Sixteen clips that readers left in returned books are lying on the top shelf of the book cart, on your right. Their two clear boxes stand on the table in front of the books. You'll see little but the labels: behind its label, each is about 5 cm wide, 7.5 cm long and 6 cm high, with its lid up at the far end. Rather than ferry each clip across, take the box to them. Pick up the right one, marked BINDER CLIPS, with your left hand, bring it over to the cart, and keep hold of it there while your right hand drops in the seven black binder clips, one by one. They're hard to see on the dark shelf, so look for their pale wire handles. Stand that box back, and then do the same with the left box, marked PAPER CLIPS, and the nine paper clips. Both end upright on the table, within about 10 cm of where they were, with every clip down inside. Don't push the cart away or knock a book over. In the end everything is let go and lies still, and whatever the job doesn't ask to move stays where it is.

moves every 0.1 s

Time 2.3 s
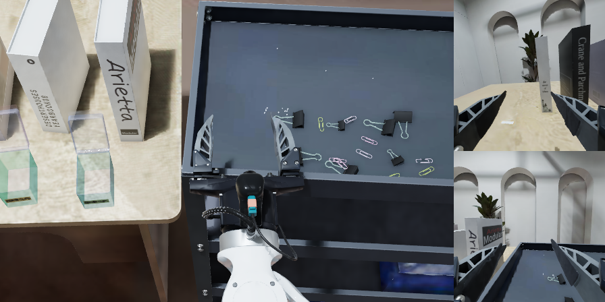C560 R509679368497488599600500503078e564687245 L344700361476497597596512524078e408676241

R511501497492499499500 L515503498499500499500
R522502495484498497500 L531506495497501498500
R530497494483497497500 L551512491496502497500
R531496493483497497500 L562513489495503497500
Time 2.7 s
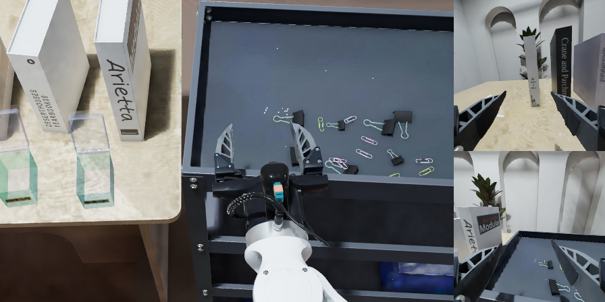C560 R515682367494508600600499506078e570685241 L355702359476500597596511524078e413677234

R532497493482497497500 L569515489494503497500
R531496493482497497500 L568514489495503497500
R531495494482498496500 L569514490495503496500
R531495494482498496500 L568514491495502496500
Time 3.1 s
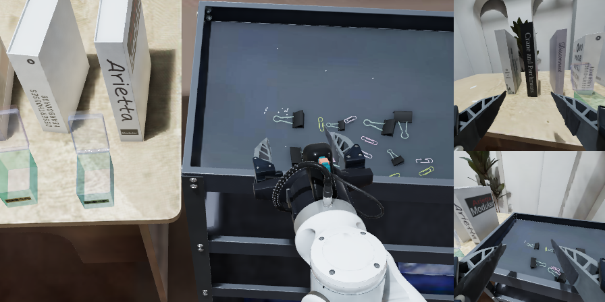C560 R527683363491538592599496512078e577682240 L382708354480510597598510519078e424678221

R531494495483498497500 L569513492495502496500
R531495495483498498500e528487527 L569513493495503495500
R531495496483498498500e558467541 L568512495495503495500
R537497494480496494500e573448546 L568513496494502496500
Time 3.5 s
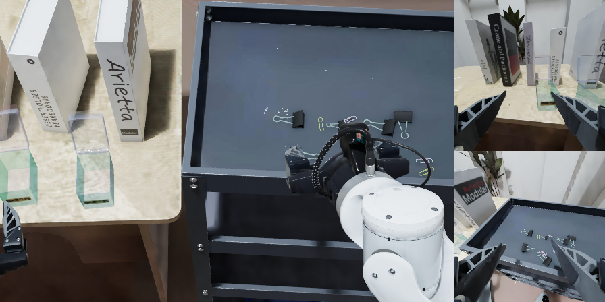C560 R537683359487559580599500516078e584679248 L409713351484518597599506516078e435677214

R541498493478496492500e571436544 L569512498495502496500
R546499492476497492500e564428540 L569512498495503496500
R548499492475497492500e556422534 L566512498495503496500
R549499493476498492500e546417527 L564511499495502496500
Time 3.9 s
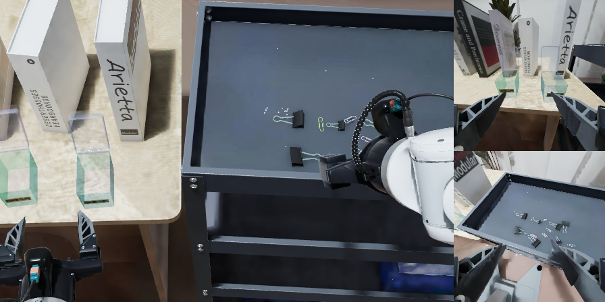C560 R549684355485583554597502524078e607654262 L439719349488528595599503512078e446677211

R546498495480499492500e534420520 L549509499496501496500
R539499496483499493500 L535505500498501497500
R523502497490499496500 L516503500
R514502500497501498500 L506501500
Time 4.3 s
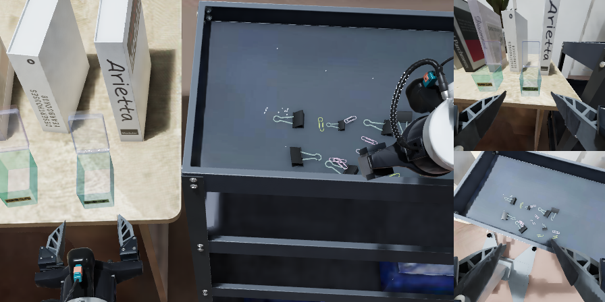C560 R560683353490592537597500526078e616630268 L451721348490531595599500511078e451677212

R504502499
hold
hold
hold
R495504506499494499465 L499504513
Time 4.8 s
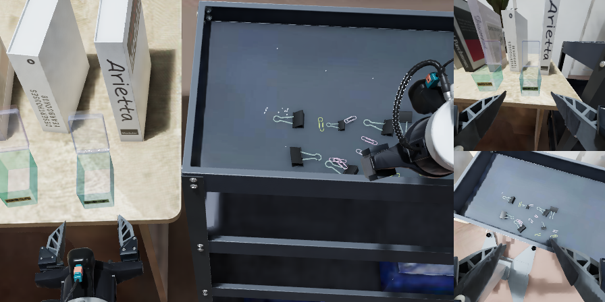C560 R560684353489592537596501527071e616628268 L451721349490531595599500511078e451678213

R490508513498487498465 L498508527500501500500
R492512516497484497479e494456526 L496510535500502500500
R491514518497481496500e489459529 L495511536
R491515519497480495500e485465531 L495509531500501500490
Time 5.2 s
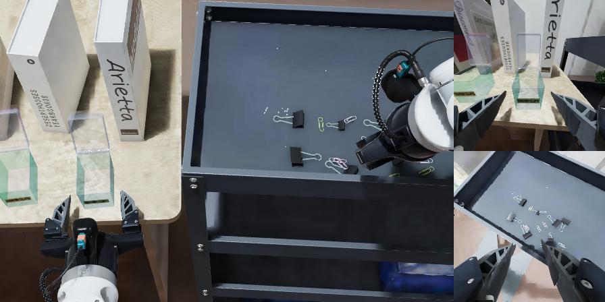C560 R555687360483593531588500548044e614616277 L451725362492531595600500509076e450683224

R493514518497482495500e483476530 L496508525500501500490
R491512518497483496500 L496505513500500500466
R489512518498484497500 L497502504500500500471
R488511518498484498500 L498501500500500500484
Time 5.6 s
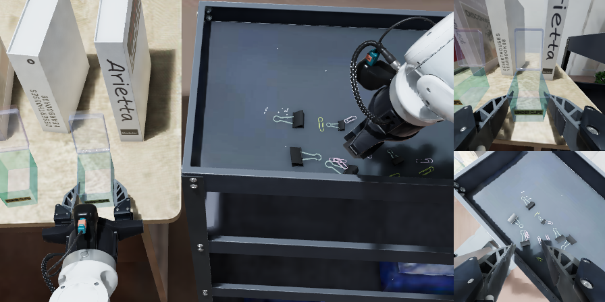C560 R551692367480595523572498569044e607610289 L450727367492531595600500508053e450685229

R488512517498484498500e475482528 L498501500500500500487
R489511518498484497500e471480529 L499493499500500500487
R491511518498483496500 L499486498500500500487
R489511518498483497500 L505475496501501500490
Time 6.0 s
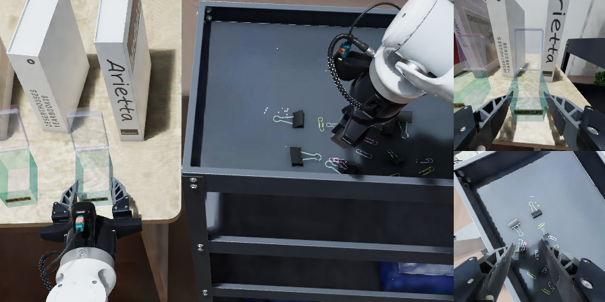C560 R546696373477596516555499583044e598604299 L450724367492531595600500508053e450685228

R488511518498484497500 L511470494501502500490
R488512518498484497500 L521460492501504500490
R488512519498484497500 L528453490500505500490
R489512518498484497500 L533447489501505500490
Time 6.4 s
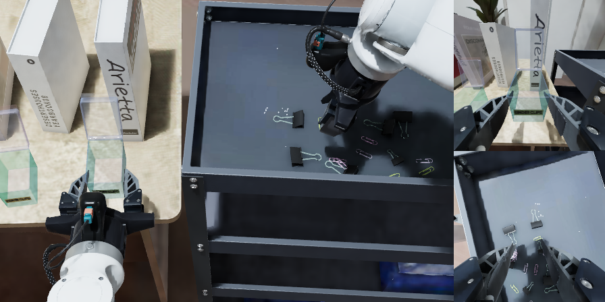C560 R540701381477597506530501595044e584606310 L459707362498532595600501502053e451683223

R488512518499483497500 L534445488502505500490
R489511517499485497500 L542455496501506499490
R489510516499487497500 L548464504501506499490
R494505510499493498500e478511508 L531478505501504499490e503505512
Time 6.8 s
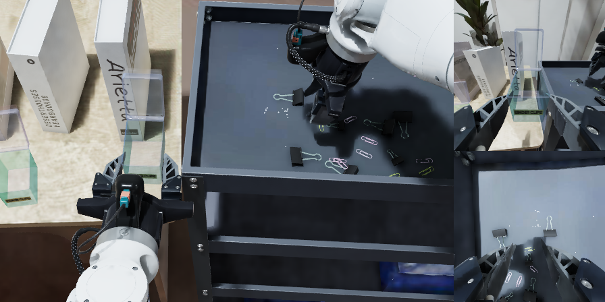C560 R537705387480598500511502599044e571610316 L474692361504532595600501495053e454683223

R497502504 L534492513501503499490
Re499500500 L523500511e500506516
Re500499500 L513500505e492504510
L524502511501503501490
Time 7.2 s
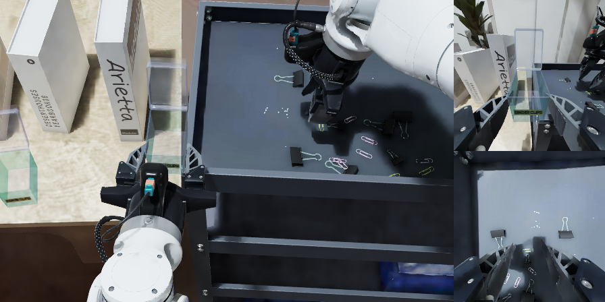C560 R536705387481598499510503599044e569612317 L482690364507531595600500493053e453685228

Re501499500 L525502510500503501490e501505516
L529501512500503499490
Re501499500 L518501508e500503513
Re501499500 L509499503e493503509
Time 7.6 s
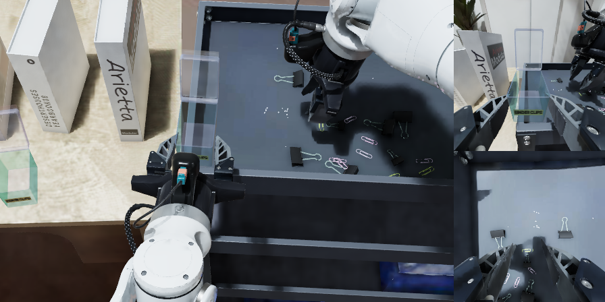C560 R536705388481598499510503599044e569612317 L492692368510531594599500490053e455686235

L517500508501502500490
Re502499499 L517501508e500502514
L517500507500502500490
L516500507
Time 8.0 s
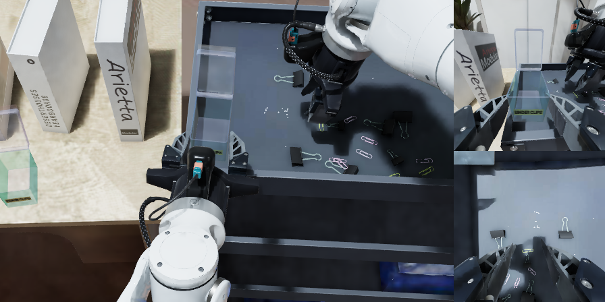C560 R536706387481598499510503599044e569612317 L498692370512531594599500487053e454687240

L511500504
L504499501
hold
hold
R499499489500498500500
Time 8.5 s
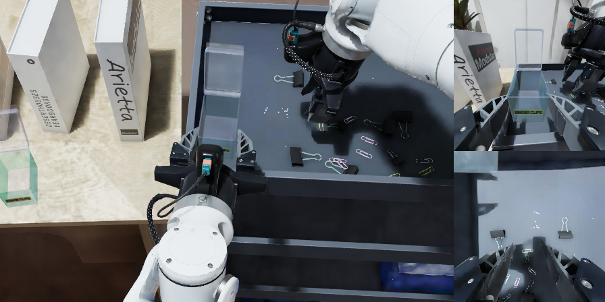C560 R536705387481598499509503600044e570611317 L500692371512531594599500487053e456687241

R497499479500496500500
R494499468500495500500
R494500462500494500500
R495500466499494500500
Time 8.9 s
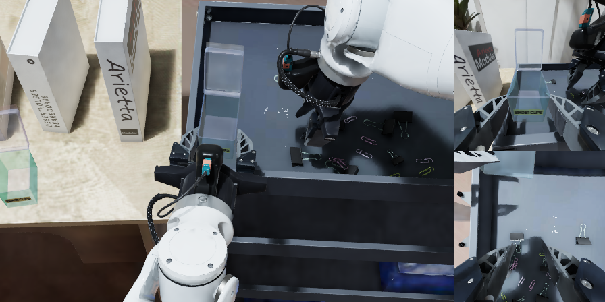C560 R533705375481598499502502600044e578605313 L500692371512531594599500487053e456687241

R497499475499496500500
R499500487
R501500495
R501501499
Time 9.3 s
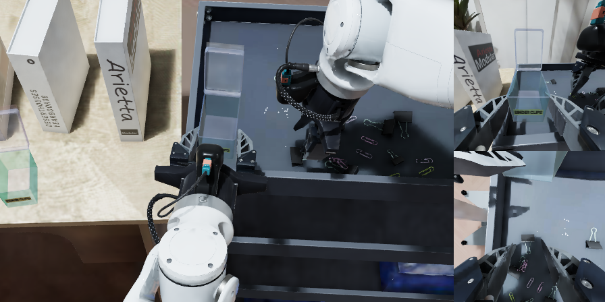C560 R532705371480598498500502600044e581604311 L500692371512531594599500487053e456687241

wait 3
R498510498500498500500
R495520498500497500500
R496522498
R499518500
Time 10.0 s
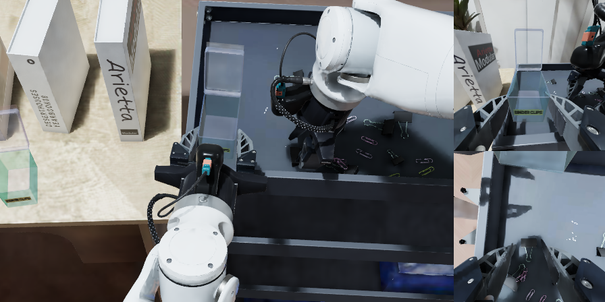C560 R531711370481598497497502600044e579607313 L500692371512531594599500487053e456687241

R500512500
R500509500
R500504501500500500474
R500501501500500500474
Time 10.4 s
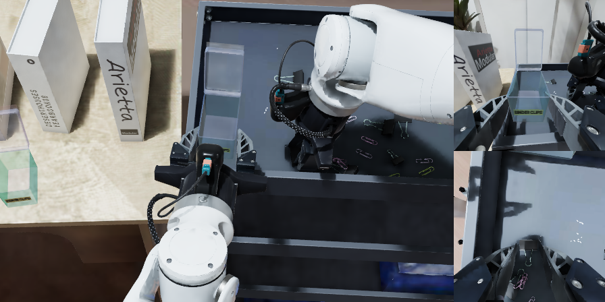C560 R531714370481598497497503600033e578609313 L500692371512531594599500487053e456687241

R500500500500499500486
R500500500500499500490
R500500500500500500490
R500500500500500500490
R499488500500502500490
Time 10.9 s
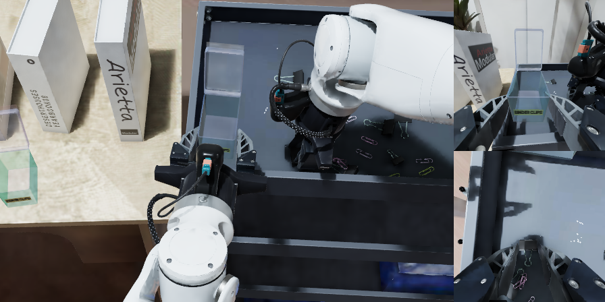C560 R531714370481598497497503600029e579608313 L500692371512531594599500487053e456687241

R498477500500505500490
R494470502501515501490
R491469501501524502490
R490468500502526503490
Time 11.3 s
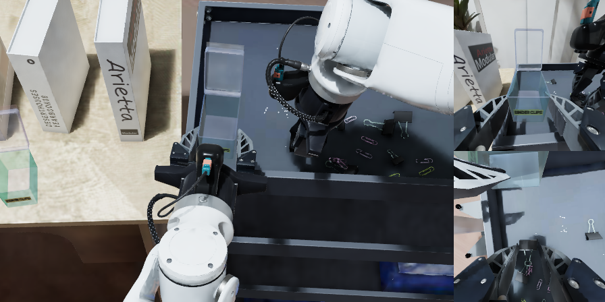C560 R529703371481598503524502597029e583604310 L500692371512531594599500487053e456687241

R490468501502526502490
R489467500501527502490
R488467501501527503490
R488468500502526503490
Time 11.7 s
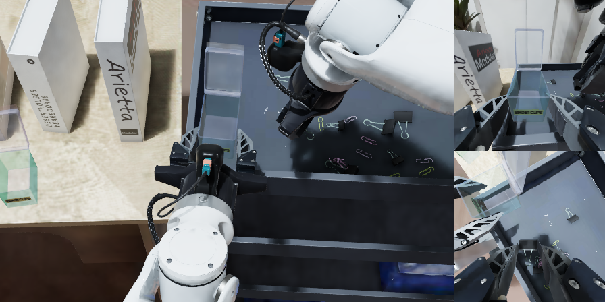C560 R526690372481597513561501579029e588602307 L500692371512531594599500487053e456687241

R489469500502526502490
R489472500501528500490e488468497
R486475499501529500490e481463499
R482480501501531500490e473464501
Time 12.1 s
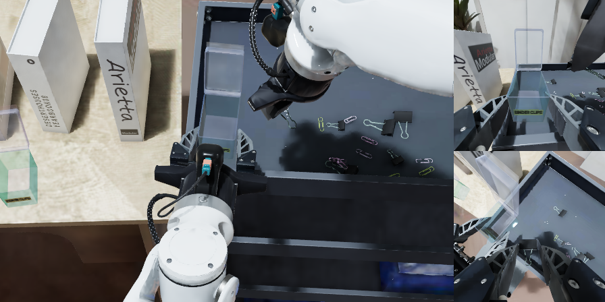C560 R520680373485597521586502551029e584593306 L500692371512531594599500487053e456687241

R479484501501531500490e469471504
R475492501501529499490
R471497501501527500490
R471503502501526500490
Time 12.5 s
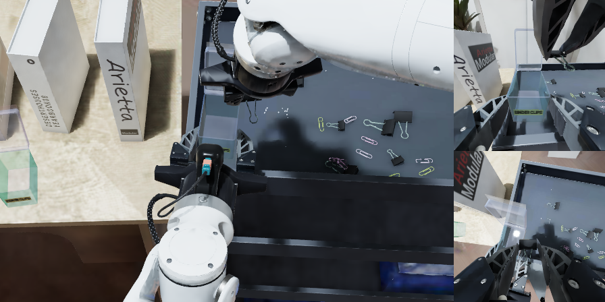C560 R511677374496596527600502508029e571587310 L500692371512531594599500487053e456687241

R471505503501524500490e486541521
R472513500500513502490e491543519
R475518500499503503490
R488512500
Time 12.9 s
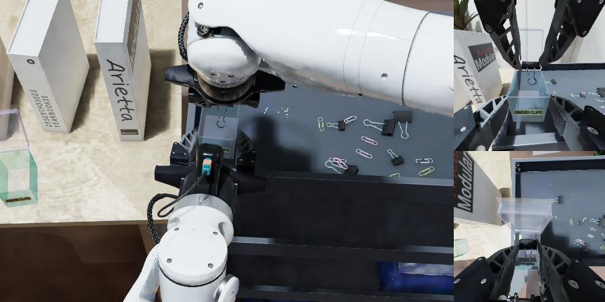C560 R502682375500596528600503492029e567599316 L500692371512531594599500487053e456687241

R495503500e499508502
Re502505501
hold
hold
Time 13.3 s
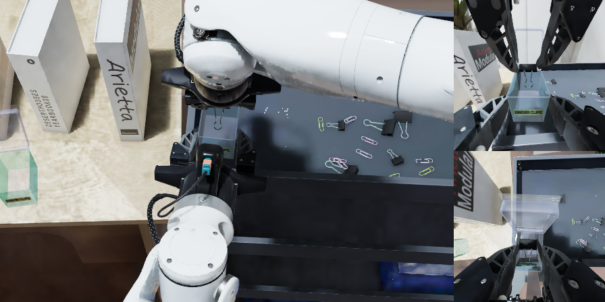C560 R501683375500596528600503492029e566600316 L500692371512531594599500487053e456687241

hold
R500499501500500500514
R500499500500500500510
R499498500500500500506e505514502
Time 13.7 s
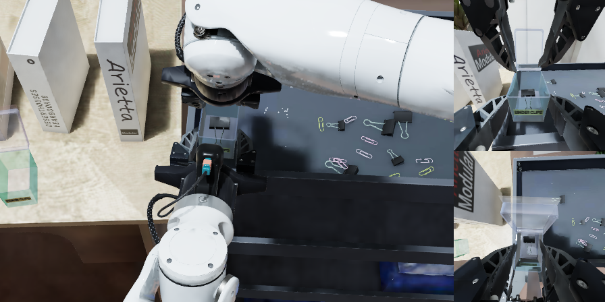C560 R501682375500596528600503492039e567601316 L500692371512531594599500487053e456687241

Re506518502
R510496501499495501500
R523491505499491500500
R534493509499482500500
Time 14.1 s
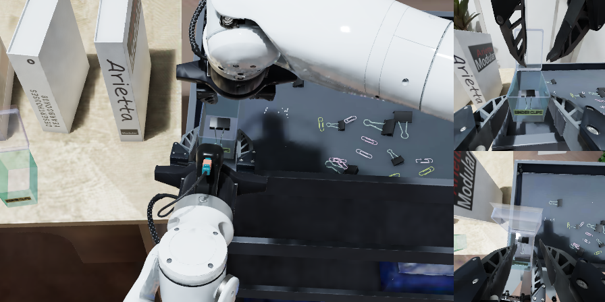C560 R507680376496596527600503504039e573604315 L500692371512531594599500487053e456687241

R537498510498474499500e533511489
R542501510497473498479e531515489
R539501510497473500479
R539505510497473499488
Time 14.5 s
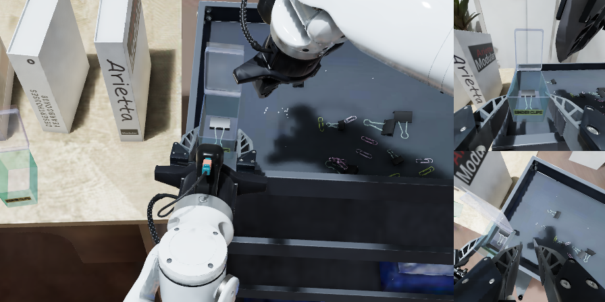C560 R520680380486597521590504543019e583605310 L500692371512531594599500487053e456687241

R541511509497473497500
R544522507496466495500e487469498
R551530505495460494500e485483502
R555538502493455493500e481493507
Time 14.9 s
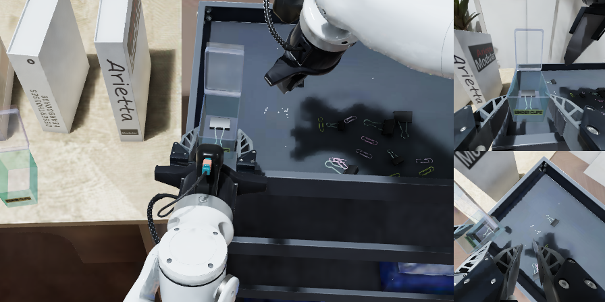C560 R526684385480596519575503566018e580597310 L500692371512531594599500487053e456687241

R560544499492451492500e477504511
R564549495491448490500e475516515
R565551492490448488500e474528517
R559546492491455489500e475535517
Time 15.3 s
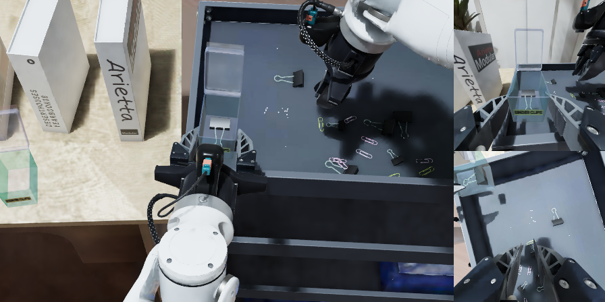C560 R542699385480598501527505596018e574602314 L500692371512531594599500487053e456687241

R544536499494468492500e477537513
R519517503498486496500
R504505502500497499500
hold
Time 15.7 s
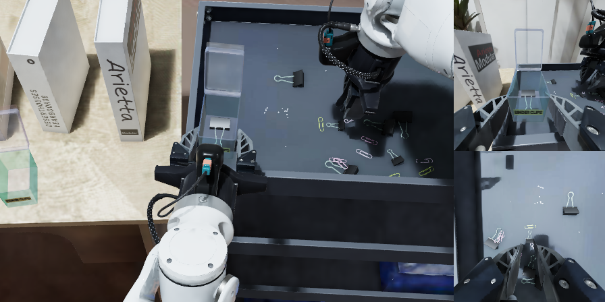C560 R550705385485599494507507599018e569610317 L500692371512531594599500487053e456687241

hold
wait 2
R496511500
R492522500
R492522499
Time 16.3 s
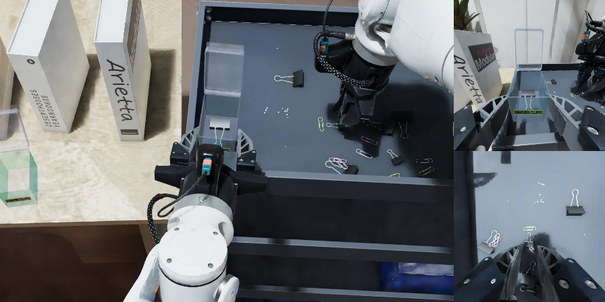C560 R549710385485599494507507599018e568613318 L500692371512531594599500487053e456687241

R496516500
R498510501
R498508500
R498504500
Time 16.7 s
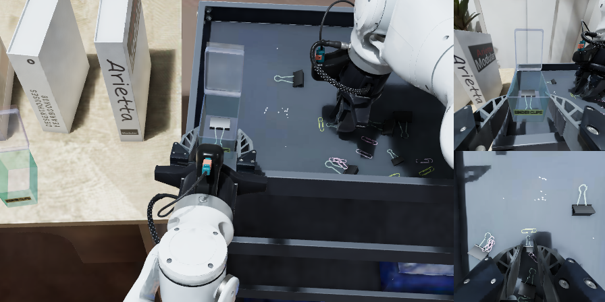C560 R549715385485599494507507599018e566617318 L500692371512531594599500487053e456687241

R498503500
R498501500500500500483
R497501500500500500483
R498500500500500500492
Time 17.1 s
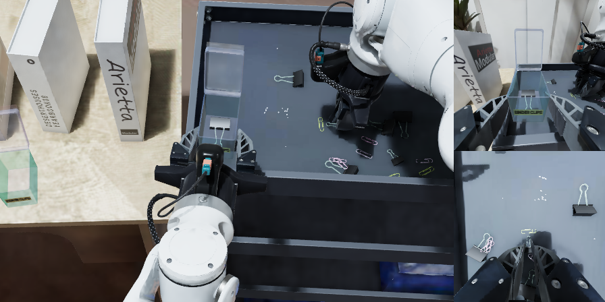C560 R548715386485599494507507599009e566617318 L500692371512531594599500487053e456687241

R498500500500500500492
R499500500500500500492
R497488499
R496476499
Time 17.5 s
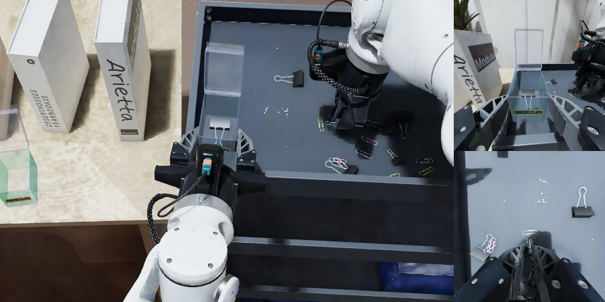C560 R548712385486599494507507599009e566614318 L500692371512531594599500487053e456687241

R488460497
R480452492
R473447491
R472448490
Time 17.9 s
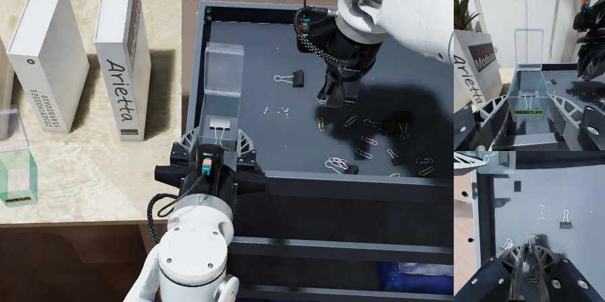C560 R540693383486599494508507599009e568600316 L500692371512531594599500487053e456687241

R464456488500500501492e499475493
R456464485e495480495
R448478482
R444488481
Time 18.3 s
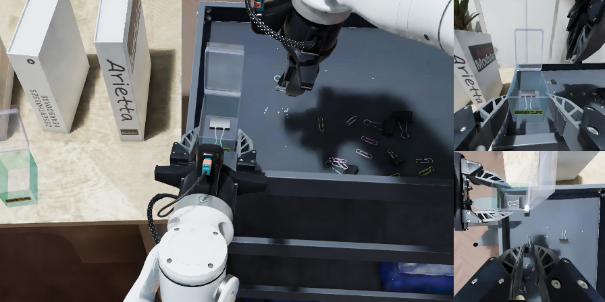C560 R524681379485599495509507599009e566592314 L500692371512531594599500487053e456687241

R443497479
R443499480
R457505485
R467511487e487510505 L503500500
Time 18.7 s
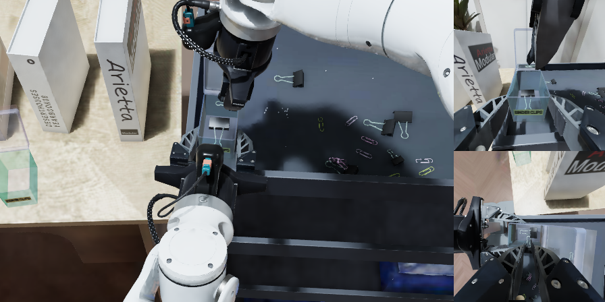C560 R502681372485599495508507599009e557592315 L500692371512531594599500487053e456687241

R485508493
R494502496
hold
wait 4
R500500500500501500514
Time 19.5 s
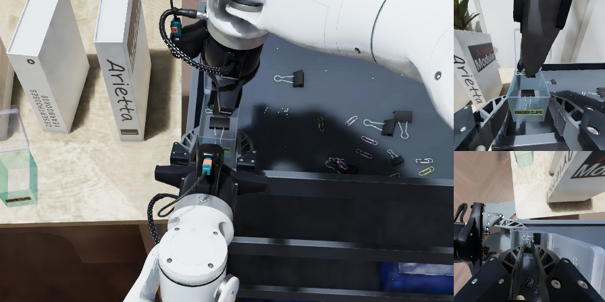C560 R500683371485599494508507599010e556593316 L500692371512531594599500487053e456687241

R500500500500501500510
R499499500499500500507
R500499500
R512493503501502501500
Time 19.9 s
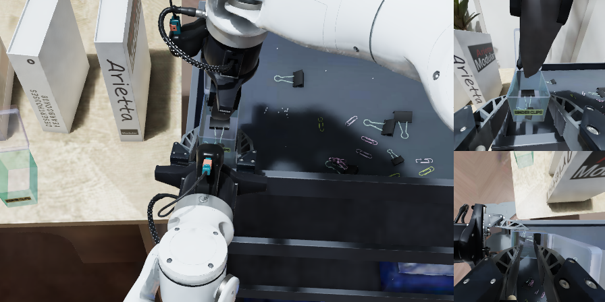C560 R500682371485599494508507599018e558593316 L500692371512531594599500487053e456687241

R525487504501504502500
R545489507502511506500
R558497508503517510500
R551512521503521513506
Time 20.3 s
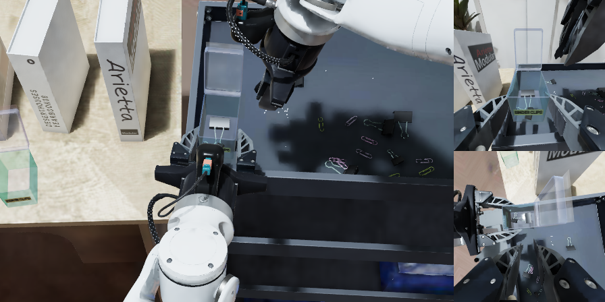C560 R515679374477597501521504598018e573591311 L500692371512531594599500487053e456687241

R534524534504522514506
R518535542504521513500
R510537547503520512500
R505539549503519512500
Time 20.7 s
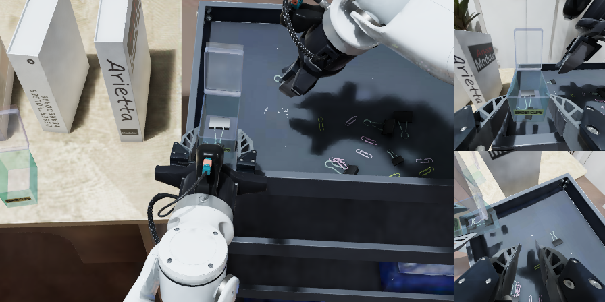C560 R525693393460590519552505585024e581607312 L500692371512531594599500487053e456687241

R504539550504519511500
R503532540503515509500
R502524531502512507500
R500512517501506504500
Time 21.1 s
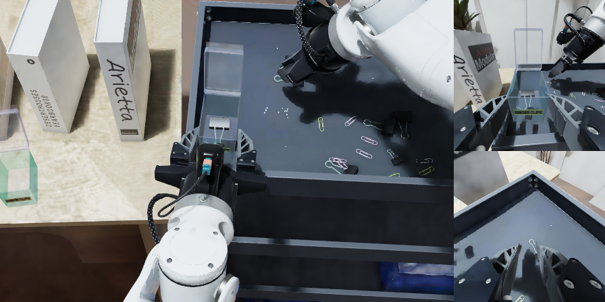C560 R528705408455584531567508574024e575621315 L500692371512531594599500487053e456687241

R499504505
R498498501
hold
hold
R496510504500501500500
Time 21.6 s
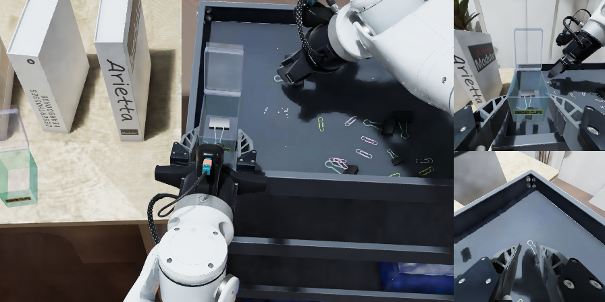C560 R527706409455583532568508573024e573623316 L500692371512531594599500487053e456687241

R493520508
R494522504
R498518501
R501512500
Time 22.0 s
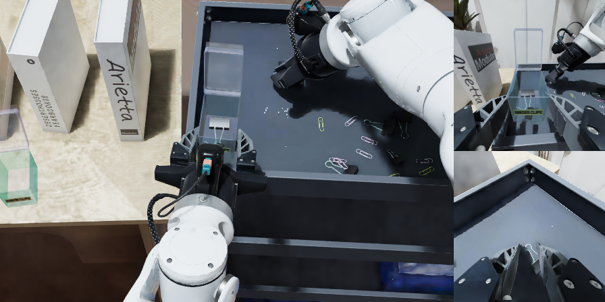C560 R526713411455583532568509573024e567628317 L500692371512531594599500487053e456687241

R501509499
R501505500
R501505499
R500503499500500500477
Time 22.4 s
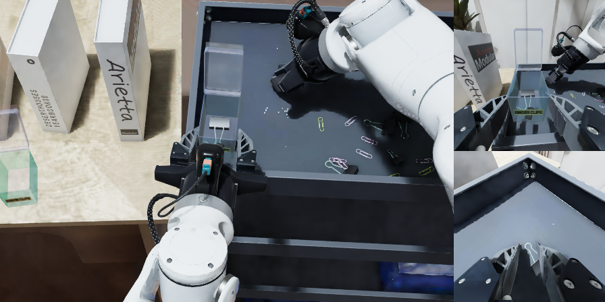C560 R526715410455583532568509573017e566629317 L500692371512531594599500487053e456687241

R501502500500500500477
R500501500500500500490
R501501500
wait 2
R500489496500502500500
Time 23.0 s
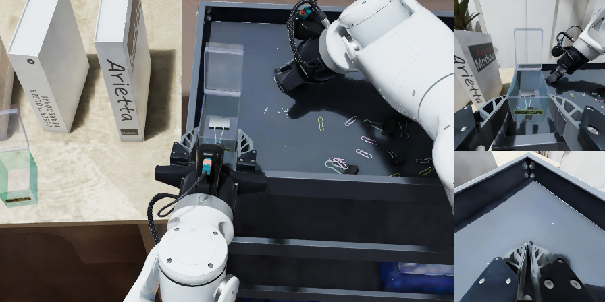C560 R526715410456584533569508572000e568629316 L500692371512531594599500487053e456687241

R500476492500505500500
R500466482500513501500
R500475481500512501500
R499471470500515502500
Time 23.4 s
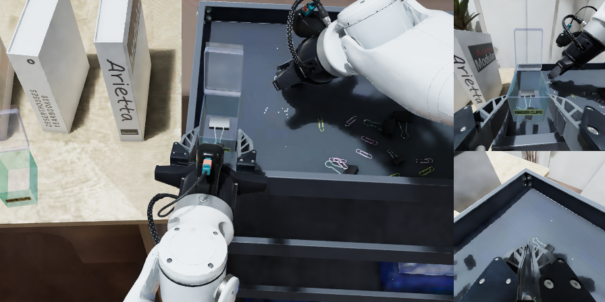C560 R526705404462584540580508559000e583621311 L500692371512531594599500487053e456687241

R502462463500525501500
R499453454500527502500e543497471
R499451451500529501500e533498475
R500450449500530501500e523495481
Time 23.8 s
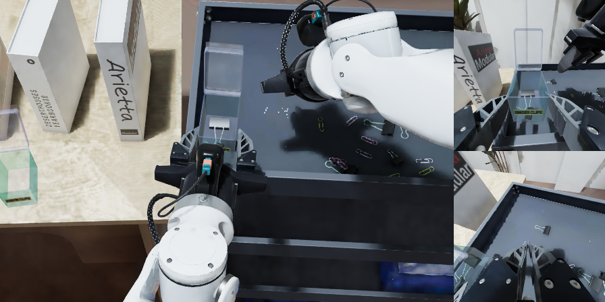C560 R527690389480583552597508525000e595619303 L500692371512531594599500487053e456687241

R492456453499531500500
R483462461500529500500
R463476477501525500500
R452486490500525501500
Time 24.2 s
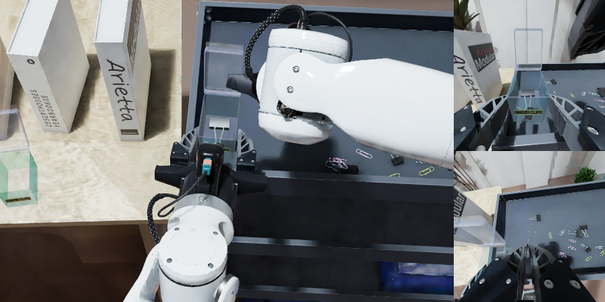C560 R520678377505583555597508479000e588616308 L500692371512531594599500487053e456687241

R442496497500524501500
R441502502500525500500
R455513501500513500500e440494517
R470519501e467493507
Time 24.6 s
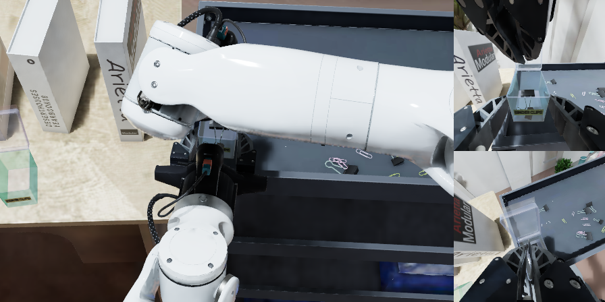C560 R500681377518584552589509455000e563616319 L500692371512531594599500487053e456687241

R493512502
R498503501
hold
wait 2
R508494499500498499520
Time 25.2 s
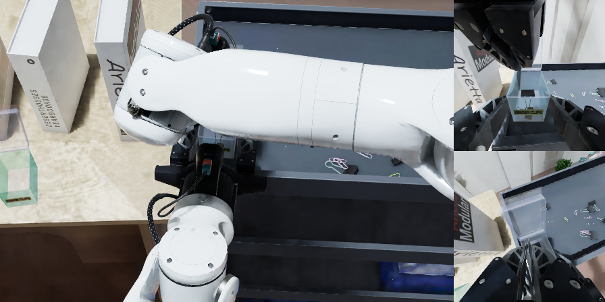C560 R499682377518583552589508455003e562614319 L500692371512531594599500487053e456687241

R517488498499495499520
R523490497497484497514
R525495497495475496500e541478487
R528499495494473495500e542478483
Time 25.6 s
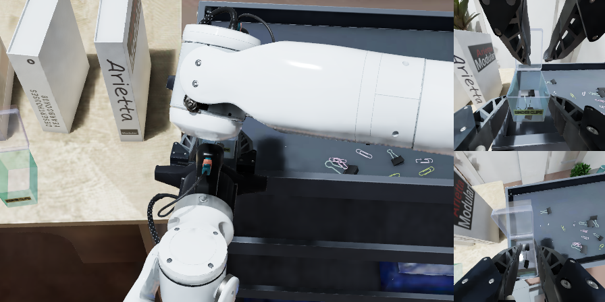C560 R507680376507586551598502482020e574609315 L500692371512531594599500487053e456687241

R531499496495473494500
R529500495495473495500
R529499496495474495500
R528502496494474495500
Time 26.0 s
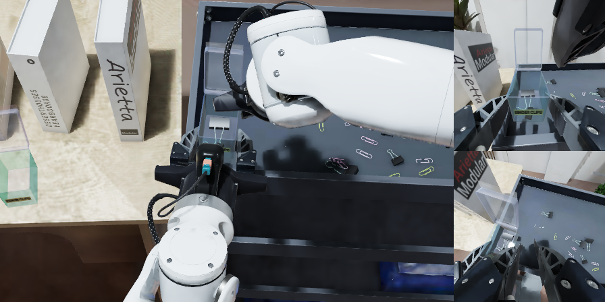C560 R517680373494590544597495524020e588606307 L500692371512531594599500487053e456687241

R526505496494473495500
R524511497495474495500
R523515498495474495500
R520518497494474495500
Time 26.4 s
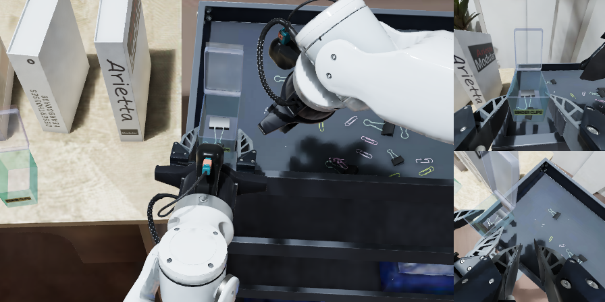C560 R525685371485594532578492562020e595608302 L500692371512531594599500487053e456687241

R519518498494474495500
R520521497494473494500e493480502
R522523496493470493500e487475505
R524524496493468492500e481476509
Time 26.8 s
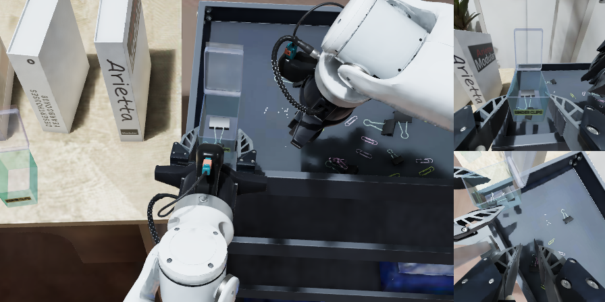C560 R529691370480596521554493584020e594604302 L500692371512531594599500487053e456687241

R527525495493467491500e478481511
R527524496493469491500
R522522498494472492500
R518519499495473493500
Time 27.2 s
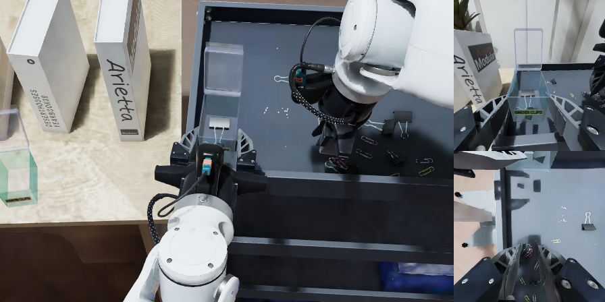C560 R539701368485599500505500600020e585599307 L500692371512531594599500487053e456687241

R517520497495474494500
R511512499497486496500
R504504500
hold
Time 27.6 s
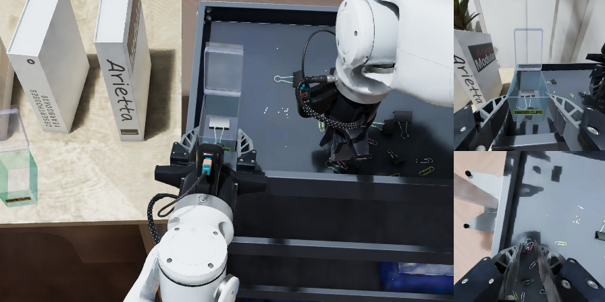C560 R542705367490599495487504599020e581600310 L500692371512531594599500487053e456687241

hold
hold
R501503501
R501506500
R500508500500501500500
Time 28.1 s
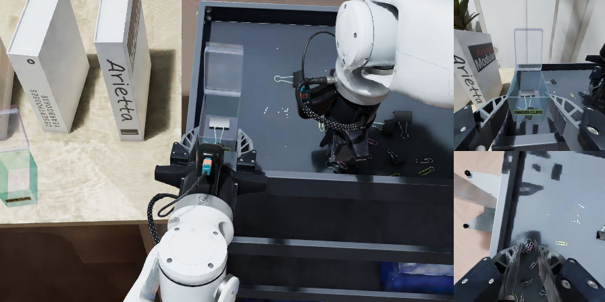C560 R542706367490599495487504599020e581600310 L500692371512531594599500487053e456687241

R500508500
R500508500
R500508500
R500508500
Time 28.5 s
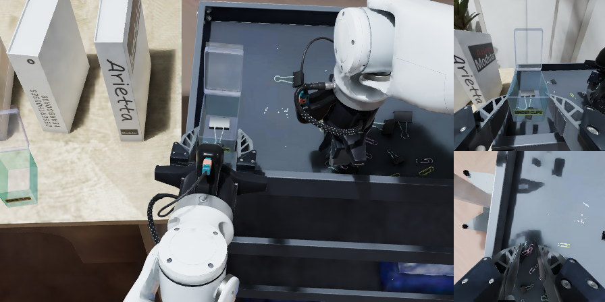C560 R542709367490599495488504599020e581602311 L500692371512531594599500487053e456687241

R500507500
R500507499
R500508500
R500508500
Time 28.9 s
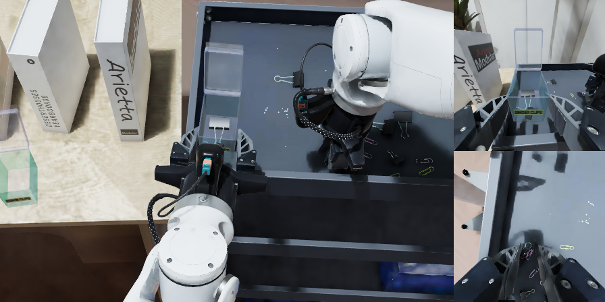C560 R542712367490599495488504599020e580604312 L500692371512531594599500487053e456687241

R500506500
R500505500
R500505500
R500506500
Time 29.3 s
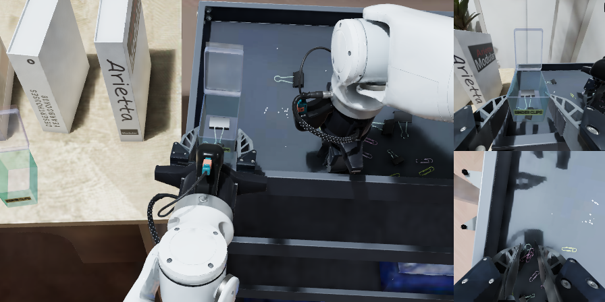C560 R542714367490599495488504599020e580605312 L500692371512531594599500487053e456687241

R500506500
R501506500
R501505500
R500500500
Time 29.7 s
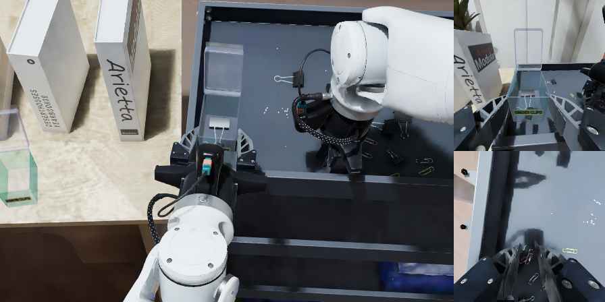C560 R542715367490599495488504599021e580606312 L500692371512531594599500487053e456687241

hold
R500499500
hold
R502500499
R505501499
R504501499
R502501499
R501501500500500500479
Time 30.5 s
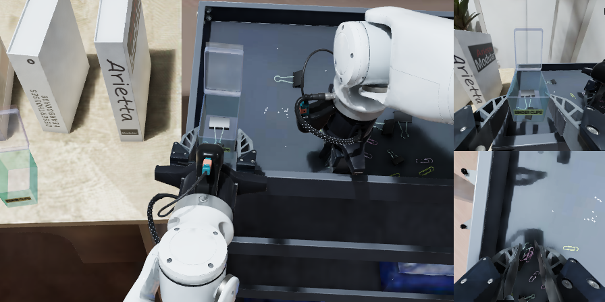C560 R543715367490599495488504599021e580606312 L500692371512531594599500487053e456687241

R501501500500500500479
R500501500500500500492
hold
hold
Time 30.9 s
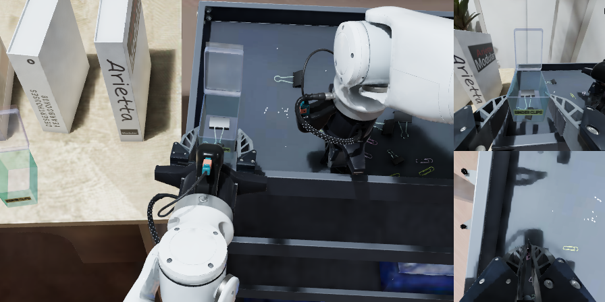C560 R543715367490599495488504599000e580605312 L500692371512531594599500487053e456687241

hold
R501491499
R501482500
R500475501
R499474500
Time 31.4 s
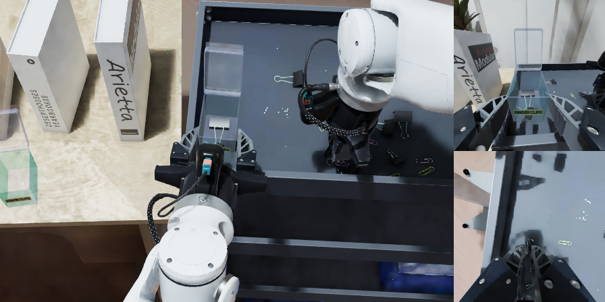C560 R544708367491599494488504599000e581602311 L500692371512531594599500487053e456687241

R498475500
R498476500
R498486500
R498494500
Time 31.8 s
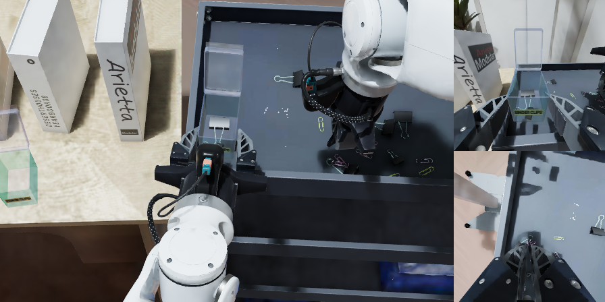C560 R544701367491599495488504599000e582598309 L500692371512531594599500487053e456687241

R498498499
R498498499
R498498500
R498498500
R499499500
R499499500
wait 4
R503501499499511498540
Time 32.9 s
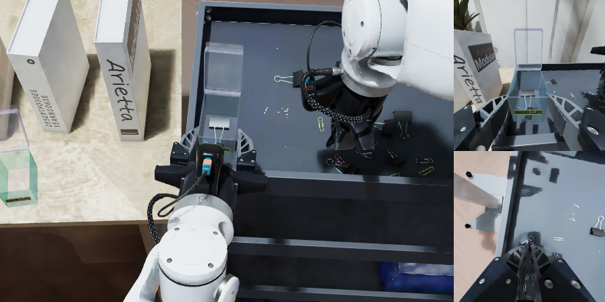C560 R543701367490599495488504599000e582598309 L500692371512531594599500487053e456687241

R507503498497523495540
R508503498497526494529
R507504499497526494509
R507503499497526495500
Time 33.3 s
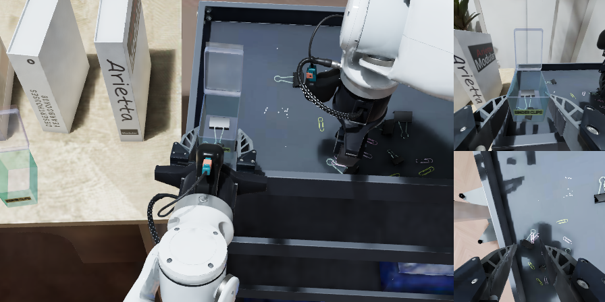C560 R547702366497600492531509595039e582599310 L500692371512531594599500487053e456687241

R507504499497526495500
R508503499497526494500
R508504499497526494500
R507503499497526495500
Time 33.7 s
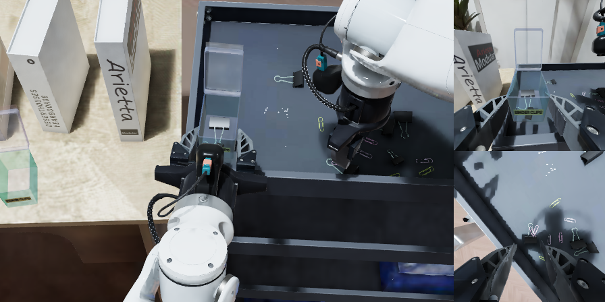C560 R549703365500599488562510578039e582602310 L500692371512531594599500487053e456687241

R510504499496526493500
R512502502498515494500e472482506
R510501503501503496500
R504500501
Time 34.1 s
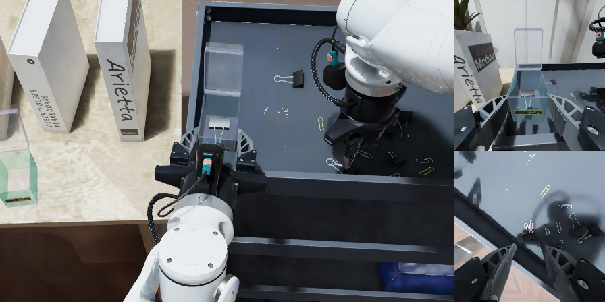C560 R551704364502599485578508562039e573595313 L500692371512531594599500487053e456687241

hold
hold
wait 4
R501511500
R501522499500499499500
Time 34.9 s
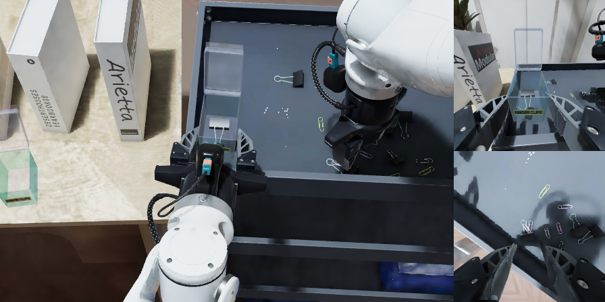C560 R552707364502599485578508562039e572596313 L500692371512531594599500487053e456687241

R500523496e487507506
R499517497e485502505
R502511496
R501509495
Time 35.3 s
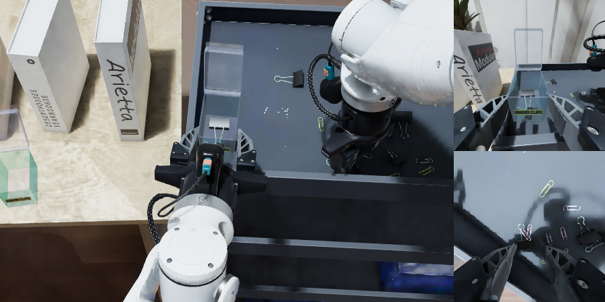C560 R552712365503599486578507563039e569597315 L500692371512531594599500487053e456687241

R500508494
R500506494e484496503
R500505494498500500479e484495503
R501503493497499499479
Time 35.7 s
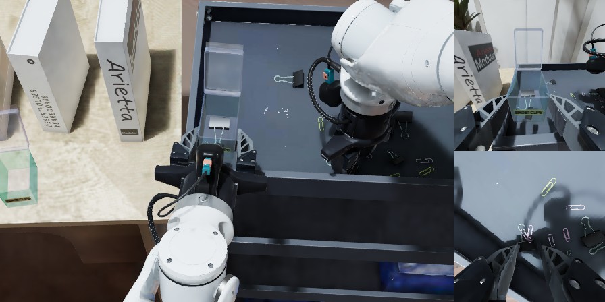C560 R552714364502599485578508563026e565597316 L500692371512531594599500487053e456687241

R501502496498500499489
R501502497
R500502498
R500502498
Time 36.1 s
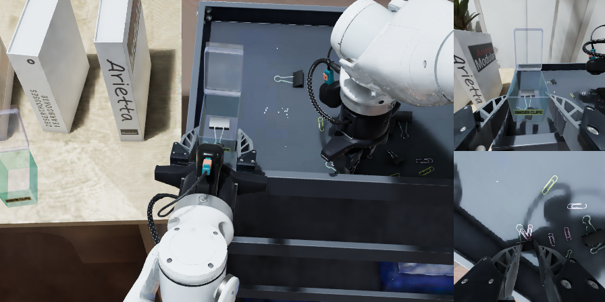C560 R552714364503599485578508562020e565597316 L500692371512531594599500487053e456687241

R500502498
R498493501
R496485505
R494484508500503506500
R494488509500506511500e502495498
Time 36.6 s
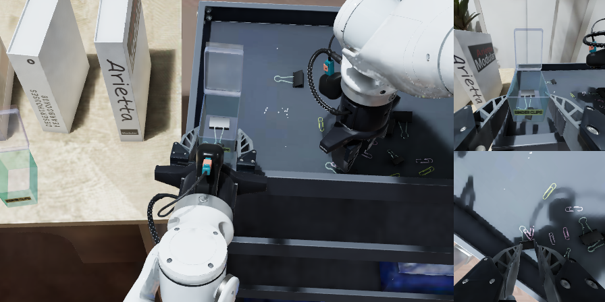C560 R550710364496598483579513560019e566596315 L500692371512531594599500487053e456687241

R494492508499511516500e509501498
R496494508499513518500
R496496507498513520500
R494496506498513521500
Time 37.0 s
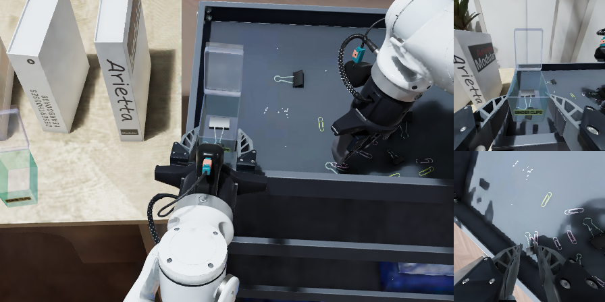C560 R547708366467593484581536545019e572599314 L500692371512531594599500487053e456687241

R493496508498514521500
R493496507498514521500
R493495508499514521500
R493495508498514521500
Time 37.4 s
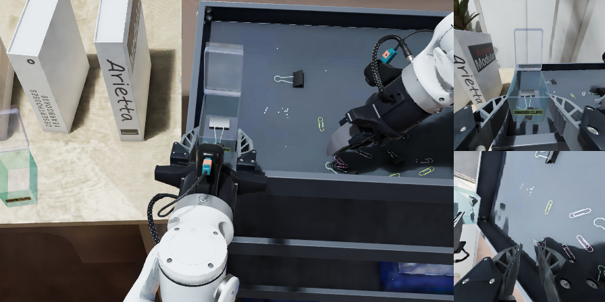C560 R543707369438578492573562528019e581607312 L500692371512531594599500487053e456687241

R494495508498513521500
R494496507498513521500
R494495507498514521500
R494495507498513521500
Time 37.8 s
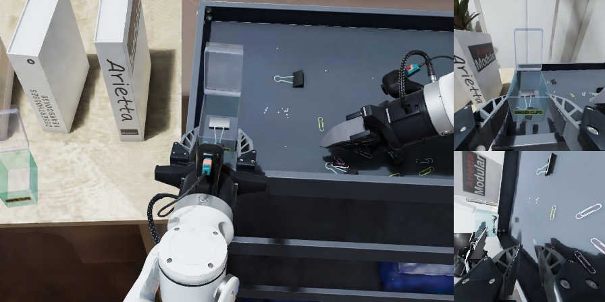C560 R540705371417555504555582514019e587617309 L500692371512531594599500487053e456687241

R498497505500508512500
R501499503501502503500
R499496503
R499497503
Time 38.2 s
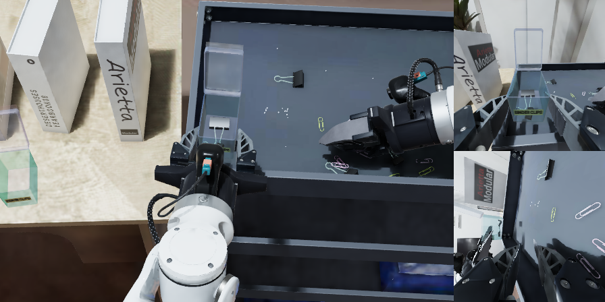C560 R540705372413550508550586512019e588620308 L500692371512531594599500487053e456687241

R499498501
R498498501
R499498501
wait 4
R502500498503494490500
R505501495506487481500
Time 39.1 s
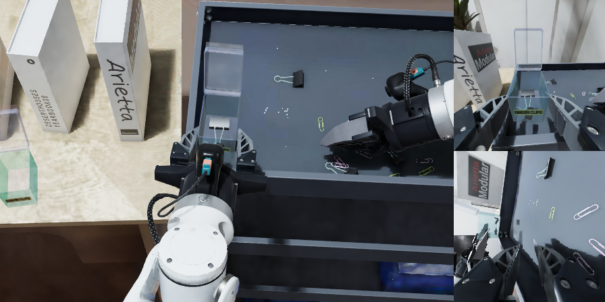C560 R541705371418558504557580517019e587616309 L500692371512531594599500487053e456687241

R503499494508483478500
R504502492508483478500
R504501493508484478500
R505501492508484478500
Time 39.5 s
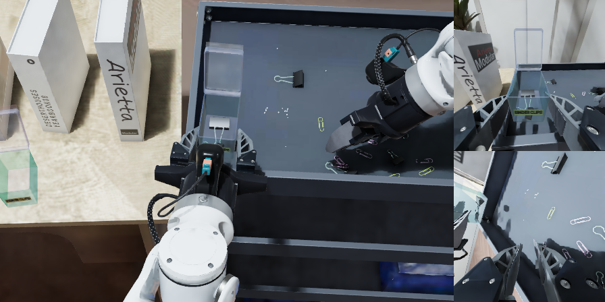C560 R543705369442582495573554541019e583603310 L500692371512531594599500487053e456687241

R504500492507483478500e489474499
R504501492507483478500e488476499
R502500493508484479500
R503500492507484478500
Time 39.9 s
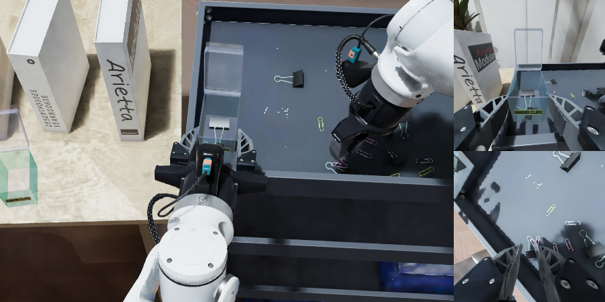C560 R546706367474596495574523563019e576593310 L500692371512531594599500487053e456687241

R505501491507483477500
R504501491507483477500
R502501492503490487500
R500501495500497497500
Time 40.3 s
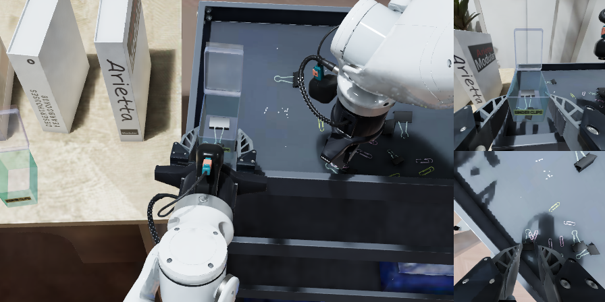C560 R547706365499600499565502576019e568586311 L500692371512531594599500487053e456687241

R503501498
R502501499
R502501499
R501501499
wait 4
R499502499501507500487
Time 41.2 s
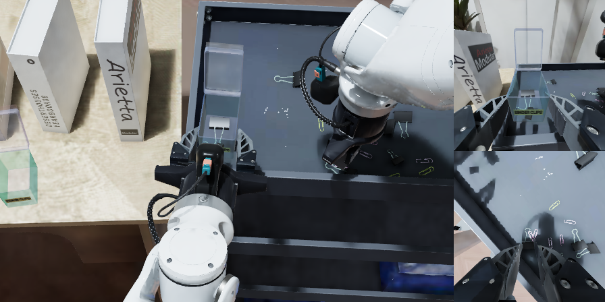C560 R548706365499600499567501575015e569586310 L500692371512531594599500487053e456687241

R497502499502513500487
R495502497501515501495
R495503498501515502500
R496504498502515501500
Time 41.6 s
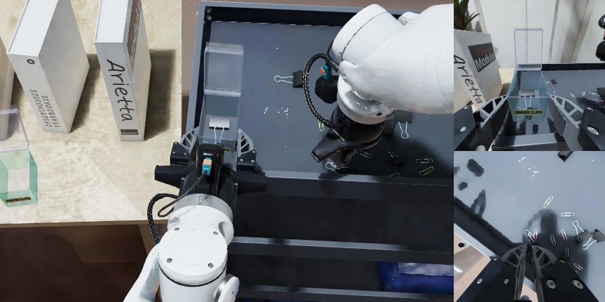C560 R547707364498600502580500560003e570586310 L500692371512531594599500487053e456687241

R495505497502515501500e497498500
R494504497501514501500e495498501
R498504498501514500500
R496506498502515500500
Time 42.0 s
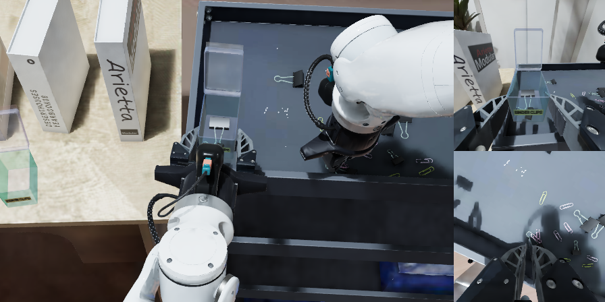C560 R545709364498600506593500538003e570586310 L500692371512531594599500487053e456687241

R496507497502515500500
R496507497501514501500
R497507497501514501500
R498504498501508500500
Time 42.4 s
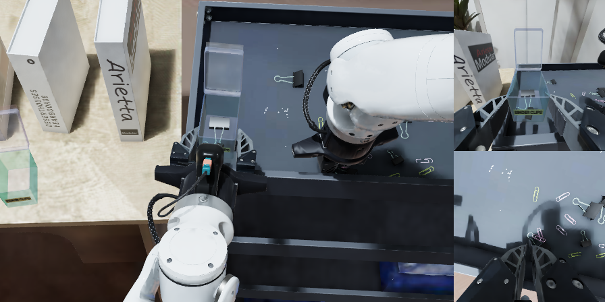C560 R544711363498600509598500518003e569587311 L500692371512531594599500487053e456687241

R499505498
R500507500e508509502
R500506499e509510502
R500500500500500500500
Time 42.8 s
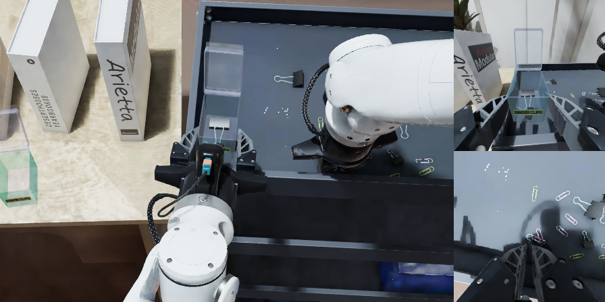C560 R544713364499600510599499517003e571589311 L500692371512531594599500487053e456687241

R500500500
hold
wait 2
R497502499499500501500
R495503498
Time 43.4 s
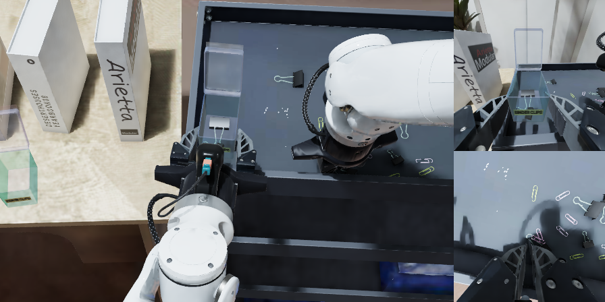C560 R544713364499600510599500517003e571589311 L500692371512531594599500487053e456687241

R496505498
R500500500
R500500500
R500500501
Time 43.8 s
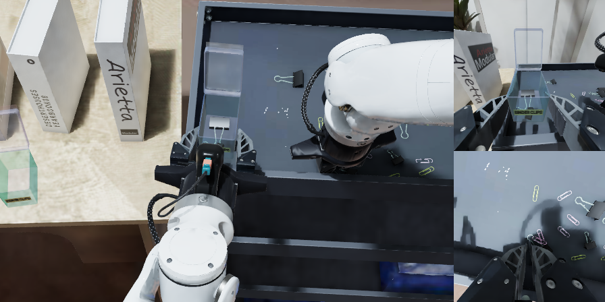C560 R544714364498600509599500517002e571590311 L500692371512531594599500487053e456687241

hold
hold
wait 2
R498499500496500499500
R497499499492500498500
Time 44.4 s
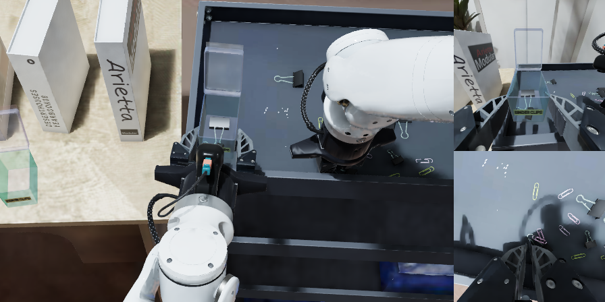C560 R544714363499600504599500517002e570590312 L500692371512531594599500487053e456687241

R497500501493500498500
R499501501494500498500
R500502501496500499500
R499502502e504507501
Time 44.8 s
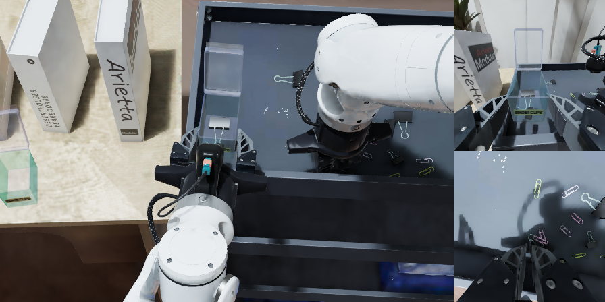C560 R543714363501600496599499517002e566593314 L500692371512531594599500487053e456687241

R499504501e506506501
R499505501
R500505501
R500500500
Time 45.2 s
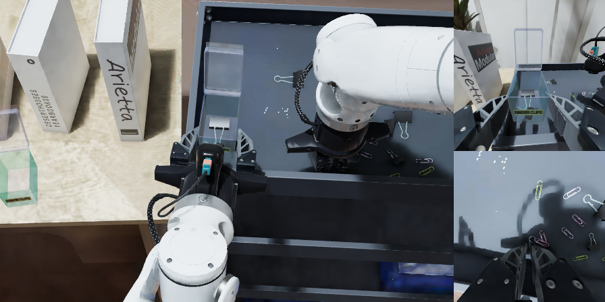C560 R543715364501600497599500517002e568595314 L500692371512531594599500487053e456687241

R500500500
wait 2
R503501501
R507501501
R507501505
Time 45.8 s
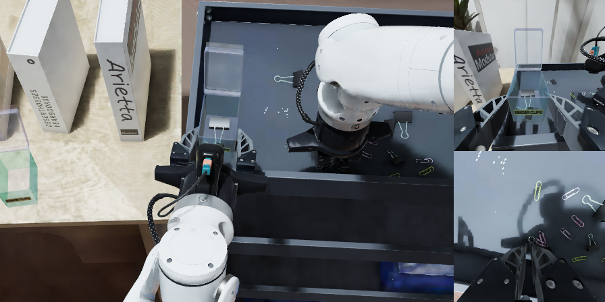C560 R544715364500600496599500517002e568595314 L500692371512531594599500487053e456687241

R506501507
R505501509
R505501510
R505501510
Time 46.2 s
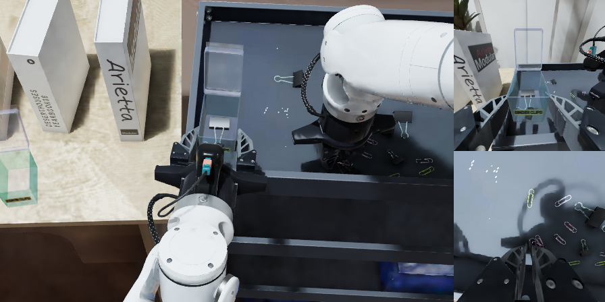C560 R546715368501600496599500517002e568597315 L500692371512531594599500487053e456687241

R505501510
R506501509
R507501508
R508501507
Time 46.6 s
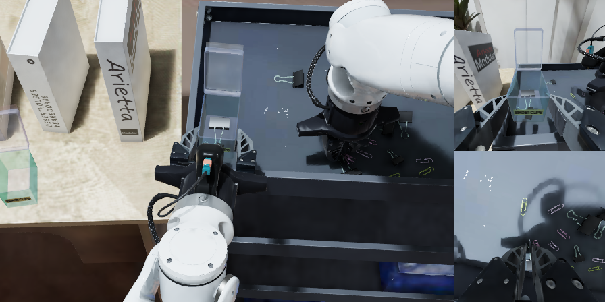C560 R548715371501600496599500517002e567599316 L500692371512531594599500487053e456687241

R509501507
R506499504
R502497501
R500489498
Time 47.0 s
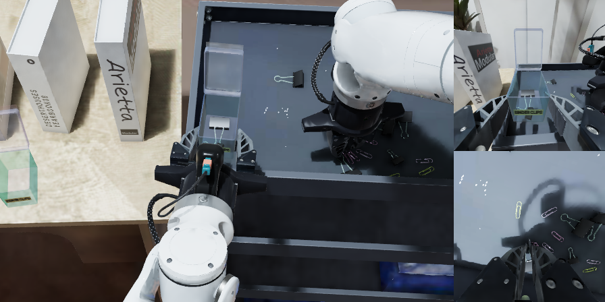C560 R549714372501600497599500517003e568598315 L500692371512531594599500487053e456687241

R501483495e498482495
R504481489500504500540e502476492
R507482484500508500540
R508485483500508500527
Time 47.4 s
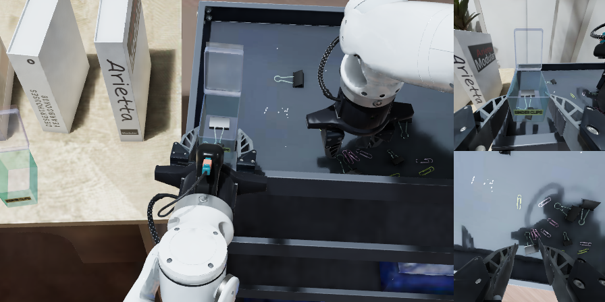C560 R550707367500600496600500510038e569591312 L500692371512531594599500487053e456687241

R508488484500507500508
R505494490500504500500
R503498497
hold
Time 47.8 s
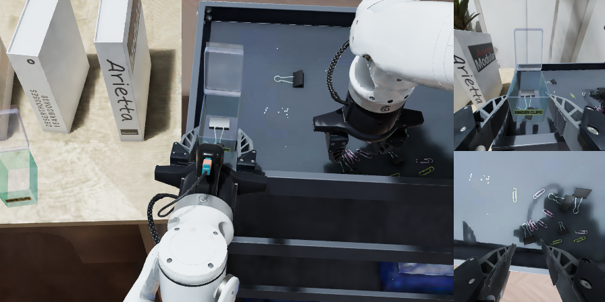C560 R551704364500600496600500505043e571587310 L500692371512531594599500487053e456687241

hold
hold
R500502501503492501476
R499505502505484502475
R496505501505482504486
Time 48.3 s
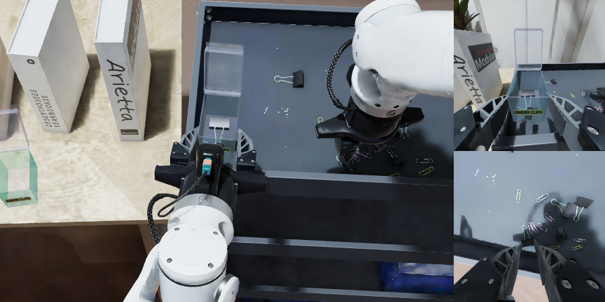C560 R552706365499600502598501520020e574587309 L500692371512531594599500487053e456687241

R495506502505482504500
R497511500503490503500
R497516499
R498516499
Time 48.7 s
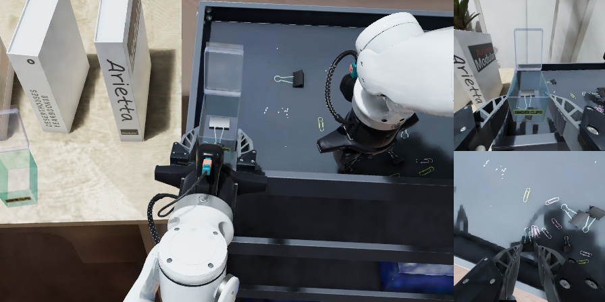C560 R551711365496600505595503532019e577590309 L500692371512531594599500487053e456687241

R499513501
R499509501
R499506500
R498504501e493500503
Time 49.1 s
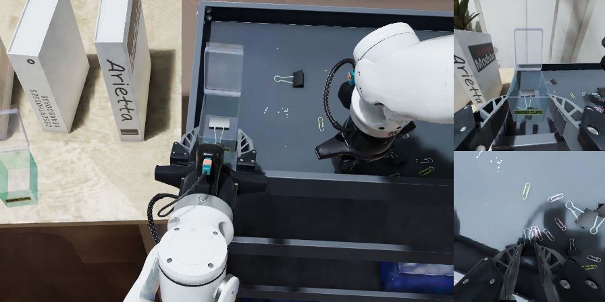C560 R551714365495600505595503532019e577593310 L500692371512531594599500487053e456687241

R499503502e492500503
R501503502
R500502502
R500502501500500500482
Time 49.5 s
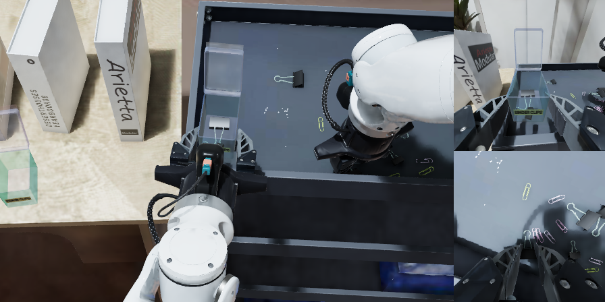C560 R551715366495600505595503532019e575593311 L500692371512531594599500487053e456687241

R500502500500500500482
R500501500500500499486
R500501500500500499486
R500502499500500500486
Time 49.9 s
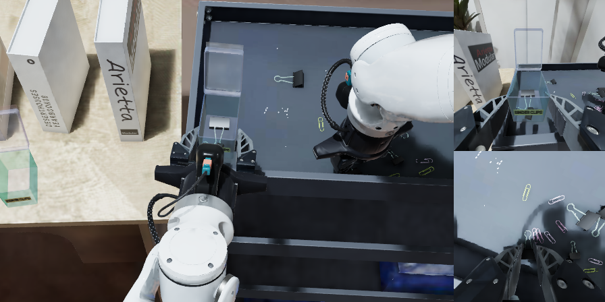C560 R551715366496600505595502532015e575592311 L500692371512531594599500487053e456687241

R500490501
R500478502
R500472505
R500473504
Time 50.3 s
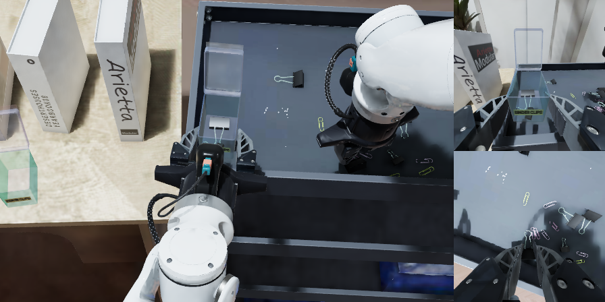C560 R551708367496600505595502532015e575589309 L500692371512531594599500487053e456687241

R499484502
R499495500
R499500498
hold
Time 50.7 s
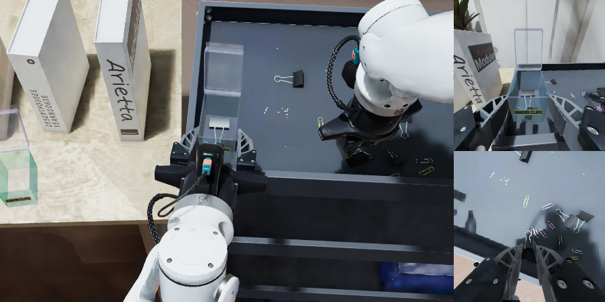C560 R551704367496600505595502532015e575586308 L500692371512531594599500487053e456687241

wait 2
R495488500500501500490
R492475500500502500490
R475465504504506501490
R461461504507510502490
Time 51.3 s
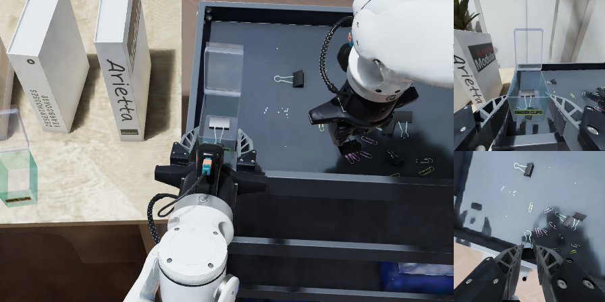C560 R545694368495600508597503524015e573580305 L500692371512531594599500487053e456687241

R452461502507510503490
R452463502507511502490
R447472503507511502490
R443481503507511502490e540553520
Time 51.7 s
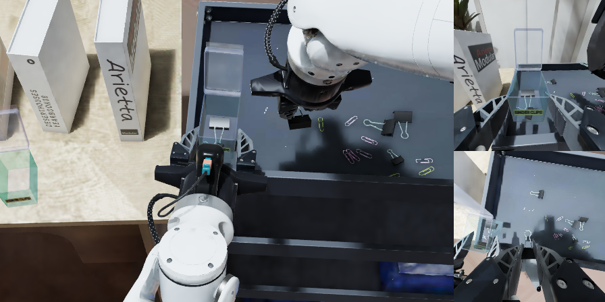C560 R525681370497598520600501508015e569576304 L500692371512531594599500487053e456687241

R435491501506512506490e530567528
R432494502506513507490e498553526
R446501501504507505490
R463508500502503502490
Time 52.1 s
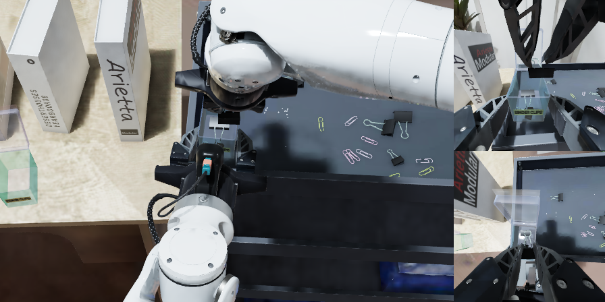C560 R503680371495596528600507494015e571594313 L500692371512531594599500487053e456687241

R484507501e492516508
R494502500e501514504
hold
hold
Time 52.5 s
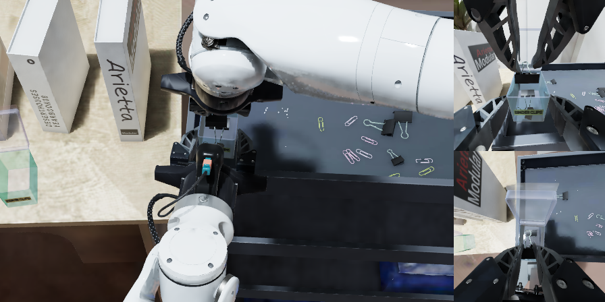C560 R500681371495596528599508493015e570598315 L500692371512531594599500487053e456687241

hold
hold
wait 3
R500500500500500500514
R500500500500500500510
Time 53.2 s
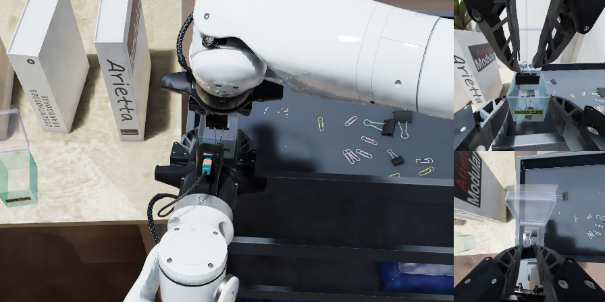C560 R500681372495596528599508493021e570598315 L500692371512531594599500487053e456687241

R500499500500500500507e506515502
Re508520502
R511496502
R525491507501499500500
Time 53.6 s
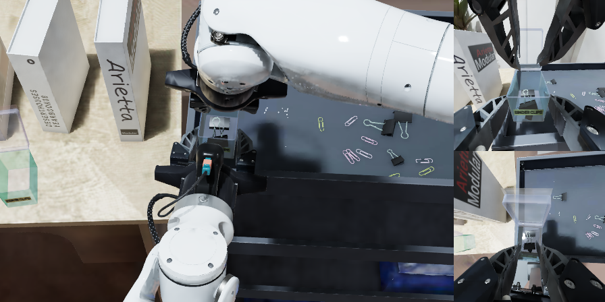C560 R503680372494596528599508493024e574602314 L500692371512531594599500487053e456687241

R545494513503497499500
R558499516504496498500e545521483
R562506522505497497482e542528483
R556510527505497499482
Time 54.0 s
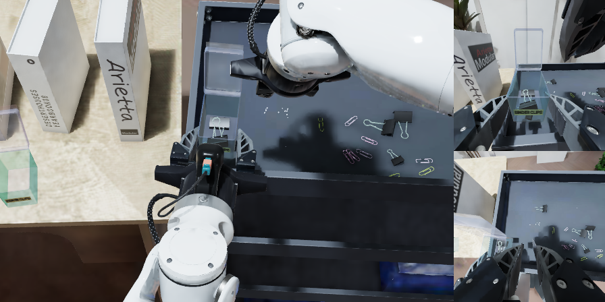C560 R524680379493594534600506501010e586607309 L500692371512531594599500487053e456687241

R538521538505497498492
R524533547505498497500
R512541547504496497500
R511541548504497497500
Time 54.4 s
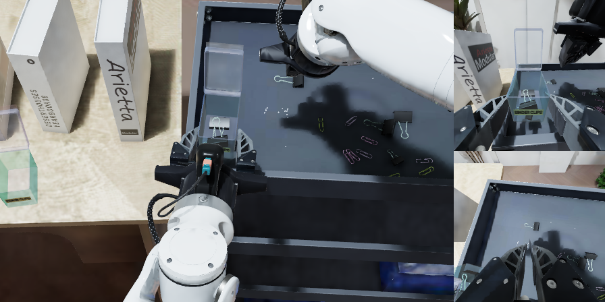C560 R531690395492592539600505508003e585613310 L500692371512531594599500487053e456687241

R511541549504497497500
R510542548504497497500
R509535538503499497500
R508529528502499497500
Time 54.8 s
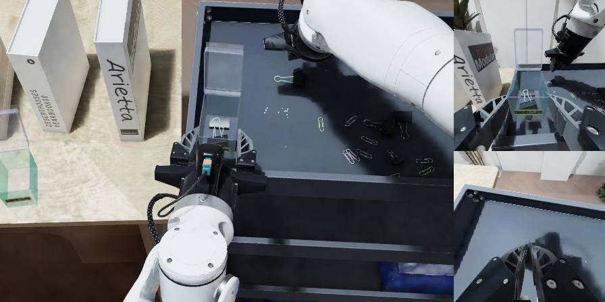C560 R534705416491589545599503514003e570623317 L500692371512531594599500487053e456687241

R506526513501500497500
R507527500500501497500
R504523496
R506520497
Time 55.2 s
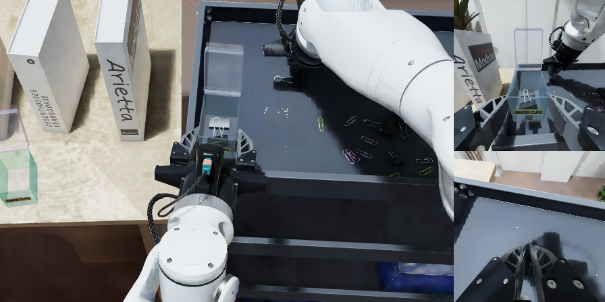C560 R535712418492589546599501515003e566627318 L500692371512531594599500487053e456687241

R505514489
R506511480
R505507476
R505504477
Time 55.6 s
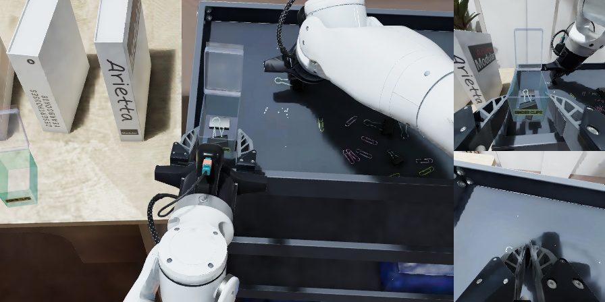C560 R535714411493589545599500514003e572626316 L500692371512531594599500487053e456687241

R504503476
R504503477e525507489
R504502478e523508489
R503503478
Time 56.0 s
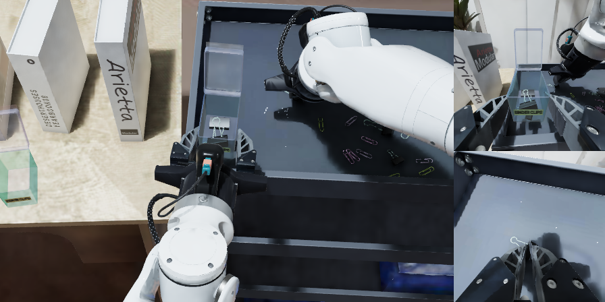C560 R535714403493589545599501515003e580626312 L500692371512531594599500487053e456687241

R504494486
R504485494
R505484499499493498540
R504490497498484497540
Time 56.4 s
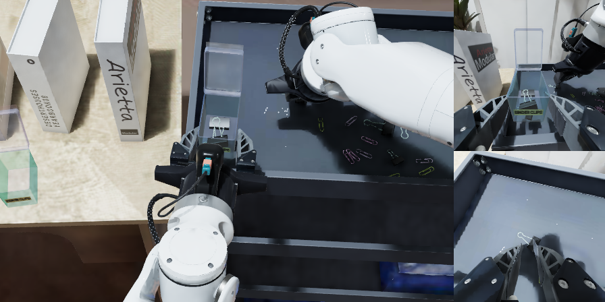C560 R534709399489590542597501524026e584623311 L500692371512531594599500487053e456687241

R509495497497479496526
R510496496496477496507
R511496496496476495500
R509497496496475495500
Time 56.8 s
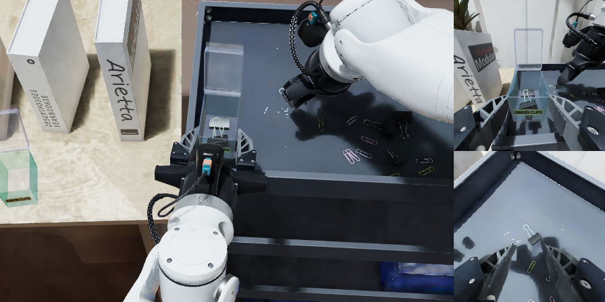C560 R535706396478593529582501558042e584617311 L500692371512531594599500487053e456687241

R508498496496475495500
R508498497497475495500
R507499497497475495500
R506499497497475495500
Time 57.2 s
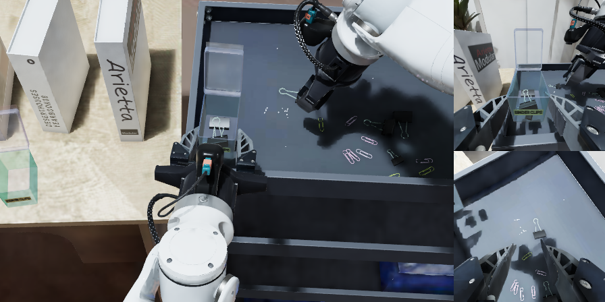C560 R536703392474596512553504585042e577612314 L500692371512531594599500487053e456687241

R504502501499486496500
R502504504501497498500
R500506503
R500506503
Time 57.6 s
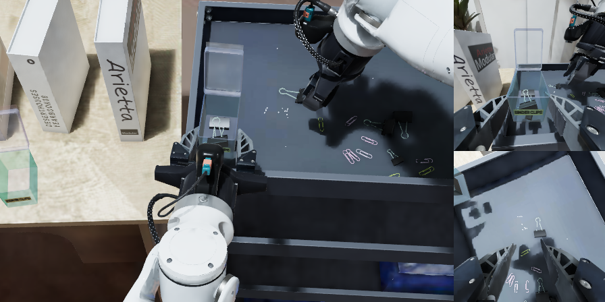C560 R537703392475596509547504588042e574611316 L500692371512531594599500487053e456687241

R500506502
R500506502
R499503501
R500502501
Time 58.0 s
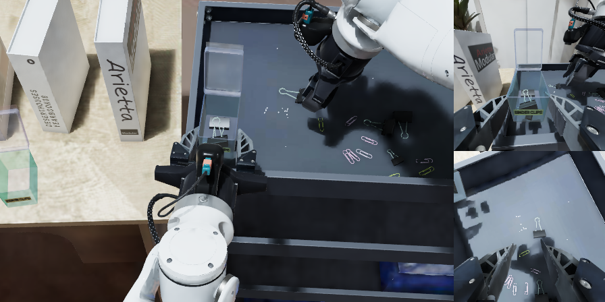C560 R537704393475596509547503588042e574612316 L500692371512531594599500487053e456687241

hold
hold
hold
hold
R500502507502499504500
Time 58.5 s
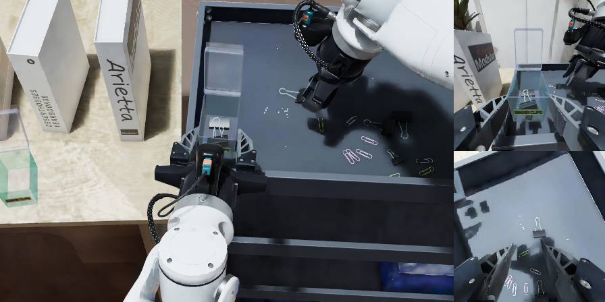C560 R537704393474596510546503589042e574613316 L500692371512531594599500487053e456687241

R499505514503499508500
R501506517503499510500
R500506517504499510500
R500511510503500505500
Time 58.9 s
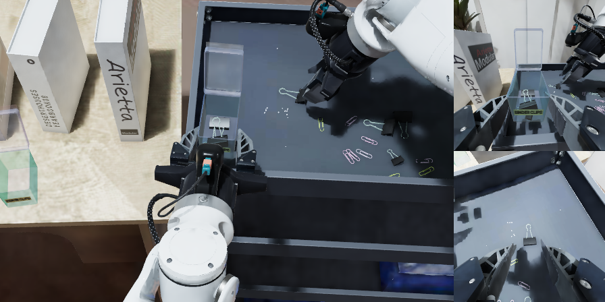C560 R537707399462591515544504590042e572619316 L500692371512531594599500487053e456687241

R499516502
R497517500
R498517500
R499512500
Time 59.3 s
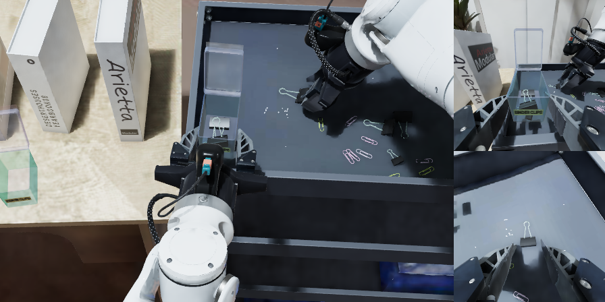C560 R537714400462591515544503590042e570624317 L500692371512531594599500487053e456687241

R499508500
R499503501500500501476
R498501500499500501476
R498500500500500500486
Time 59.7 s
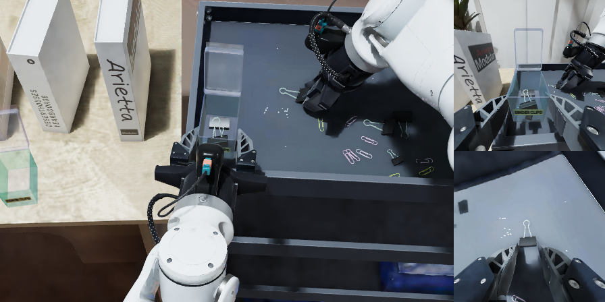C560 R537715400462591515544504590029e569625317 L500692371512531594599500487053e456687241

R498500500500500500489
R499499499499500500489
R500499500500500500489
R499487495500503500490
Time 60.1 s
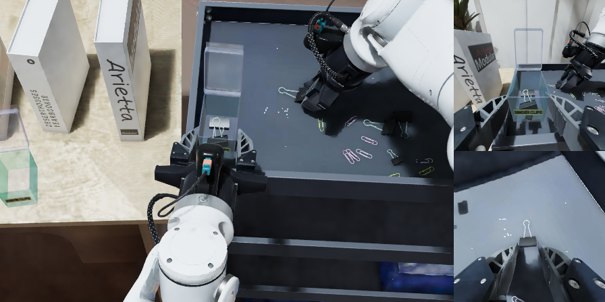C560 R537715400462591515544504590029e569625317 L500692371512531594599500487053e456687241

R498473491500506500490
R496462480500514501490
R496473479500512501490
R494469467500515501490e547488473
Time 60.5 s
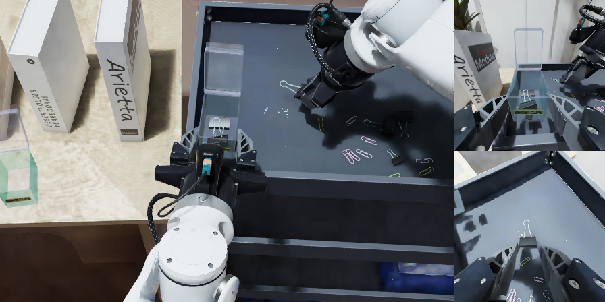C560 R536704394465591521557504582029e583614311 L500692371512531594599500487053e456687241

R495460460500525500490e551493465
R489448453500527503490
R485452455500529501490
R480454453500531500490e515478483
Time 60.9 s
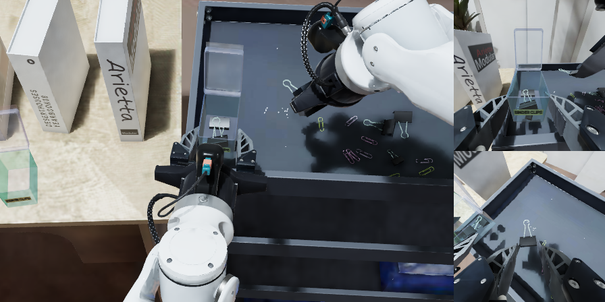C560 R533690381473591532583504556029e599612300 L500692371512531594599500487053e456687241

R465462456499535499490e494473501
R454472457498538498490e474475518
R441487462496538497490e449484536
R430497470496535497490e430493544
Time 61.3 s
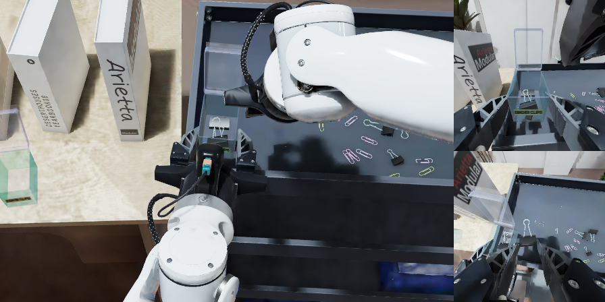C560 R518679371491590542599505511029e591605305 L500692371512531594599500487053e456687241

R439507482498518499490
R458514492499506500490
R483510498500503500490
R494503499
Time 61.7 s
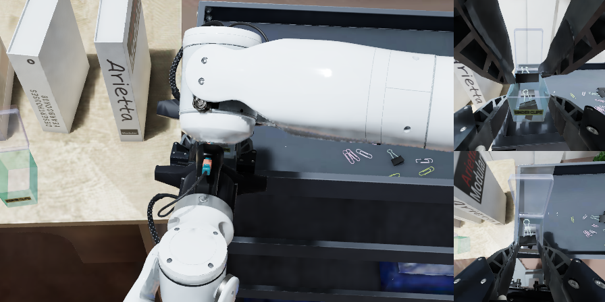C560 R500682367499591541600504493029e574606315 L500692371512531594599500487053e456687241

hold
hold
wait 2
R500500500500500500514
R500500500500500499510
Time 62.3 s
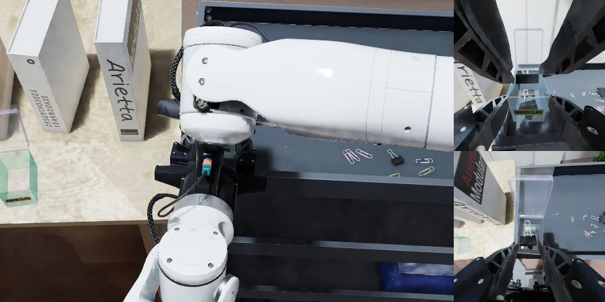C560 R500682367499591541600505493032e574606315 L500692371512531594599500487053e456687241

R500499500500500499506
hold
R512495505
R523492508499500500500
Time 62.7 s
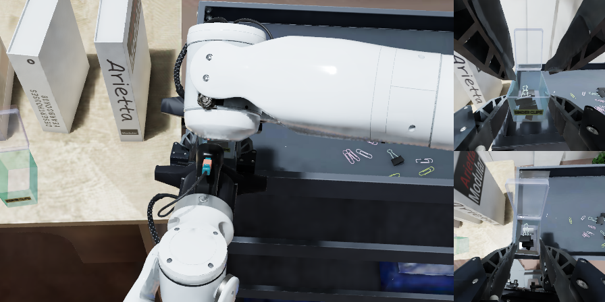C560 R501681367500591541600504493039e574606315 L500692371512531594599500487053e456687241

R541494513497500500500
R552498516496499500500
R536500511e524507488 Le494501503
R537499512498501500500e522507488 L511500500500503500490
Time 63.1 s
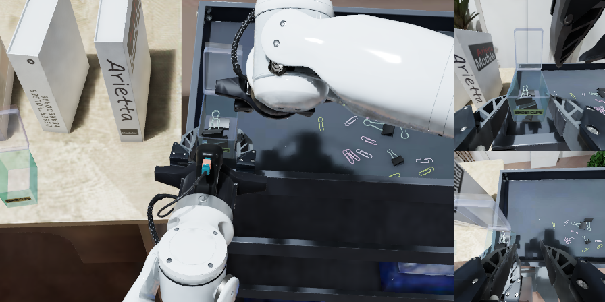C560 R519680372499593537600503495039e587606308 L501692371513531594599500486053e455688242

R522499507e514503492 L512499500501503501490e494501506
R537498513498502500500 L516500499500503500490
R523500507e511501493 L511501499e495501507
R538504513497501500500 L523500499500504500490
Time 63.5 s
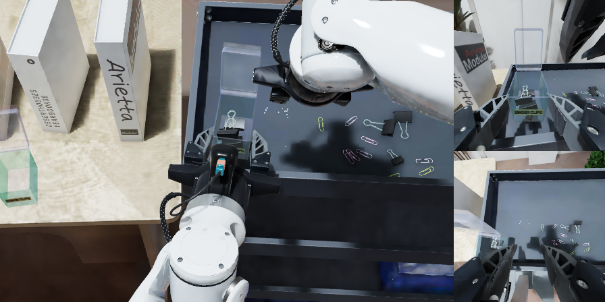C560 R530680375499594535600503494039e592607305 L506692371516531594599500483053e454688244

R523504507e509503494 L517500500500503501490e497501509
R538506512498502499500 L526500499500505500490
R523505507e507503495 L518500500500503500490e498501509
R536513511497501499500 L526500499500504499490
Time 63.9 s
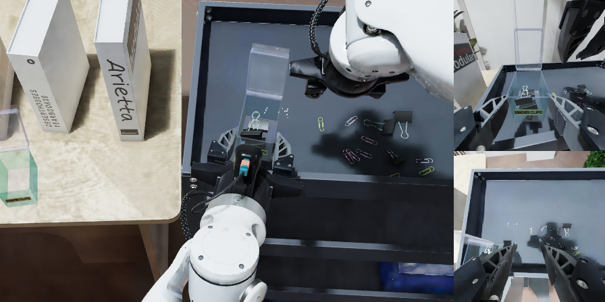C560 R542682379498595531600503496039e596609301 L515692370522531593597500477053e454688249

R521511506e505505496 L518499500500503500490e499500510
R535516510497501500500 L527500498500505500490
R521511507e504505497 L518500499500504500490e499500511
R533519509497502499500 L524500499500504500490
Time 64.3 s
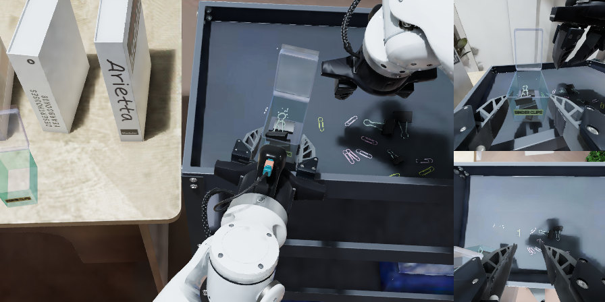C560 R553688382498596527600503497039e598611300 L524692369527531591596500472053e455688253

R538528512496499499500 L531500500500505501490
R531522508497501499500e501508500 L524500499500504500490e504499511
R531522507497501500500 L516499499500503500490
R537528512496499500500 L515500500500503500490
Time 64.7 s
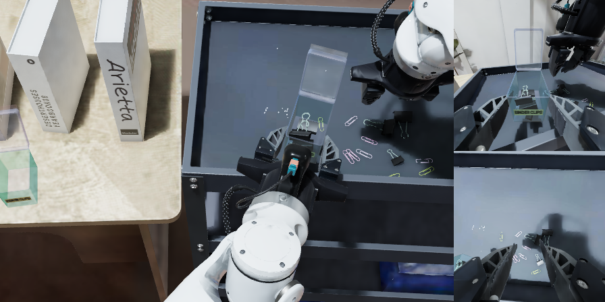C560 R567698386497597523600503498039e598615300 L533692369532531590594501466053e457687256

R540529511496500499500 L512500499
R528521509497500500500 L505500499
R513509505e494498505
R504502502e496493503
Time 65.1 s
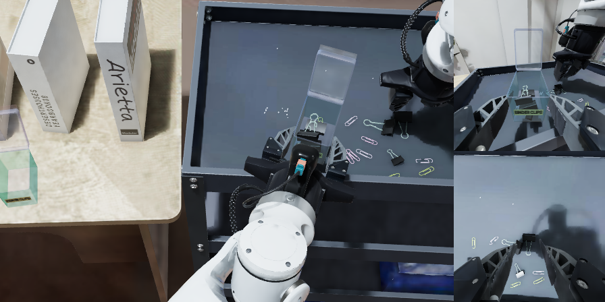C560 R577705388497598519600503498039e596618302 L535692369533531589594500465053e458687257

hold
hold
hold
hold
R500510504501502499500
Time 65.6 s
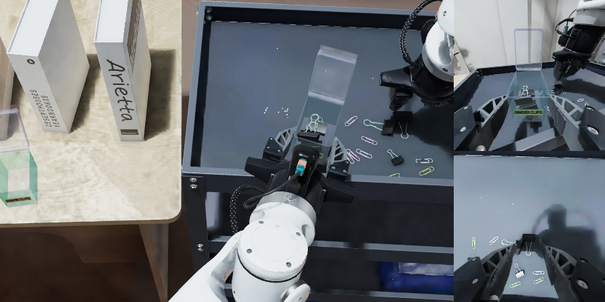C560 R577706389498598520600503497039e596617302 L535692369533531589594500465053e458687257

R500520507501503499500
R500524502
R500520500
R500513499e494499505
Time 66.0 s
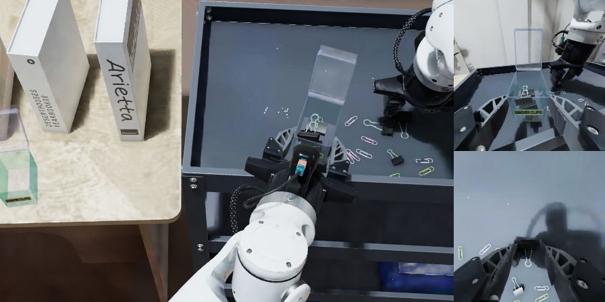C560 R577714390499598520600502495039e593621305 L535692369533531589594500465053e458687257

R500509499e494495505
R502503500499500499479
R501501499499500500479
R500500500500500500489
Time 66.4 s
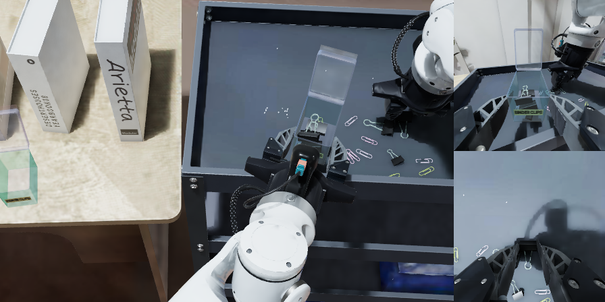C560 R577715390499598520600502495029e592619306 L535692369533531589594500465053e458687257

R501500500500500500490
R501500499500500500490
R501501499500500500490
R500487497
R500472494
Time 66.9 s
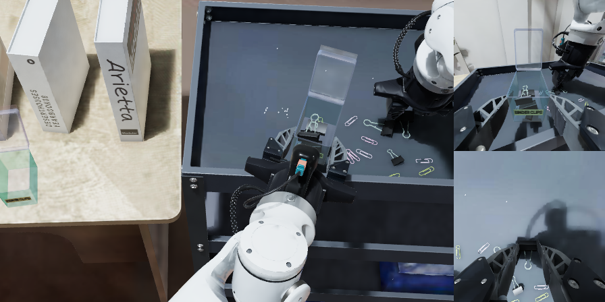C560 R577712389499598519600502495029e594617304 L535692369533531589594500465053e458687257

R500455483502503500490
R500447473502505500490
R498443468502504501490
R498444468503504501490
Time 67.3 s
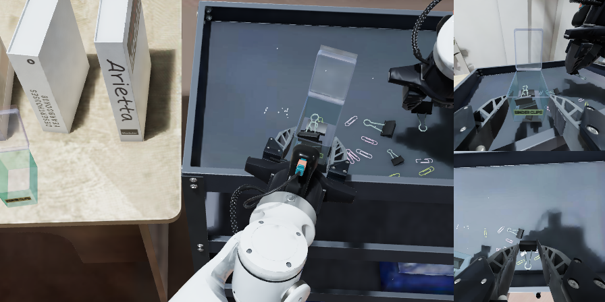C560 R577690378501598522599502488029e603607294 L535692369533531589594500465053e458687257

R480452473503506501490
R463460478503506501490
R445478488503504500490
R436491497503504500490
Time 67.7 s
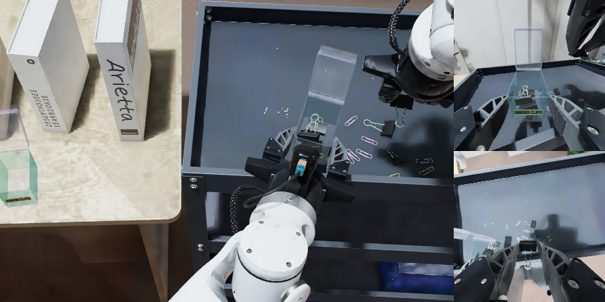C560 R561677372503597526597503478029e604601291 L535692369533531589594500465053e458687257

R432500500502502500490
R435503501502502499490e469506533
R453513500e477515525
R468520500
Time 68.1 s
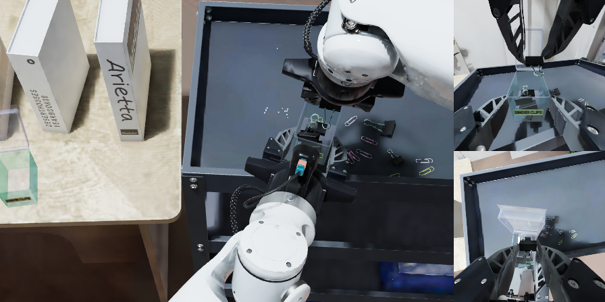C560 R539680373505596528597503475029e594602302 L535692369533531589594500465053e458687257

R487513501
R495504500
hold
hold
hold
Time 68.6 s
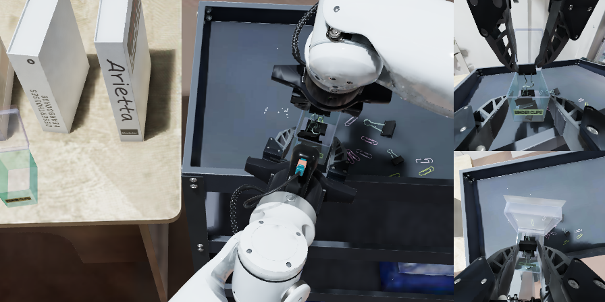C560 R537682373505596528597502475029e592603304 L535692369533531589594500465053e458687257

R499500501500501501514
R500499501500501501510
R500498500500500500506
hold
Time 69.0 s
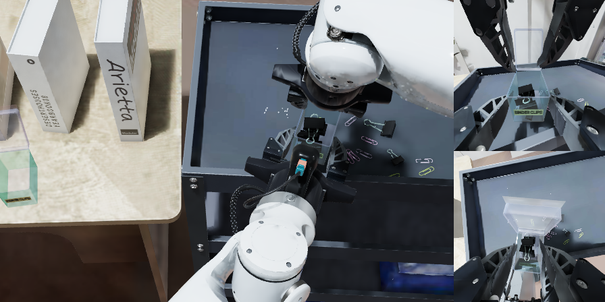C560 R537682373504596528597503475038e593604303 L535692369533531589594500465053e458687257

R511494498499497500500e511506493
R523490496499495500500e519507486
R542493494497487500500
R554498491495478500500
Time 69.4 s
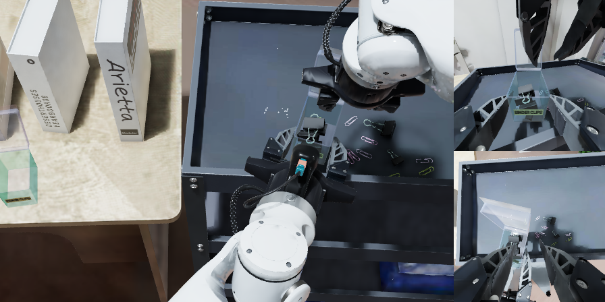C560 R548680371500597525600502492038e600606297 L535692369533531589594500465053e458687257

R552518493495477500493
R544537494494477499493
R537549491493477499500
R535549493494478500500
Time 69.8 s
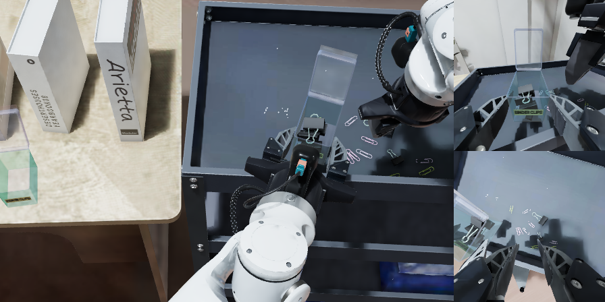C560 R563693369493598518597503525032e606609291 L535692369533531589594500465053e458687257

R534545492494479498500e492483507
R533542490493480497500e491491509
R523527492495487497500
R512511496497495498500
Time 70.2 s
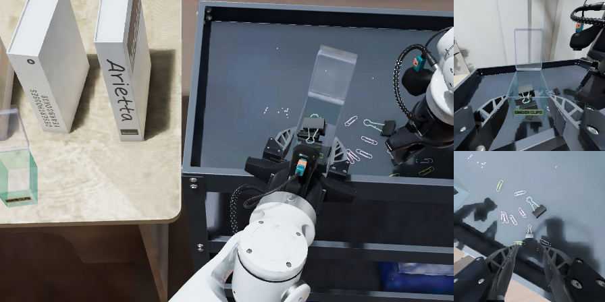C560 R572705366492599510590503544032e604606293 L535692369533531589594500465053e458687257

R502502500
hold
hold
hold
R499511503
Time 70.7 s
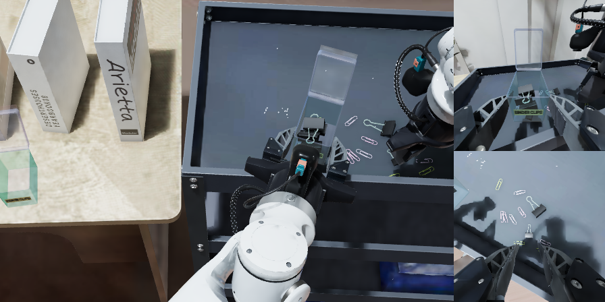C560 R572705366492599510590503544032e604606293 L535692369533531589594500465053e458687257

R497521506
R498522503
R499517501e490496510
R500511500e490491508
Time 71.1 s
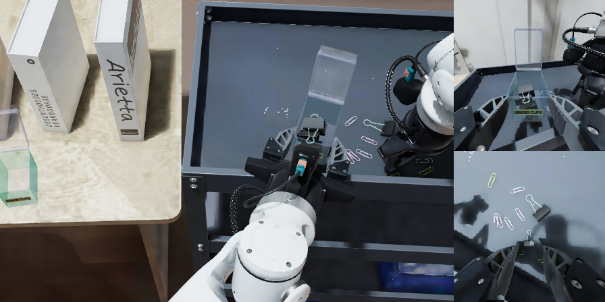C560 R571713368491599510590504544032e601608297 L535692369533531589594500465053e458687257

R502507500
R501504500
R500503500
R500502500500500500476e495493503
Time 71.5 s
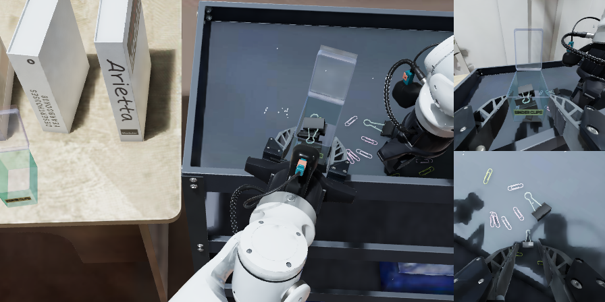C560 R571715368492599510590503544026e599607298 L535692369533531589594500465053e458687257

R500501500500500500476e495493503
R501500499500500499488
R501500499500500500492
R500500499500500500492
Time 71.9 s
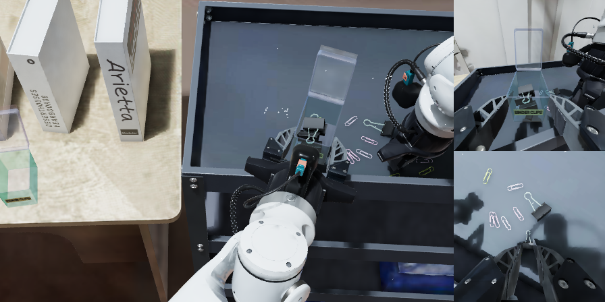C560 R572715368492599510589503545017e598605299 L535692369533531589594500465053e458687257

R500500499500500500492
R498489499
R496477499
R487462501
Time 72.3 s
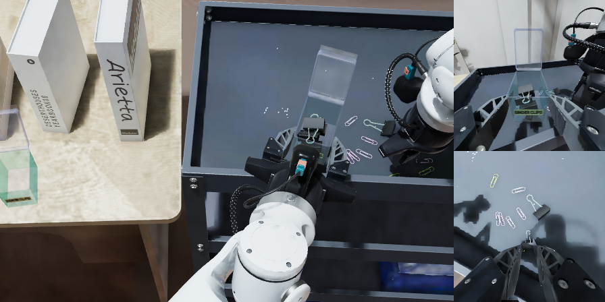C560 R571711367492599509589503545017e599603298 L535692369533531589594500465053e458687257

R478453501501501501490e494469495
R472447502e490464496
R475449501
R469455500501500500490
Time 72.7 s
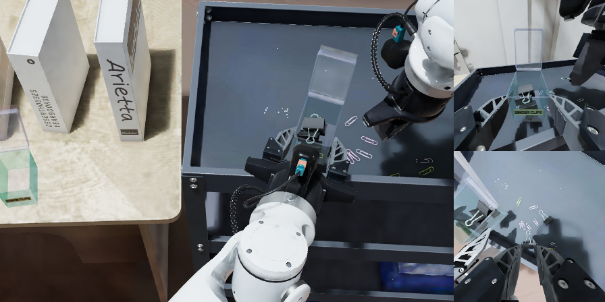C560 R562691367492599510590503543017e596591296 L535692369533531589594500465053e458687257

R462458501
R453474499501500500490e467469507
R447489499e458471512
R462504497
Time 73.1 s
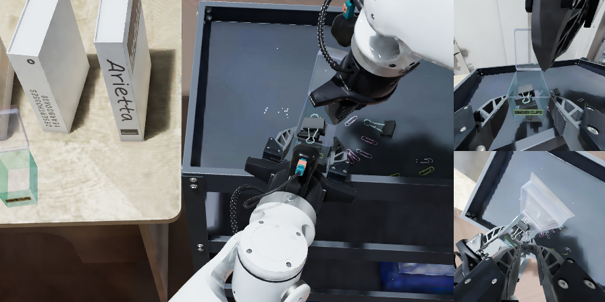C560 R543680368490599511591505541017e585580299 L535692369533531589594500465053e458687257

R473510499
R487508499
R496501501e493496501
R499498502e496496499
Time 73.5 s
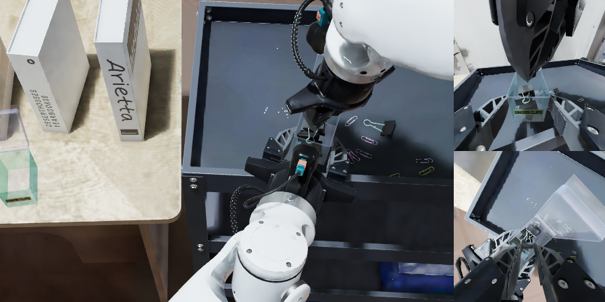C560 R536683367491599511590504543016e579579302 L535692369533531589594500465053e458687257

R501499502
hold
hold
R501499501501501500514
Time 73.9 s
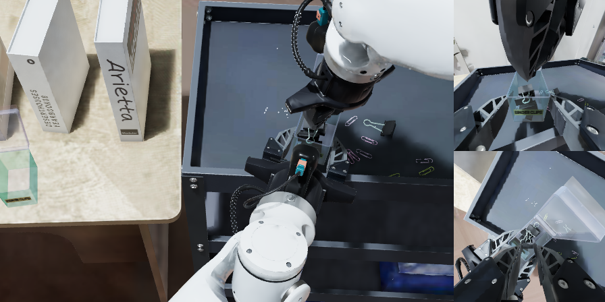C560 R536682368491599511591503542018e578579302 L535692369533531589594500465053e458687257

R501499501501501500510
R500499499500500500506
Re491492499
R512495504500497500500e498493496
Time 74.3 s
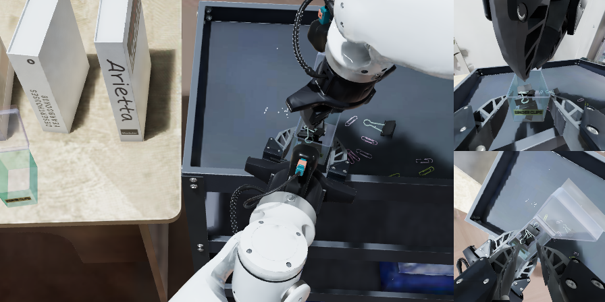C560 R536682368491599511591504542026e577577301 L535692369533531589594500465053e458687257

R525491510501494500500
R541493519501486501500
R551498524501478502500e518514499
R552518523501475503517
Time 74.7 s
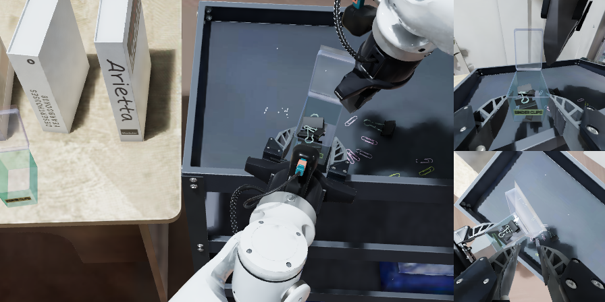C560 R551681375487598512578503563030e584582301 L535692369533531589594500465053e458687257

R554536520501472501517
R548550513500472500510
R540551512500476500500
R528541510500481500500
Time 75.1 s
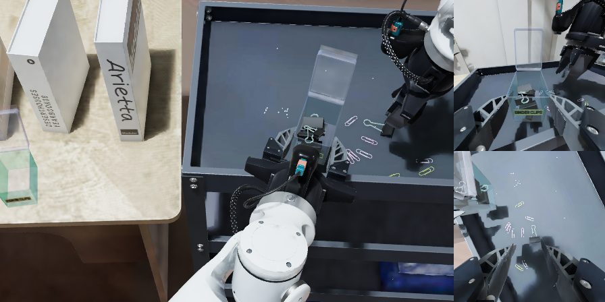C560 R568699381481598507548502588043e584595307 L535692369533531589594500465053e458687257

R523532507500485499500
R510515504500492500500
R504504501
R499498500
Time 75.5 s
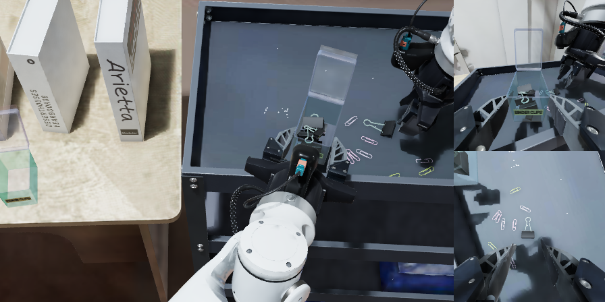C560 R573705382481598506540502592043e583601310 L535692369533531589594500465053e458687257

R498498499
R498499499
R498499499
hold
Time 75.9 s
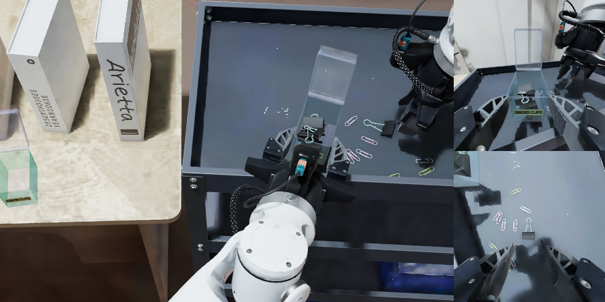C560 R572705382481598506539502592043e583601310 L535692369533531589594500465053e458687257

hold
hold
R496510501
R492520503500501499500
R493522502
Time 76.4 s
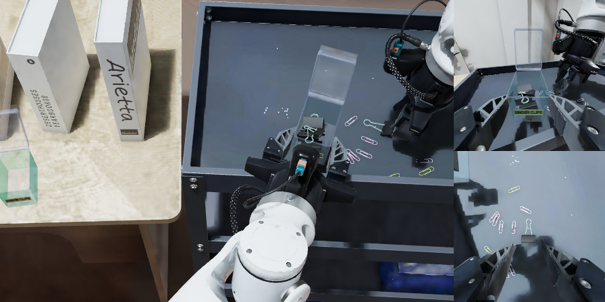C560 R571709383481598506540502592043e582604311 L535692369533531589594500465053e458687257

R497518502
R500512501
R499508501
R498503502500500501475
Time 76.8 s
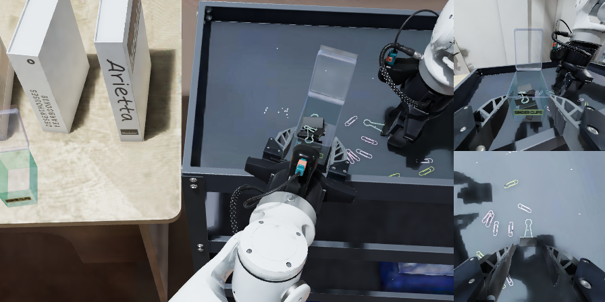C560 R571715383482598505540502592043e580607312 L535692369533531589594500465053e458687257

R499501501500500501475
R499500501500500500486
R499500501500500500490
R499500501500500500490
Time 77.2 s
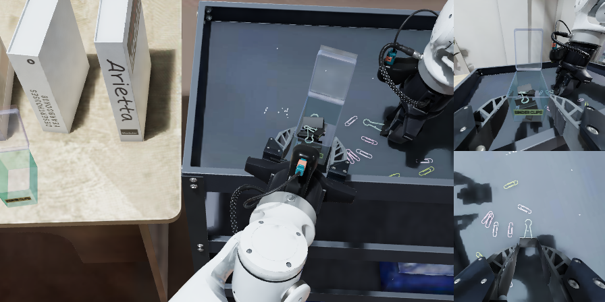C560 R570715383481598505540503592029e580608312 L535692369533531589594500465053e458687257

R500500500500500500490
R500487498501503500490
R500474495501505500490
R501463486502515502490
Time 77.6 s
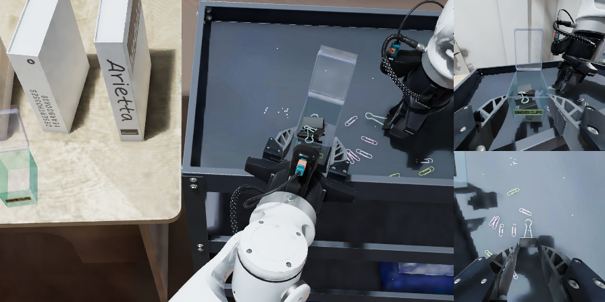C560 R570710382482598507543502590029e582603311 L535692369533531589594500465053e458687257

R502461477503525502490
R501459471503527503490e546471454
R499458470503527503490e545482451
R494458474504527505490
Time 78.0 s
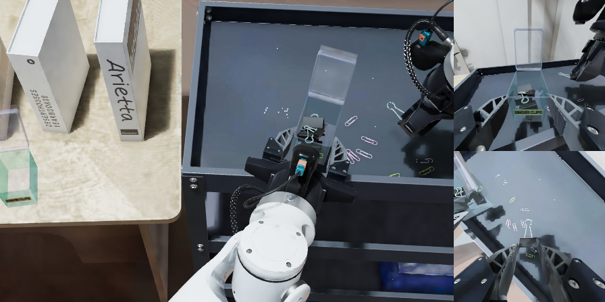C560 R571691372486597520578498562029e599590292 L535692369533531589594500465053e458687257

R492461475504526504490
R486468479503526503490
R478473484504526503490e502483482
R470482489504526502490e487474497
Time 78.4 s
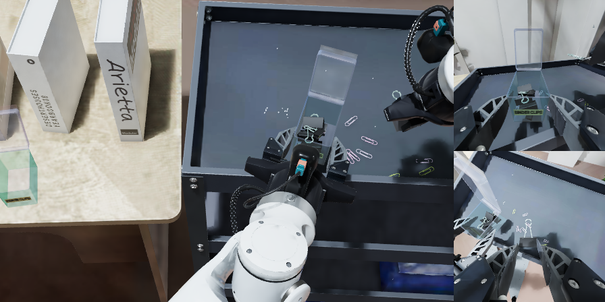C560 R564678365492595531597500525029e604586281 L535692369533531589594500465053e458687257

R466489492503526501490
R458496495502525501490
R453499499502525501490
R451503499502525500490
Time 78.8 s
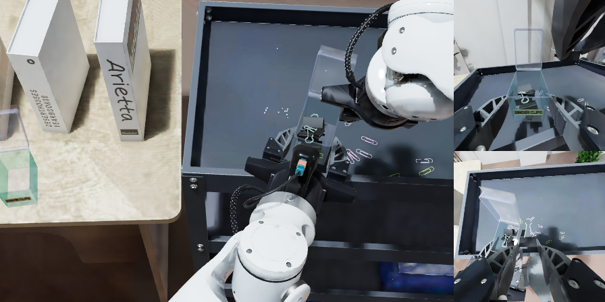C560 R548676365503593536598503483029e593578289 L535692369533531589594500465053e458687257

R452505500503525500490e481527539
R463513500502513500490e496540533
R471520499500503503490
R488512501
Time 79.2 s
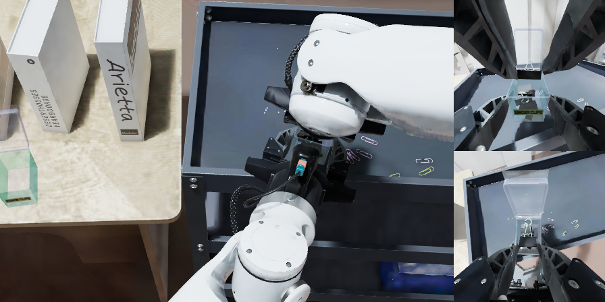C560 R535681365509592537594504466029e588586300 L535692369533531589594500465053e458687257

R496503501e500507504
R500499502e503506501
hold
hold
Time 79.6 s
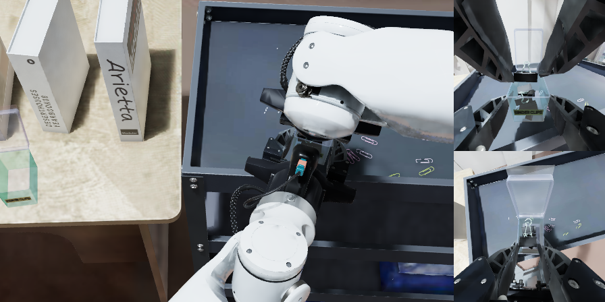C560 R534682365509592537594504467029e588588301 L535692369533531589594500465053e458687257

hold
R500500500500500500514
R500499500500500500510
R500499500500500500506e508514501
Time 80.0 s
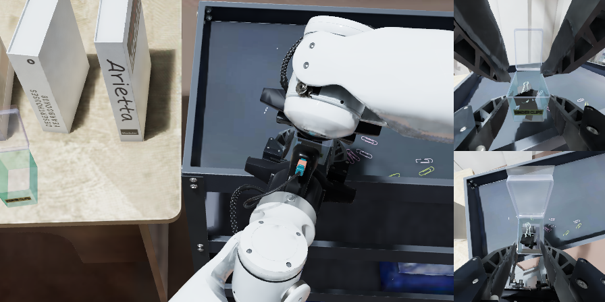C560 R534682365509592537594504467038e588588301 L535692369533531589594500465053e458687257

Re511519501
R503490499
R509478500500498500500
R525481498500489499522e534515477
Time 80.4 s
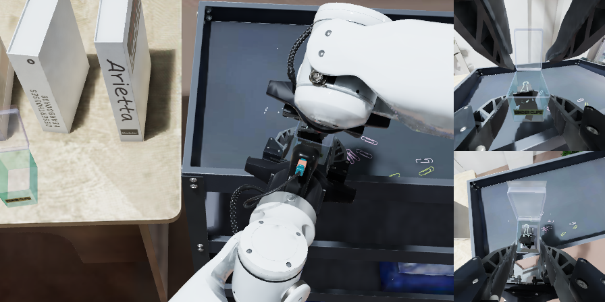C560 R537677365508593537596503472043e594592298 L535692369533531589594500465053e458687257

R538489495500481499522e546525466
R543502488500481499512 L491499499500499500490
R541507483501481499500 L482498497500498500490
R540514476501481498500 L466498495500496500490
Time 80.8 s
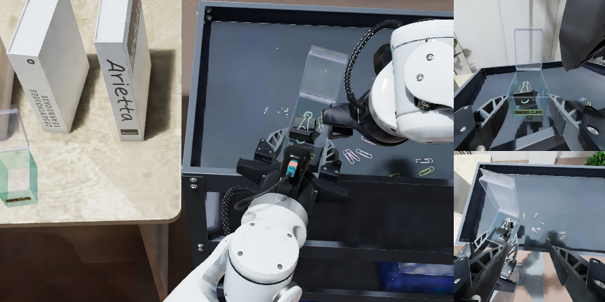C560 R549677360498593537600502500060e608599284 L532691368532531590594500466053e456688256

R539516475501482498500 L456497492500494500490
R533515478501485498500 L444498490500493500490
R529511484501489498500 L438498489500493500490
R518506492501495499500 L434499489500492501490
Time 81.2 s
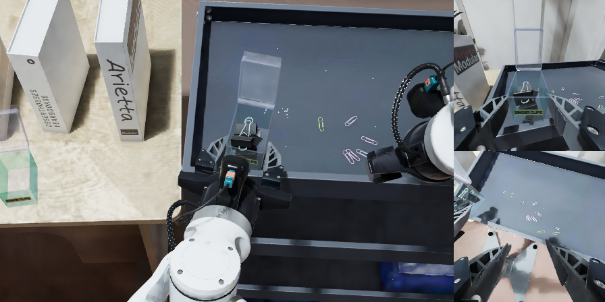C560 R560682350489593535597502525060e617608267 L511690365524531592597500475053e445688247

R511502500 L435498488500492501490
R507500502502501498500 L435498488500492500490
R507500502502501497500 L435498489500492500490
R507499503502501497500 L438505490500492501490
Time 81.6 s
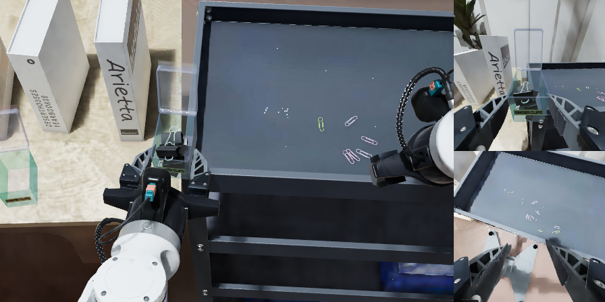C560 R561683349488593535597502526060e618609266 L485690361513531594599499486053e433685236

R507499503 L440511491500492501490
R505498503 L453525497500493501490
R503499502 L465533503500494501490
L472540506499495501490
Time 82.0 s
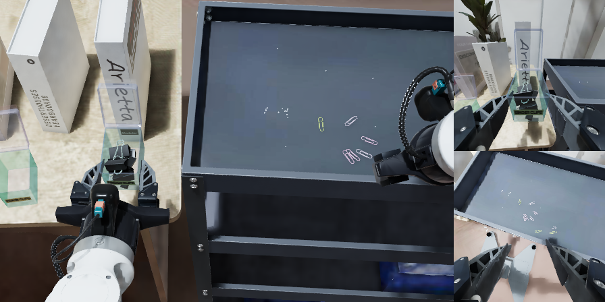C560 R562683350490593537597500525060e618610265 L464700361503530595600500497053e427682229

L473540508499495500490
L474540508499494500490e507503503
L474538509500494501490e509504505
L479533507500495500490
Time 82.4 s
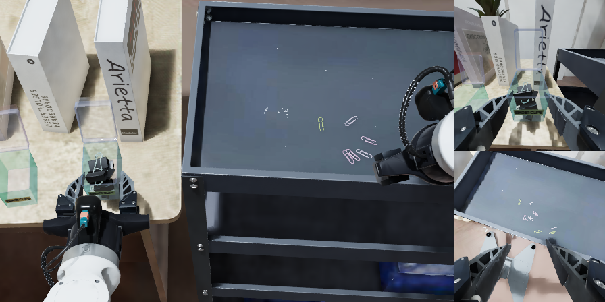C560 R562683350490593537597500525060e618610265 L455714364496530595600500504053e428683230

L482528506499496500490
L490520505
Re499494501 L494514504
Re499493501 L497511502
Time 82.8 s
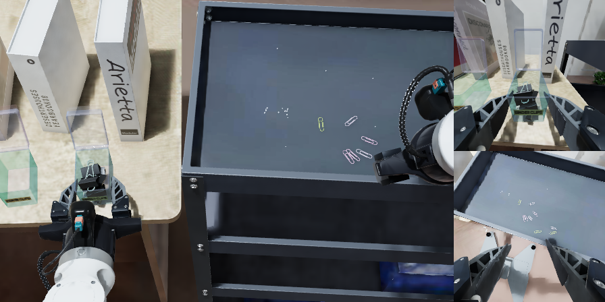C560 R562683350491592537597500525060e618609265 L450723366493531595600500507053e429684232

L498511502
L500509502
L501507502
L501503501
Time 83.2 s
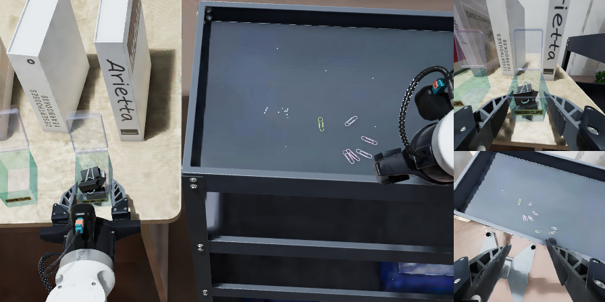C560 R562683350491592537597500525060e618608265 L449726367493531595600500508053e430684234

hold
hold
hold
hold
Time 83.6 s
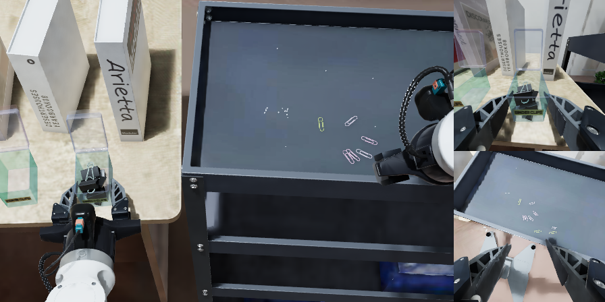C560 R562683350491593537597500525060e618608265 L450726367493531595600500508053e430684234

hold
hold
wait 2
L501501500500500500525
L501501500500500500525
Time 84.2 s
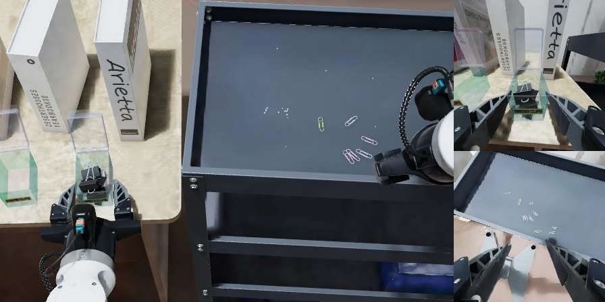C560 R562683350491593537597500525060e618608265 L450727367493531595600500507067e430684233

L500499498500499500517
L500498497
L502494484
L503489471
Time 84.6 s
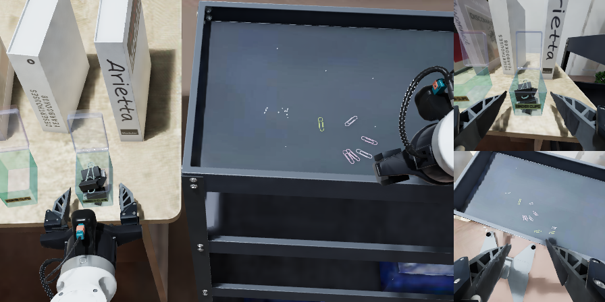C560 R562683350491593537597500525060e618608265 L450725363492531595600500508077e430683230

L500488461
L496486458
L472491474500498501500
L450496492500495501500
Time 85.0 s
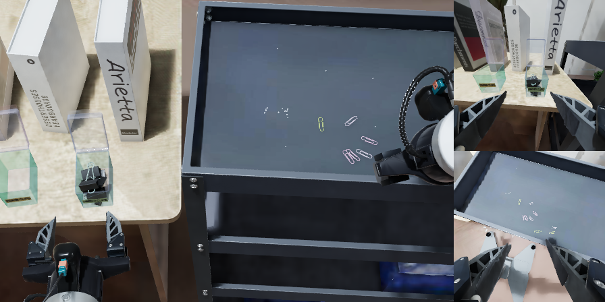C560 R562683350491593537597500525060e618608265 L443722350491532594599500510077e425677218

L440497503501494501500
L441499506501495501500
L452500505500496501500
L464499504500497501500
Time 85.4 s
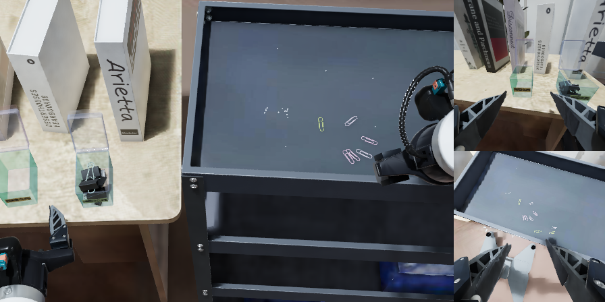C560 R562683350491593537597500525060e618608265 L423722353485531594599499516077e420674219

L482499502
L492499501
L498499501
L498498501
L498498501
L498498501
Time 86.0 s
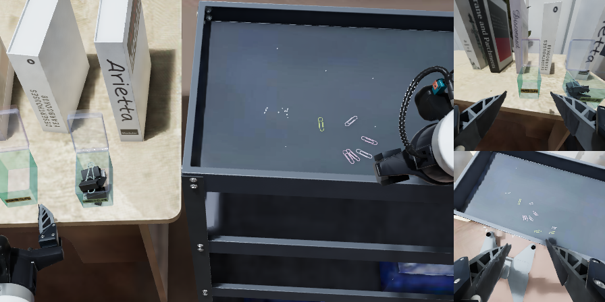C560 R562683350491593537597500525060e618608265 L420722353484531594599500517077e419674219

L499498501
hold
hold
R498502502499500500460 L498503511501501501500
R496504505499501500460 L496507522501502501500
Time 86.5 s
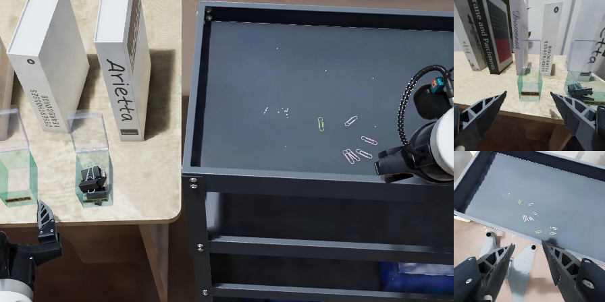C560 R562683351491593537597500525036e617607267 L419723356484530594599500516077e418675222

R495507508498502500472 L496510527500503500500
R495509509497502500490 L496510529499504500500
R493510512497502500500 L496509524499503500491
R492511513496503500500 L497507519500501500491
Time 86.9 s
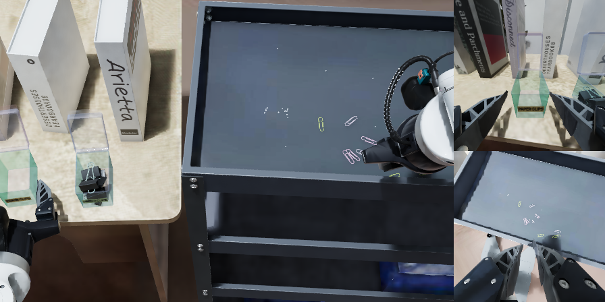C560 R560686355491594534598501522018e615605273 L418725366488530595599500513073e417678231

R491512515496503500500 L500506509500500500467
R490512518497503500500 L502503503500500500471
R488512518496503501500 L502503499499500500484
R488512518496503501500 L502502499499500500487
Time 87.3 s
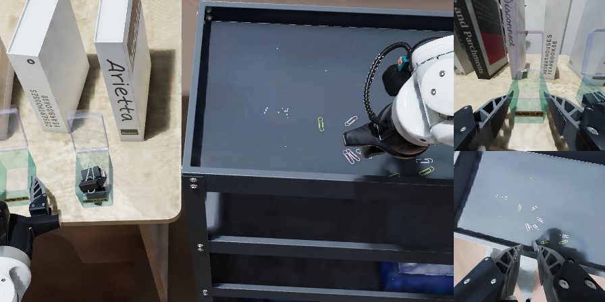C560 R555692362491596528599504516018e608602286 L417726369488530595599501513053e417679233

R489512519497504500500 L502494498499501500487
R489512518497504500500 L503487496499501500487
R488512518496503500500 L510474495501501500490
R488511518496503501500 L518468494501502500490
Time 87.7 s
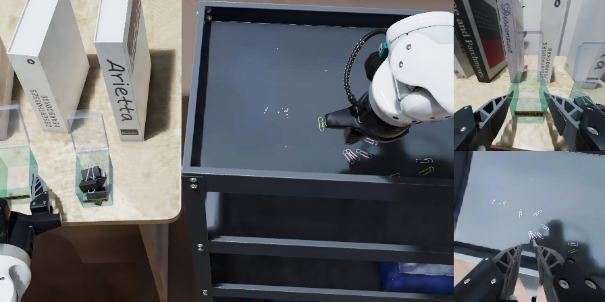C560 R552696369492597524599505511018e601602295 L419721367489531594599501512053e417678231

R488511518496503501500 L532460491500504500490
R489512518496504500500 L540454489500505500490
R488512518497503500500 L549452489501507500490
R488512517497503500500 L551454489501507500490
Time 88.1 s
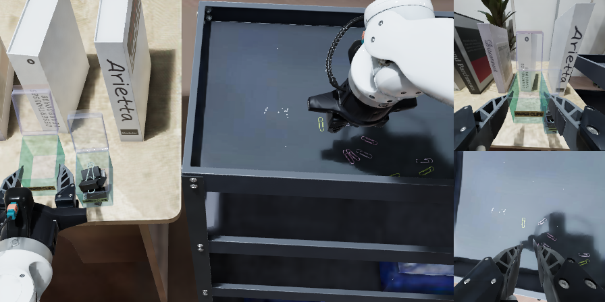C560 R547702377493598519600506505018e592604304 L437702362496532595600501504053e417676226

R489510515496503501500 L557462492501507499490
R490509513497502501500 L563470495501506499490
R492507512498502500500 L568479500501506499490
R493507509498502500500 L570485504501507498490
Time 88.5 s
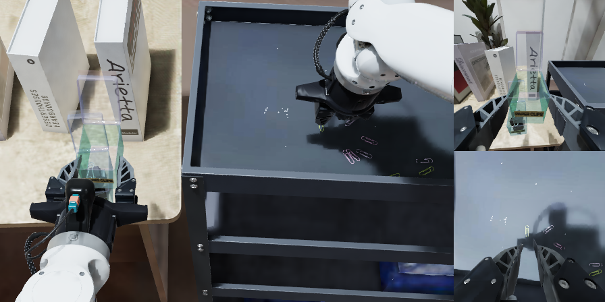C560 R544705382493598516600507501018e585607310 L462692360504531595600501496053e423680229

R494505507 L570491509501507498490
R495504505498501501500 L569495513500506499490
R497501502 L568499517500506499490
L568501520501506499490
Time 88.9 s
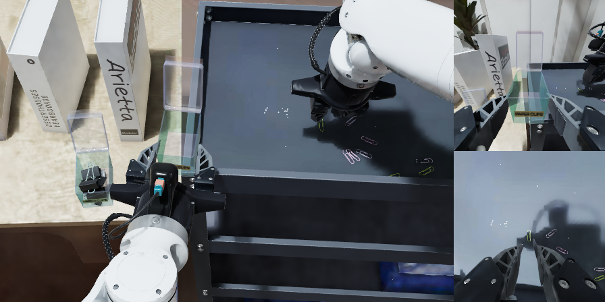C560 R543707384493599514600508499017e582608311 L489691365512531594599501487053e435686241

L559503519500505500490
L553502517500505500490
L538500512500504499490
L526500508e519501510
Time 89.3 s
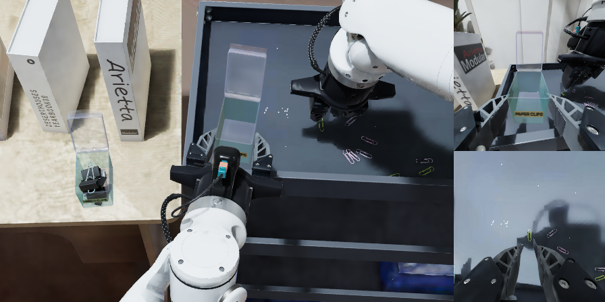C560 R543707384492599514600508499018e582608311 L507692370518531593598501481053e446688250

L513500504
L506499501
hold
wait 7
R500511505500499499500
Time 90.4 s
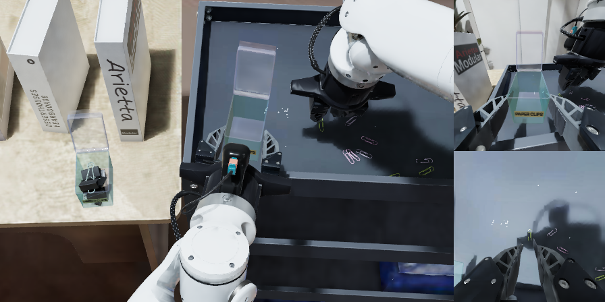C560 R543707384492599514600508499018e582609312 L510692371518531593598500481053e449688251

R500521509501498499500
R498521505
R499515501
R499509501
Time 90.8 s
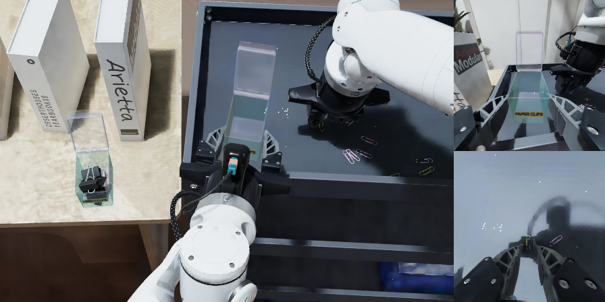C560 R543714386493599514600507501018e579613313 L510692371518531593598500481053e449688251

R500506501
R500504501
R500504500
R499503500500499500483
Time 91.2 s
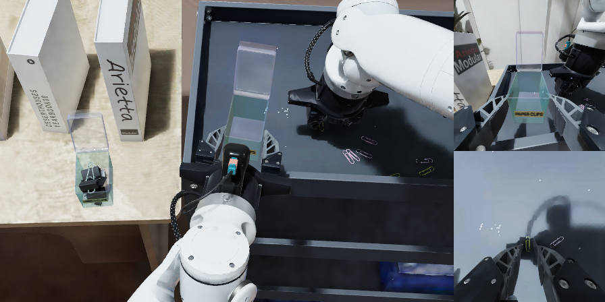C560 R543715386492599515600507501012e579614314 L510692371518531593598500481053e449688251

R499502500500499500483
R499502499499500500495
R499502499499500500495
R499502499500500500495
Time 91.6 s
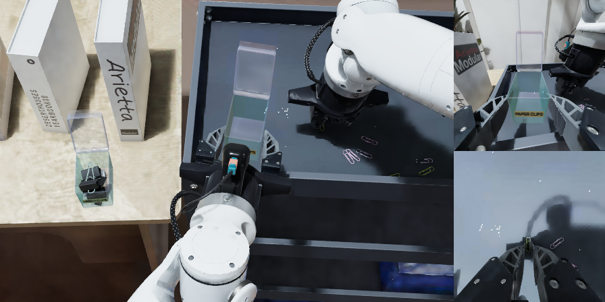C560 R543715387492599514600508501006e579614313 L510692371518531593598500481053e449688251

R499488497
R498473496
R495452493502498501495
R491442488503497501495
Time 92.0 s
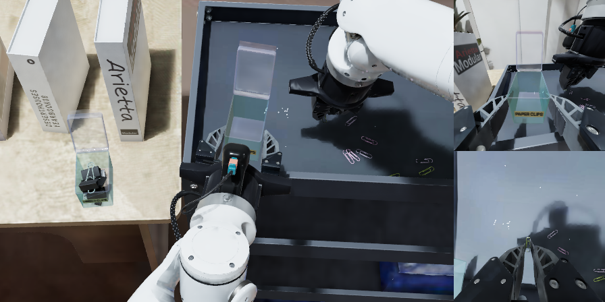C560 R542703384492599515600508502006e582607311 L510692371518531593598500481053e449688251

R487438486503497501495
R484439485502497502495
R468453482503496502495
R454468481503496501495
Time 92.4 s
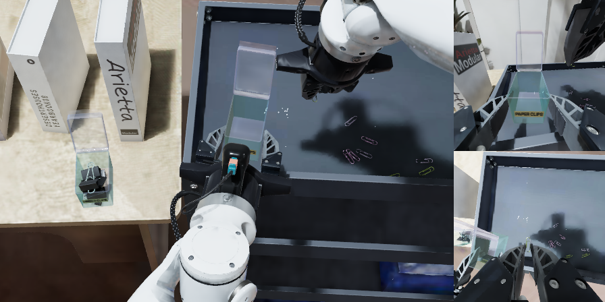C560 R532681377490598518599509506006e585595306 L510692371518531593598500481053e449688251

R443487479502496501495
R440497482503496501495e480507513
R455511485501497500495e485518514
R469519490
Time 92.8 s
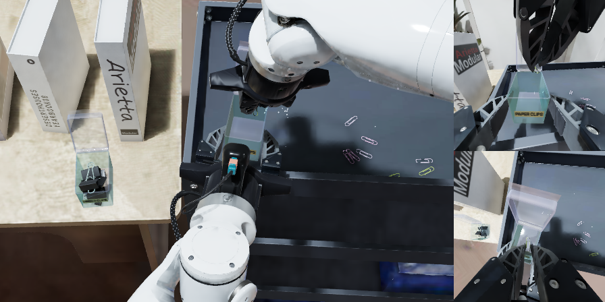C560 R512682372488597520599510509006e579596310 L510692371518531593598500481053e449688251

R487513496
R495503499
hold
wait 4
R500500500500499500514
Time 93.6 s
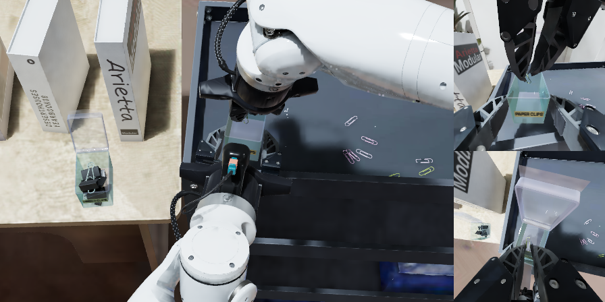C560 R510684371488597520599510510006e578598311 L510692371518531593598500481053e449688251

R500500500500499500510
R500499499500500500506
Re505510501
R511491501500498500500e513509496
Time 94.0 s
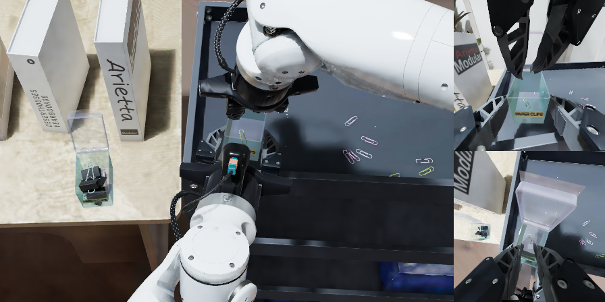C560 R511683371488597520599510511016e580600311 L510692371518531593598500481053e449688251

R521484502499495500500
R543486508500486499500
R558494511500476499500
R566505512499475498500
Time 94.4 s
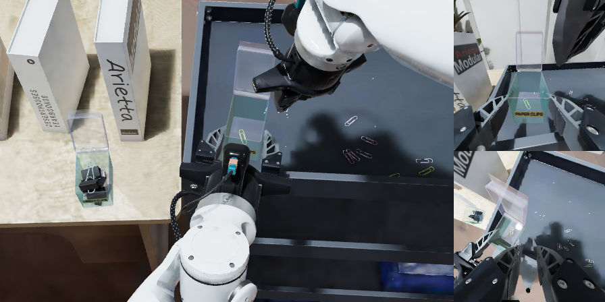C560 R527680373484597516593510536016e589600306 L510692371518531593598500481053e449688251

R563511511499475498500
R567528508498469495500e497476494
R577544505497463494500e496493500
R582558502495459493500e492506507
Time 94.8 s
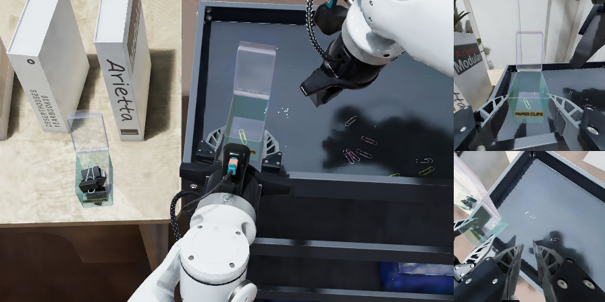C560 R539685379479596516581508559016e589596304 L510692371518531593598500481053e449688251

R587569497494454491500
R582568491492457490500e487524516
R573561486491463489500e487527516
R547536490494480492500e492519510
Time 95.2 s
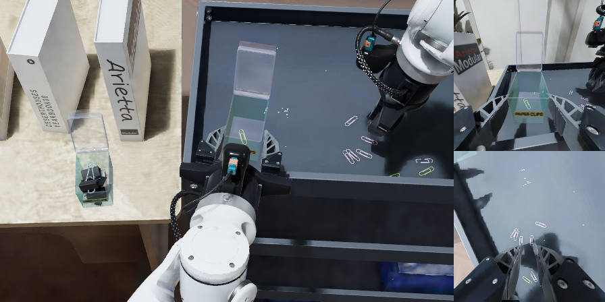C560 R562705377483599500547508588016e585602308 L510692371518531593598500481053e449688251

R515512499499496497500
R498501503
R499501502
R499501502
R499501502
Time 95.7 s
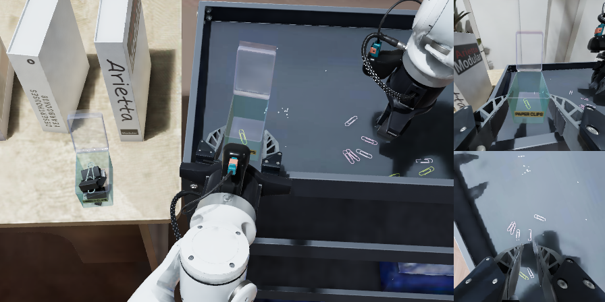C560 R564706377484599500546508589016e585603309 L510692371518531593598500481053e449688251

hold
hold
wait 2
R497510502
R493520503
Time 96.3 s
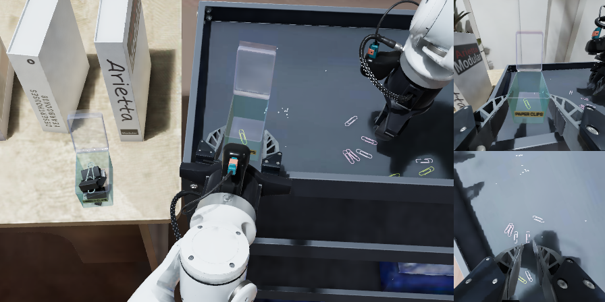C560 R563709378484599500546507589016e584604310 L510692371518531593598500481053e449688251

R494521500
R497515500
R499509501
R499505500
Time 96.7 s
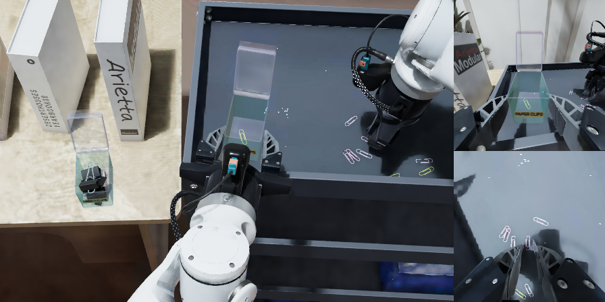C560 R562715378484599500545507589016e583608311 L510692371518531593598500481053e449688251

R499503500
R499504500
R499503500500501501485
R499502499499500500485
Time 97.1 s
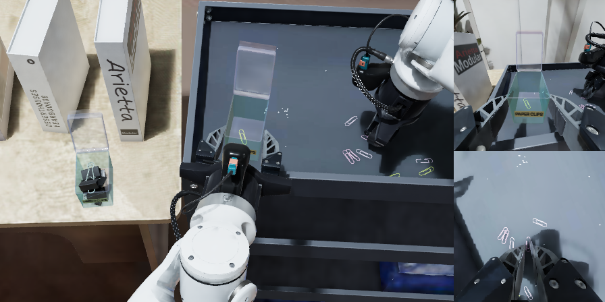C560 R562715379484599501546507589006e582609311 L510692371518531593598500481053e449688251

R500502498499500500495
R500503498499500500495
R501502498500500500495
R498490497
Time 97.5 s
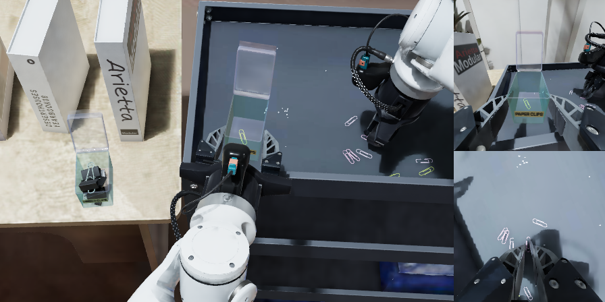C560 R561715378484599500546507589006e582608311 L510692371518531593598500481053e449688251

R496479497
R483464496
R472457494499501500495
R464452494
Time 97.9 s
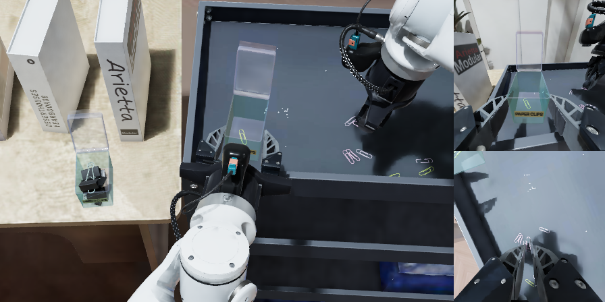C560 R555703377484599500547507588006e583601309 L510692371518531593598500481053e449688251

R463452493500501500495e499476493
R459456492e496479495
R456459492
R450472491500500501495
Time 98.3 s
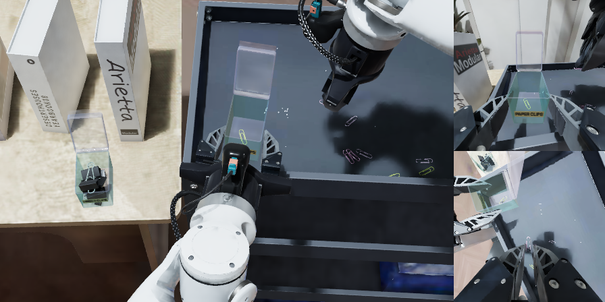C560 R540684375484599500548508587006e581591308 L510692371518531593598500481053e449688251

R444482490
R442494488
R442501488500500500495e467495510
R458511490e470496508
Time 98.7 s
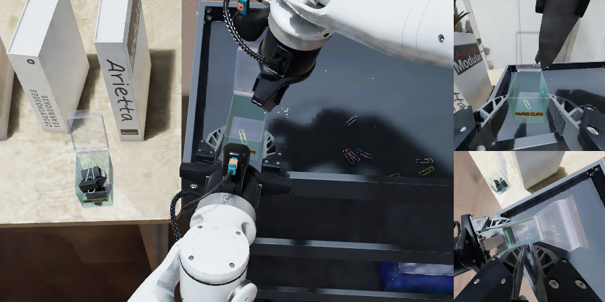C560 R516680373482598501550508586006e571589311 L510692371518531593598500481053e449688251

R476516493
R491512497
R497504498
hold
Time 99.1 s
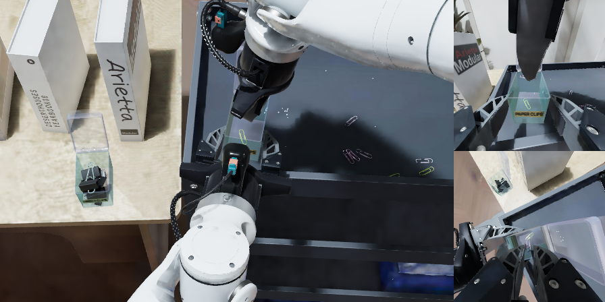C560 R510684371484599501549507587006e567590313 L510692371518531593598500481053e449688251

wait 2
R499500499499500500514
R499499499500500500510
R501500500500500499506
R500499499e487486497
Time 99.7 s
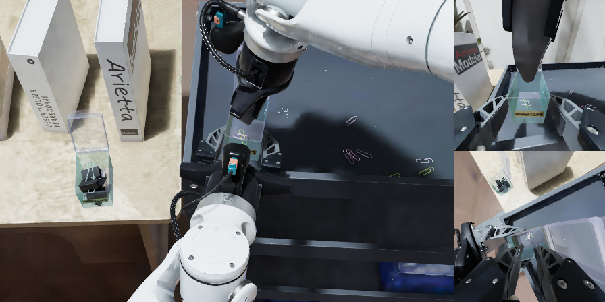C560 R509684371483599500549508587016e566589313 L510692371518531593598500481053e449688251

R508491503500502500500e489479493
R519484506501503498500
R525489507500515500500
R529496507500525501500
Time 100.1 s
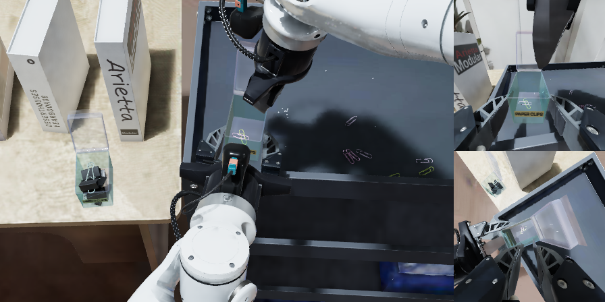C560 R516680373485599503558507581016e566584310 L510692371518531593598500481053e449688251

R531499507500528501500e511489491
R529499507500528501500e501483490
R533500510500529499500
R533501509500529499500
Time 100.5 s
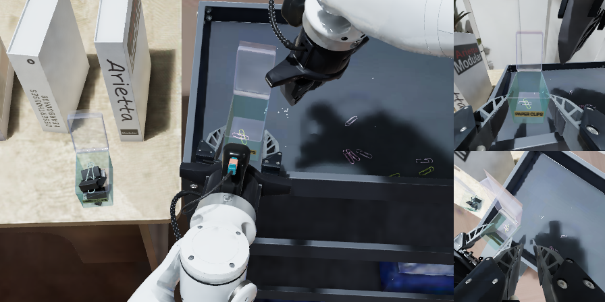C560 R528680375486599508586508551016e570580307 L510692371518531593598500481053e449688251

R531503510500529500500
R530506509500529500500
R527511510501529499500e490495500
R525515510501529499500
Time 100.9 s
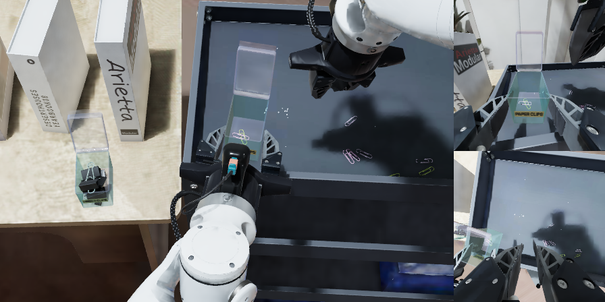C560 R540683379491599514599508506016e571581306 L510692371518531593598500481053e449688251

R521521509500529499500
R519525510500530499500e571584507
R514525511501535504500e557582504
R520526511501539504500e533566501
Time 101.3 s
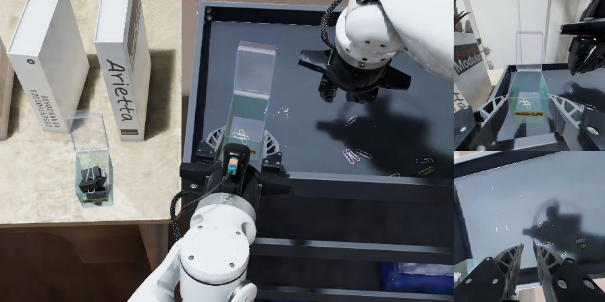C560 R548694383500599517594506466016e585601308 L510692371518531593598500481053e449688251

R515527507499534504500
R509527507499529502500
R510527507500527501500
R508525506500526501500
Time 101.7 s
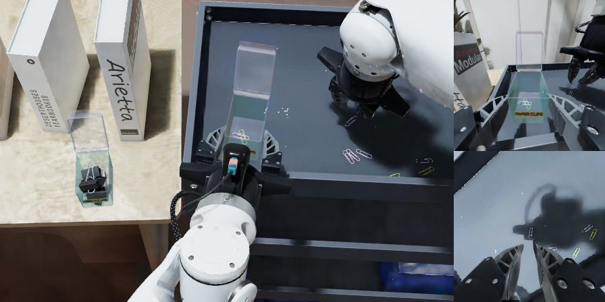C560 R554704386505599516571508430016e587615309 L510692371518531593598500481053e449688251

R503514502499515500500
R498505500499504500500
R497500500
R498500500
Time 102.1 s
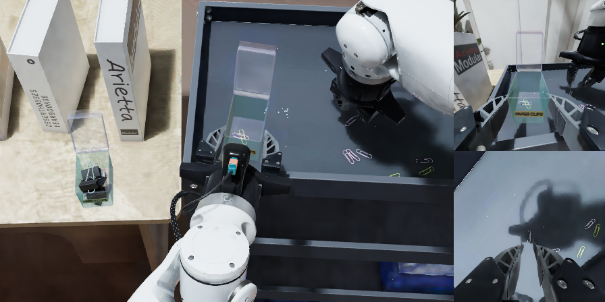C560 R554707386506599515566507425016e586618310 L510692371518531593598500481053e449688251

R498500500
R498500499
hold
hold
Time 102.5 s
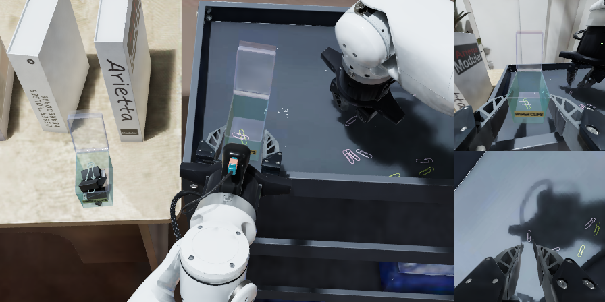C560 R554707386506599515565507425016e586618310 L510692371518531593598500481053e449688251

hold
hold
R502510503
R505520506
R506522503
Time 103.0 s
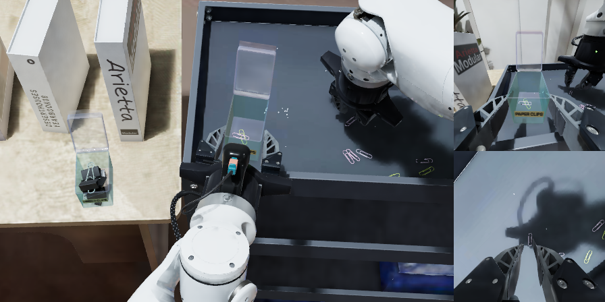C560 R555711387506599515565508425016e584620311 L510692371518531593598500481053e449688251

R503516500e501523497
R501510500e503523496
R499506500
R501503501
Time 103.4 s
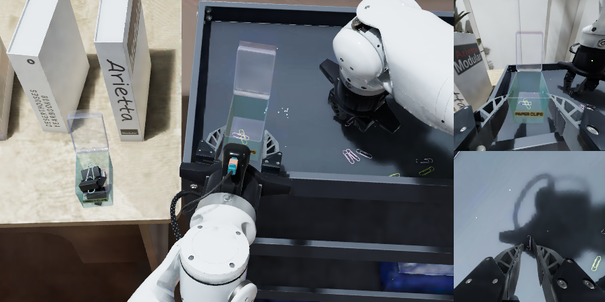C560 R555715387506599515565507425016e584626310 L510692371518531593598500481053e449688251

R501504500
R501503500500500501485e502512497
R501502500500500501485e502511497
R501502499499501501495
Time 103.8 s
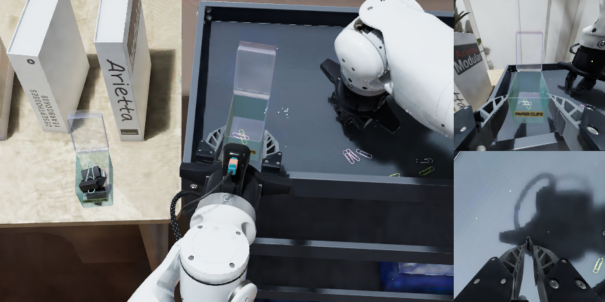C560 R555716388506599515565508425006e585629309 L510692371518531593598500481053e449688251

R501502499499500500495
R501502499500500500495
R499490498
R498477497501499499495
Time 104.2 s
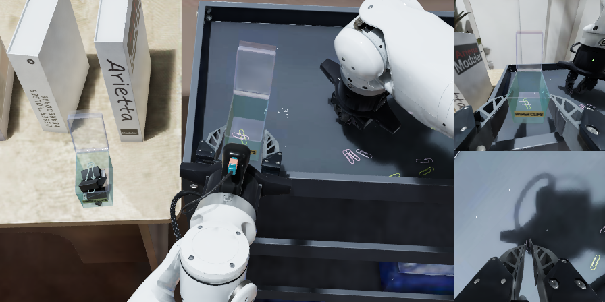C560 R555713387506599515566507425006e585628309 L510692371518531593598500481053e449688251

R490459497504495499495
R482449495506492499495e514492492
R477444493507491498495e512493493
R473445492507491499495
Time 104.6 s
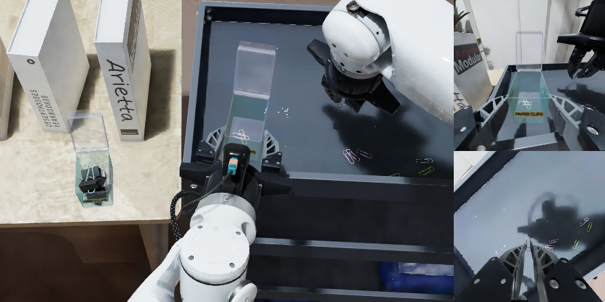C560 R547694384507597522574510433006e590623307 L510692371518531593598500481053e449688251

R466452489508490499495
R461459486508490498495
R453475482507489498495
R446485481508489498495
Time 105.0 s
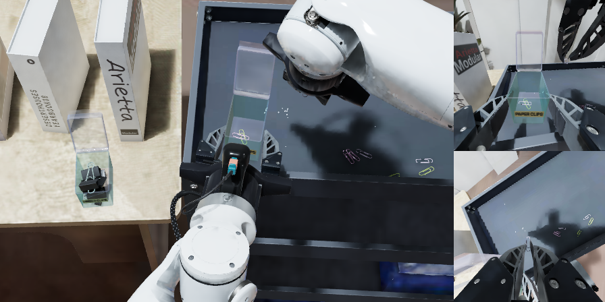C560 R530681378506594534582514445006e588619308 L510692371518531593598500481053e449688251

R446496479507489498495
R447501479506490498495
R461509484504494499495e480493510
R474515489501497499495e484493508
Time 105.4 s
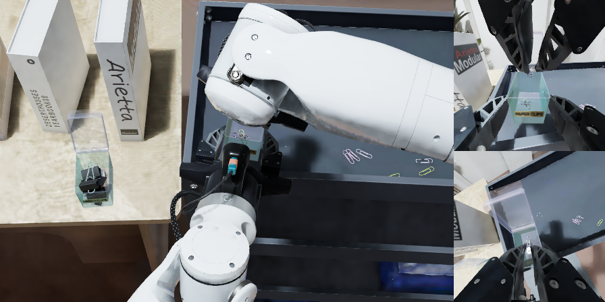C560 R512682372503591540588516455006e581618312 L510692371518531593598500481053e449688251

R491509497
R497502500
R500498502
R501498502
R501498502
R501498502
R500498502
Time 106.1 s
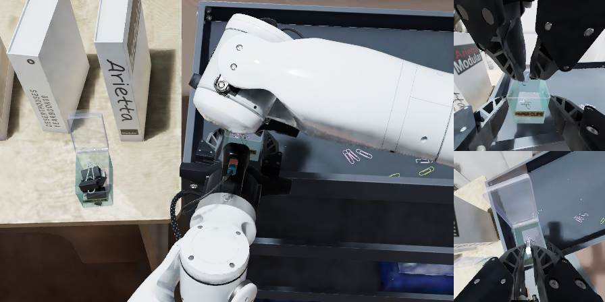C560 R510684371504591540588515456006e579617314 L510692371518531593598500481053e449688251

hold
hold
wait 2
R500500500500500500514
R500499500500500500510
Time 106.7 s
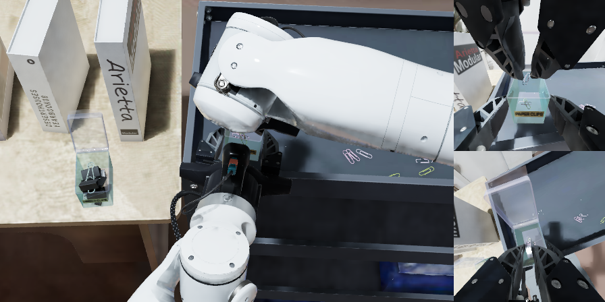C560 R510684371505591540588515456012e579617313 L510692371518531593598500481053e449688251

R500499500500500500506
R500499500e500489500
R509490500500498500500e509484495
R519481501500496499500
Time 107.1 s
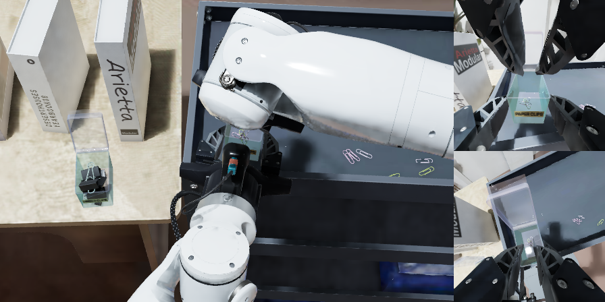C560 R512682371504591540589515458016e582614312 L510692371518531593598500481053e449688251

R531487501498485499500
R539494501496474498500
R546500500495473497500
R546500500495473497500
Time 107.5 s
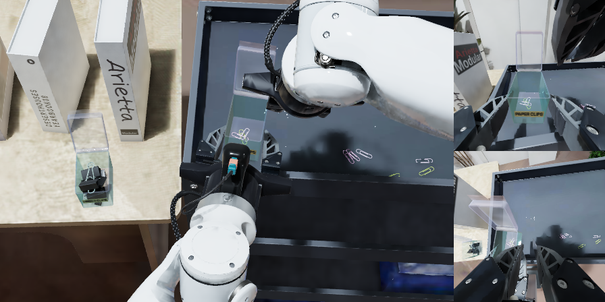C560 R527679371493594535599509494016e595612303 L510692371518531593598500481053e449688251

R543506499495473498500
R541510501495474498500
R536521499495474497500
R532527500495473497500
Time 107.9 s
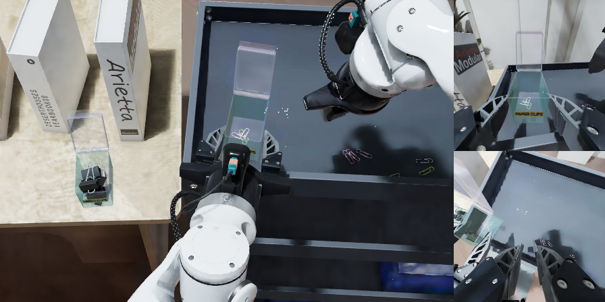C560 R542685371485596525594506534016e602613296 L510692371518531593598500481053e449688251

R529531498494473498500
R536535497493468495500e489468506
R543542494491463494500e485476511
R548547491490459493500e479481516
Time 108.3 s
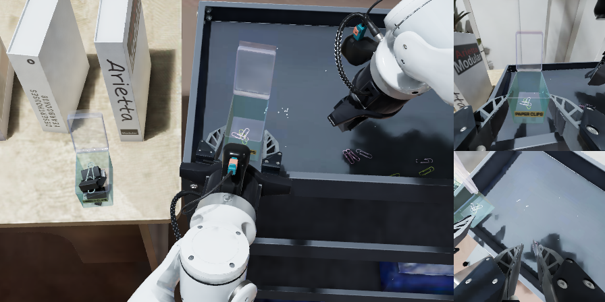C560 R548694374480596519580505560016e600606297 L510692371518531593598500481053e449688251

R550547489489458492500e476486520
R553546486489458490500e474493521
R543532485490470491500e481497515
R527515489493486494500e490498508
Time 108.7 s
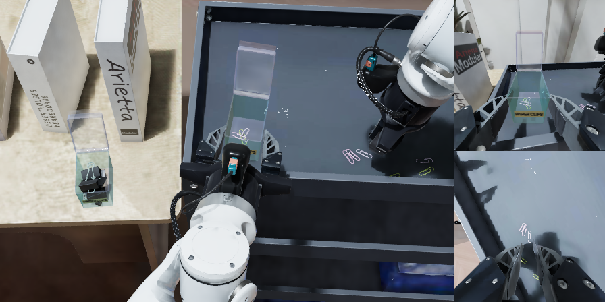C560 R560706371483598503552507585016e594604303 L510692371518531593598500481053e449688251

R506502497498498499500
R499499498
R499499498
R500499498
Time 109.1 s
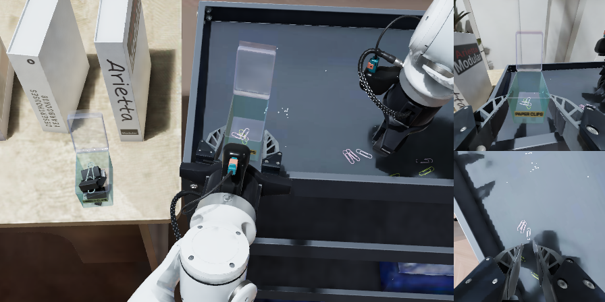C560 R562707371484599501550507586016e593604303 L510692371518531593598500481053e449688251

R500498498
hold
hold
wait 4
R496510502
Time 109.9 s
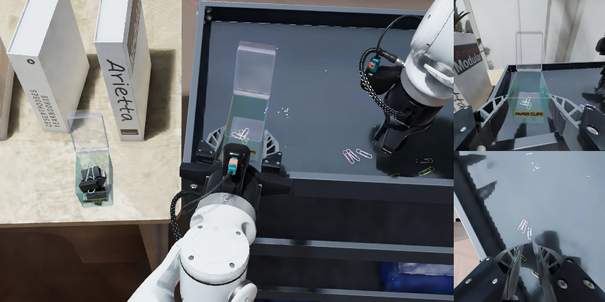C560 R561707370483599501550508586016e593604303 L510692371518531593598500481053e449688251

R492520503
R494520502
R497514502
R500509503
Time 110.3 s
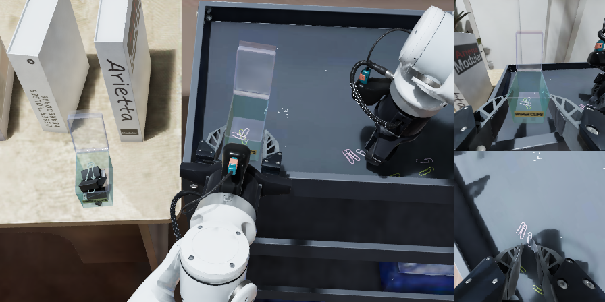C560 R560714370484599500550508586016e591608306 L510692371518531593598500481053e449688251

R499506502
R499503502
R499503502
R499503501500500500485
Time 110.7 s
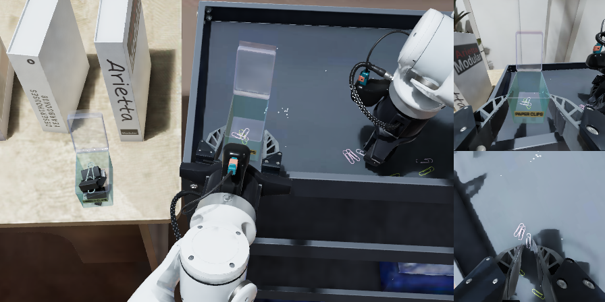C560 R560715371483599501550508586011e591609306 L510692371518531593598500481053e449688251

R499503500500500499485
R500503500500500499495
R500503500500500500495
R500503499500499500495
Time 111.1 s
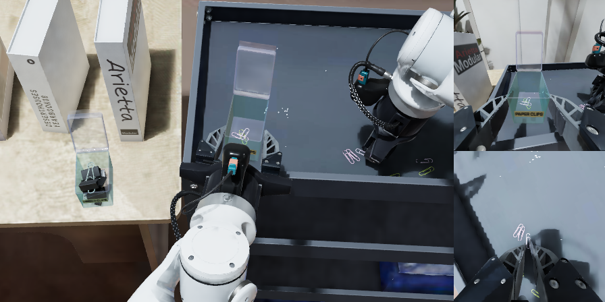C560 R560715371483599501550508586006e591608306 L510692371518531593598500481053e449688251

R498491499
R497478499
R488460501
R481452500
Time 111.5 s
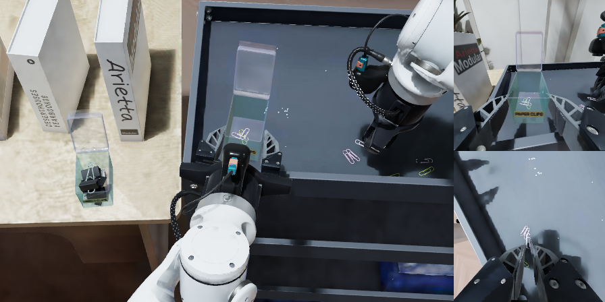C560 R557704371484599500550508586006e591603305 L510692371518531593598500481053e449688251

R473447500
R471447500
R462455500
R455462499
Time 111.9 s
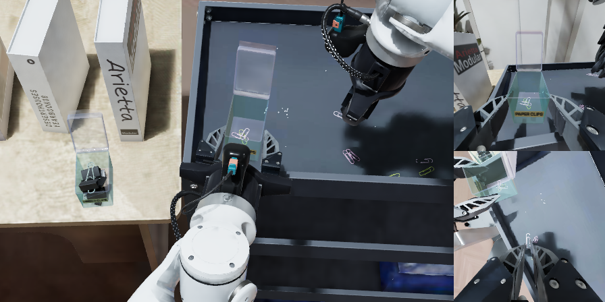C560 R546686371484599500551508586006e589594303 L510692371518531593598500481053e449688251

R446477498
R442488499
R441498496e464494516
R442501498e461495516
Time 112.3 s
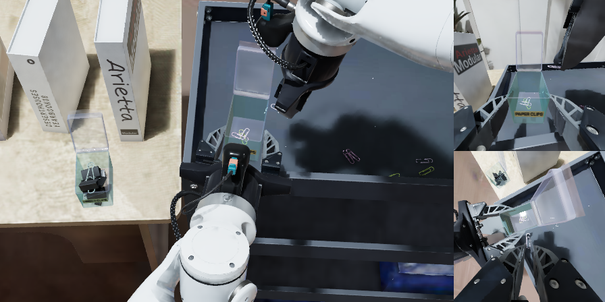C560 R521680370483598500550509586006e578592309 L510692371518531593598500481053e449688251

R460509500
R473515499
R488510499
R495502500e492496501
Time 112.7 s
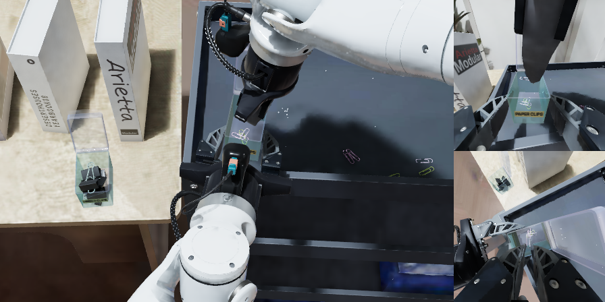C560 R511684370484599500550508586006e571593313 L510692371518531593598500481053e449688251

R499499501e494494500
R501500502
hold
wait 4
R500500500500499500514
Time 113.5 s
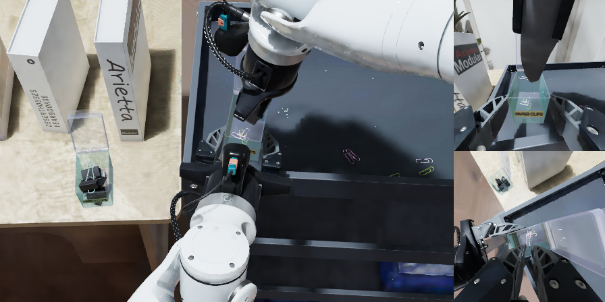C560 R511684370484599501550508587007e569592313 L510692371518531593598500481053e449688251

R500499500500499500510
R501499501500500500506
R501499501e488485497
R509492499e491477493
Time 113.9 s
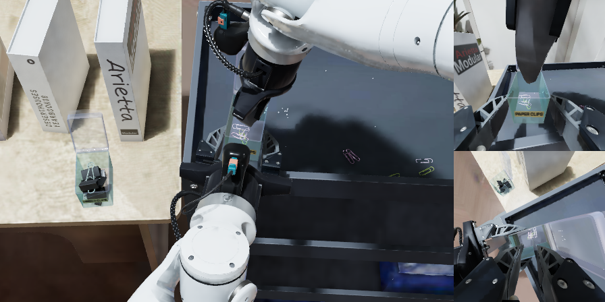C560 R511683370483598500549508587016e569589312 L510692371518531593598500481053e449688251

R521484500
R538489499500504499500
R552496499500508500500
R558507498500509500500e528492484
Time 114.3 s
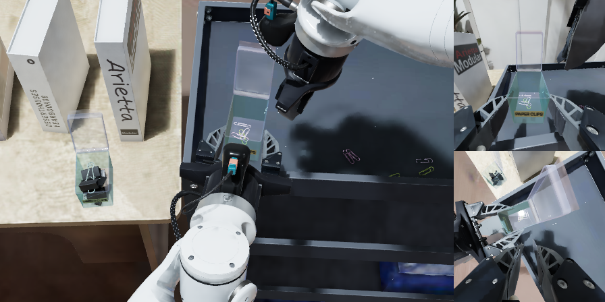C560 R527680370484599502555507583016e575584307 L510692371518531593598500481053e449688251

R556513499500509500500e523494486
R549529497499509499500
R541541497499508500500
R536547495498508500500
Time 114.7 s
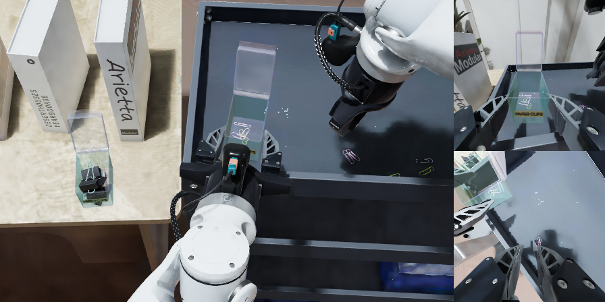C560 R546692369485599505565507576016e583587304 L510692371518531593598500481053e449688251

R536546496499508500500
R528536498499506501500
R522528498499505500500
R511514500
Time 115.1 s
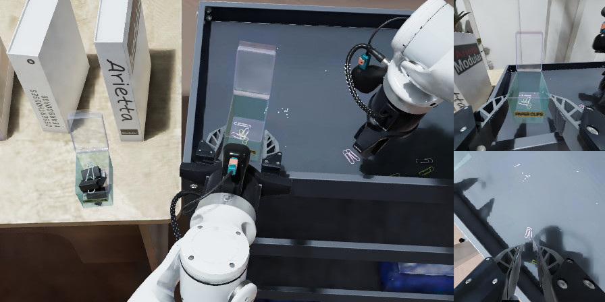C560 R556706368485599505571507570016e587594305 L510692371518531593598500481053e449688251

R504505498
hold
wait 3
R500510499
R500520499500501501500
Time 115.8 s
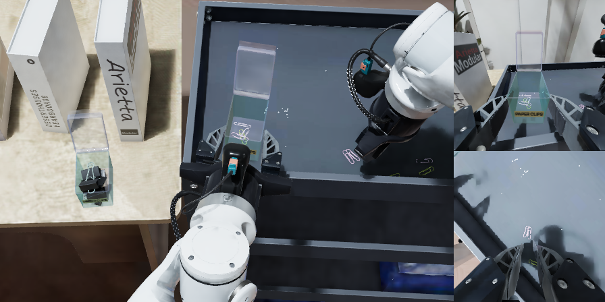C560 R557709368485599505571507570016e588596305 L510692371518531593598500481053e449688251

R500521499
R499515500
R498509502
R499506501
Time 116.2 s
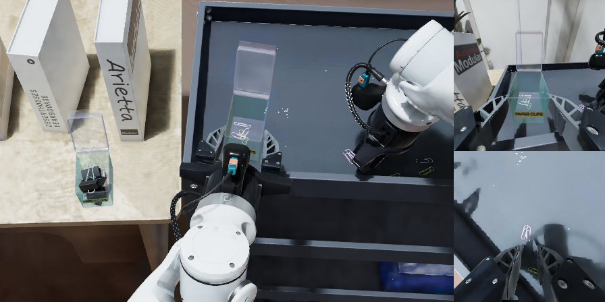C560 R557715368485599505572508569016e587599307 L510692371518531593598500481053e449688251

R497503503
R496501503
R495502503
R496502503
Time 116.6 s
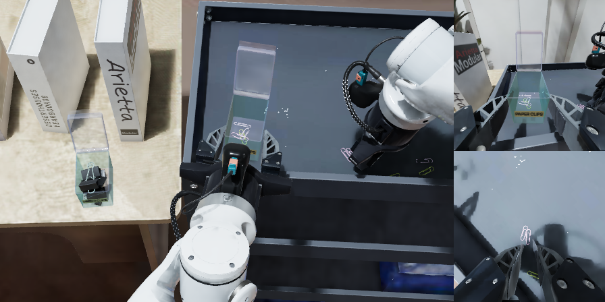C560 R556715369485599506572507569016e586600307 L510692371518531593598500481053e449688251

R497502501
R498502499
R498502499499500500485
R498502499499500500485
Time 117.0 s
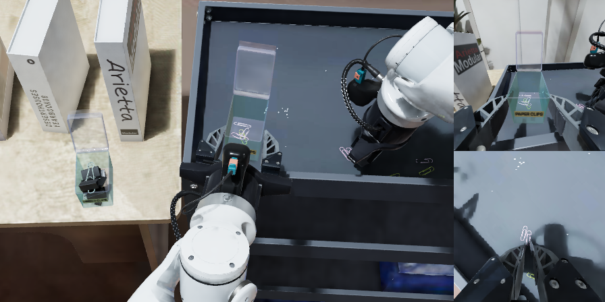C560 R556715370485599506572507569006e586600308 L510692371518531593598500481053e449688251

R499502498500500500495
R499502498500500500495
R499502498499499500495
R499494498
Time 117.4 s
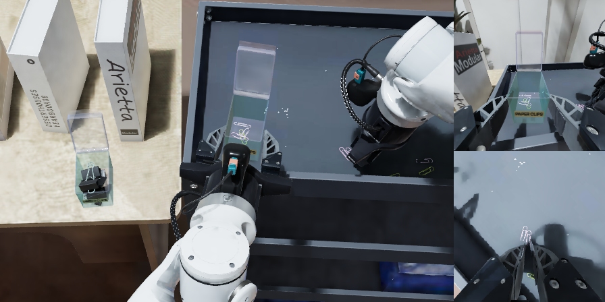C560 R556715370484599505572508569006e586600307 L510692371518531593598500481053e449688251

R499485498
R500476500
R501474500
R501476500
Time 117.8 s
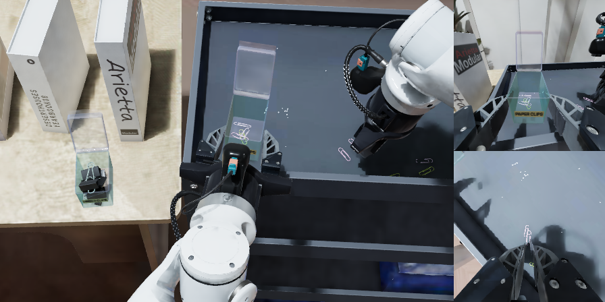C560 R555706370484599505572508569006e587595305 L510692371518531593598500481053e449688251

R501479500
R501489500
R501496500
R500500499
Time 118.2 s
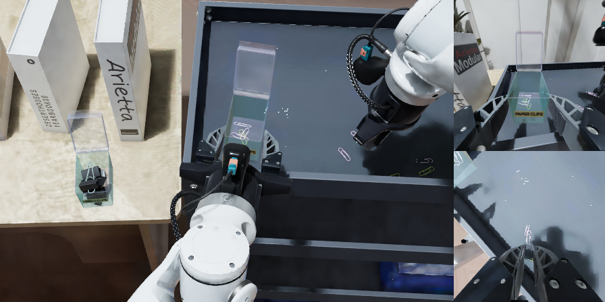C560 R555702370484599505572508569006e587592304 L510692371518531593598500481053e449688251

hold
R498487499
R496475499
R483461501
R471454499
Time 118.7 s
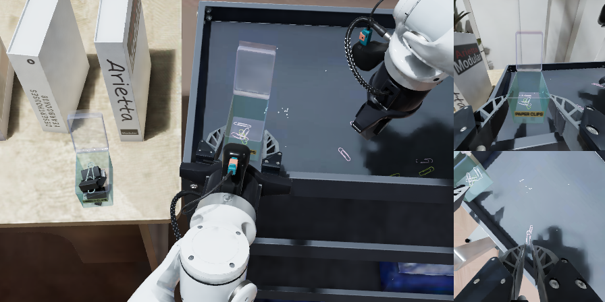C560 R554693369485599504572508568006e587588302 L510692371518531593598500481053e449688251

R457456500
R452462500501498500495e469472501
R445477499501497500495e461477506
R444490500501497499495
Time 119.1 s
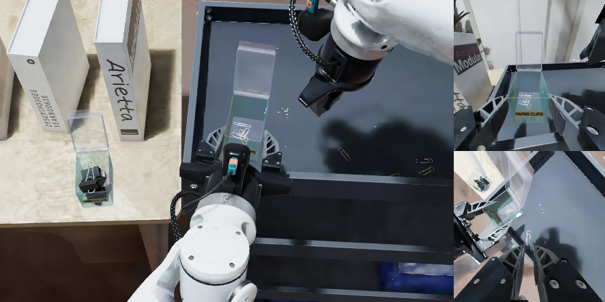C560 R531678369484599505571508570006e575578303 L510692371518531593598500481053e449688251

R444501498
R444504499
R461513498e463499509
R476520499e469501507
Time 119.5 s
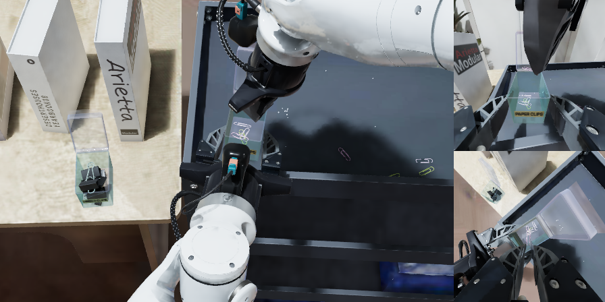C560 R512682369483598505570509571006e562578308 L510692371518531593598500481053e449688251

R495514501
R499504501
R500499502
hold
hold
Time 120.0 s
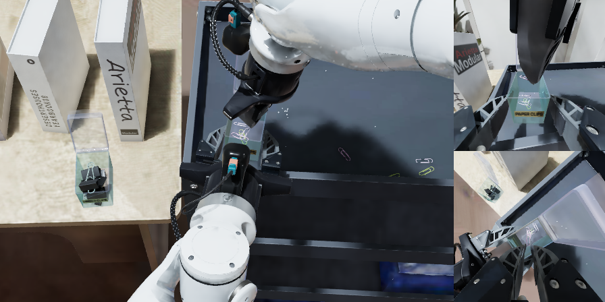C560 R512684369484599504570508571006e559579309 L510692371518531593598500481053e449688251

R500499501501500500514
R500499501500500500510
R500499499500500500506
Re487492497
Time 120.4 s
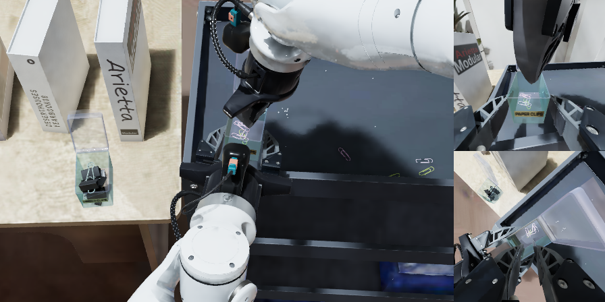C560 R511684369484599505570508571016e559578308 L510692371518531593598500481053e449688251

R511491499e493486492
R526484500500501498500
R546488502500507500500
R560496501500510501500
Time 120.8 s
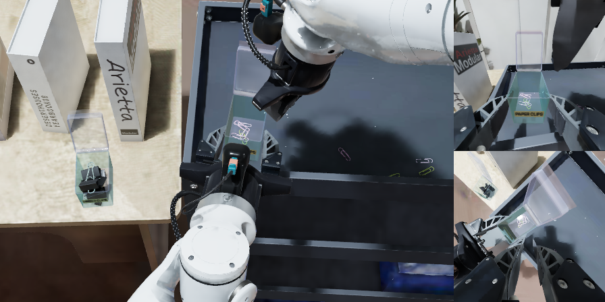C560 R525680369485599506574507567016e562574305 L510692371518531593598500481053e449688251

R560518500499512501500
R550536500500512501500
R543550497499511500500
R540553497499511501500
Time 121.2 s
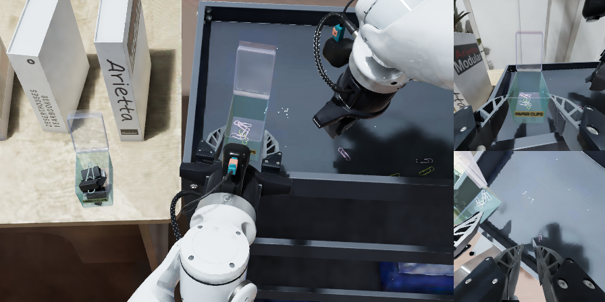C560 R545695369487599509583507555016e573579305 L510692371518531593598500481053e449688251

R532544499499509501500
R526534500499508500500
R512516502500504501500
R504504501
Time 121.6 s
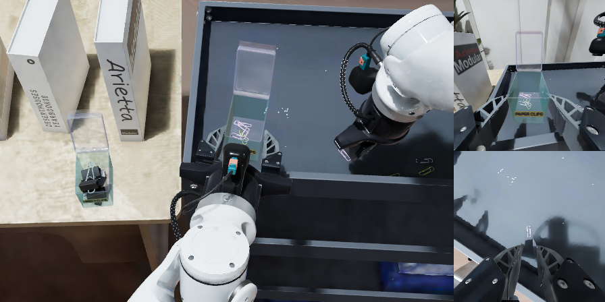C560 R553707368487599508588508548016e576586308 L510692371518531593598500481053e449688251

R500498503
R499499502
hold
hold
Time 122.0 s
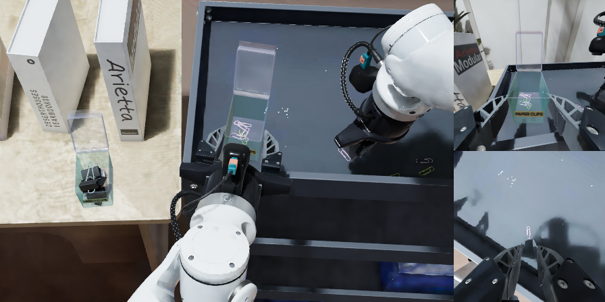C560 R553706369487599508587508548016e576587308 L510692371518531593598500481053e449688251

hold
hold
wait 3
R495510506501497500500
R490520512501493500500
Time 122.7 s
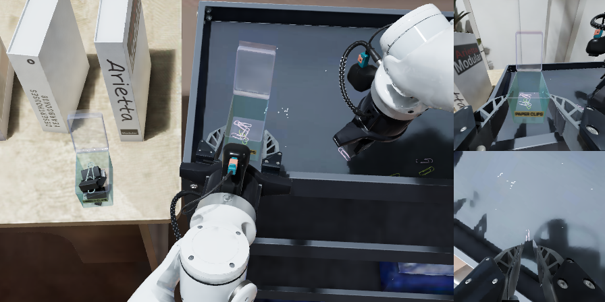C560 R552709371486599509586507550016e575588309 L510692371518531593598500481053e449688251

R492520506499495500500
R496515502
R499509501
R499506500
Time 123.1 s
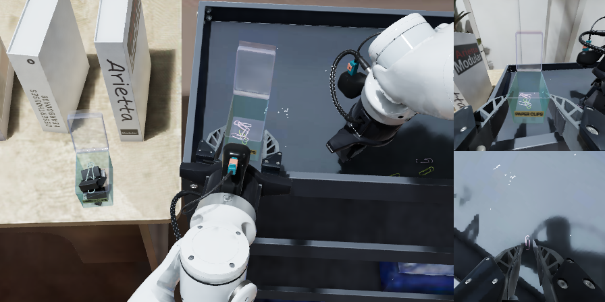C560 R551714372486599508585508552016e573593312 L510692371518531593598500481053e449688251

R498504500
R498504499
R498503500500499500484
R499502500500499500484
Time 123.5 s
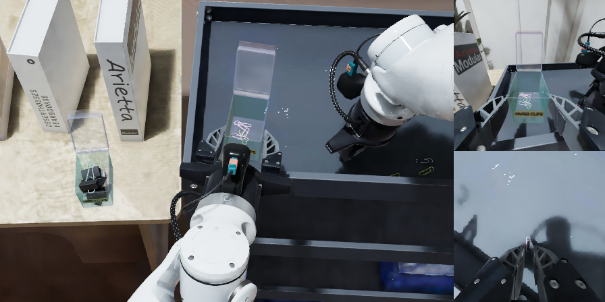C560 R551715372486599508585508553006e573594312 L510692371518531593598500481053e449688251

R499502499500500500495
R499502499500500500495
R499502498500500500495
R496487498
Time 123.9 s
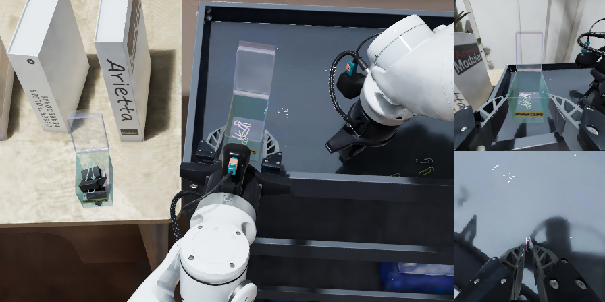C560 R551715372486599509585507553006e573594312 L510692371518531593598500481053e449688251

R494471497
R486451500501500501495e509472484
R479442499501501502495e509469480
R472438500502501503495
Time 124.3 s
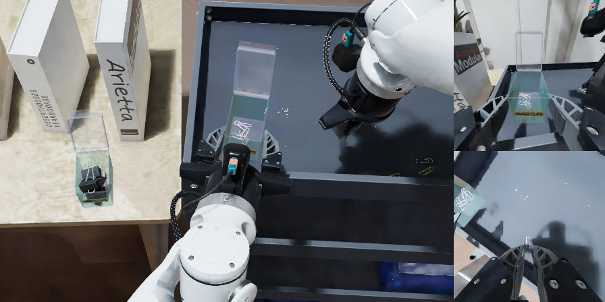C560 R545695372485598509585508552006e574582306 L510692371518531593598500481053e449688251

R471439499502500503495
R457454497502500502495
R444468497502500502495
R437488494501499501495
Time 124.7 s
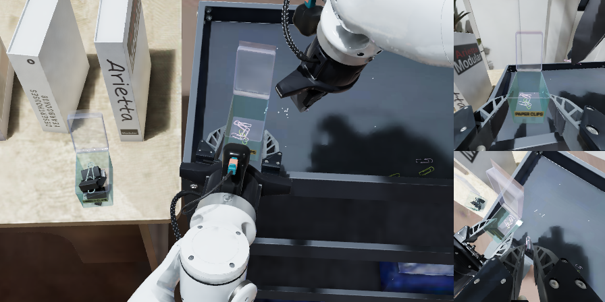C560 R526678372482598512586510550006e568574303 L510692371518531593598500481053e449688251

R437500496502499501495
R455515496
R473523497
R490516499
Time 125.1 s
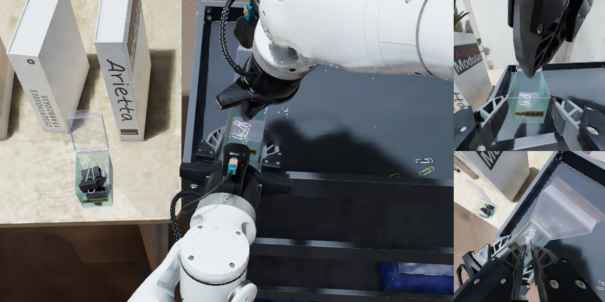C560 R511683371481597514585510551006e558575306 L510692371518531593598500481053e449688251

R496504499
R499498501
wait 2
R499499500500500500514
R499499500500500500510
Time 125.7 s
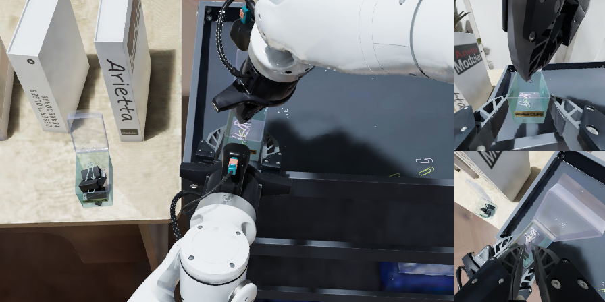C560 R510684371481597513585510551012e558575307 L510692371518531593598500481053e449688251

R500499500500500500506
R500498500
R512490500500498500500
R523482500500496500500
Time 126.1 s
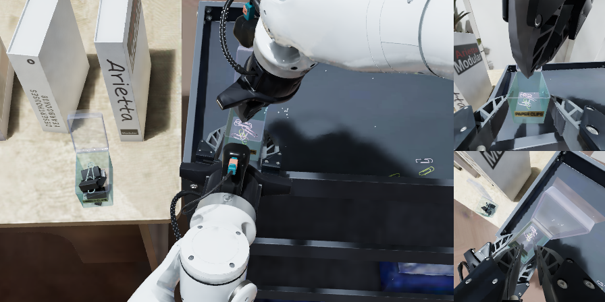C560 R513681371481597513584509554016e560575306 L510692371518531593598500481053e449688251

R545488500500488499500
R562498499499479498500e539504492
R570503499498478499500 L510500500500502500490
R569503501500478499500 L521500499500504500490
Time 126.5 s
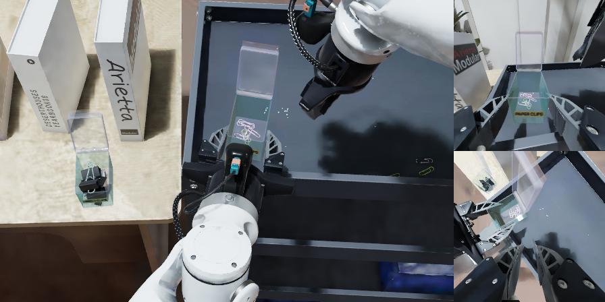C560 R536679370480598506563508577016e573576302 L512692371520531593598500479053e450688252

R567512501500477499500 L534500498500506500490
R565520500499476498500 L540500498500507500490
R562532498499477497500 L541499499500508500490
R558539499499477497500e518531509 L539499499501507500490
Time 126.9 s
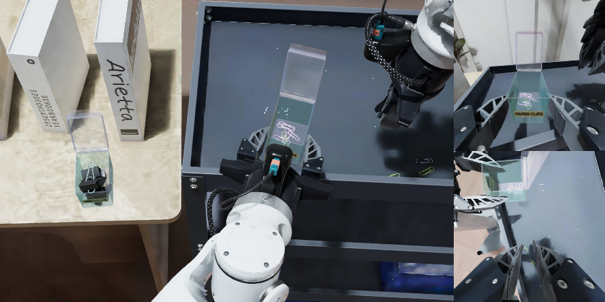C560 R561689370482598499530506595016e580582303 L527692370529531591595500470053e454688256

R556543497498477498500e517537511 L531499499501505500490
R553543499499477499500 L524500498500504500490
R545535499500482498500 L512499500
R536528498499487498500 L505499500
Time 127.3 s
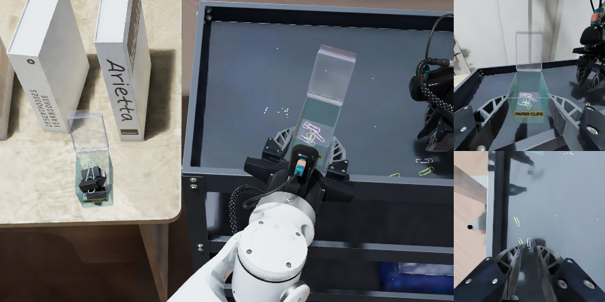C560 R580704369485599493499507600016e585595307 L535692369532531590594500466053e457687258

R519514499499493499500
R508505499
hold
R501501498
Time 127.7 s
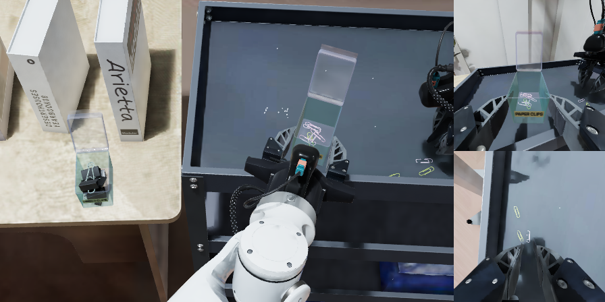C560 R583706369486599492496507600016e585598308 L535692369533530590594500466053e457687258

R500501498
R500501498
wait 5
R499503500
R498506500
R497507500
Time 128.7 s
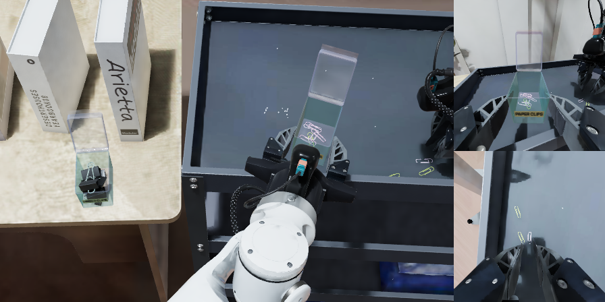C560 R583708368486599492495508600016e584599308 L535692369533530590594500466053e457687258

R496507501
R496506501
R496506501
R496506501500501500500
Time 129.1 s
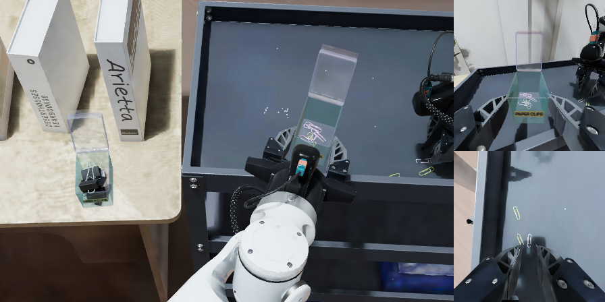C560 R582710368486599492495508600016e584600309 L535692369533530590594500466053e457687258

R496505501
R498505502
R499506503
R499507502
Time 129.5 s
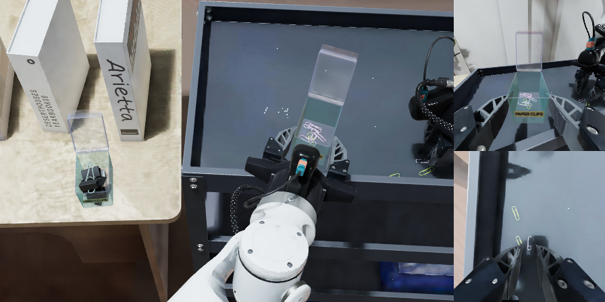C560 R582713368487599491496508600016e583602309 L535692369533530590594500466053e457687258

R498504502
R498503502
R498504503
R498505502
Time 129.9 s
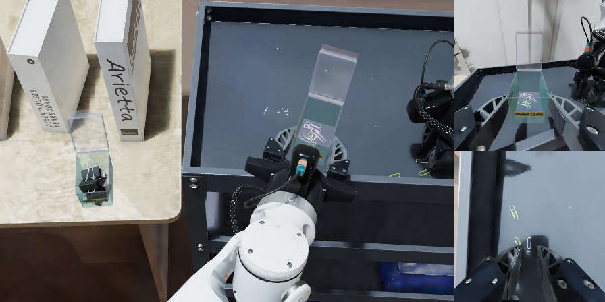C560 R582715368487599491496508600015e583603310 L535692369533530590594500466053e457687258

R498504502
R500500500
R500500500
hold
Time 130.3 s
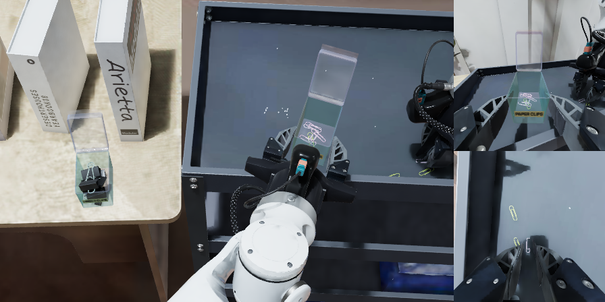C560 R581715368486599492496508600015e583603310 L535692369533530590594500466053e457687258

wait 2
R500501500
R500502500
R500502500500500500486
R500502500500500500486
R500502500500500500495
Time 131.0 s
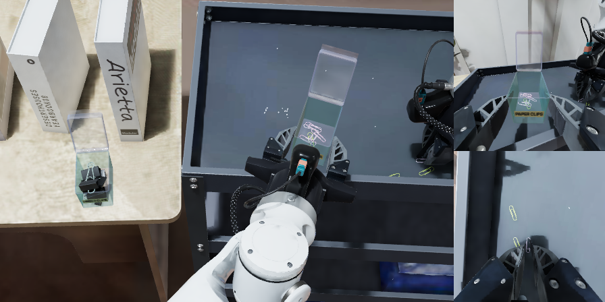C560 R581715368486599492496508600006e583603310 L535692369533530590594500466053e457687258

R500502500500500500495
R500502500500500499495
R498489500
R497476500
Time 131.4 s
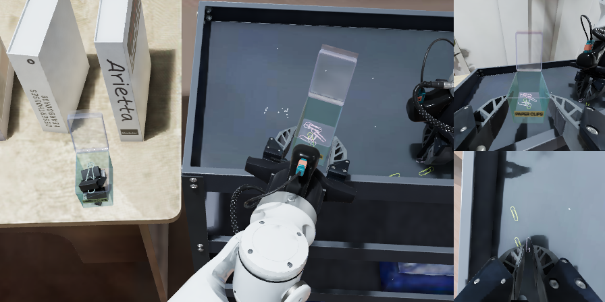C560 R581714368487599491496508600006e583603310 L535692369533530590594500466053e457687258

R488458501
R481449500500501500495
R474445501
R472446501501501501495
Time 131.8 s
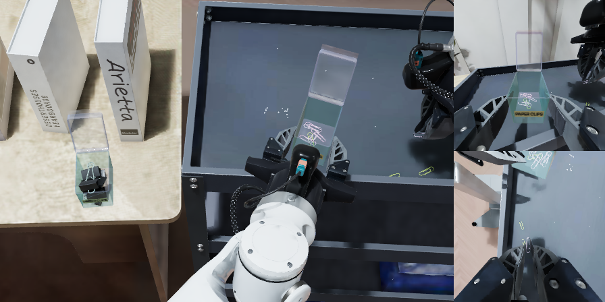C560 R574692368487599491498508600006e582589305 L535692369533530590594500466053e457687258

R462453501e497475489
R455460501e492480493
R444475500500500501495
R440487500
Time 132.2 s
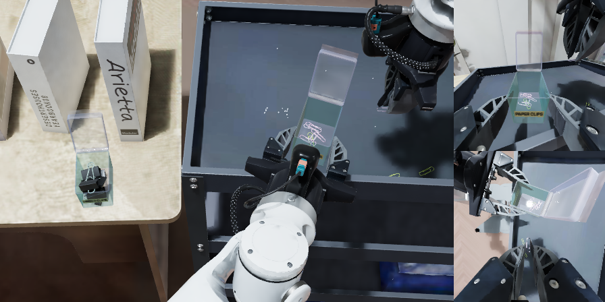C560 R555679369486599492500508600006e578581304 L535692369533530590594500466053e457687258

R441499498
R443504499500500500495
R460514498
R476520499e494513510
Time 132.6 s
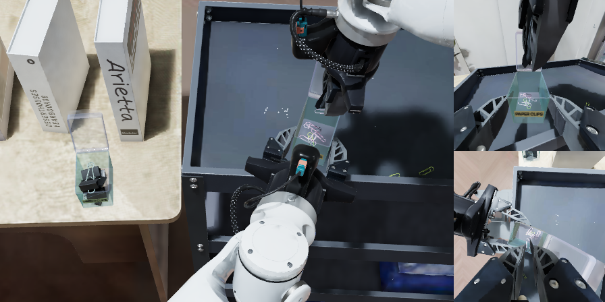C560 R536682369486599492500508600006e570581308 L535692369533530590594500466053e457687258

R490514499e501510505
R495503500
R499498502
hold
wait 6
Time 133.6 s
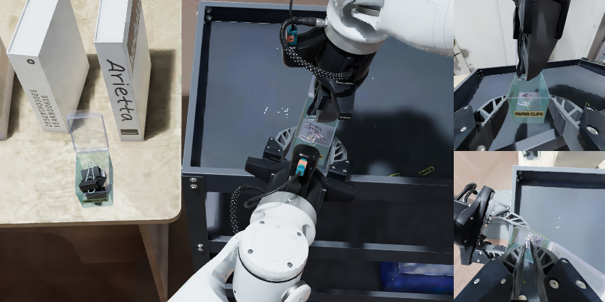C560 R534684369486599492500508600006e570584309 L535692369533530590594500466053e457687258

R500500500501500500514
R500500500500500500510
R500500498499499500506
R500500500
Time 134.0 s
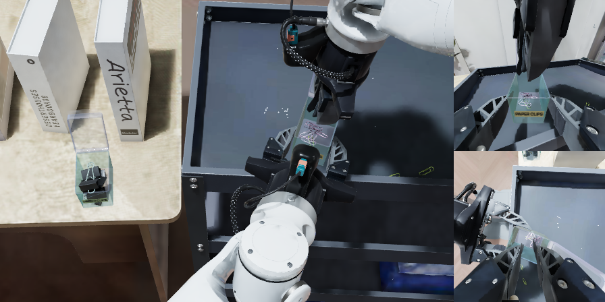C560 R535684369486599492500508600016e570583308 L535692369533530590594500466053e457687258

R509491499
R519483498500498500500
R540487498501494500500
R556497496500489500500
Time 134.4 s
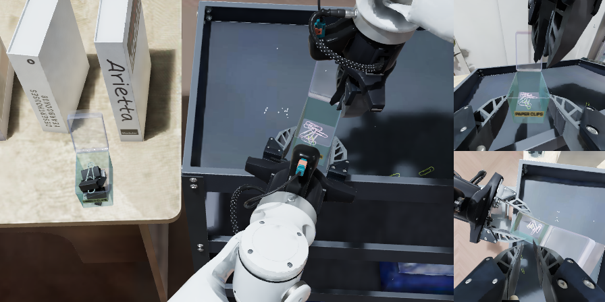C560 R545679369486599492491507599016e575582305 L535692369533530590594500466053e457687258

R562507494499488499500
R560512496500488499500
R552527496500488500500e524521498
R546540496499488500500e520528503
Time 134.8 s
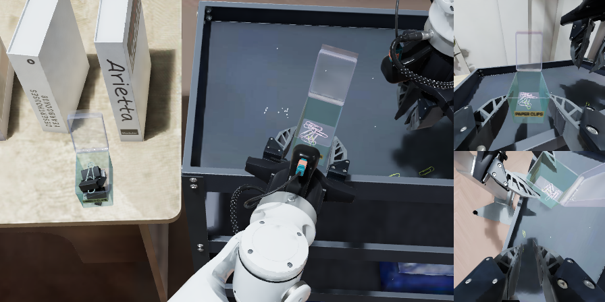C560 R568687366489599489471507596016e584587303 L535692369533530590594500466053e457687258

R540546496499488501500
R539545498500488500500
R534538496499491499500
R526529496499493500500
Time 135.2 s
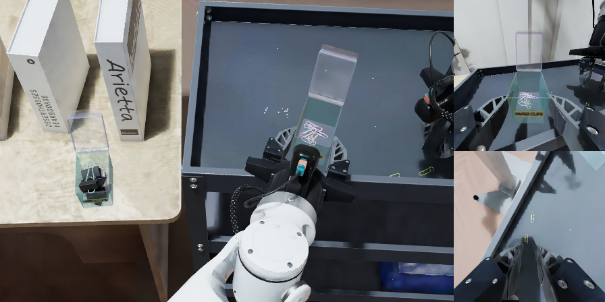C560 R581704365491599487456507589016e587597306 L535692369533530590594500466053e457687258

R514514499500497500500
R507505499
R502500500
hold
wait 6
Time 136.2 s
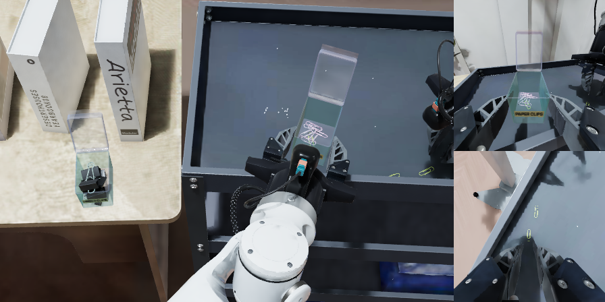C560 R584706365491599487455507589016e588599306 L535692369533530590594500466053e457687258

R497510498
R493520495500502500500
R494521494
R497516497
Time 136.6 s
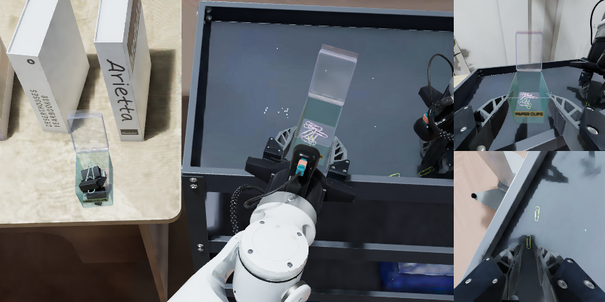C560 R582712363491599488457507590016e587601307 L535692369533530590594500466053e457687258

R500510500
R500506501
R499504502
R498503501
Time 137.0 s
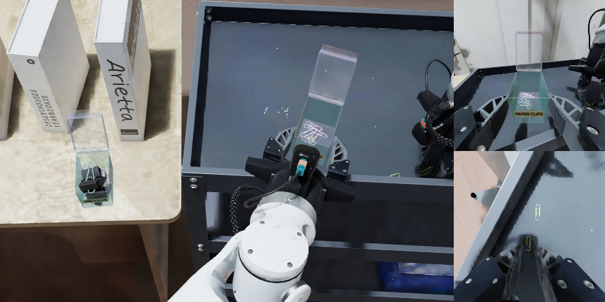C560 R582715363491599487457507590015e587603308 L535692369533530590594500466053e457687258

R498503501500499500485
R498503500500499500485
R499502499499500500495
R499502499500500501495
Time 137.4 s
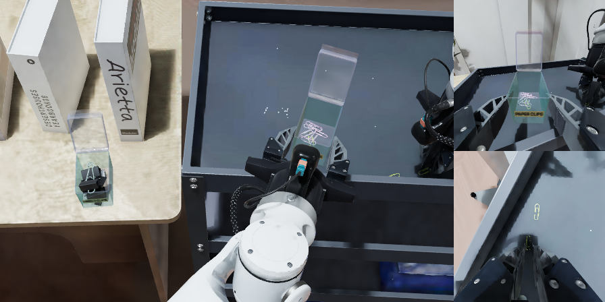C560 R582715364491599487456507590006e587603308 L535692369533530590594500466053e457687258

R499502499500500501495
R497490499500501500495
R495477499499503500495
R486459502500511501495
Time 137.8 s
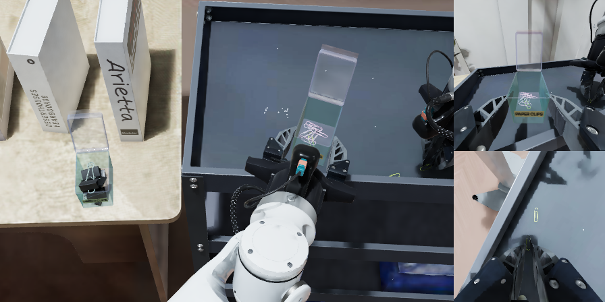C560 R582711363491599487458508591006e587601307 L535692369533530590594500466053e457687258

R479450503501519500495
R473445503501521501495
R472445503500521501495e507475483
R464452504500523501495e502480488
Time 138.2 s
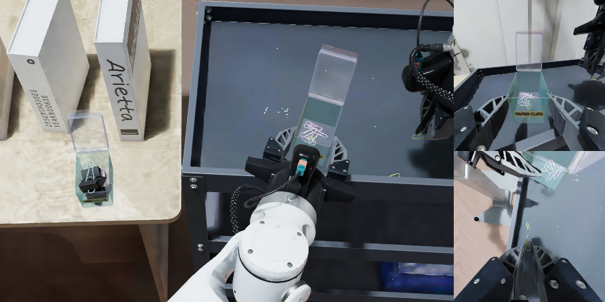C560 R571687365488599491494508599006e589588301 L535692369533530590594500466053e457687258

R452460505501525502495
R445476505501523501495
R440487506501521500495
R441499503500520500495
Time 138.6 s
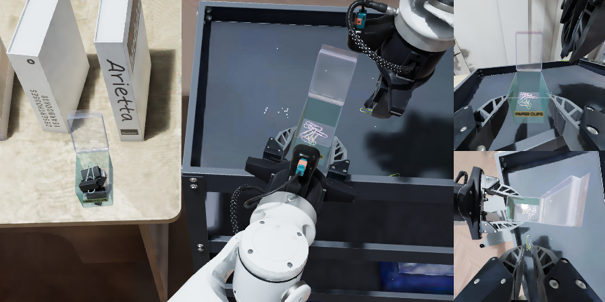C560 R550678368485599498531507595006e584583301 L535692369533530590594500466053e457687258

R442505503500518501495
R459515501500509501495
R475520500
R489514499
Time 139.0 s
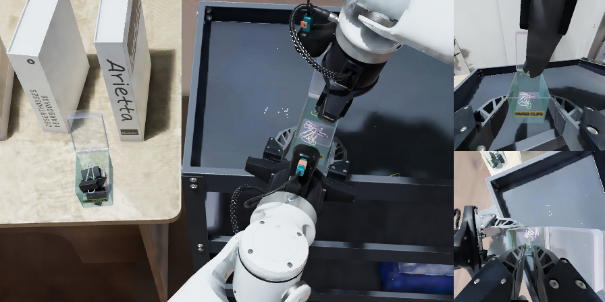C560 R537683369484599500542507591006e580586305 L535692369533530590594500466053e457687258

R494504499
R497499501
R498499501
R498499501
R498499500
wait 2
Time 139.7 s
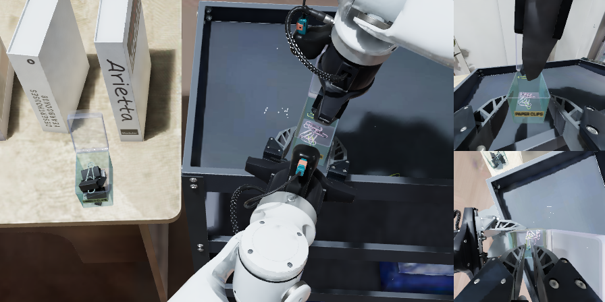C560 R535684369484599500542507591006e580586306 L535692369533530590594500466053e457687258

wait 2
R500500500499500500514
R500500500500500500510
R501499501500500499506
hold
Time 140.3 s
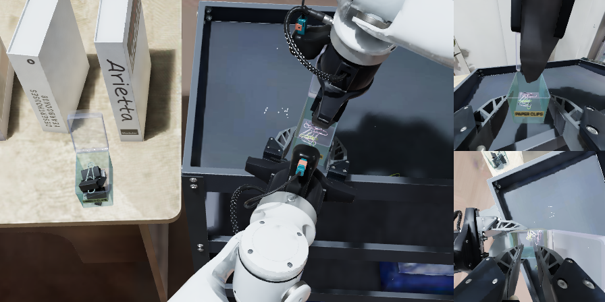C560 R535684369484599499542508591016e580586305 L535692369533530590594500466053e457687258

R512491499500497500500
R524483497500494501500e508486488
R542488494499484503500e516491486
R555498490498475504500
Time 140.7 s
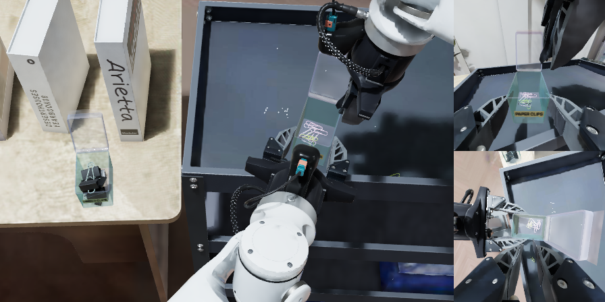C560 R546680366481598495522509597016e583584303 L535692369533530590594500466053e457687258

R553520492498474504500
R542537494498473504500
R535549492496473504500
R533551494497473504500
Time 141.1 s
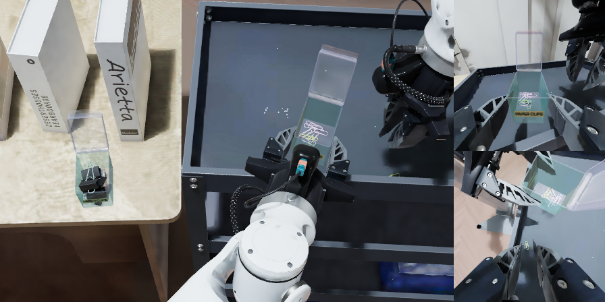C560 R563695363478596484479512597016e587594304 L535692369533530590594500466053e457687258

R528544495498477503500
R522535495498482502500
R512518498499491501500
R504506500
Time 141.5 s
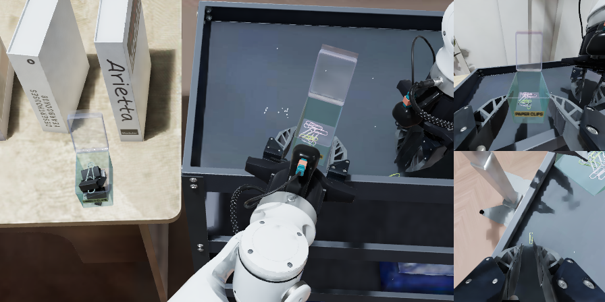C560 R570706361479595478459513591016e586603308 L535692369533530590594500466053e457687258

hold
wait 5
R499502500
R498505499
R497507499
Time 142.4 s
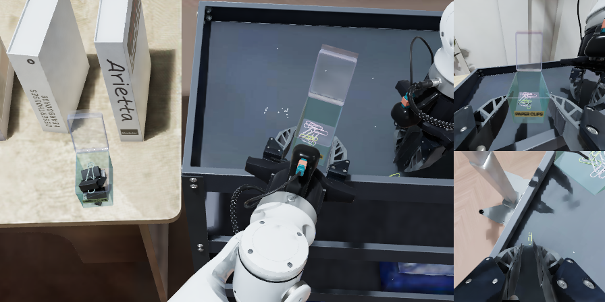C560 R569707362480595478459512590016e586604308 L535692369533530590594500466053e457687258

R497507498
R497508498
R497508498
R497507498
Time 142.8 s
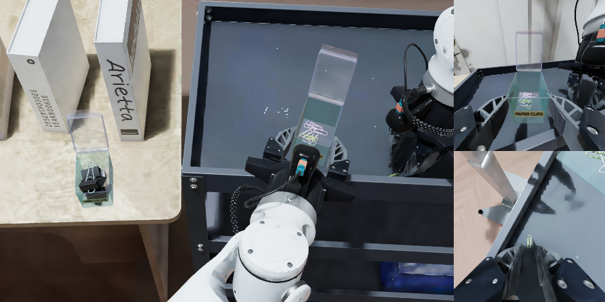C560 R568710361479595478459512590016e585605309 L535692369533530590594500466053e457687258

R499507499
R500508499
R500508500
R500505501
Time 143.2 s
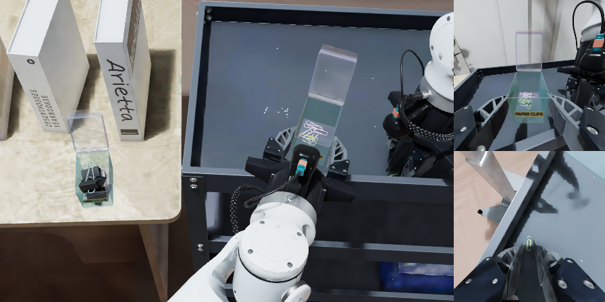C560 R568713361480595477459513590016e585607310 L535692369533530590594500466053e457687258

R500504500
R500504501
R500505500
R500505500
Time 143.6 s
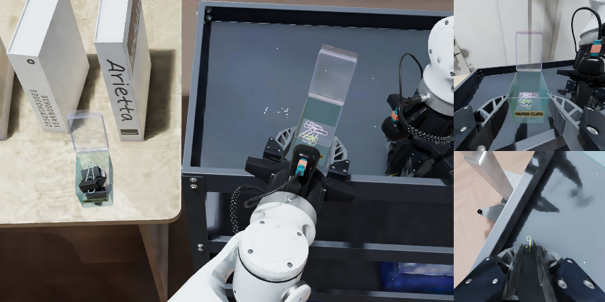C560 R568715361480595478459512590015e584608310 L535692369533530590594500466053e457687258

R500505500
R500500500
R500500500
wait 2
R500501500
R500502500
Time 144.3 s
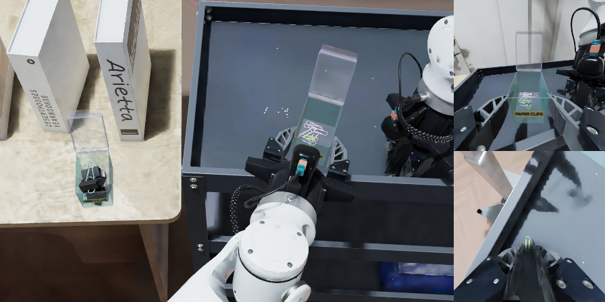C560 R568715361480595478459512590014e584608310 L535692369533530590594500466053e457687258

R500502500500500500486
R500502500500500500486
R500502499500500500495
R500502499500500500495
R500502499500500500495
R499490499500501500495
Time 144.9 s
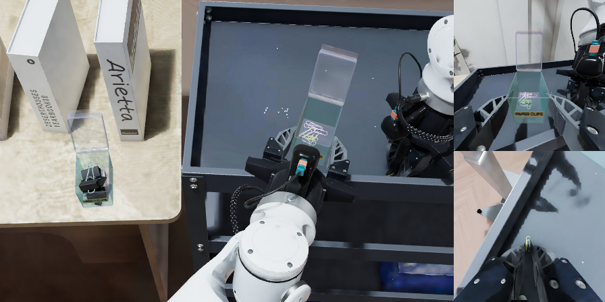C560 R568714361480595478459512590006e584607310 L535692369533530590594500466053e457687258

R497478500500503500495
R489461503501512499495
R480453504501521498495
R476449504501523499495
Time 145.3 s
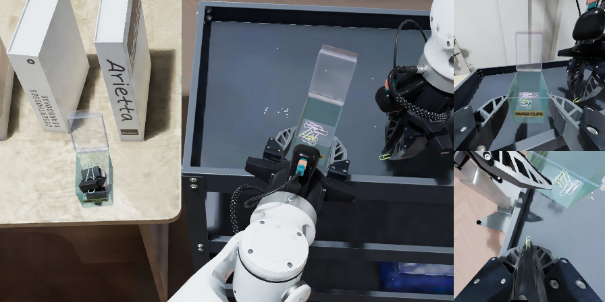C560 R562699363478596483481512597006e587597306 L535692369533530590594500466053e457687258

R475449503501522499495
R470454505501523498495
R464459507502524498495e501481490
R455477508501523498495e496492498
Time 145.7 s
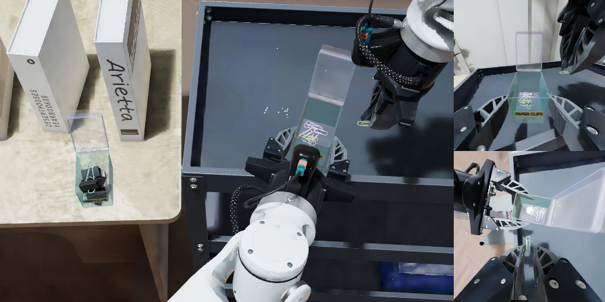C560 R550681366477597493518511598006e587588302 L535692369533530590594500466053e457687258

R448492509501522500495
R459508504500511500495
R473515501500502500495
R488511501
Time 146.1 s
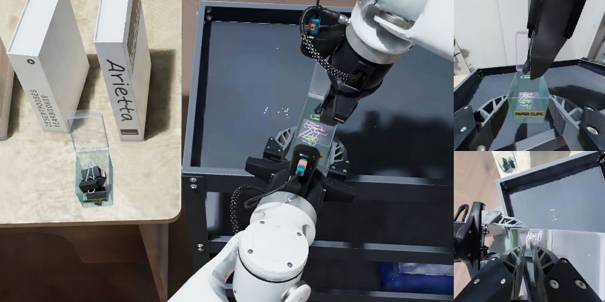C560 R536684369476597498533510594006e583589305 L535692369533530590594500466053e457687258

R496502501
hold
hold
hold
R500499500500500500514
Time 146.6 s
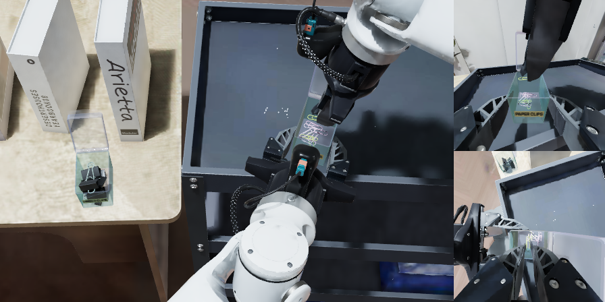C560 R535684369477597497533510594007e583589305 L535692369533530590594500466053e457687258

R500499500500500500510
R500499500500500500506
R500499500
R506488500
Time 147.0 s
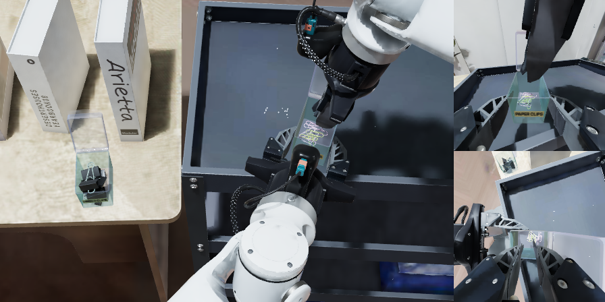C560 R535683369476597497532511594016e584589304 L535692369533530590594500466053e457687258

R513477499
R534480497501500500540
R550489492500500500540
R547495489499501499540 L491499498
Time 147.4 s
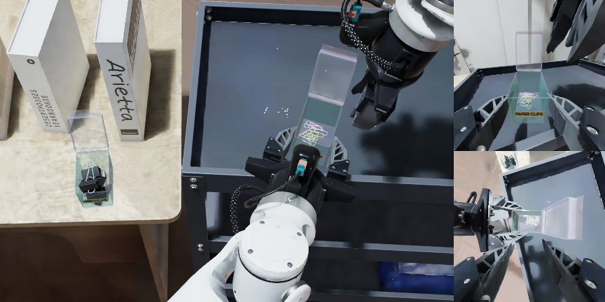C560 R549676367477597498532510594055e589585299 L535692369533530589594500466053e457687257

R534497488500501500530 L482499497500498500490
R516499491500500500517e515503489 L466499495500496500490
R506501496500500500506 L456498492500495500490
R498501498 L443497490500494501490
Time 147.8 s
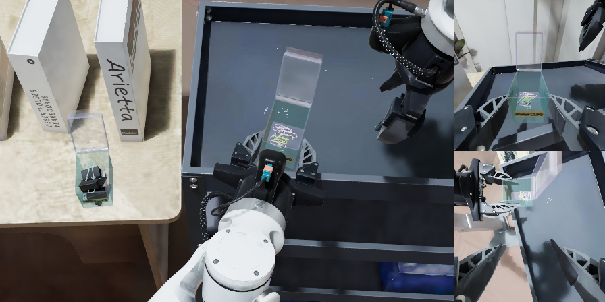C560 R555675364477597498533510594077e594586294 L521691367528530591596500471053e449688252

R500501498 L437498489500494501490
L434498488500493500490
L434499488500493500490
L434499488500493501490
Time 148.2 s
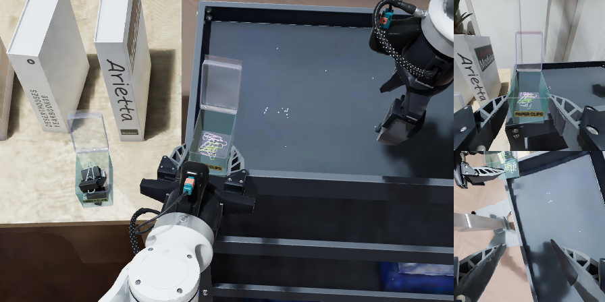C560 R555675364477597498532510594077e594586294 L494690363519531593598500480053e435686241

L433499489500493501490
L434501490500493501490
L433503492500493501490
L434506494500493501490
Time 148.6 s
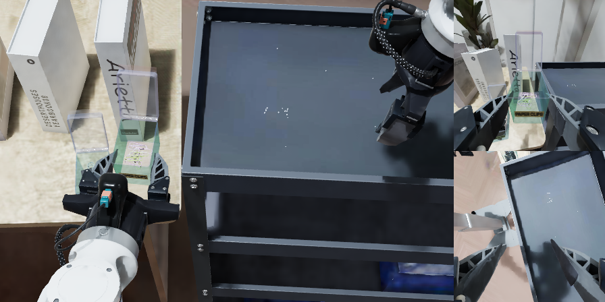C560 R555675364477597498532510594077e594586294 L468691360510531595599500490053e424681230

L433508496500493501490e483485476
L439514499500494501490e488488481
L442519501500493501490
L451525503499494501490
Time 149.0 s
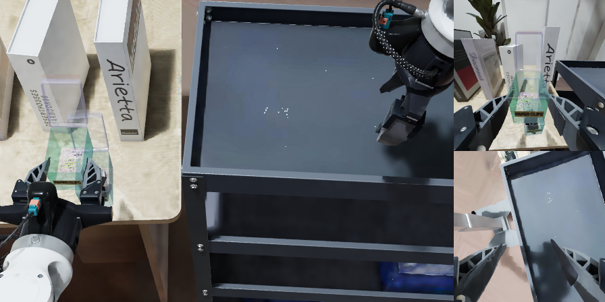C560 R555675364477597498532510594077e594586294 L444697361501530595600500499053e418677224

L458527505499494501490
L463530507500495501490
L465532508500495500490
L466534508499495500490
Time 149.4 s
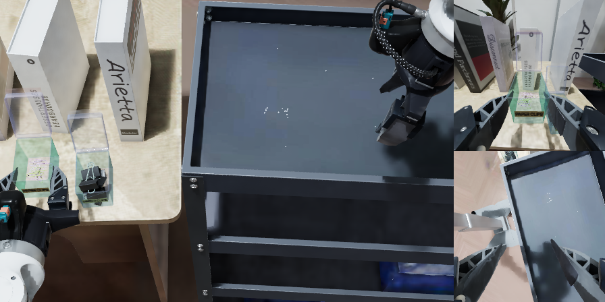C560 R555675364477597498532510594077e594586294 L429709364495531595600500506053e418677226

L467533509500495501490
L472529508500495501490
L476526507499496500490
L486518505
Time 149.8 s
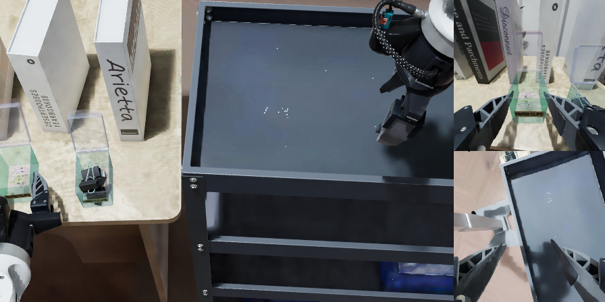C560 R555675364477597498532510594077e594586294 L419721367489531594599500511053e418679230

L492513503
L497511502
L499512502
L500509502
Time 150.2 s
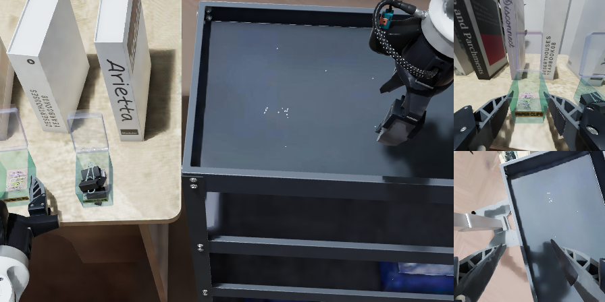C560 R555675364477597498532510594077e594586294 L418725368489531594599500512053e419680232

L501506502
L501504501
L501503499
L501503499
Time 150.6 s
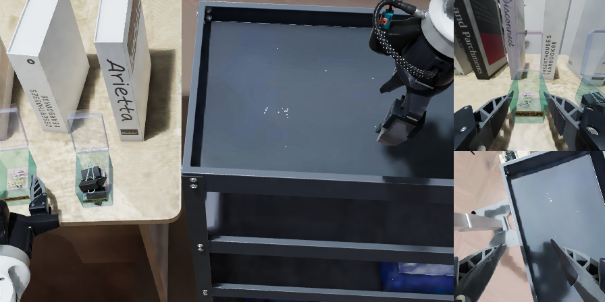C560 R555675364477597498532510594077e594586294 L418726369489530595599500512053e419680233

L501503499
L501503499
L501503499
L501503499
L501503499
L501502499500500500525
L501502499500500500525
L500499498500500500518
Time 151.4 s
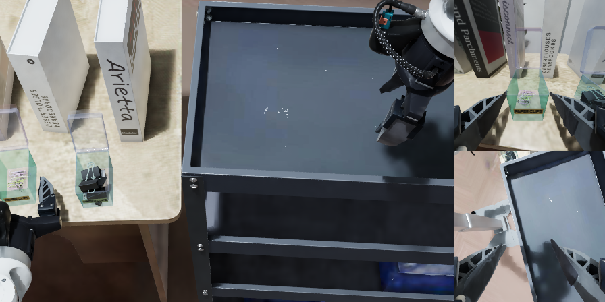C560 R555675364477597498532510594077e594586294 L418727368489531594599500512076e419680232

L500498498
L501494489
L502490480
L502488473
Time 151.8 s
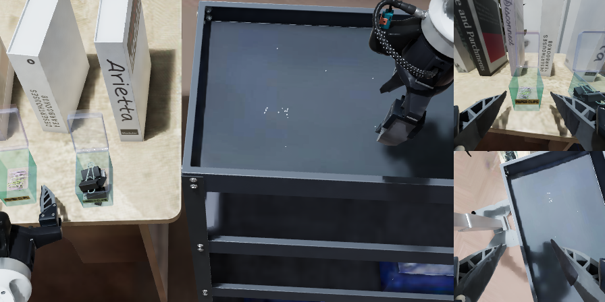C560 R555675364477597498532510594077e594586294 L419726364489531594599500512077e419678228

L502487471
L502483472
L502479474
L501479480
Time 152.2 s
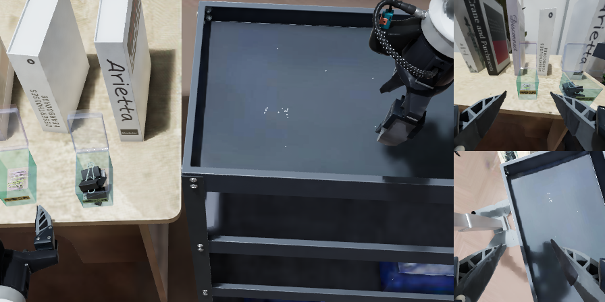C560 R555675364477597498532510594077e594586294 L420719351489531594599500512077e418672216

L500481485
L499488493
L499494499
L498497501
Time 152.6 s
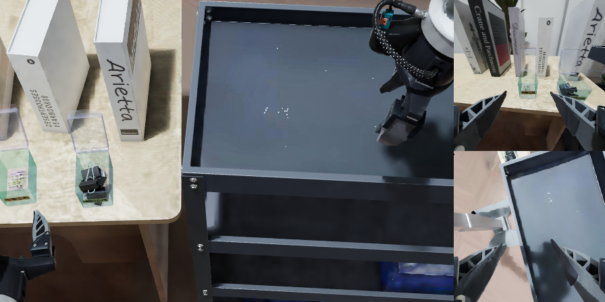C560 R555675364477597498532510594077e594586294 L421716348489531594599500512077e417669213

L498497501
L498497501
L498497501
L499498501
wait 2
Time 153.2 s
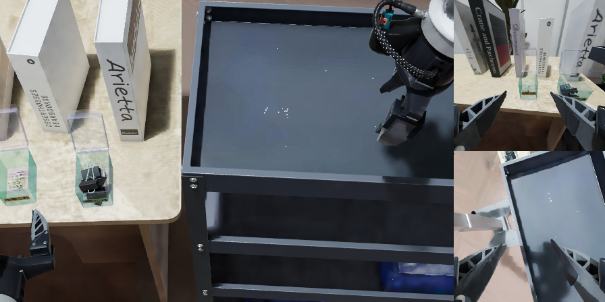C560 R555675364477597498532510594077e594586294 L420715348489531594599500512077e417669213

hold
hold
hold
hold
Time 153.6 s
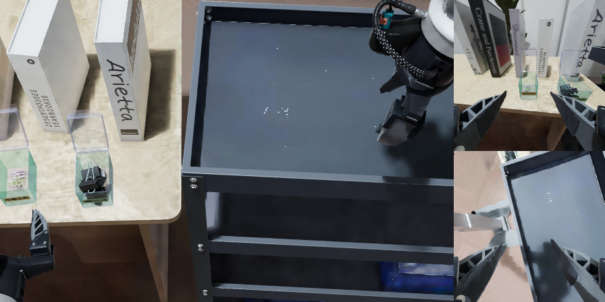C560 R555675364477597498532510594077e594586294 L420715348489531594599500512077e417669213

hold
hold
hold
hold
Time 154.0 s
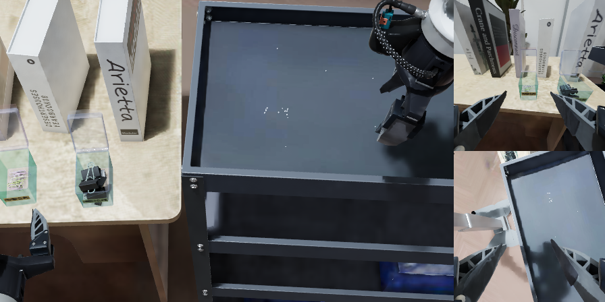C560 R555675364477597498532510594077e594586294 L420715348489531594599500512077e417669213

hold
hold
hold
hold
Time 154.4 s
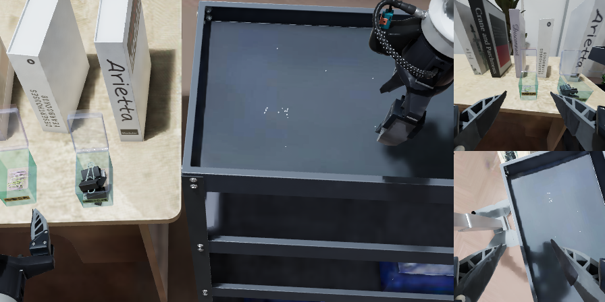C560 R555675364477597498532510594077e594586294 L420715348489531594599500512077e417669213

done
